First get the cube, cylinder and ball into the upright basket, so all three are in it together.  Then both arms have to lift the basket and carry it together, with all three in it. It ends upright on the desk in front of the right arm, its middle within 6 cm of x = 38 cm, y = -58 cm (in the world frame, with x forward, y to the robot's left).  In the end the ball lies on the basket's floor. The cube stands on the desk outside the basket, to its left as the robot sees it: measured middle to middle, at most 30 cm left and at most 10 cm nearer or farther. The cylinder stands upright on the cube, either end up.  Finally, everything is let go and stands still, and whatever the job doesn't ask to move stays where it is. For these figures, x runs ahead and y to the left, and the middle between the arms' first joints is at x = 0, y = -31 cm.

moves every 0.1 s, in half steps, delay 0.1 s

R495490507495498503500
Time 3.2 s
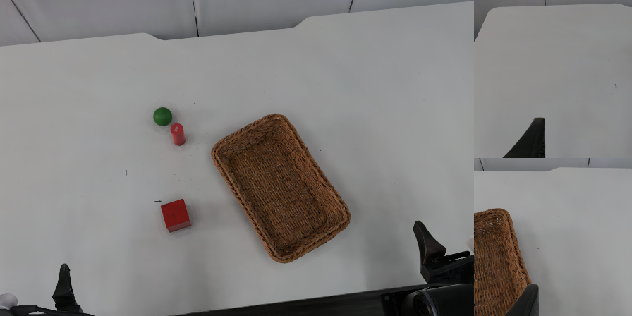C568 R583660293485551585599501517100 L429659272481550585598504519099

R492478517489496507500
R474458541478492511494
R461442563470490512494
R452444572470492510493
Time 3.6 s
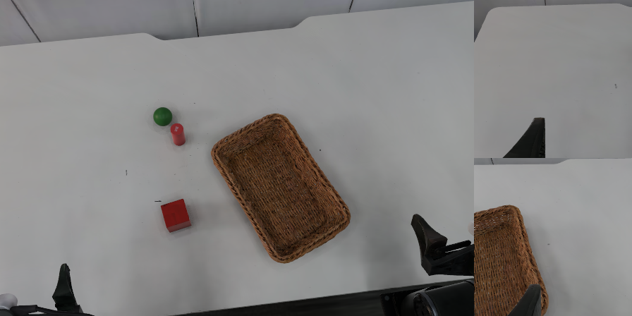C568 R580657296479558579598507520096 L429659272481550585598504519099

R445452573475492509495
R442460571479492507500
R457472550487494506500
R455480548490498503500
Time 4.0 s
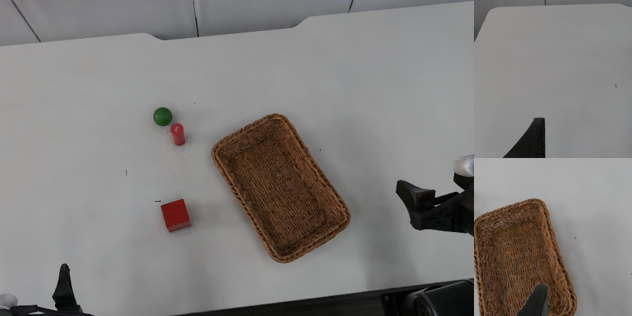C568 R571650305471569566596516525090 L429659272481550585598504519099

R450484554490502499500
R439484562486500500500
R455488546490500501500
R452492544492498499494
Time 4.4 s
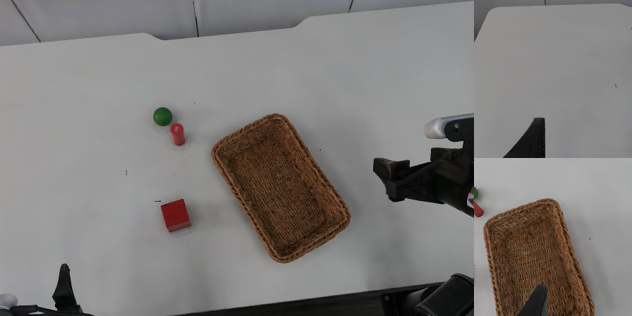C568 R563648313471575560595518523090 L429659272481550585598504519099

R437496544490496501494
R422500550488496500500
R444498539494498501500
R443504534494498499500
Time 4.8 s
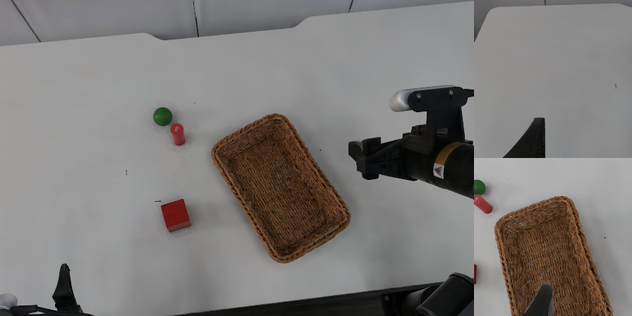C568 R554649319471580552595520523085 L429659272481550585598504519099

R435510535492496497500
R422510538492496497500
R443506530
R442514526494498497494
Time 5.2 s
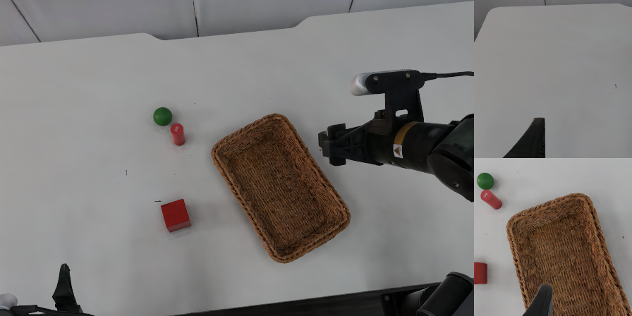C568 R544652323471584546595519523085 L429659272481550585598504519099

R434516525496498497494
R419522527494496497500
R440516522
R439518518496498497500
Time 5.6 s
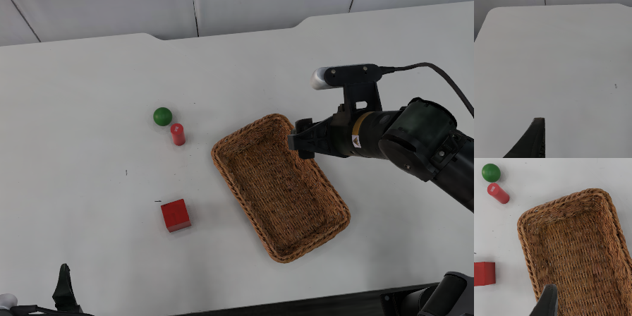C568 R534656326473587542595518524079 L429659272481550585598504519099

R433522517496496497500
R421530517495496495500
R442524514
R442526508498498498500
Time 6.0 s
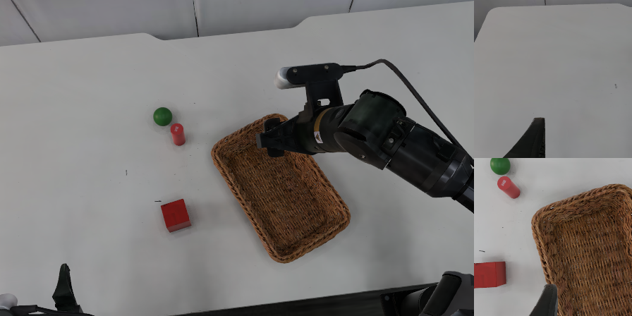C568 R523661327475589537595517524079 L429659272481550585598504519099

R437530505498498498500
R423538505499498496500
R443528506
R443530504499498496500
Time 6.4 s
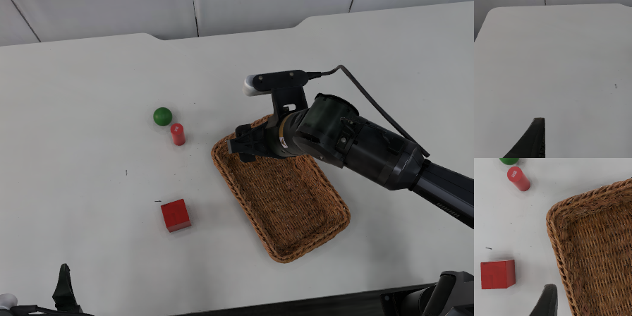C568 R514667327477591534596515525079 L429659272481550585598504519099

R437534499499498496500
R426542496499496496500
R448532497
R448534495499498496500
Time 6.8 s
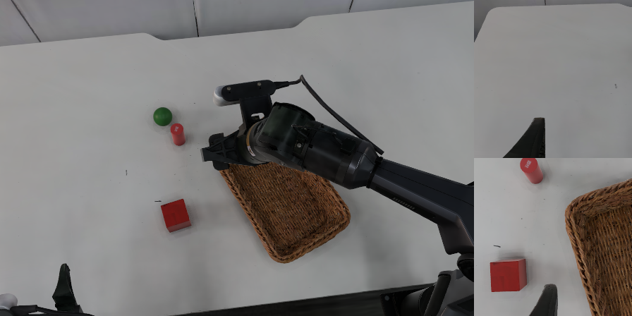C568 R505673326479593531596513525079 L429659272481550585598504519099

R443538492501498496500
R433548487499496496500
R451536491
R451538489501496496500
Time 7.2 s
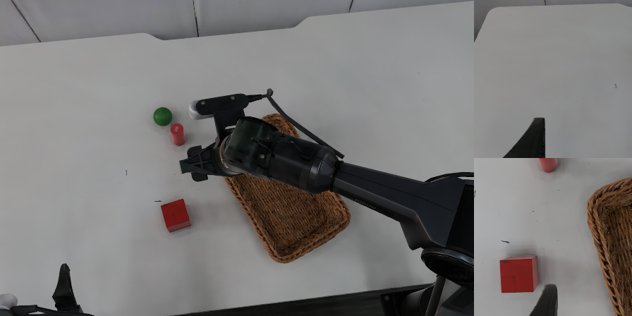C568 R496681323482594529596510526079 L429659272481550585598504519099

R447542487501498496500
R438552479501498496500
R454540485
R456540484500496498500
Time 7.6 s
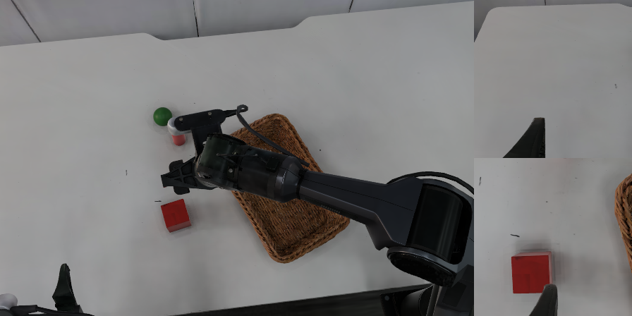C568 R489688320485595527596507527079 L429659272481550585598504519099

R452544479501496496500
R443554474
R458542480
R461544478503498496500
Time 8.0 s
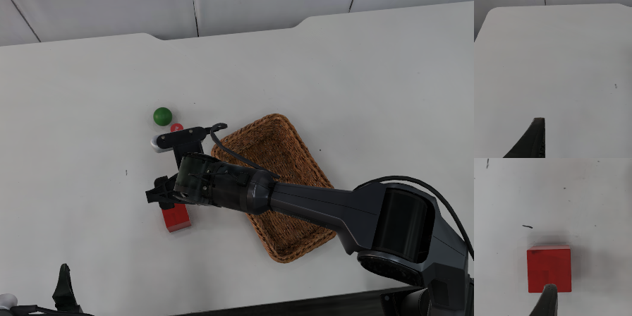C568 R482696315487596526596505528079 L429659272481550585598504519099

R461544478503498496500
R459548476503496496500
R465546475
R471538480503498496500
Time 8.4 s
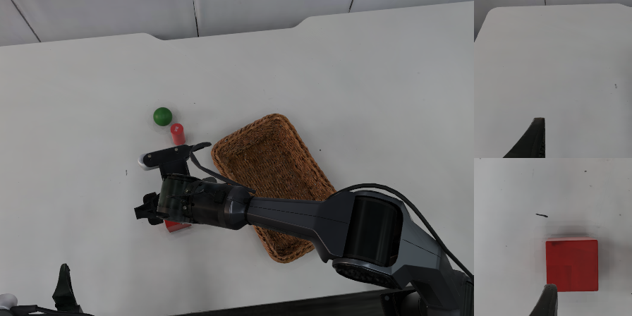C568 R477704311490596525596502529079 L429659272481550585598504519099

R474528486
R479522489
R485518492502498498500
R485514494
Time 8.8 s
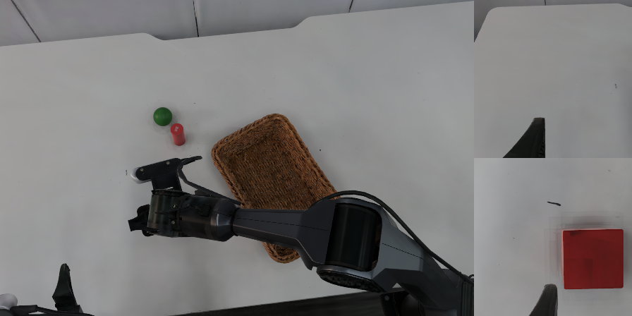C568 R474710308492596525596501529079 L429659272481550585598504519099

R484512496
R487514494
R489514494
R489512494502498498500
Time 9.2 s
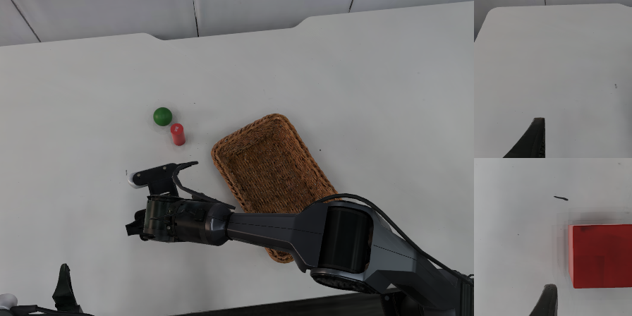C568 R473712306492596525596500529079 L429659272481550585598504519099

R490506499
R492502501
R495500503
R495500503
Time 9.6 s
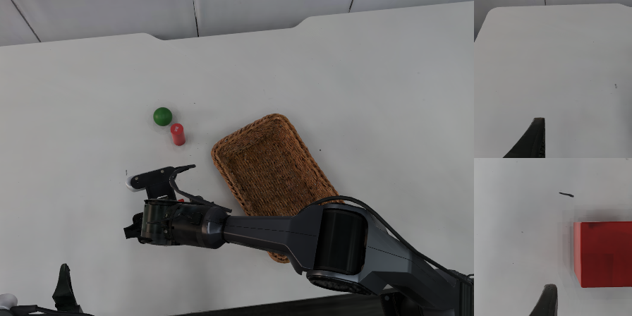C568 R472713305492596525596500530079 L429659272481550585598504519099

R497500504
hold
hold
hold
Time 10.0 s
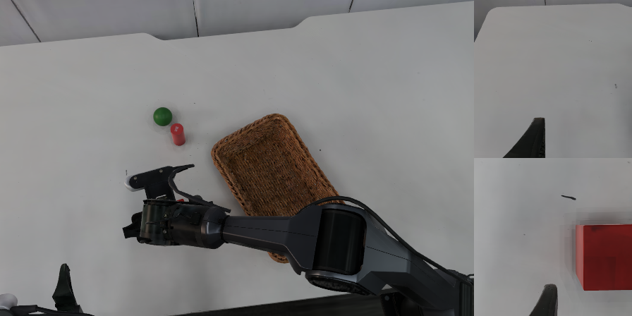C568 R471713306492596526595500530079 L429659272481550585598504519099

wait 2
R500512502
R501524506
R502546512
R501564520
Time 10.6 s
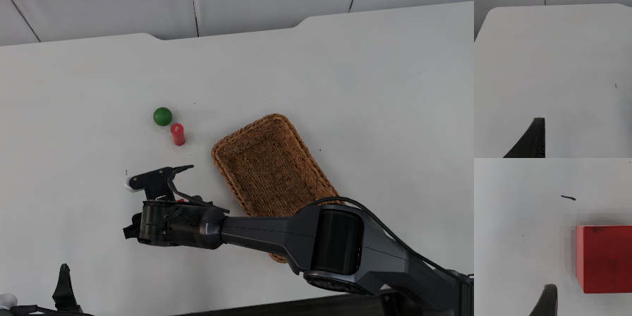C568 R471715306492596526595499531079 L429659272481550585598504519099

R501570522
R503568525
R503550523
R501536518
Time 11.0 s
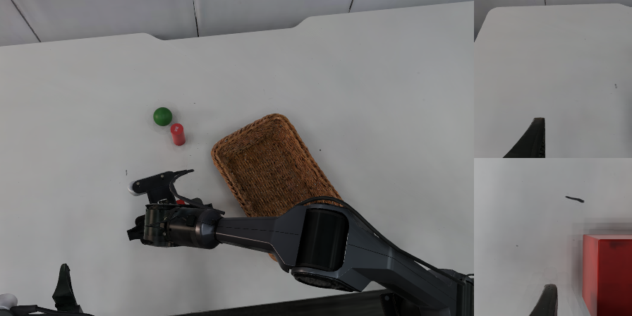C568 R471725308492596526595499532079 L429659272481550585598504519099

R502520512
R503510510
R503504508499500504460
R501502508500500502460
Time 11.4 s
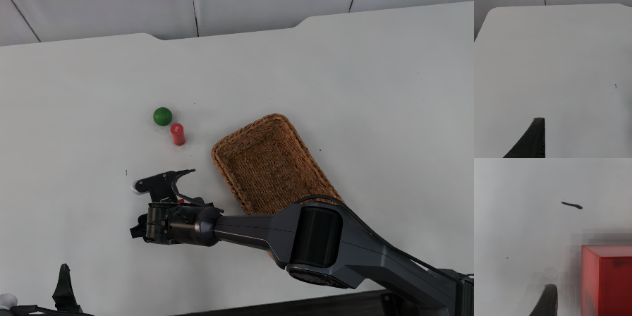C568 R471728309493596526595499531072 L429659272481550585598504519099

R503502506500502502460
R503500505500502502460
R501500504500502502460
R501500504500500500460
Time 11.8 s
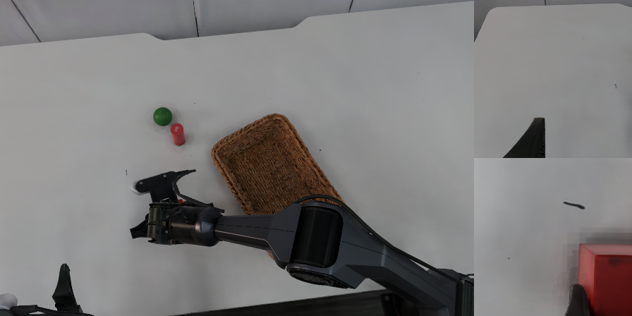C568 R471728309492596526595500531049 L429659272481550585598504519099

R502486502
R502474500
R502446498
R502418498
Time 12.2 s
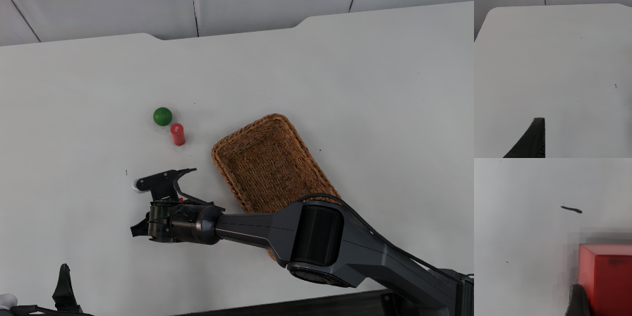C568 R471728310492596526595500531049 L429659272481550585598504519099

R502412498
R498418498
R497446495
R499468496
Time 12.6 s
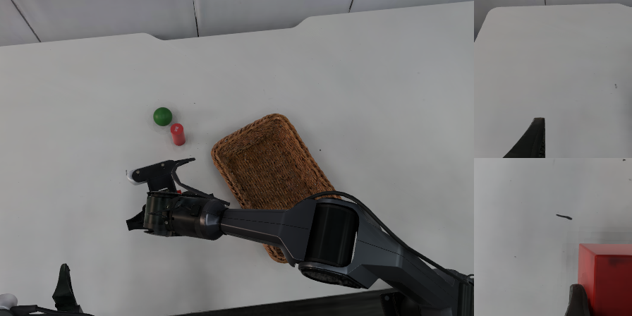C568 R471717311492596527595500531049 L429659272481550585598504519099

R499482494
R499486494
R497486494
R497486494
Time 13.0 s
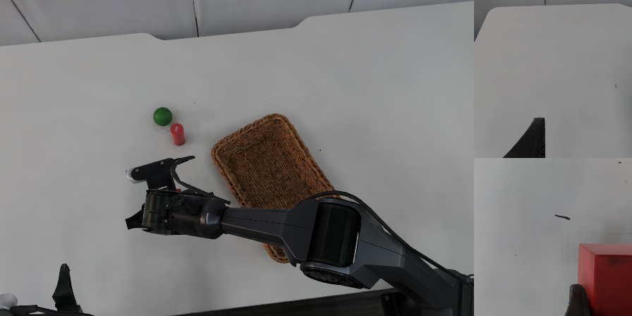C568 R471716311492596527595499531049 L429659272481550585598504519099

R497486495
R496488497
R496494497
hold
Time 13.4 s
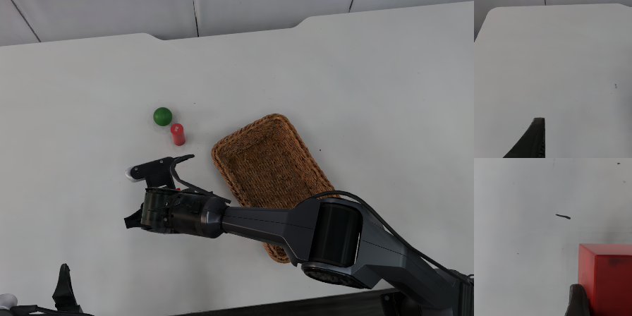C568 R471714311492596526595500531049 L429659272481550585598504519099

hold
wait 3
R502490498 L500488512494502497500
R504482499 L502476527491504495500
R514478504 L503464549485508494488
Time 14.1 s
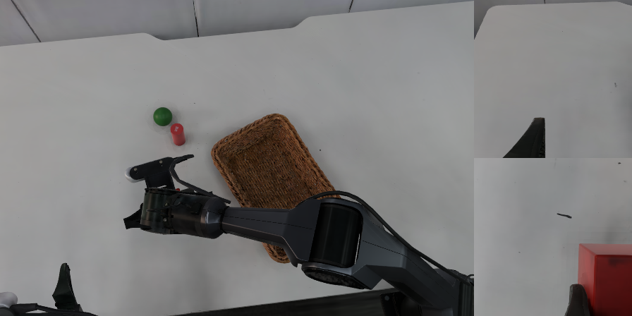C568 R471713310492596526595500531049 L429659272482552584598504519099

R521476507 L505456567483508492488
R527482508 L506454574483508490494
R539490511 L509462580485506492492
R548494517 L510470586485506492492
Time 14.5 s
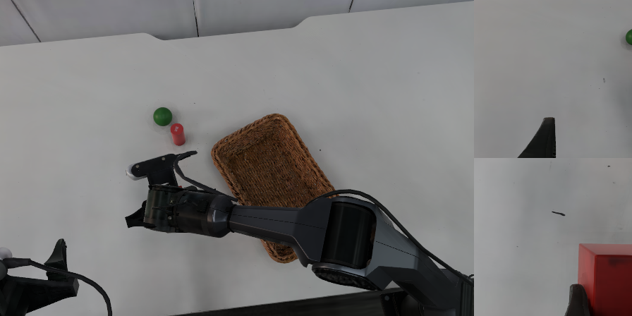C568 R473709310491596526595500532049 L431653282489562578599502513086

R552496519 L512476590485506494500
R534498519 L507482564491504495500
R536500519 L513488564491504495493
R543500522 L520496573491506495493
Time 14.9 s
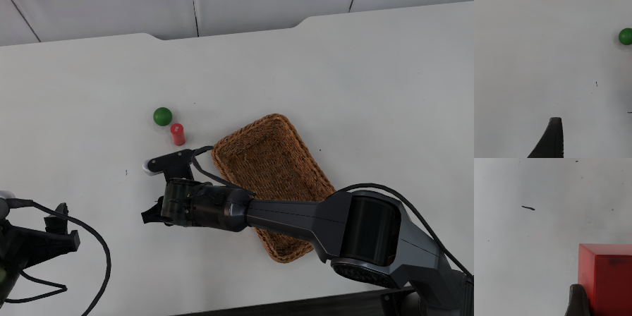C568 R481707311493596526595499531049 L432651293493570571600501510079

R553502524 L522498588487506494500
R555502526 L524504590488506496494
R557502528 L526510590488506496494
R557500526 L528516589488506496500
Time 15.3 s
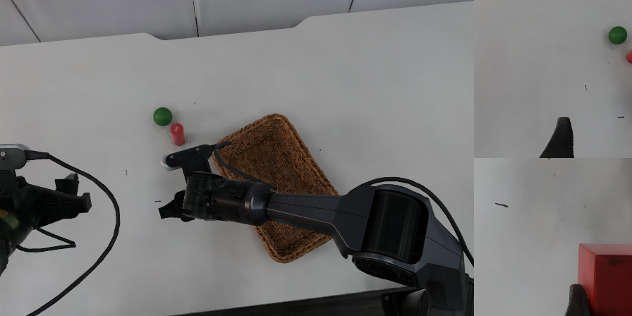C568 R489706313493597525595499531049 L435652306497576565600499505070

R537502521 L518510561492502497500
R537502521 L520514559492502499494
R543504522 L526520562492502499494
R553504524 L532528575490504499500
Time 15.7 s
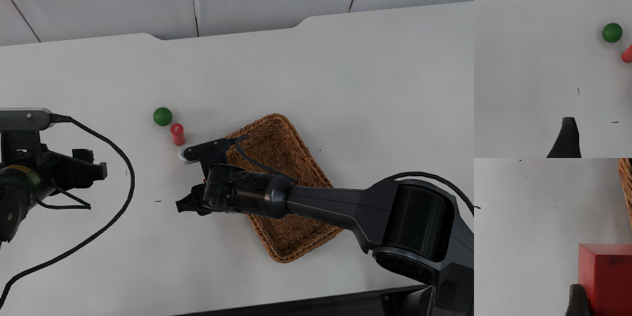C568 R496706315492597525595500531049 L439656317500581558600498503064

R539504522 L523520556494502497500
R539506522 L525526554494502499500
R546508520 L528532558494502499500
R554510522 L537542568490504499500
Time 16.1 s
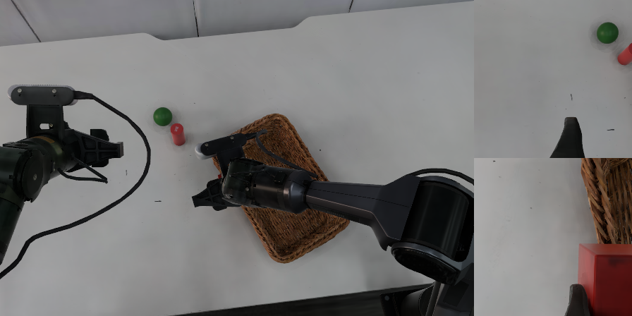C568 R503706318492597525595500531049 L443661325501585553600498501063

R540508520 L525528550494502499500
R540512520 L526532548494502499500
R542516520 L531538551494502499500
R550520519 L538550560492504499500
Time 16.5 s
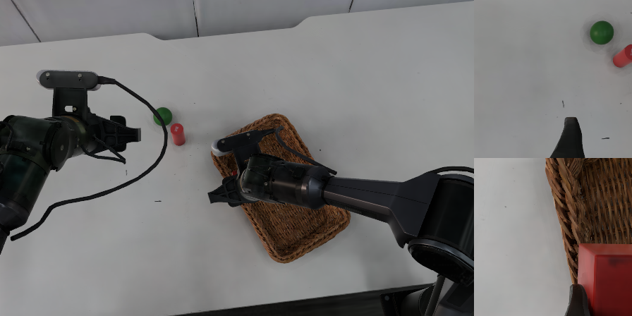C568 R510707320492597525595500531049 L447668333502588547600498499063

R538516517 L528536542
R538518517 L527538540496502499500
R540522520 L533544541494502499500
R548526521504500501490 L539556550492504501500
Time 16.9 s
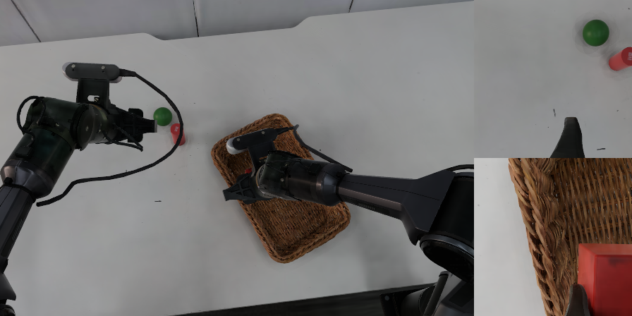C568 R516709322492597525595500531049 L452676340503590543600498496063

R536520515 L529542536
R525526512 L530544532496502501500
R517534510 L532550535496502499500
R517542510 L539562540494502501500
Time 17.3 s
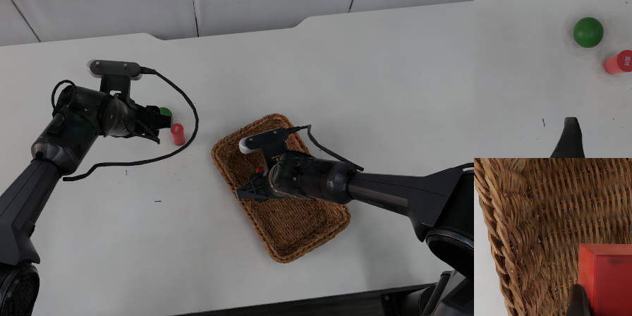C568 R521712323492596526595499531049 L457685345503593537600499494063

R515536508 L528544530
R514538504 L529546526496502499500
R512536504 L531550524496502499500
R512538502 L533554527496502501500
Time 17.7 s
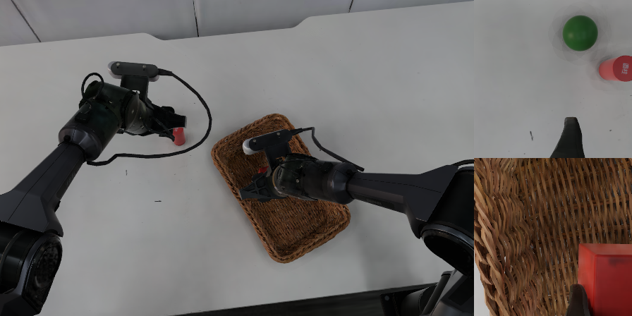C568 R522715324491596527595500531049 L461694349503594533600499493063

R514536502 L531550523496502501500
R512532502 L526540518496502499500
R510528501 L520532515
R508524499 L516524512500500500500
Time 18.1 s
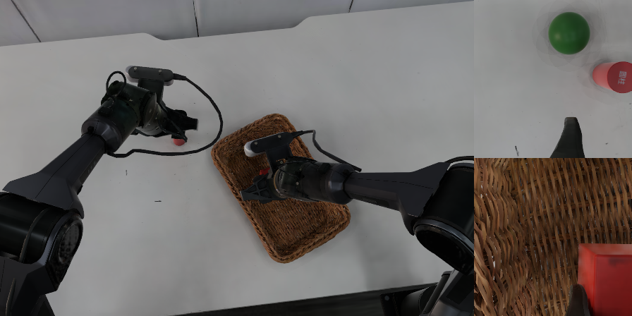C568 R523718325491596527595500531049 L465703351503596529600500491063

R508522499 L516520512
R508522499 L517516510500500500500
R508522499 L512514512
R508522499 L511514512
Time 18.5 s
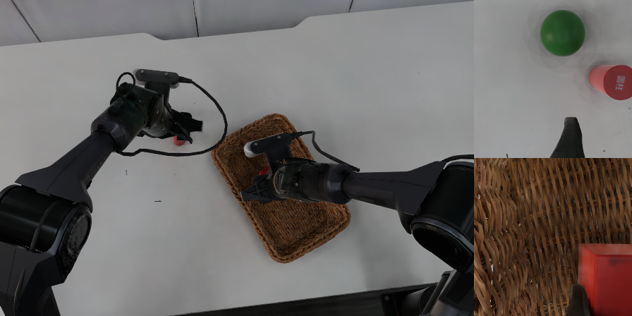C568 R523719325491596527595500531049 L467707352503596528600500491063

R508522497 L511514510500500500500
R510520497 L511510510
R510518497 L509504507
R508516497 L507500507
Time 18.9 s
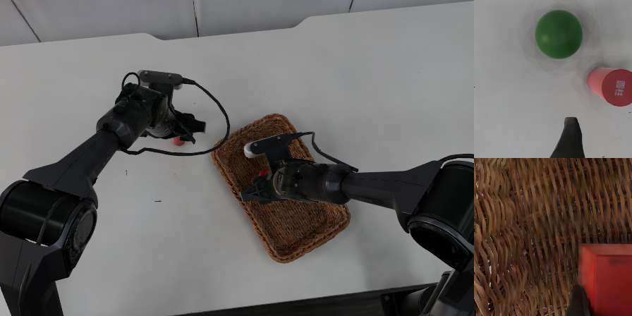C568 R523720325491596528595500531049 L468709352503596527600500490063

R508516499496500497520 L505498505
R508516499496500497520 L503498505
R508514499498500500517 L503500505
R505510497 L503500505
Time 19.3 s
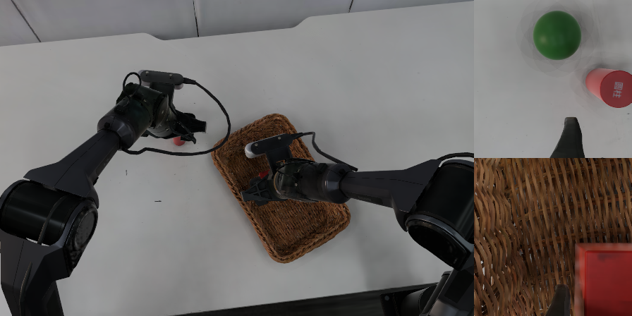C568 R524721325491596527595500531067 L469709352503596527600500490063

R503506496 L503500505
hold
hold
hold
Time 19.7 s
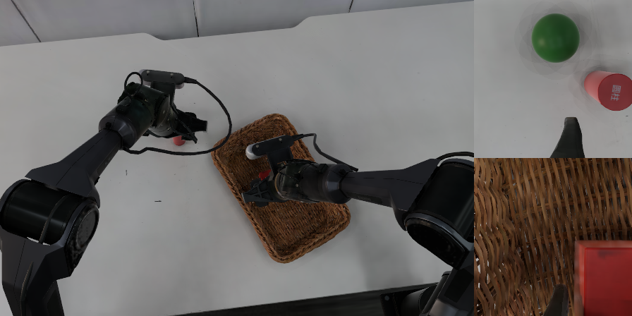C568 R524722325491596526595500531068 L469709353503596527600500490063

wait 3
R502482498 L499510504
R503464494 L501522508
R511438491 L502536514
R521418491498498502500 L502546516
R525410491497498504500 L501548518
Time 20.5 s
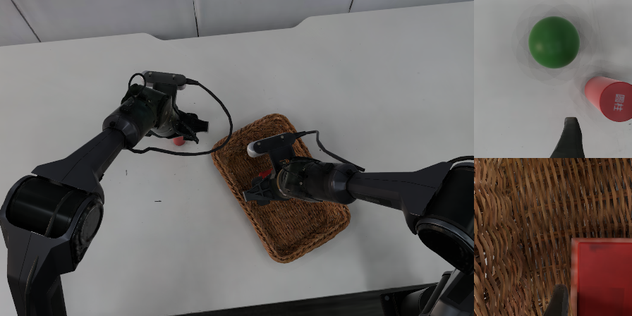C568 R525717325490596527595501532068 L470714354503596527600500490063

R543422494495494507500 L500544516
R559434498494494511500 L500538516
R573444500492492513500 L498534514
R553462497495492509500 L496522512
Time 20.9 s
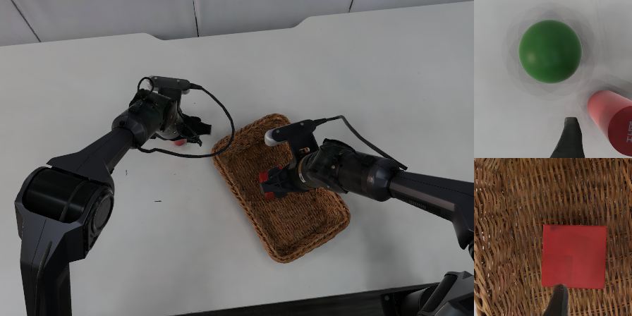C568 R532705325485596525594506534068 L471721356503596527599500490063

R555478500495492509500 L495516507
R566488503494490511500 L495512507
R580492509494490513500 L495512507
R558490506496490512500 L495510505
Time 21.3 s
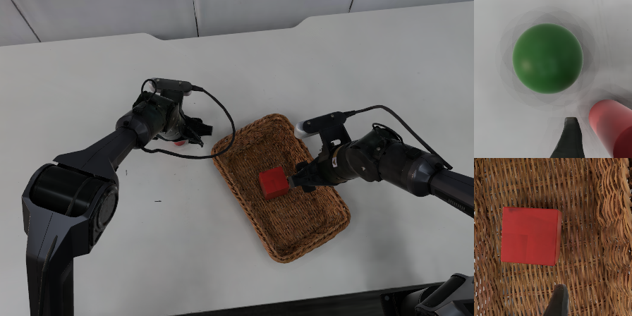C568 R543702326480596520592512536068 L471724357503596527599500490063

R554496505496490514500 L495506503
R562502507494490513500 L494502503
R574506508494488515500 L494500503
R554502505496490514500 L494498503
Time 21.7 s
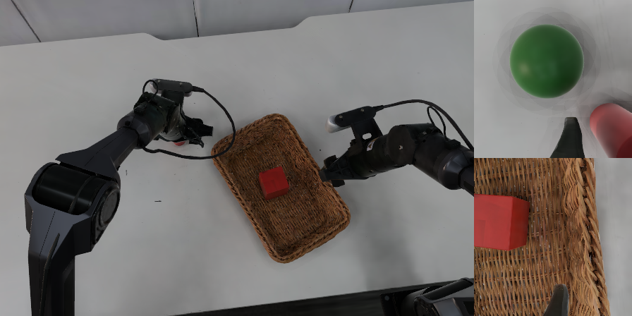C568 R555703328473595517590519539068 L471725358503596527599500490063

R552506505494488513500 L494500501500500500460
R558510504492488515500 L496500501500500500460
R570512506490486517500 L496500499500502500460
R549504509494488515500 L498500500500502500472
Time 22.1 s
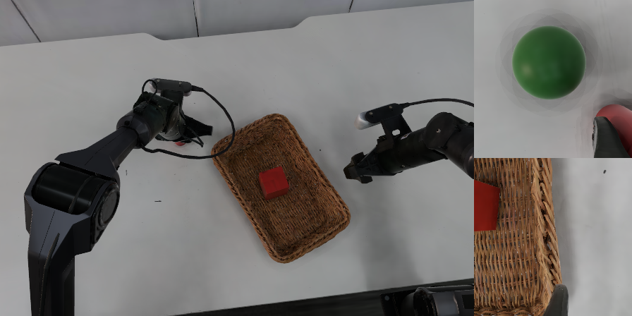C568 R567705329466593512587526542068 L471725358503596527599500490028

R550502515498490512500 L500500500500502500472
R558502516498492512500 L500500498500500500472
R544500514499494510500
R519496509501494508500
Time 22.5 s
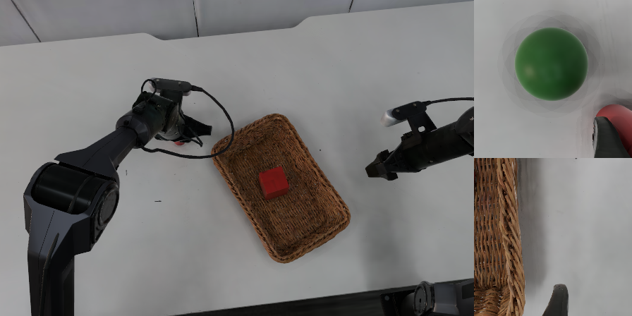C568 R577707331461592508584532544068 L470725358503596528599500489028

R499492506501496506500
R491492505501498504500 L500488498
R491492505 L500474498
R491492505 L499458496
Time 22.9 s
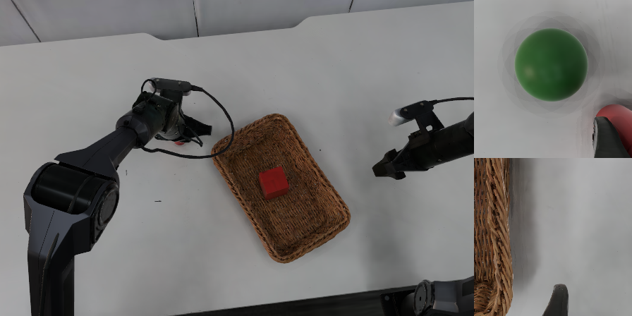C568 R579708331460591508583533545068 L470725358503596528599500489028

R491492505 L499446496
R491492505 L500446498
R494494503 L500452500
R496496501 L500462500
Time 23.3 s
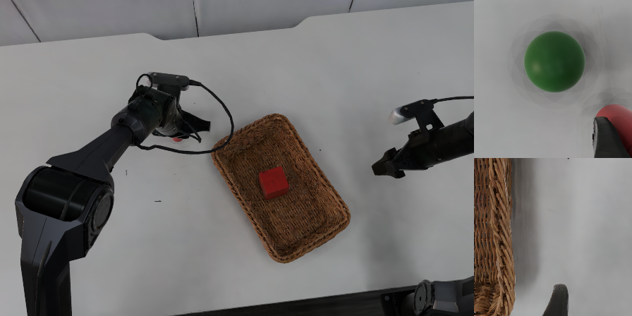C568 R579707332459591508583533545068 L470719358502596528599501490028

L502466498
L502470498
L502470500
L502470500
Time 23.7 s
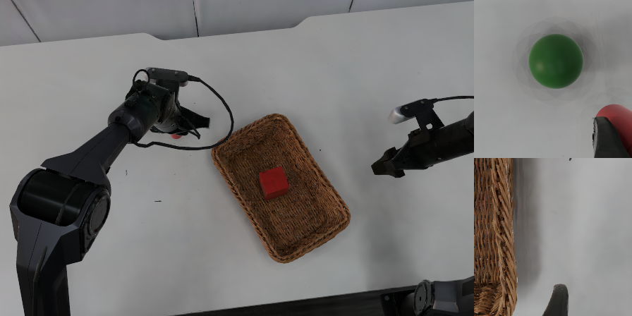C568 R579707332458591508583534545068 L470715358502596528599501490028

L502470500
L502472500
L502480500
L504484501
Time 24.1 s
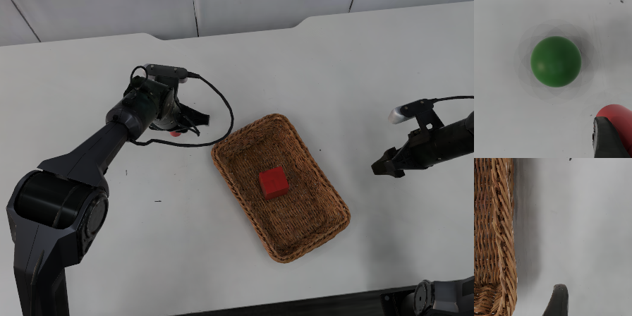C568 R579707332458591508583534545068 L470712358502596528599501490028

L504488501
L504488501
L502488500
L502488500
L502490500
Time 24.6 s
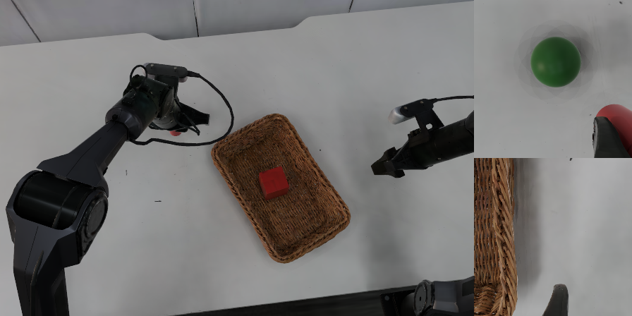C568 R579707332458591508583534545068 L470712358502596527599501490028

L502492500
hold
hold
hold
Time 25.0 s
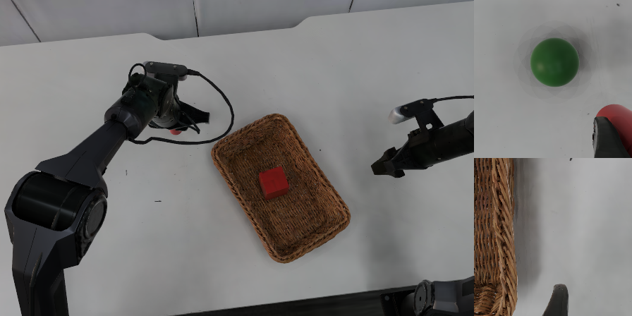C568 R579707332458591508583534545068 L470711358502596528599500490028

hold
L504484499
L507468495
L534464487
L562470478
L579480473
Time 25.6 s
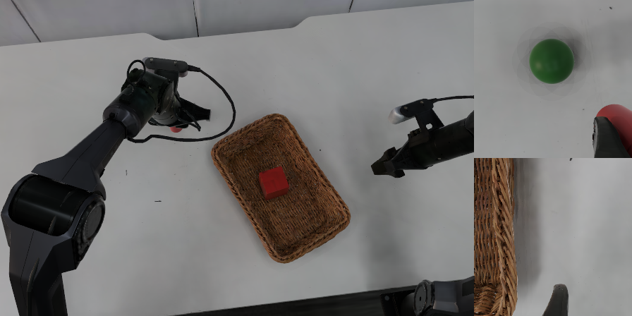C568 R579707332458591508583534545068 L472706357503596528599500490028

L583488469
L581490469500500500490
L581492471
L555496479
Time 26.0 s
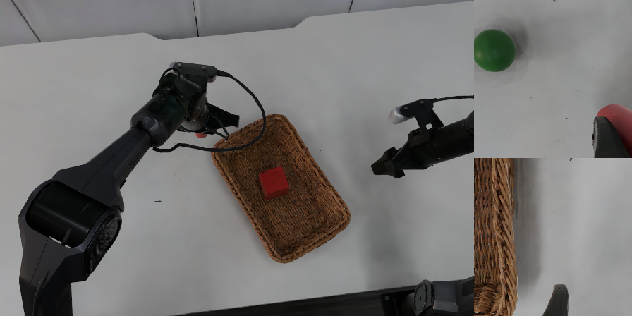C568 R579707332458591508583534545068 L486703352504596527599499489028

L555502479
L562510476
L575514470
L558514476
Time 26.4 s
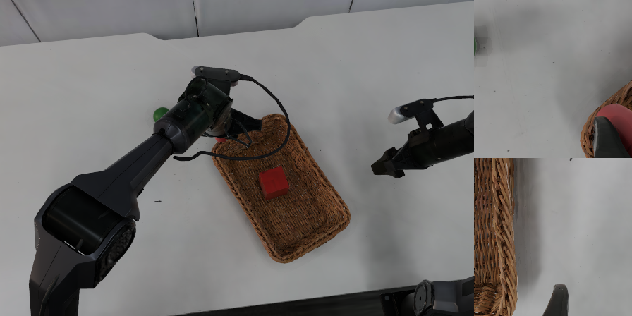C568 R579707332458591508583534545068 L497701349505596528599498489028

L556522477
L558532478
L566538475497498504490
L551532479
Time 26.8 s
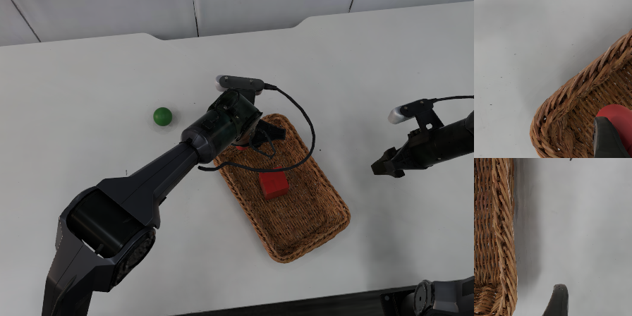C568 R579707332458591508583534545068 L508704345505596528599498489028

L534542485
L519548493
L515552496
L516548498
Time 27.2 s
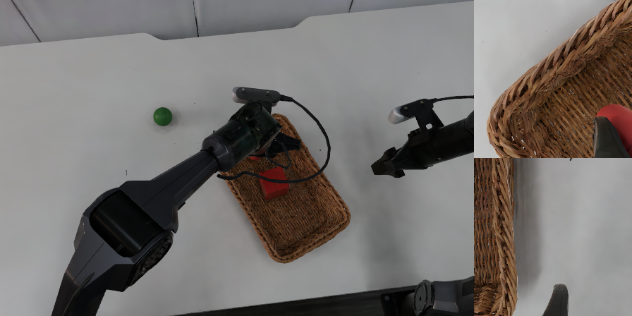C568 R579707332458591508583534545068 L514709342504596526599499490028

L516540498
L512532498
L508528499
L506528501
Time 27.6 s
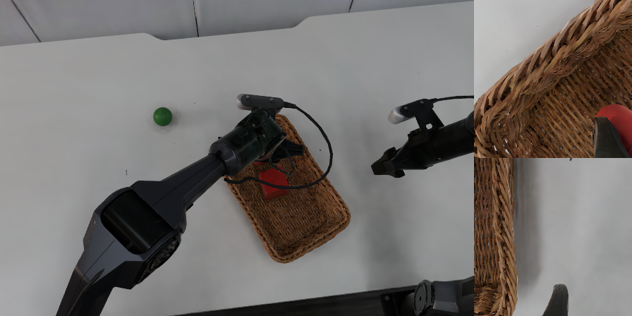C568 R579707332458591508583534545068 L516714342504596526599499490028

L502530500
L502534500
L500534498
L498528498
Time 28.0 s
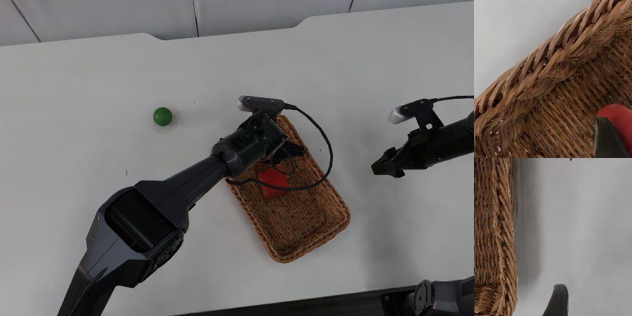C568 R579707332458591508583534545068 L516716342504596527599499490028

L498522498
L498518498502500502521
L498516498502500502521
L498516498502500502518
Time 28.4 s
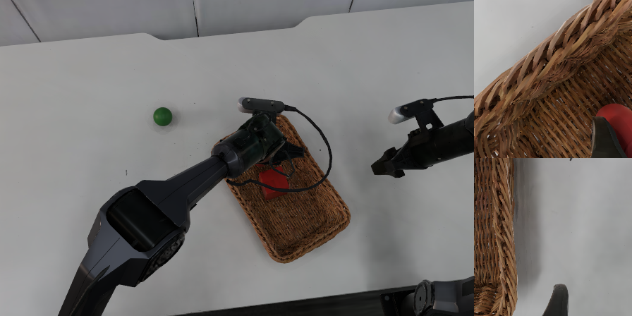C568 R579707332458591508583534545068 L516717342504596527600498490039

L499516496
L499514496
L501510496
L500506498
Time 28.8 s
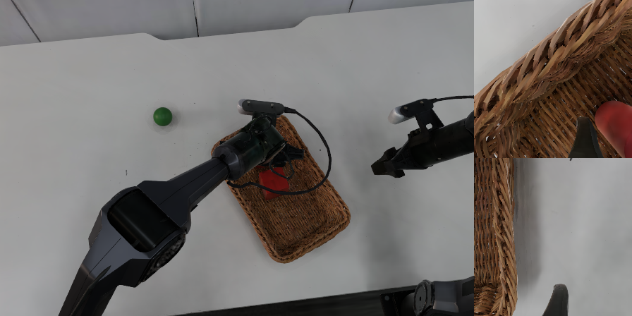C568 R579707332458591508583534545068 L516719342503596528600499490049

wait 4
L498482498
L499464494
L485424492
L475388490500502500500
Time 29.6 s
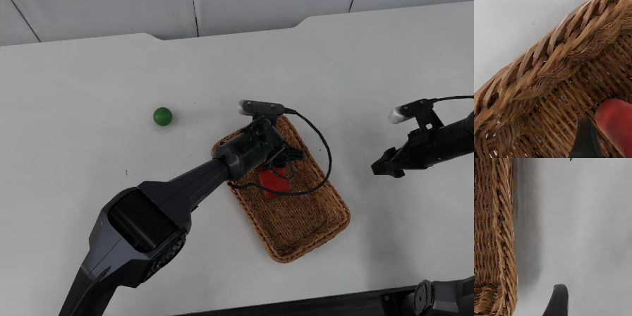C568 R579707332458591508583534545068 L516717341503596528600500490049

L441384506500504500513
L408398520498504500513
L395440530496504501517
L397474530496504501511
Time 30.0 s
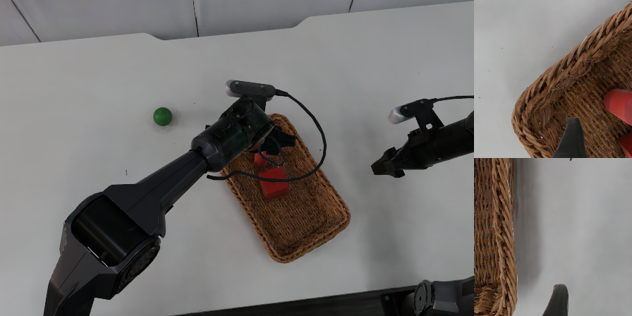C568 R579707332458591508583534545068 L508700343504596529599500488064

L407492527496504501505
L439496518
L444496525
L439500530503504496500
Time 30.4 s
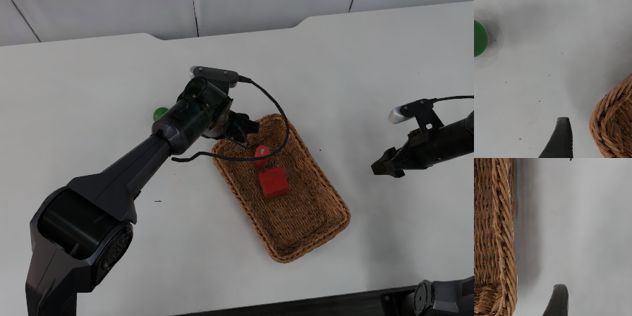C568 R579707332458591508583534545068 L493700348502596527599502487072

L429504534503506496500
L442500528
L441500530
L437502532
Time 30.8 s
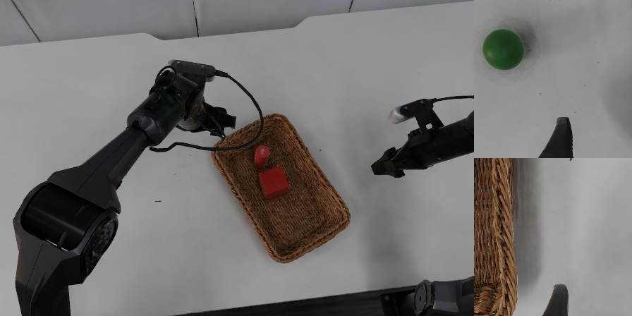C568 R579707332458591508583534545068 L482702353502596527599502485072

L431506535503504496500
L444508528
L442514528500504498500
L444520528
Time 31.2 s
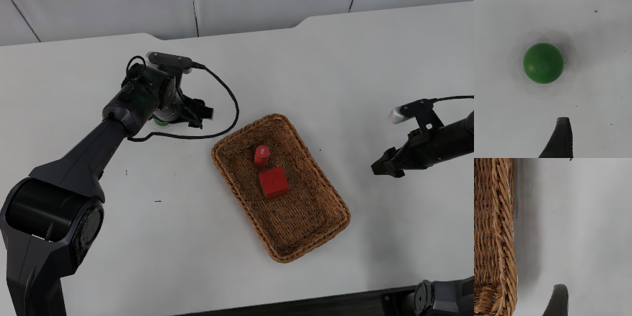C568 R579707332458591508583534545068 L471703358503596528599501484072

L445522531
L451516532
L466506526
L481506524
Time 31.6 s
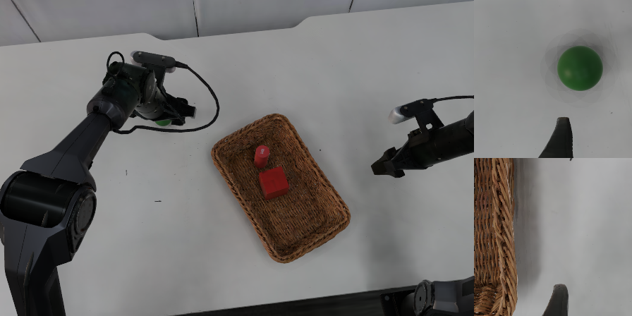C568 R579707332458591508583534545068 L463707361503597526599501483072

L489510521
L495514520
L496514518
L496510518
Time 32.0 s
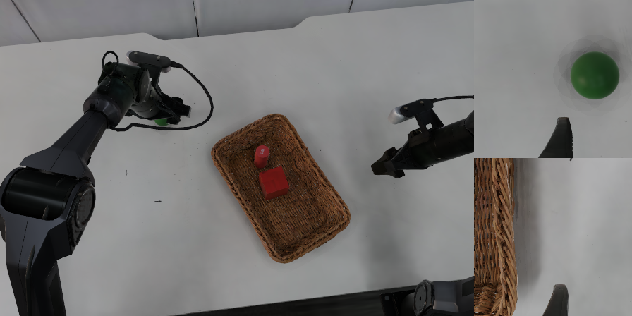C568 R579707332458591508583534545068 L461710363504597526598501482072

L494506517
L494506517
L496506518
L498502514
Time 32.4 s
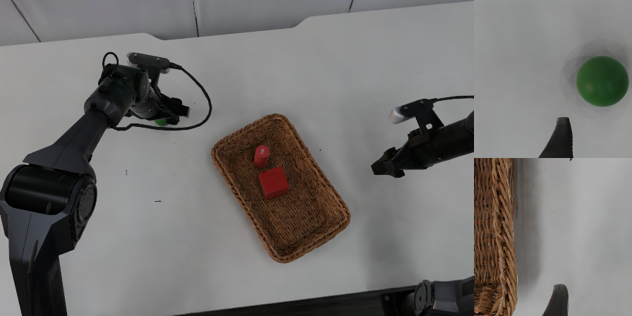C568 R579707332458591508583534545068 L460713364504597526598501482072

L498496512
L499492510
L499492510
L499492510
L501492510
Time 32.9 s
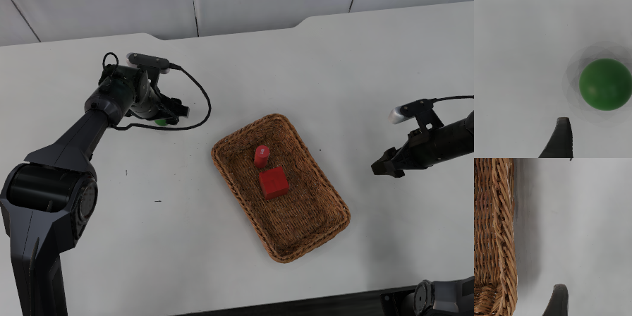C568 R578707332458591508583534545068 L460714364504596526598501482072

L501494508
L499496504
hold
hold
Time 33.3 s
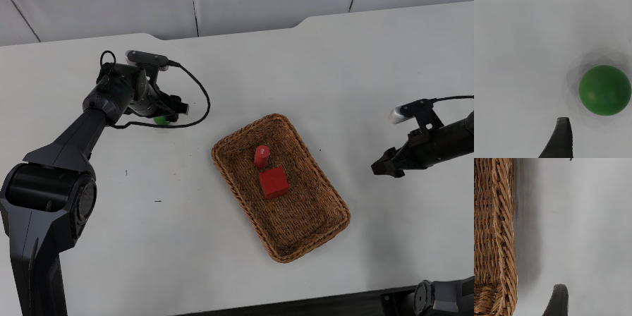C568 R578707332458591508583534545068 L460713365505596527598500483072

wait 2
L502512502
L501524506
L502550514500502502500
L503570521
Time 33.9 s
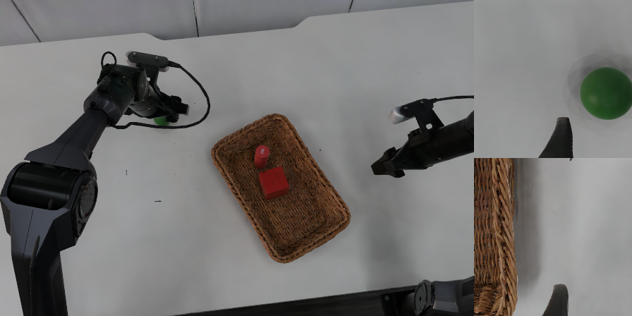C568 R579707332458591508583534545068 L460715366505596527598500483072

L503572521
L503566519
L502548516
L502532514
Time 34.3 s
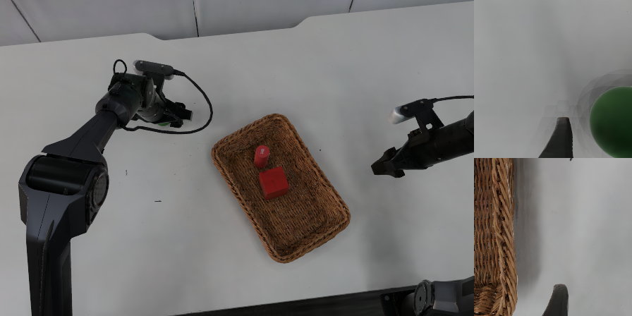C568 R579707332458591508583534545068 L460727369505596526598500482072

L501516508
L501504504
L500500502502500500460
L500498502502500500460
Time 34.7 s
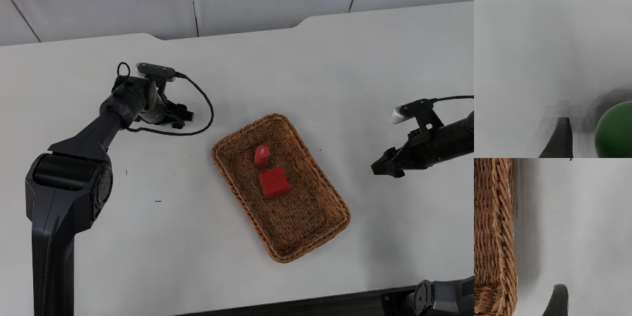C568 R578707332458591508583534545068 L460730370505596527598500482064

L500500502502500500460
L500500498500500500460
L498500498500500500460
L498500498500500500460
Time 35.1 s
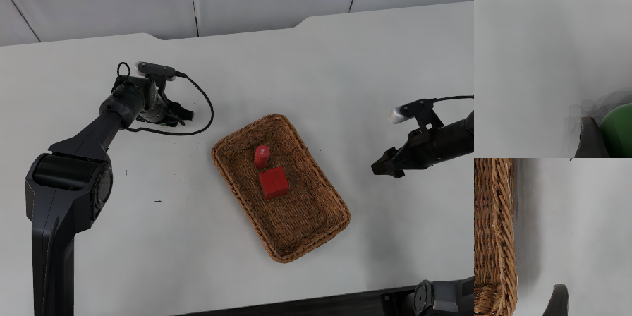C568 R578707332458591508583534545068 L461730371505596528598500482044

L498488498
L500474498
L499446496
L499420496
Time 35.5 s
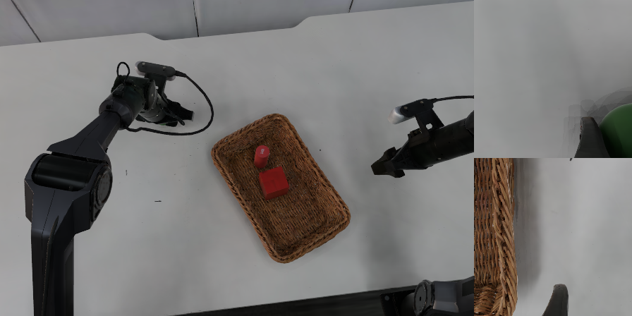C568 R578707332458591508583534545068 L461729370505596528598500482044

L499418496
L500426498
L500452498
L500474498
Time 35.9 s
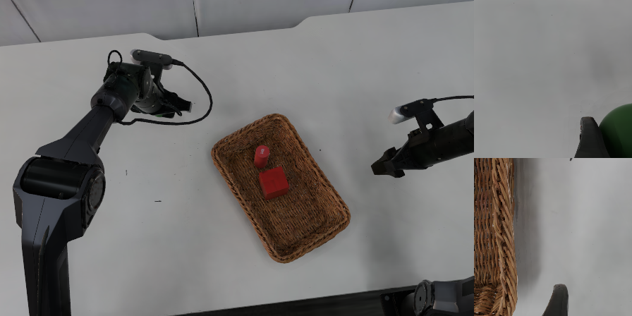C568 R578707332458591508583534545068 L460718370505596528598500482044

L498486500
L498490500
L500490500
L500490502
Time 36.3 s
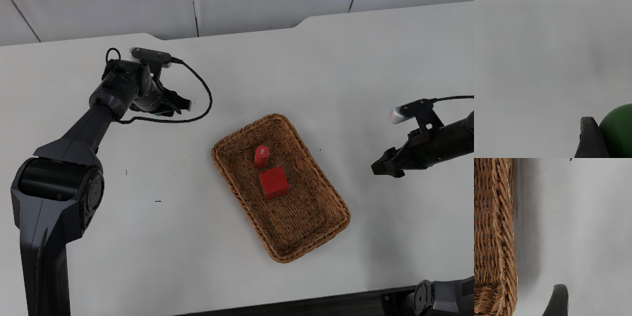C568 R578707332458591508583534545068 L460717370505596527598500482044

L500490502
L500492502
L500494502
hold
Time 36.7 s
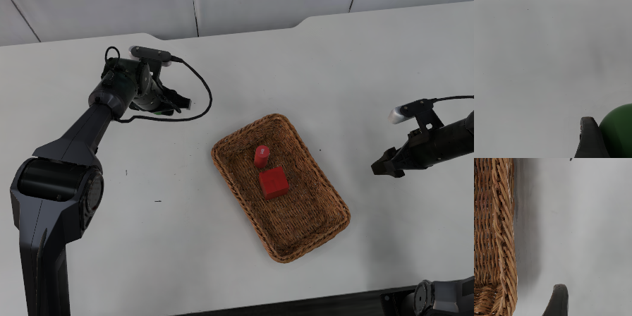C568 R578707332458591508583534545068 L460716370505596528598500482044

hold
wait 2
L505486497
L509470491
L530466474
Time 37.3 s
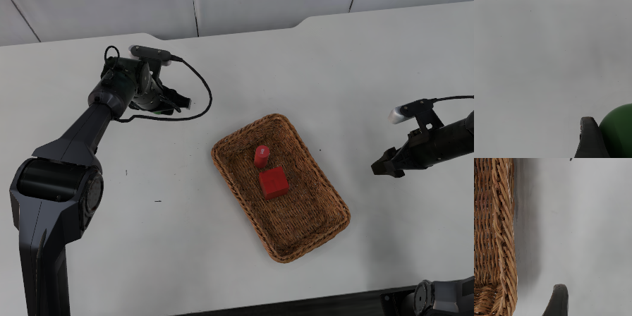C568 R578707332458591508583534545068 L460714370505596527598500482044

L550470459498500500490
L566482445
L571494437494502501490
L569500437492502501490
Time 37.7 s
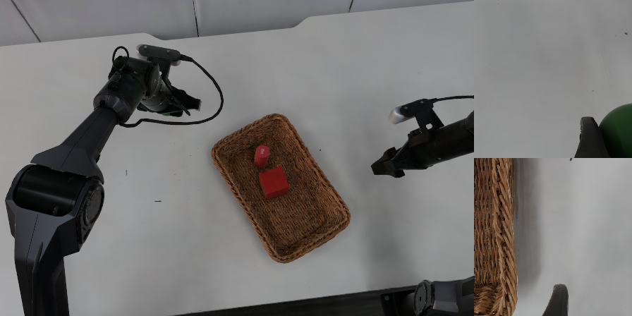C568 R578707332458591508583534545068 L468708364506596528598499482044

L569500439494502501490
L549502452494500501490
L549504450494500503490
L554504447494500503490
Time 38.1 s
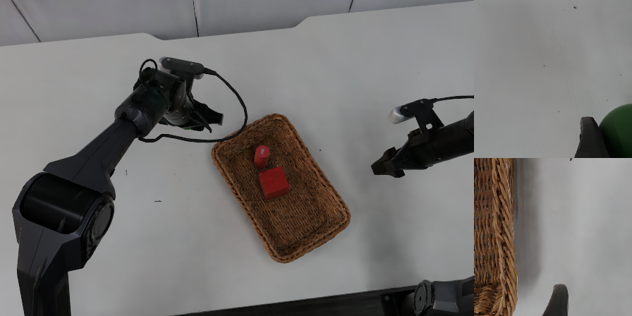C568 R578707332458591508583534545068 L478707356506597525598499480044

L563504438494502503490
L549504450494502501490
L549504450494502501490
L552504447494500503490
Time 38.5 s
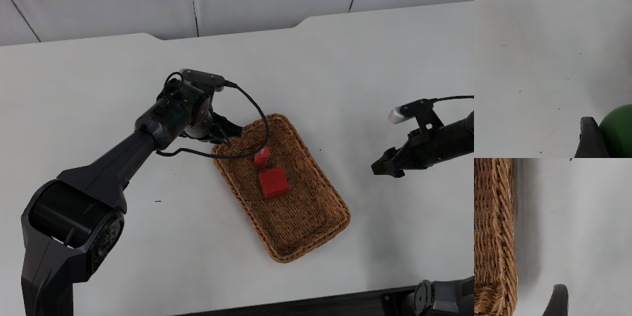C568 R578707332458591508583534545068 L488706349506597523598499479044

L561504438492500503490
L548506448494502503490
L548504448494502503490
L550504446494500503490
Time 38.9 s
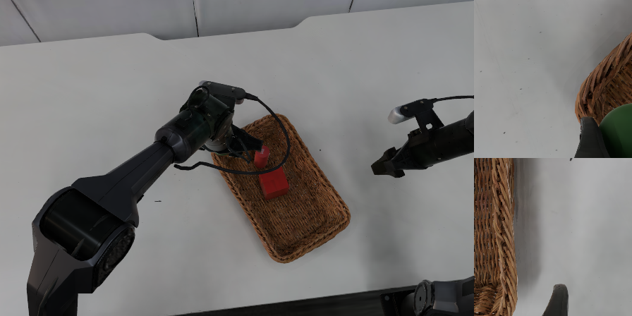C568 R578707332458591508583534545068 L496705342506598521598499478044

L559504440494500503490
L547502452494502503490
L549500452
L553500451496502501490
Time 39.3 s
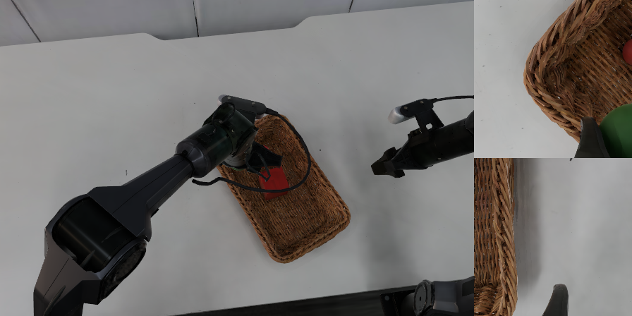C568 R578707332458591508583534545068 L505705333505598517597499477044

L565500442494500501490
L551502455
L551510455494500503490
L553518451494500503490
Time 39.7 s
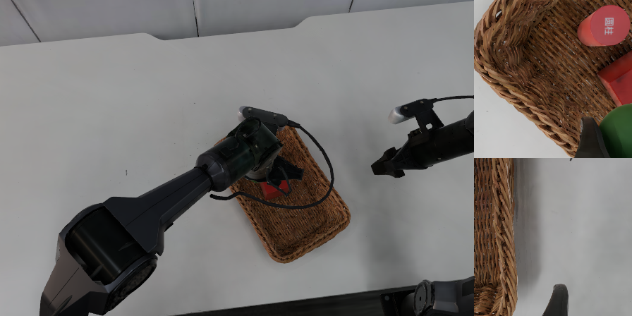C568 R578707332458591508583534545068 L514703326505599516597499476044

L563522440491502505490
L549518452494502503490
L547530454494502503490
L547542454494500503490
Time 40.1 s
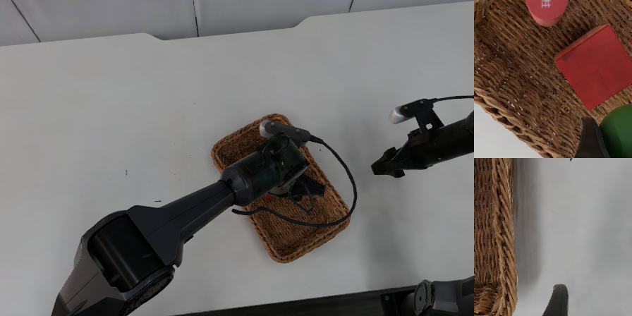C568 R578707332458591508583534545068 L524704318505599514597499474044

L554552447492500503490
L542544457494500503490
L528550470
L519554480
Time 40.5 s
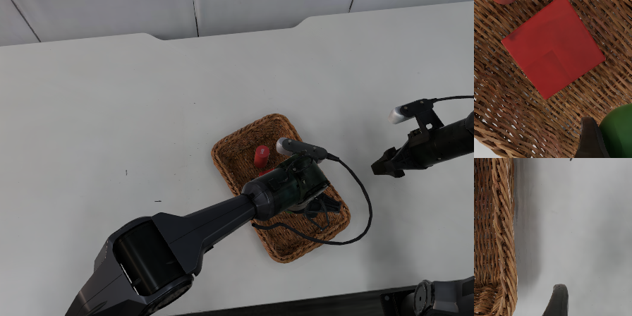C568 R578707332458591508583534545068 L530710312503599512596500473044

L516556486
L514554486
L510548485
L506540487
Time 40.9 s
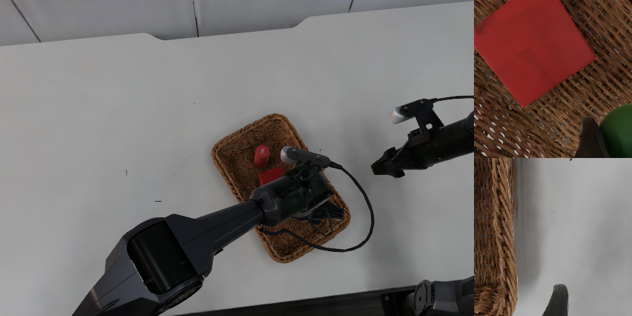C568 R578707332458591508583534545068 L533716311504599511597499474044

L503536490
L501534492
L499534492
L499536492
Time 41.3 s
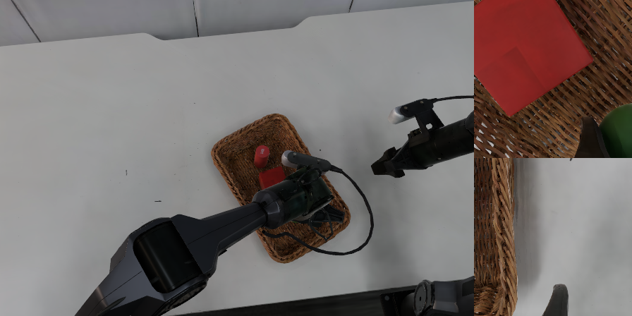C568 R578707332458591508583534545068 L534719310504599511597499474044

L499536492
L499530492
L497524492
L497520492
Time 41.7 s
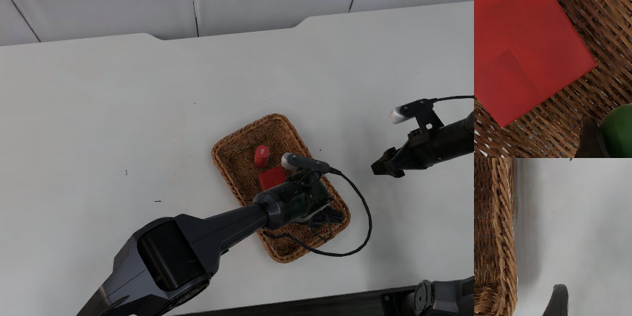C568 R578707332458591508583534545068 L534722310504599511597499474044

L497518492498500502521
L497518492498500502521
L497518492497500504518
L497516494
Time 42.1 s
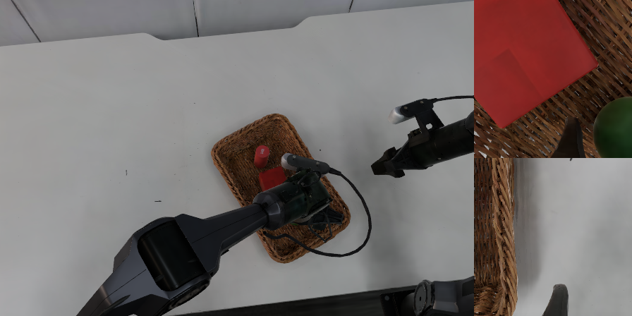C568 R578707332458591508583534545068 L534723310504599511597499474063

L499512494
L498504498
hold
hold
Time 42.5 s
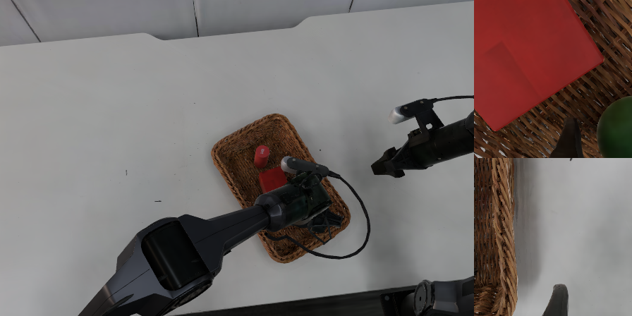C568 R578707332458591508583534545068 L534725309503599510597500474063

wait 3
R494500499 L498482498
R486500500 L498464498
R480502501 L490438499501492494500
R478502501 L482416498501486490500
R486504502 L484432500501486490500
R473506502500504500494 L474450500502476488500
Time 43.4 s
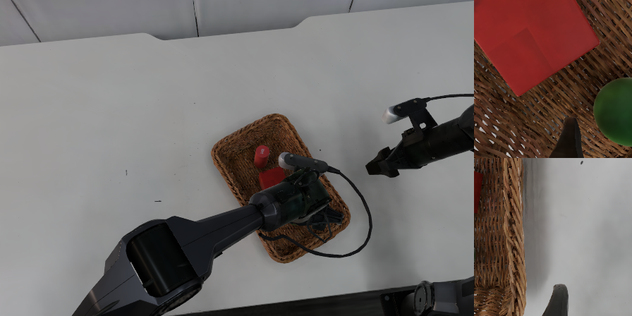C568 R575706332458590508582534547068 L532716309505599511597498477063

R461508503500504500494 L462464501502466486500
R449508501500504500492 L451470503503458480494
R445508500498504500494 L452470510503454476494
R443508502 L452474513506454475495
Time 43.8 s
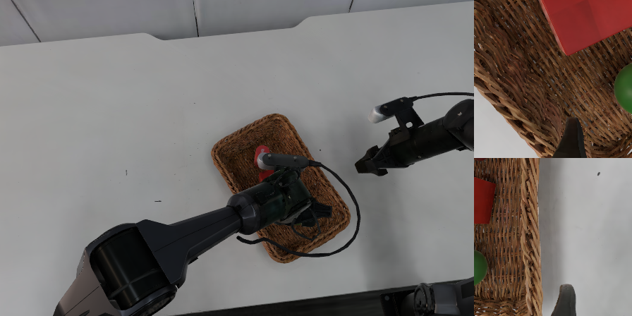C568 R570707333458590508581534547061 L526711307507599512599494491061

R441510504 L450480513506454475500
R439510504 L450486513506454475500
R441512506 L450488513506456475500
R461512505 L468490514505470480500
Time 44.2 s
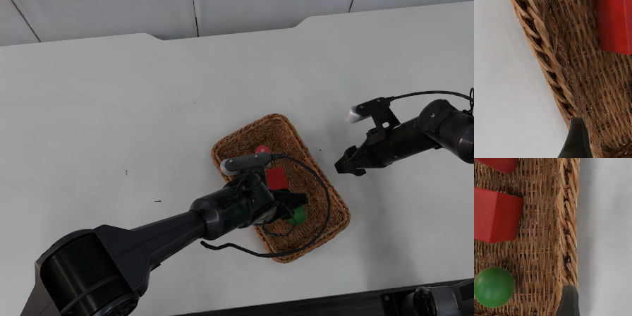C568 R558707332458590507581534548058 L516708308516597518596481519057

R471512506 L470492514506472483500
R479510509500504500500 L470494514506474485500
R479508509 L468494512506474485500
R487508508 L479494509506482489500
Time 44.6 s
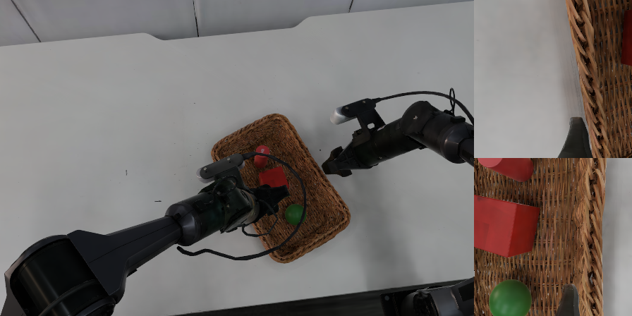C568 R553708332458590507581534547058 L511708309520595523590473535057

R487508506 L482492512505488491500
R489508507 L484492512505492493500
R489508507 L482494510505492495500
R489508509 L482496510503492494500
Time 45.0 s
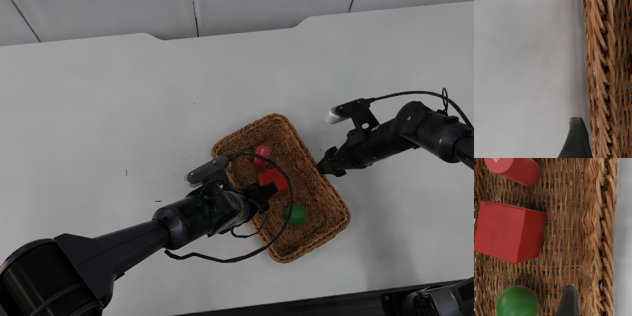C568 R551708332458590507581534547058 L508708309522594525586469541057

R489508509 L482496510503492494500
R489508509 L482494510505492495500
R493508507 L487494508505494495500
R497508506 L493494507503496494500
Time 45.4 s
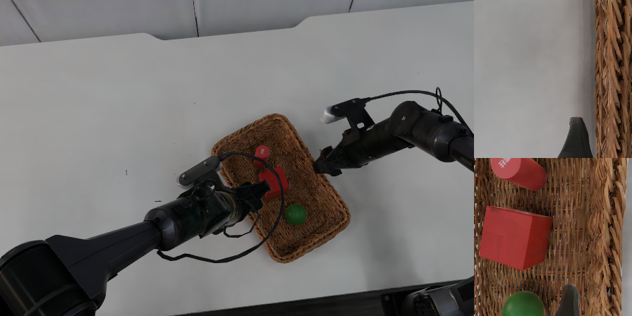C568 R548708333458590507581535547058 L504709310522594527583468545057

R499508506 L497494508
R501508506 L499492506
R501508506 L501492504
R501508506 L501494504
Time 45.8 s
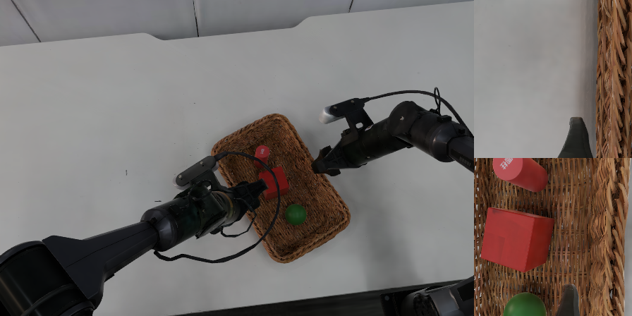C568 R548708333458590507581534547058 L504709310523593527582467546057

R501506506 L501496504
R499504504 L500498502
hold
hold
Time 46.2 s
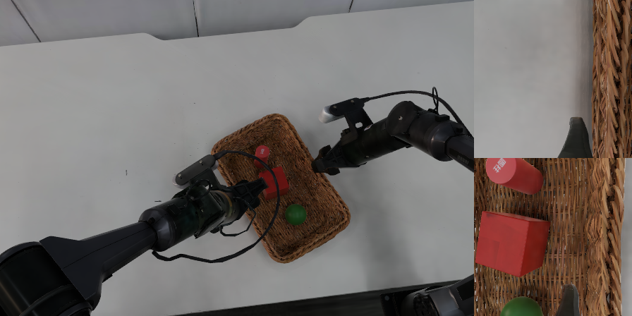C568 R548709333458591507582534546058 L504708311524593528582465545057

hold
hold
R496510501 L501510504
R492520503 L505522509
R481542507502502502500 L508544515
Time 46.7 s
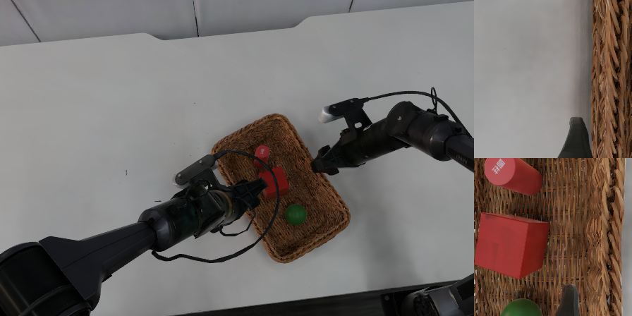C568 R548710334458591507582534545058 L504708311524593528582465545057

R475558509 L511566520
R473562506 L513568522
R476560501 L517562525
R482546498 L515544522
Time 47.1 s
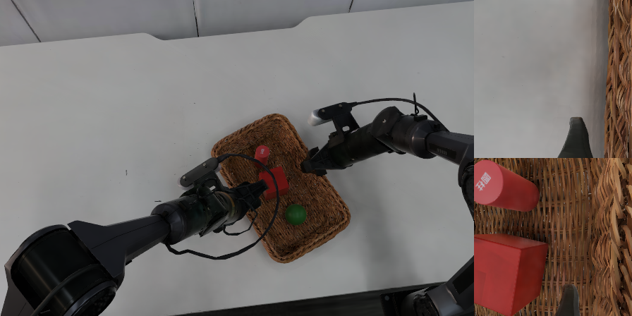C568 R543718336457590509583535544058 L505718313524593527582466546057

R486536496 L514532518
R495520495 L511518512
R499510494 L507510509
R501504494498498500460 L505504507502498500460
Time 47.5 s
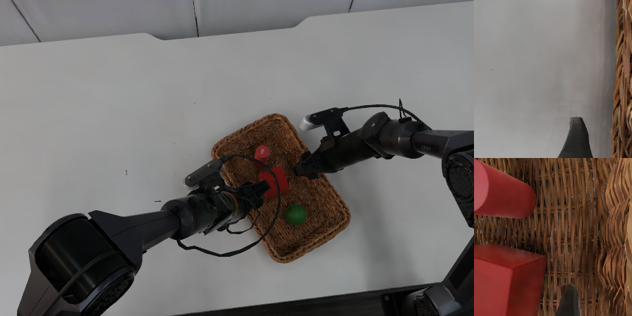C568 R541723336457590509583535544058 L506723315524593528582465546057

R501502492498498500460 L505502507502498500460
R501502492498498500460 L503502506502500500460
R503502494500498498476 L501504504502500502478
R503502496500498498487 L498508500499500504487
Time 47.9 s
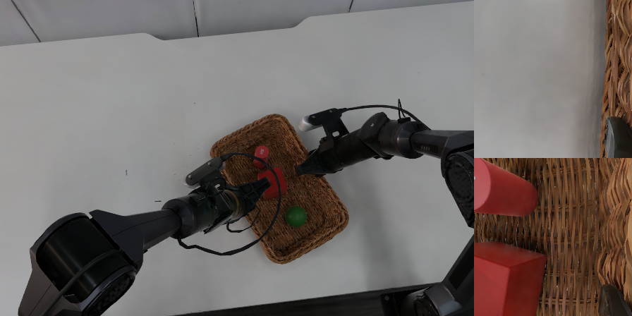C568 R540723336457590508582535545014 L507722316525592529581464546013

R505502497498500498487 L498506500499500504487
R505502497498500500487 L498506500500502502487
R503494496 L498498498
R503486496 L498488498
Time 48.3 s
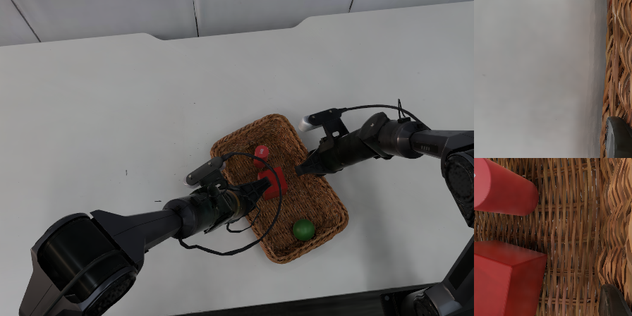C568 R541723336457590508582535545013 L507722316524593529581464547013

R502466498 L498470498
R502448498 L499450496
R500430500 L498430498
R498420502502498500490 L497418495
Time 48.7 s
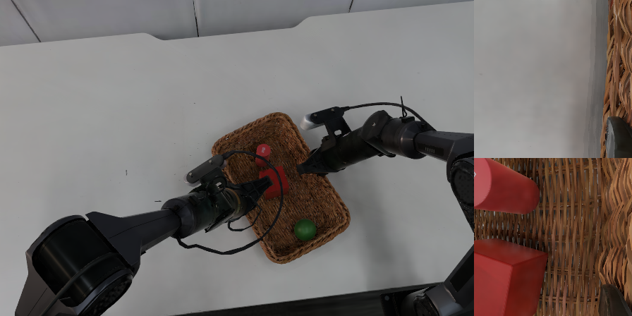C568 R541719335458591508583534544013 L507719316524593529582464545013

R498430502 L497428495
R498442502 L495440495
R500462502 L497460495
R498476502 L497474495
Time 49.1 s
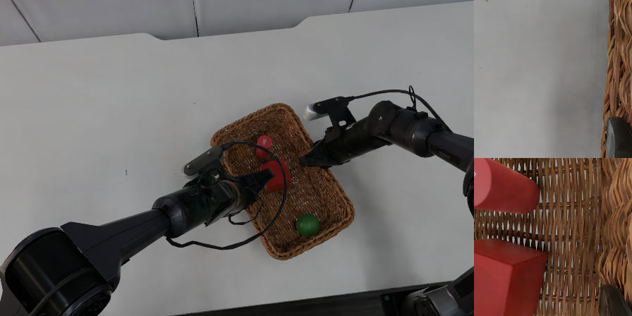C568 R541710336458591508583534544013 L507710317524593529582464546013

R498484502 L499482496
R498486502 L499484496
R499486504 L499484496
R499486504 L499484496
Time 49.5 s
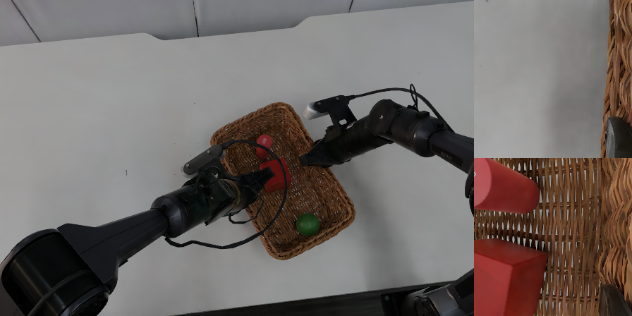C568 R541709335458591508583534544013 L507709317524593529582465546013

R497488504 L498486498
R499492504 L500492498
R501496504 L500494500
R501498504
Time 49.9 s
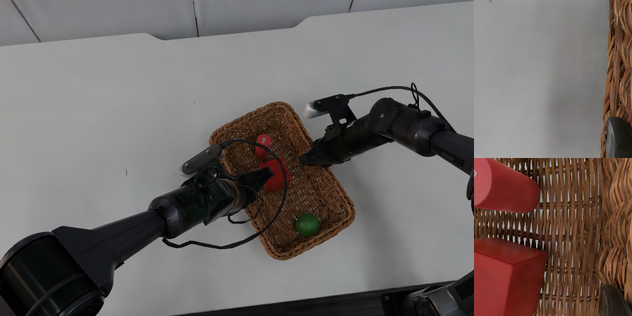C568 R541708335458590507583535544013 L507707316523593529582465546013

R501498504
R501500504
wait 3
R509498507 L507500505
R514498512 L515498508
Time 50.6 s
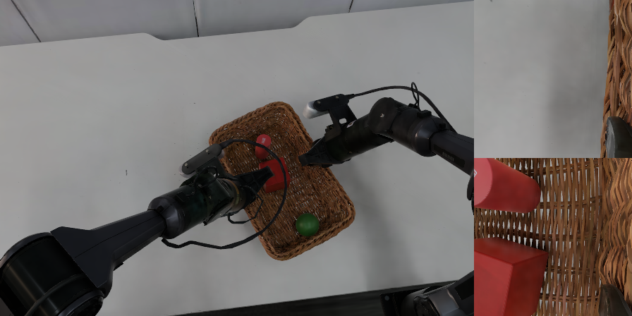C568 R541708335458590507583535544013 L506707316523593529582465546013

R531496521 L532496519
R546496529 L545494524
R562496537 L562494533
R571498542 L571496538
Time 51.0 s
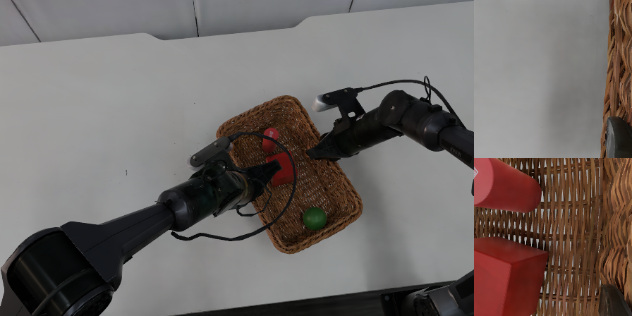C568 R546706338457590508582535544013 L511706320524593529582465545013

R556502532 L557500528
R558504532 L559502528
R562506537 L564502531
R567506540 L570502534
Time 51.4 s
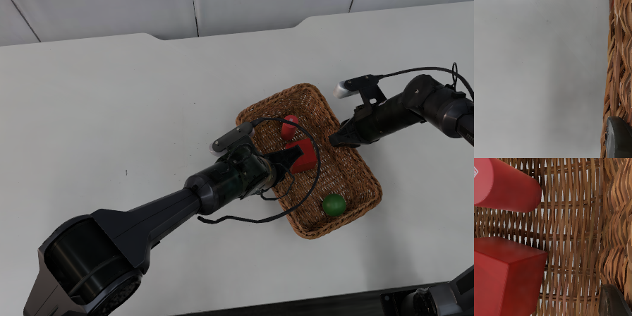C568 R555705345457590508582535544013 L521705326524593530582465545013

R571510540 L572506534
R573512542 L576508535
R571514540 L574510535
R565532537 L568528532
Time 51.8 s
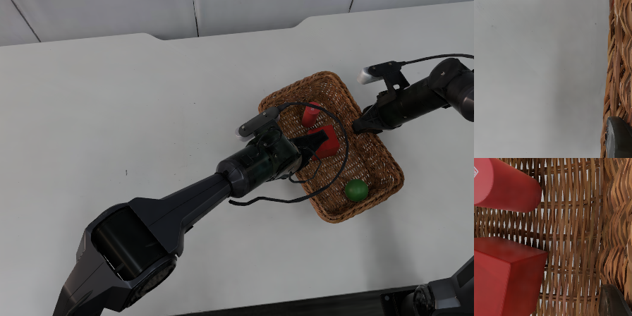C568 R567705352457590508582535545013 L533705334523593530582465545013

R558546534 L561544527
R548554529 L554550522
R532540519 L535538511
R515538510 L520536503
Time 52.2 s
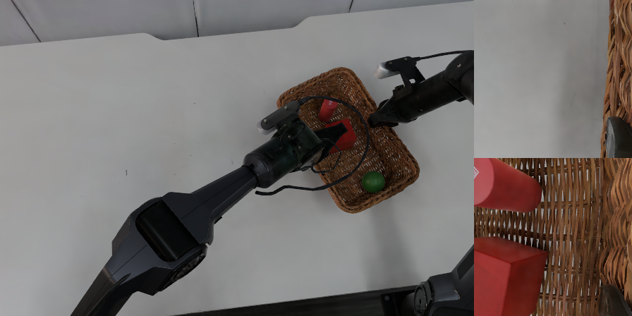C568 R577711358457590507582535545013 L542711339523593529582465546013

R505540507 L508538501
R501542506 L506542501
R503540506 L506540501
R501536504 L506536501
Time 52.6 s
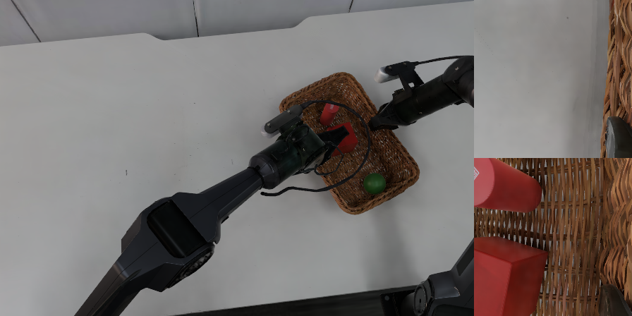C568 R578717358457590506582536545013 L544716339523593528581466547013

R501528504 L504528501
R499526504 L502526500
R499526504 L502526500
R499526504 L502528500
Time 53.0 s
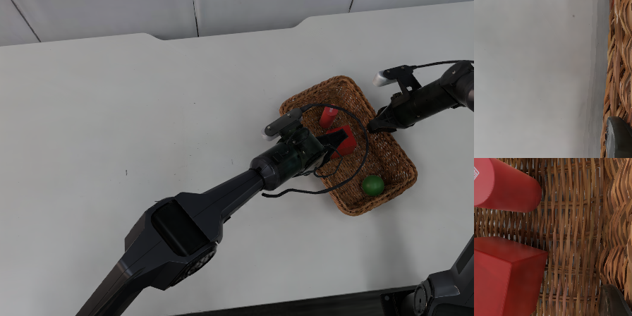C568 R578720358457590506582536545013 L544719340523593528581466547013

R499526504 L502528500
R499520504 L502522498
R499516504 L502516498
R499512504504500499537 L502512498502500500538
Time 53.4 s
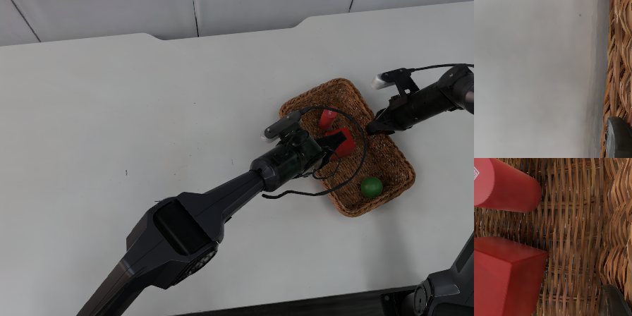C568 R578722358457590506582536545013 L544722340523593528581466547013

R499510504504500499537 L502510498502500500538
R498510502500502500528 L502510498500500498529
R493508493495506503509 L504508499500500498509
R489506490494506503500 L504506501
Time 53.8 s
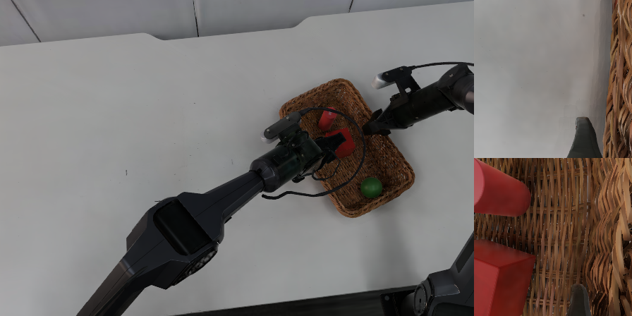C568 R579723360459591510582532548049 L544722339523593528582466546050

R491506491495504503500 L504504501
R493506493495504503500 L502504500
R495504495 L502504498
R496504497 L500504498
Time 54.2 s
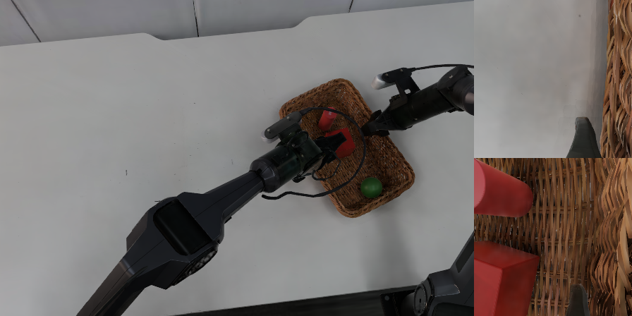C568 R579723360458590509582534546049 L544722340524593529582465546050

R496502497 L500504498
L500504498
L500504498
hold
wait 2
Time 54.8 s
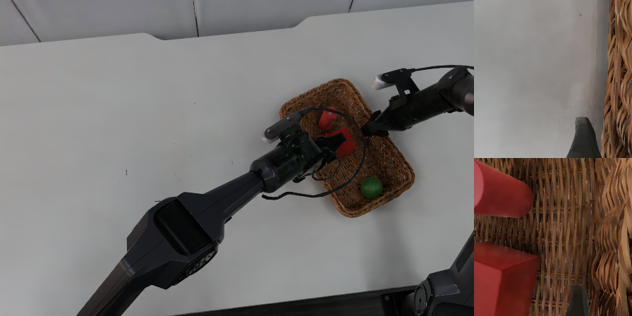C568 R579724360458590509583534545049 L544723340524593529582465546050

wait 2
R502492498 L496482497
R504484499 L495466495
R504478499 L476446487
R504474499 L460428482502502502500
R506472501 L452428481
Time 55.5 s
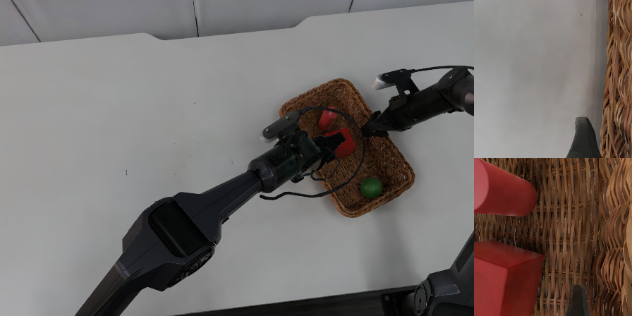C568 R578723359457590508583536544049 L542719338523593528582466546050

R508464501505498495500 L439440486503508505500
R510458499505500493500 L427452486503514508500
R510454497505500493500 L417460486505518511500
R506466497503500494500 L440470496503514508500
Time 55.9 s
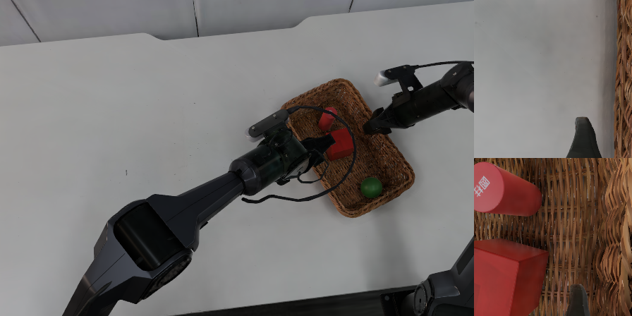C568 R579720359458590509583534544049 L535710334522594527585468543050

R505466495503500494509 L440474496503514506500
R505464493503500494509 L430476492505516509500
R505458493503500492505 L417476484505520511500
R503466494503498494500 L441480492503516506500
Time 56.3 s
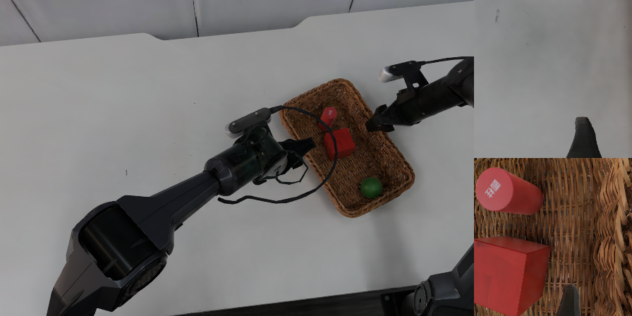C568 R580714358461591511585532542058 L522706331518595526590473534050

R495470491505500491510 L438480495503516506500
R488474486506502489510 L431480490505516507500
R484472486508504487505 L417480486505520511500
R491476495510504489500 L441484492503514506500
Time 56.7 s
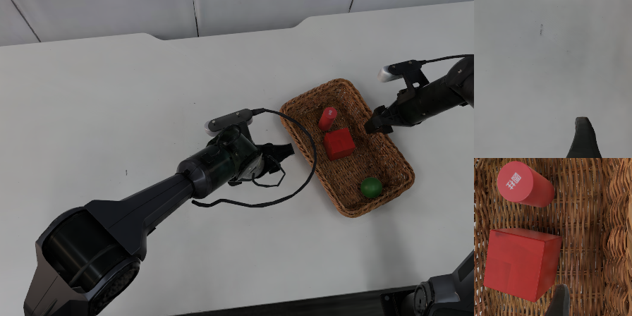C568 R578710355464593511586529541067 L511704329516595525594477525050

R492476499510504487510 L438484493503516506500
R490474497510504485510 L429484490505516509500
R487470494510506483505 L417482484505520511500
R492476497510504487500 L439484491503514506500
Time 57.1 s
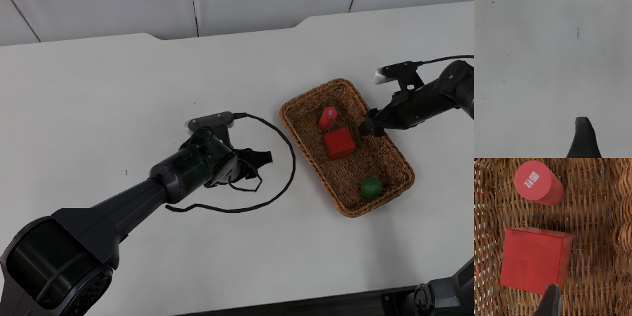C568 R576708353469594513589524539077 L500702326514596525597482517050

R490482497512504488500 L437484491503516508500
R484490496512504488500 L429484488505516509500
R477492493512506486500 L418482482505520511500
R484490498510504489500 L439486489503514508500
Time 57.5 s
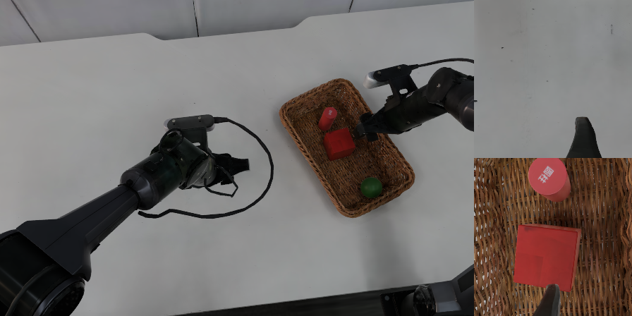C568 R573706351475595516591518537077 L489700324511596525599487508050

R484490500512504489500 L437486491503516508500
R482488498512504488500 L429486488503516508500
R475490494514506486500 L416484480502520512500
R484488500512504489500 L435488487501514508500
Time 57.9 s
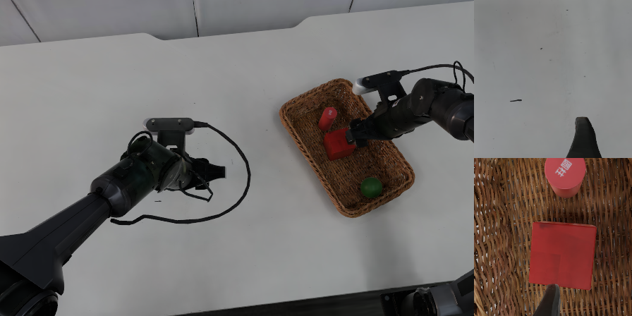C568 R569707348481596519593511534077 L478698322509596525600491499050

R486490502511502491500 L435488485501516508500
R487492504511500493500 L432488482501516510500
R483492504511500493500 L430488480501516510500
R487492504511500493500 L436490481501512508500
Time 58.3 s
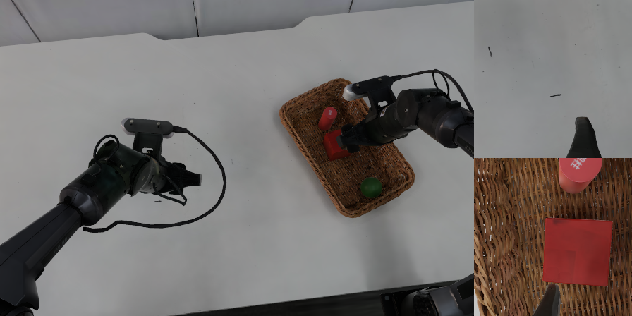C568 R567708346486597521595507532077 L468696320506596526599496490050

R491488509511500495500 L458494486499508506500
R491488509510500497500 L465494487499506504500
R491490509510500497500 L469494490
R489490507508498497500 L469494488
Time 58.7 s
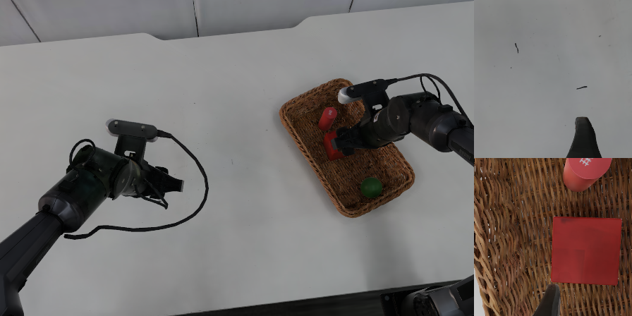C568 R565708345489597522595504531077 L461695319505596527599499485050

R491490507508498497500 L471494490498502502500
R491488509508498497500 L475496488
R491490507508498497500 L477496489
R491490509510498497500 L477496489
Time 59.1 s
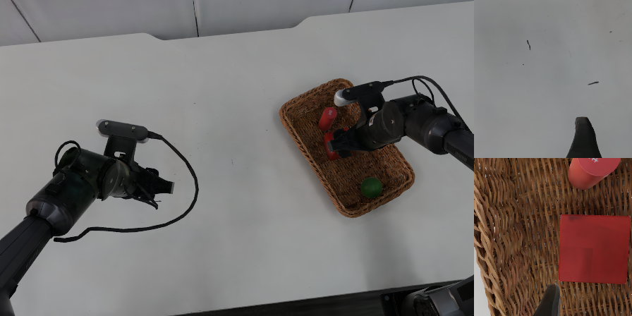C568 R564708344490597522595503530077 L457694318504596527599500484050

R493490509510498497500 L477496489498502502500
R495488509508498499500 L483498492
R494486511508498499500 L489498492
R496486512508498499500 L493500493
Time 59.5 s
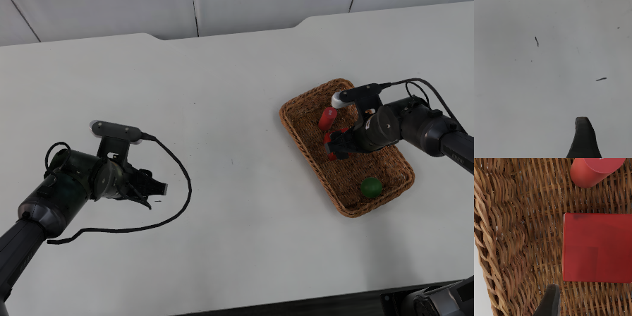C568 R563709344492597523596501530077 L454694317504596526599500483050

R496486512508498499500 L495500493
R498486512508498499500 L495500493
R498486512508496501500 L495498493
R496488512508496501500 L497498495
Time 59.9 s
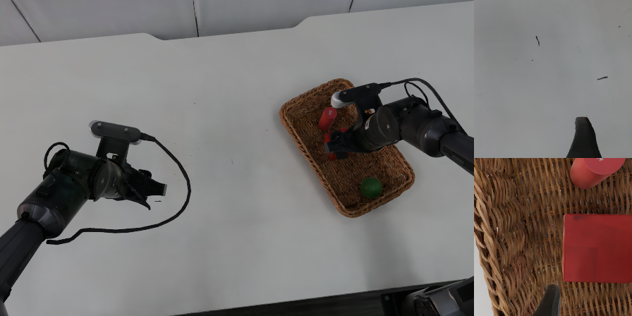C568 R563708344492597524596501530077 L454694317504596526599500483050

R497492508 L499500496
R499496504
hold
hold
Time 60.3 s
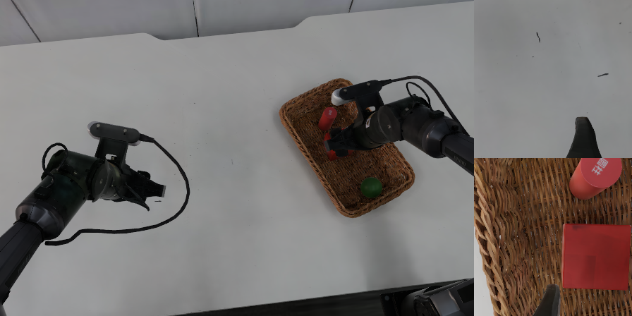C568 R563707345491596526595500530077 L454694316504597526599500483050

hold
hold
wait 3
R495510503500502500500
R489522505
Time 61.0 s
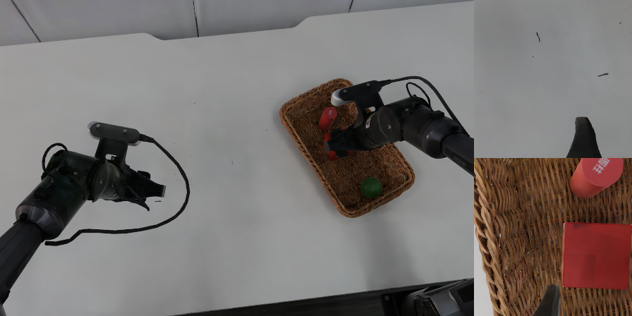C568 R563707345491596527595500531077 L454694316504597526599500483050

R482546510498506500500
R476568511496510499500
R480574511496508499500
R486568514
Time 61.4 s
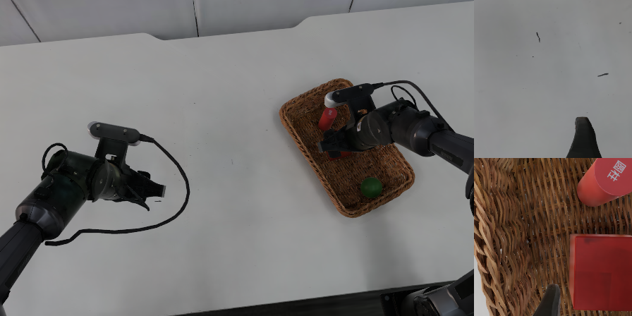C568 R560713347492596527596500528077 L454694316504597526599500483050

R492552513
R495540509
R497526506
R497514504
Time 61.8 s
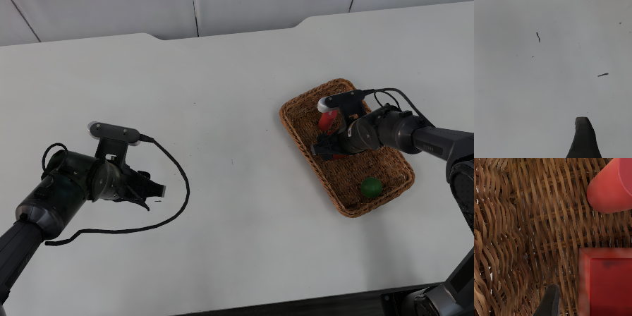C568 R559721349492596527596500528077 L454694316504597526599500483050

R498508502500502500460
R498508502498502500460
R498508502498502500460
R498508500498502500460
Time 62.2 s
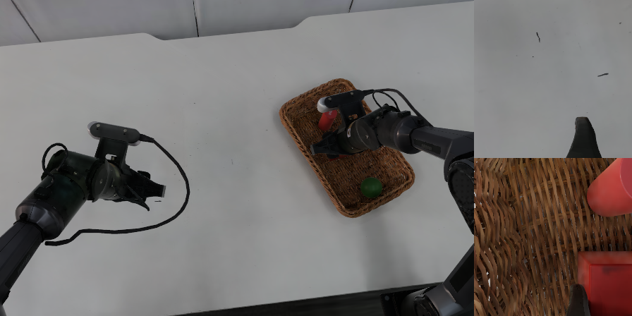C568 R559721349492596527596500527049 L454694316504597526599500483050

R498508500498502500460
R500506500498500500460
R500494498
R501480496
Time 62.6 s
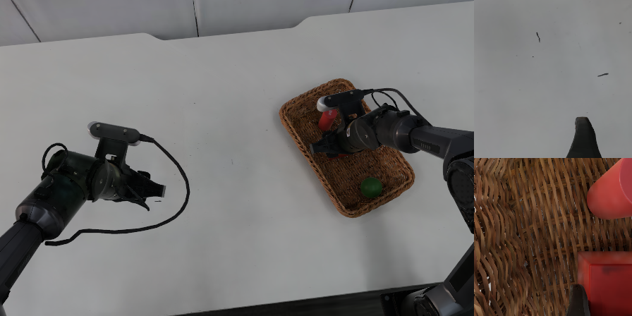C568 R559722350492596528596500527049 L454694316504597526599500483050

R501452494
R503424494
R500412500
R499418504
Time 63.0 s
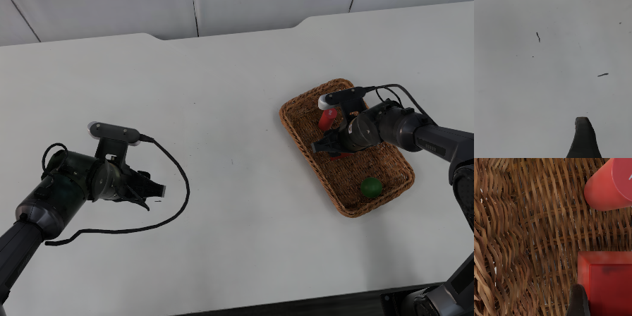C568 R559716348494597525596499527049 L454694316504597526599500483050

R498444502
R500466500
R498478500
R498480500
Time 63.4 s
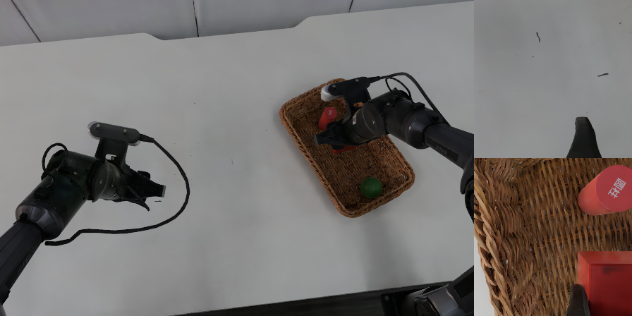C568 R559710349494597525596499527049 L454694316504597526599500483050

R498480502
R500480502
R500484502
R500490502
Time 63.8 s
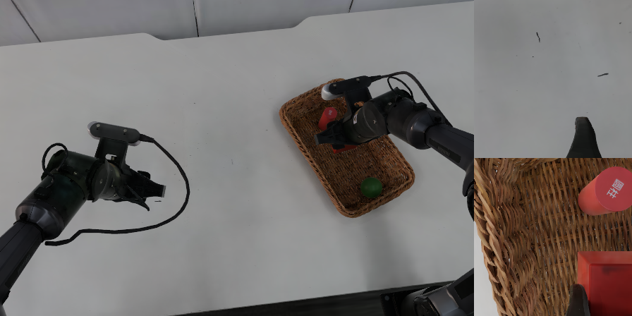C568 R559709349493596526596500527049 L454694316504597526599500483050

R500496502
hold
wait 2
R484498498
R468496496
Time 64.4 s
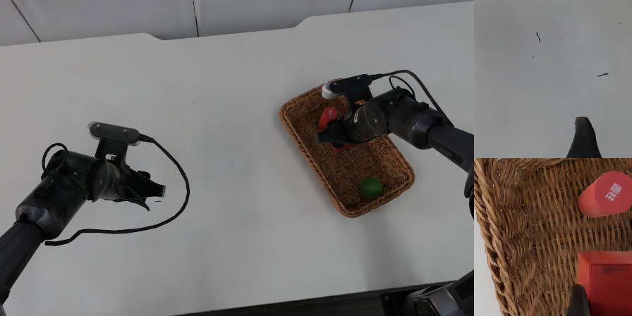C568 R559708349493596526596500528049 L454694316504597526599500483050

R443490490
R427490488
R427492488
R425496488
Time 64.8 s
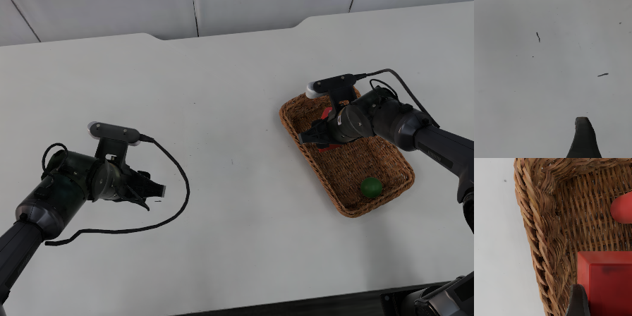C568 R549705348491596527596501528049 L454694316504597526599500483050

R425502486
R421502485
R419512487496502497490
R419520487
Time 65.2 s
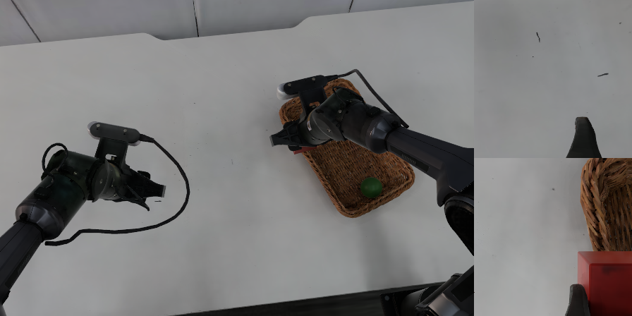C568 R535703346491596527596501528049 L454694316504597526599500483050

R421528487
R431546488
R441564490
R450570493
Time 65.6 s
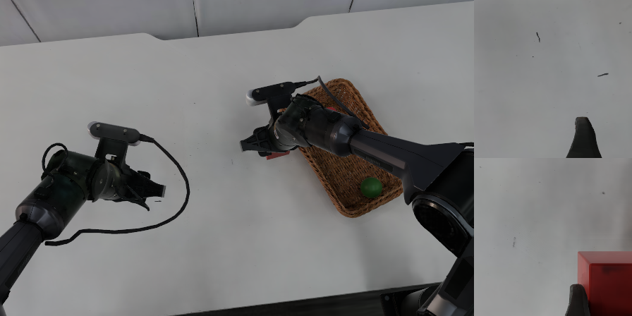C568 R522707343492596526596501527049 L454694316504597526599500483050

R466552497
R477548503
R485546506
R487548506
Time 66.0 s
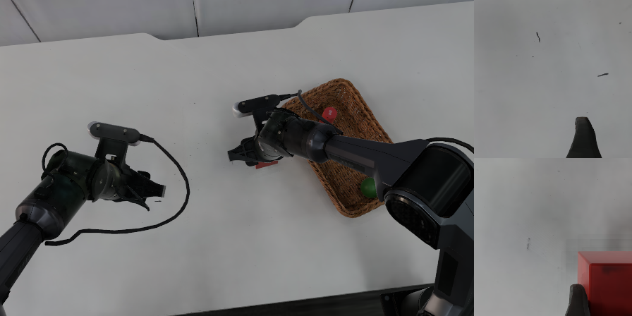C568 R517716342494597525596499526049 L454694316504597526599500483050

R490546503
R492540499
R494534499
R496532497
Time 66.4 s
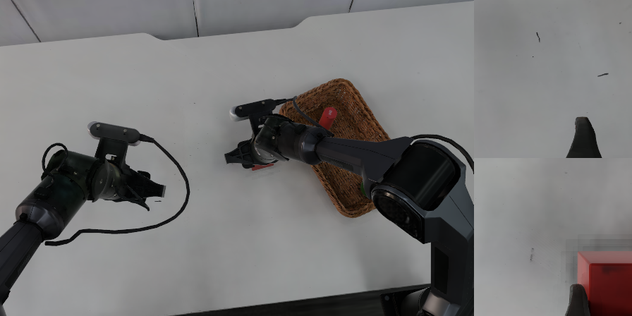C568 R516721343493596526597500526049 L454694316504597526599500483050

R501532496
R501532496
R501532494
R503530494
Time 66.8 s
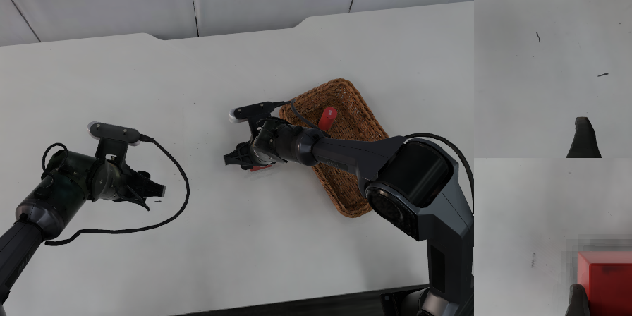C568 R515723343493596527597500526049 L454694316504597526599500483050

R503526494
R503520494
R503518494500498500521
R503516494500498500521
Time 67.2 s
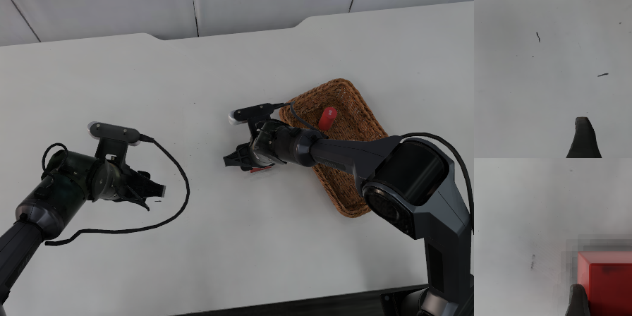C568 R515725343493596527597500526050 L454694316504597526599500483050

R503516494500498500517
R505514495
R505514495
R505510495
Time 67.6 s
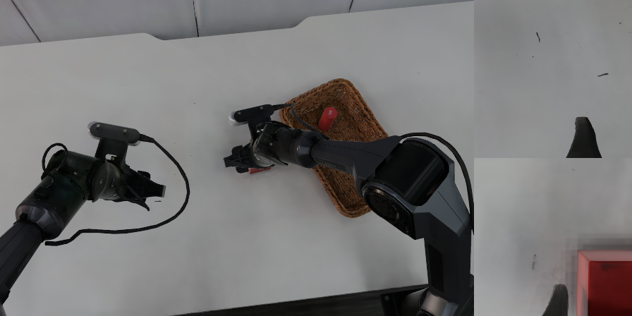C568 R515726343492596527596500527068 L454694316504597526599500483050

R503508496
hold
hold
hold
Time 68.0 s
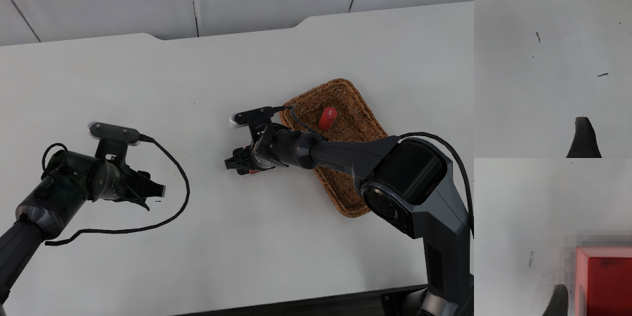C568 R516727343492596527596500527068 L454694316504597526599500483050

hold
R500482498
R503466496
R519432497
R532400500
R555406510498500498495
R570426522498500498495
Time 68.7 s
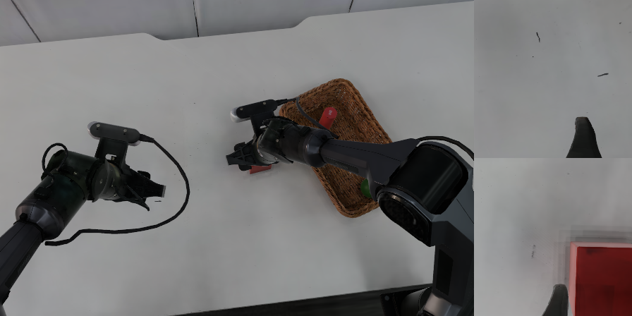C568 R517717343491596528596501528068 L454694316504597526599500483050

R581444529
R558466518
R558474520498498498500
R565478527
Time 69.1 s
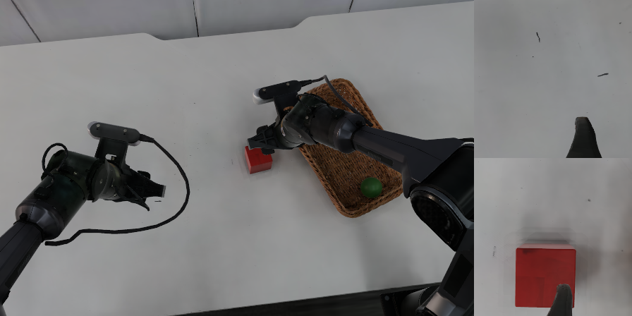C568 R527709347492596528596500528064 L454694316504597526599500483050

R578478533
R561482527
R559484526
R559486526498498500500
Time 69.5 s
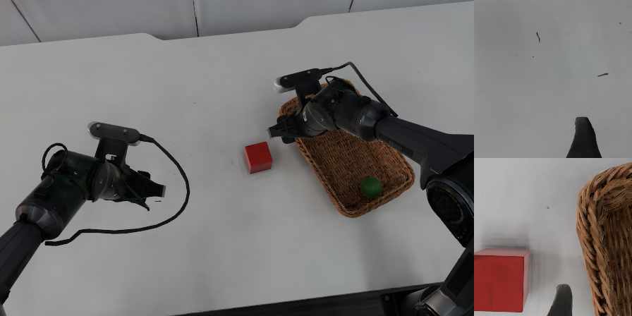C568 R537707352492596527596499529064 L454694316504597526599500483050

R561486527
R557486526
R538484517
R530484516
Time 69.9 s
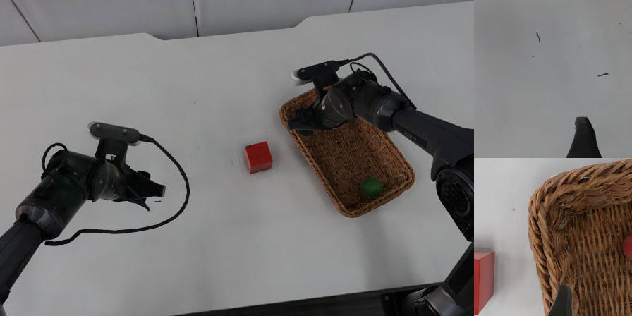C568 R546707356493596526595499531064 L454694316504597526599500483050

R526482516
R524482517
R522482515
R520482515
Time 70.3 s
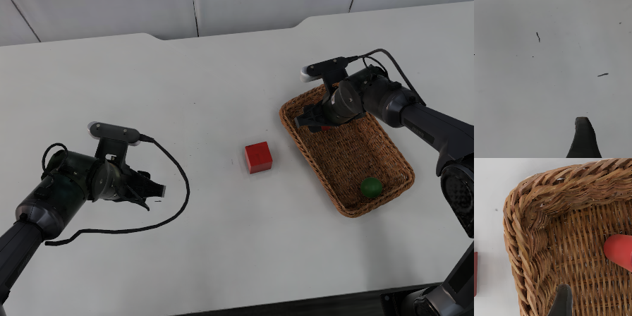C568 R550707358493596525595499531064 L454694316504597526599500483050

R518484515
R518482515
R518484513
R513486510
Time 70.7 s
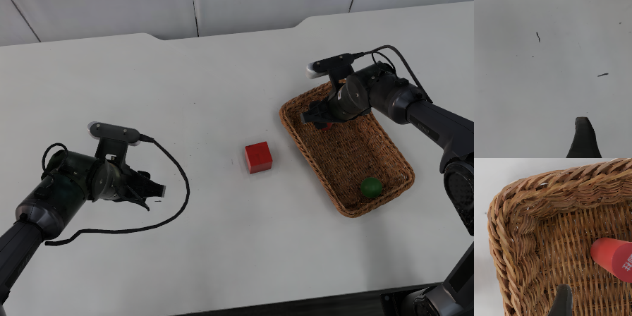C568 R553707360492596526595499531064 L454694316504597526599500483050

R507486507
R503486506
R501486504
R503486505
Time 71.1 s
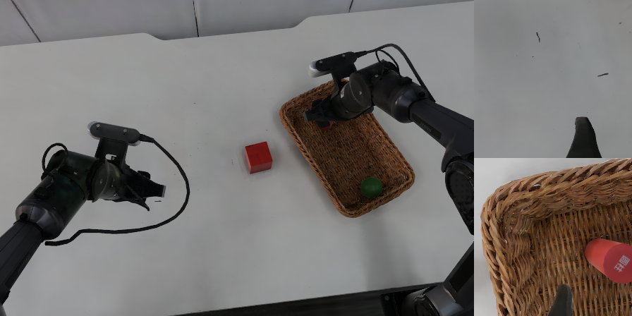C568 R554707360492596526595499532064 L454694316504597526599500483050

R503488505
R501488504
R502492502
R500494502
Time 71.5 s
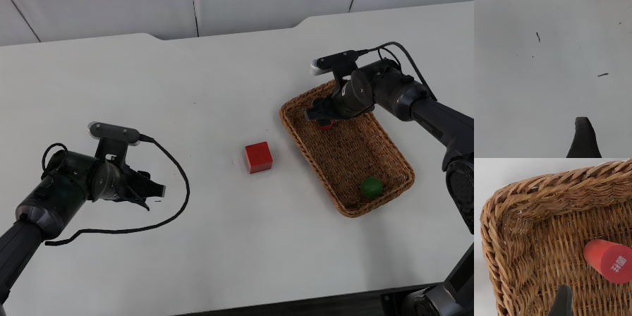C568 R554706361492596525595500531064 L454694316504597526599500483050

R500496500
hold
hold
hold
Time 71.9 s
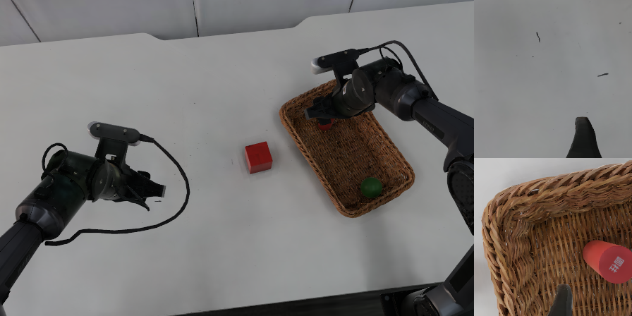C568 R554705361492596526595500531064 L454694316504597526599500483050

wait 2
R502512502
R501524504
R503548508
R502572512
R500580512
R500576512
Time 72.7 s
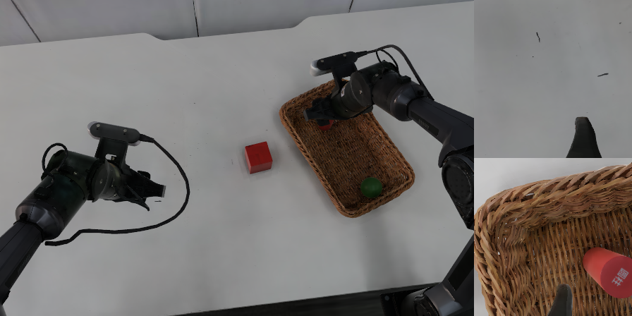C568 R554711362491596526595500530064 L454694316504597526599500483050

R498558512
R499546510
R499530506
R499520504
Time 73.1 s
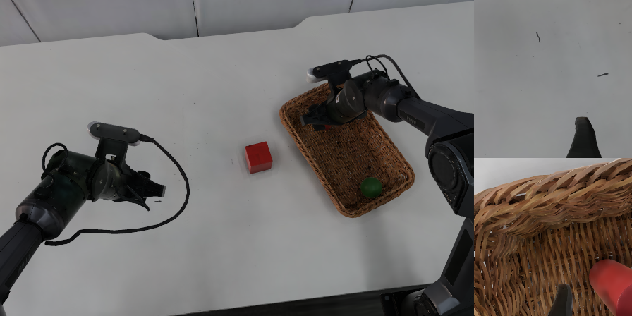C568 R554718364491596525595501530064 L454694316504597526599500483050

R500514502502500498460
R502512502502500498460
R502512502502500498460
R500512500500498498470
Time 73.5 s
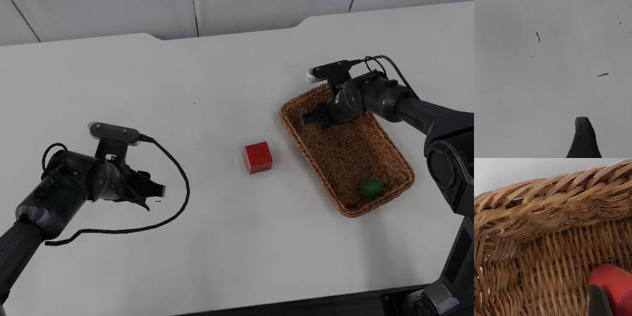C568 R554719364491596527595500530029 L454694316504597526599500483050

R500512498500498500472
R501512496498500500473
R501512494498500500473
R501498494
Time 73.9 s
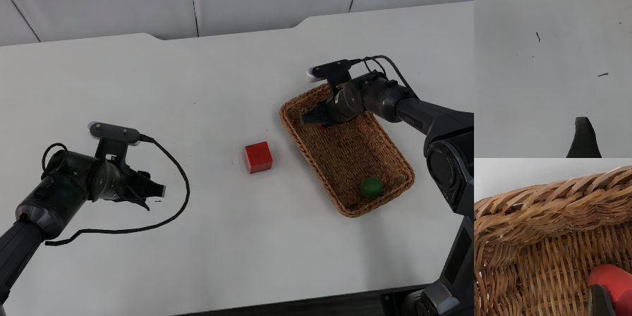C568 R554719365491596528595500530028 L454694316504597526599500483050

R501484494
R501454492
R503426492
R503414496
R497410504
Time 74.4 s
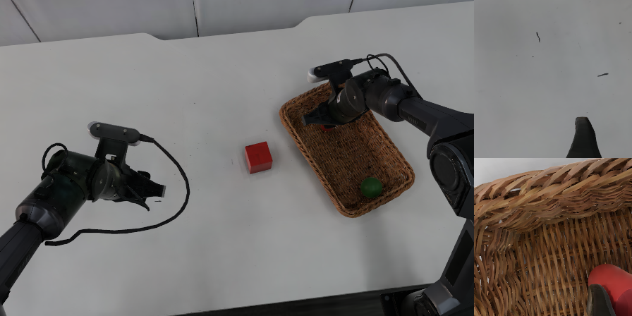C568 R555716363493597525595499530028 L454694316504597526599500483050

R495434507
R495456505
R493468505
R493472505
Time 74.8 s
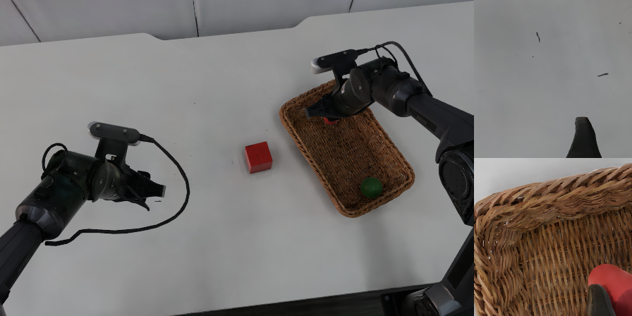C568 R555709363493597525595499530028 L454694316504597526599500483050

R493472505
R493472505
R495476505
R495484503
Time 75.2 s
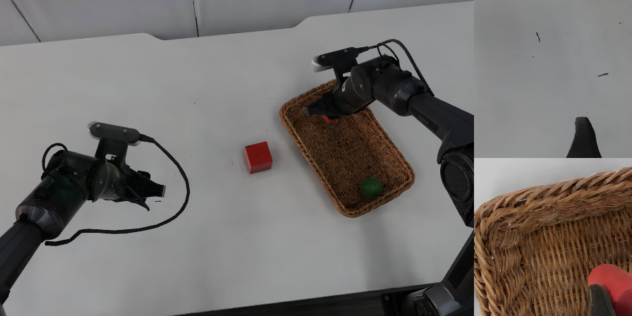C568 R555707364492596526595500530028 L454694316504597526599500483050

R498492502
hold
hold
hold
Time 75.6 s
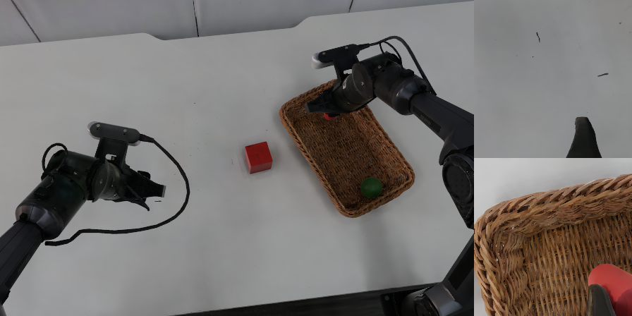C568 R555706364492596526595500530028 L454694316504597526599500483050

R483498492
R468494483
R446492470
R435492461
R433492456
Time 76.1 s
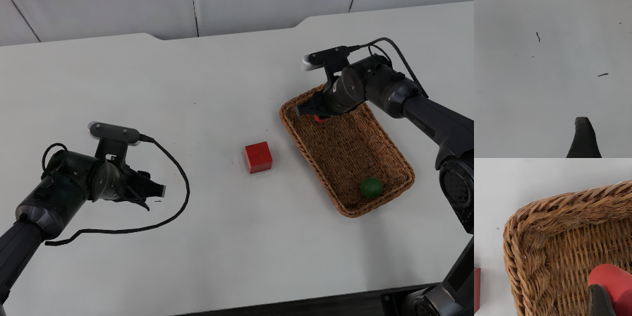C568 R548704362490596527595501531028 L454694316504597526599500483050

R434496452
R434498452
R434498452
R454500467
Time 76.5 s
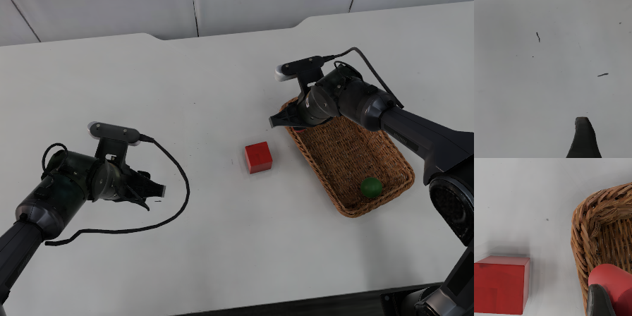C568 R535702354491596527595501531028 L454694316504597526599500483050

R454502471498502498490
R446504470
R436508465
R450514471
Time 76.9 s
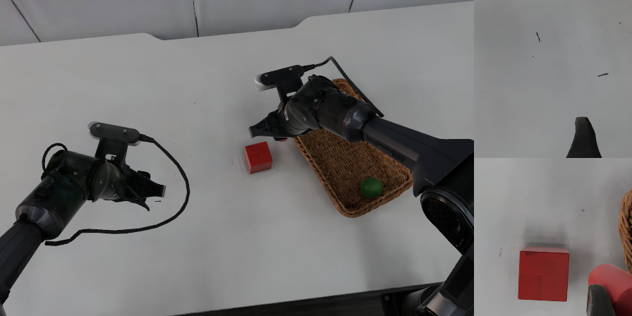C568 R525701349490596527595501531028 L454694316504597526599500483050

R465530477
R474540484
R478544487
R479540491
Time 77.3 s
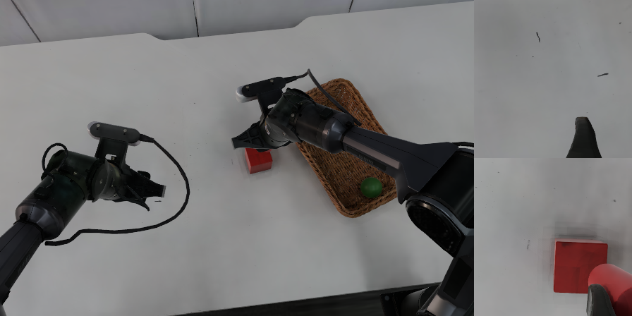C568 R519704344492596526595500530028 L454694316504597526599500483050

R480534495
R486528496
R492528499
R498528502
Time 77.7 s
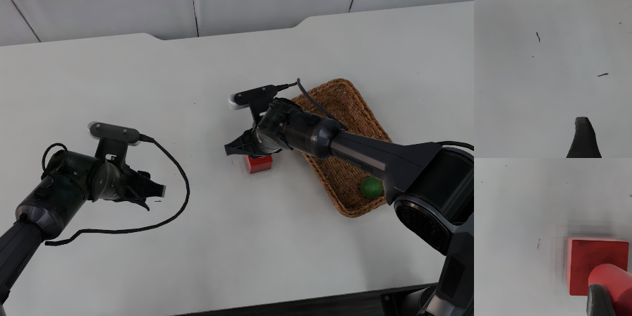C568 R516707343492596526596500530028 L454694316504597526599500483050

R500532502
R502534502
R504536501
R504530501
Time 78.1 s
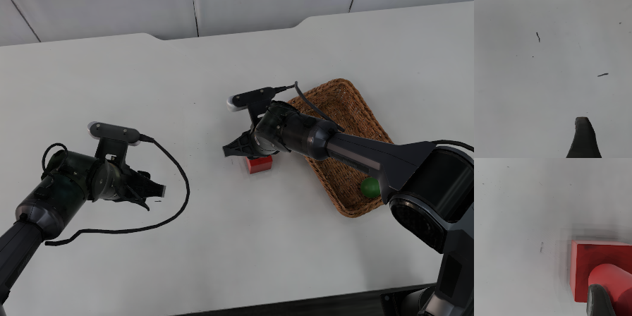C568 R515709343492596527596500530028 L454694316504597526599500483050

R504524501
R506518501
R506518499
R506518499
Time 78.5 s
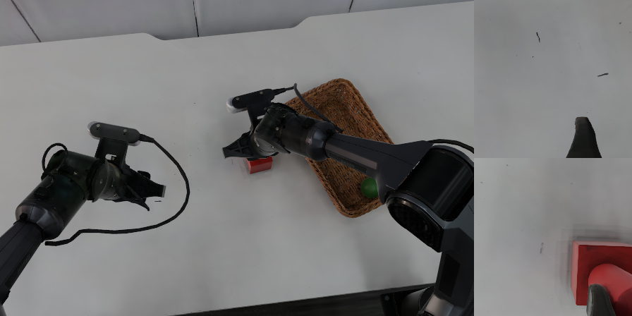C568 R515711343492596527595500530028 L454694316504597526599500483050

R504514501
R504508501
R502506500
R502504500
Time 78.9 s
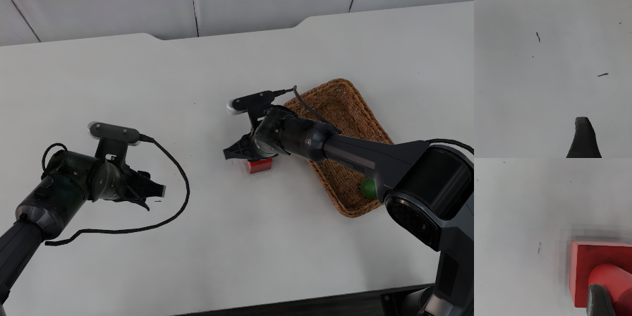C568 R515712343492596527595499530028 L454694316504597526599500483050

R502504498
R502504498
R502504498
R502504498
R502504498
R502504498
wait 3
R502502498498500500537
R502502498498500502537
R500502500500500502529
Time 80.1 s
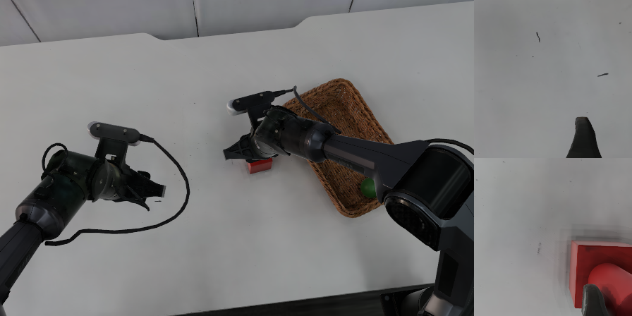C568 R515713342493596526595499530044 L454694316504597526599500483050

R494490503501500504510
R493486507
R493486505
R495488505
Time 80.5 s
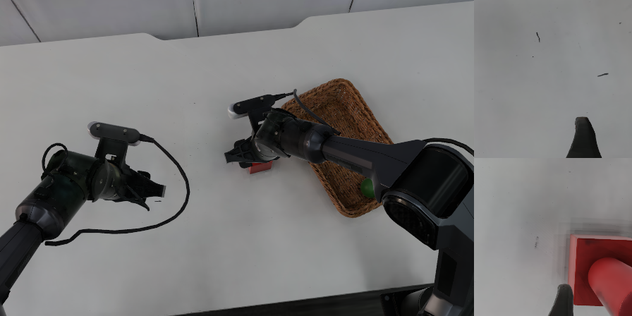C568 R516714342493597525595499530063 L454694316504597526599500483050

R495476503
R498466500
R501442492
R506424485
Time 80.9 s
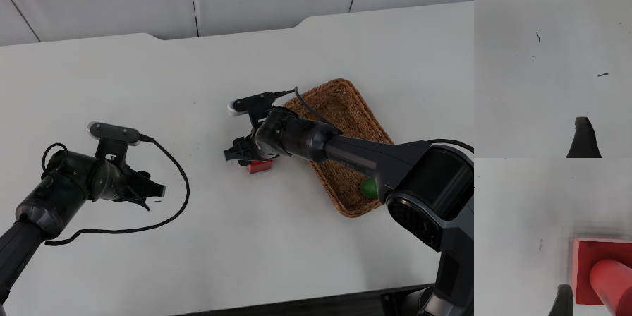C568 R515711342491596526595501530063 L454694316504597526599500483050

R511406477
R512396473
R508412473
R505432477
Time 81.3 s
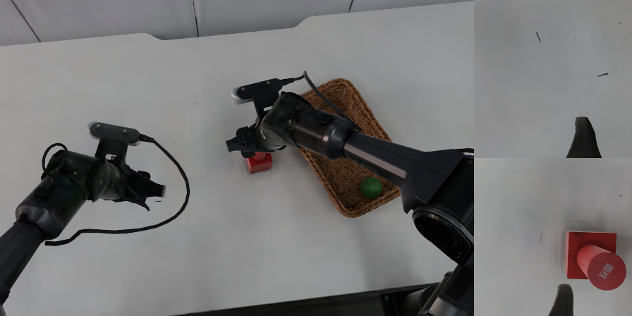C568 R517696341491596527596501529063 L454694316504597526599500483050

R504464482
R502484486
R501496490
R499498490
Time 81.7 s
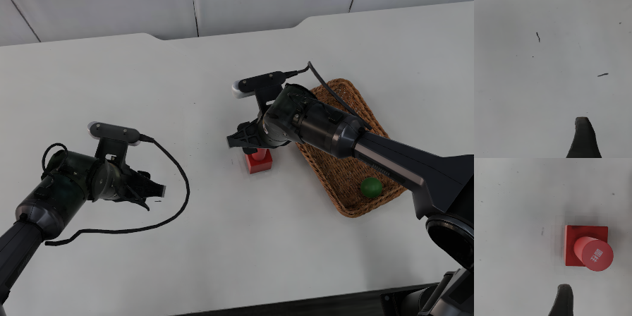C568 R517690339491596527596501529063 L454694316504597526599500483050

R499496492
R499496492
R499498494
R501498496
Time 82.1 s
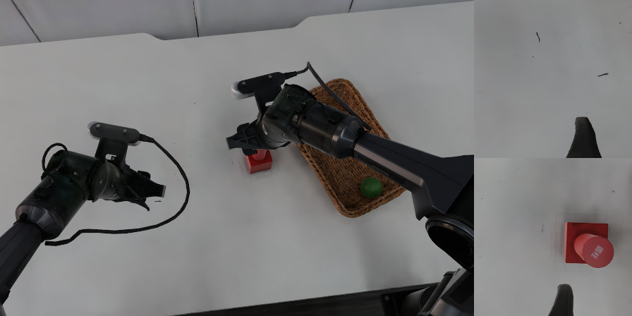C568 R517690339492596526596500529063 L454694316504597526599500483050

hold
hold
hold
hold
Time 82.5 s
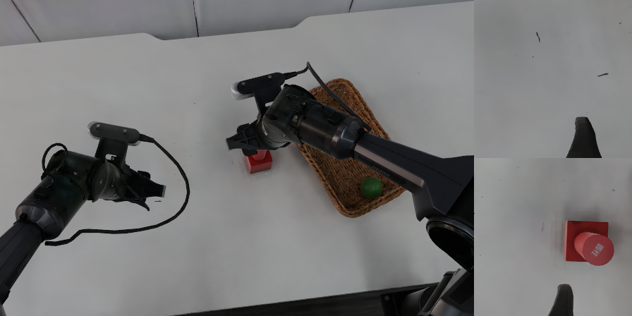C568 R517690338492596526596500530063 L454694316504597526599500483050

hold
hold
hold
hold
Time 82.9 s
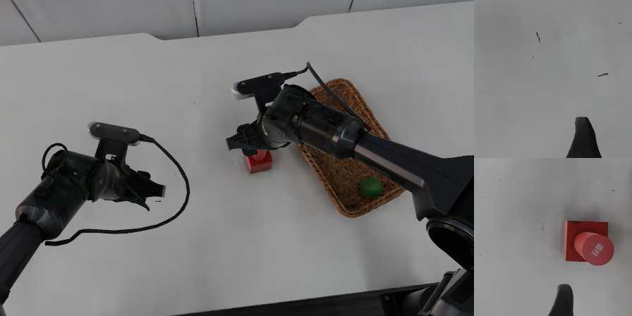C568 R517690338492596526596500530063 L454694316504597526599500483050

hold
hold
hold
hold
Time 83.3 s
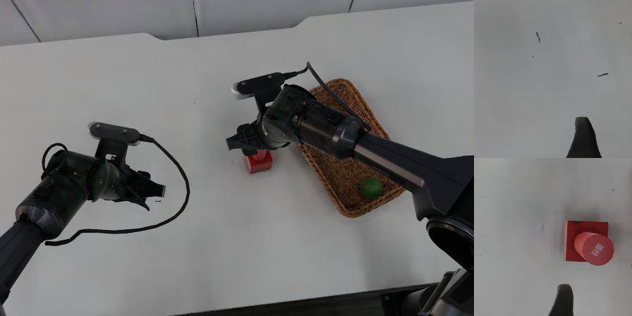C568 R517690338492596526596500530063 L454694316504597526599500483050

hold
hold
hold
hold
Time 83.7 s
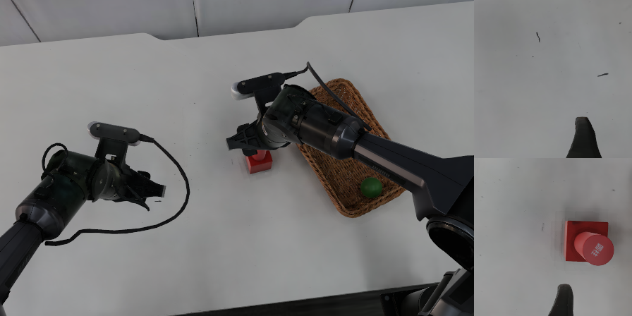C568 R517690338492596526596500530063 L454694316504597526599500483050

done
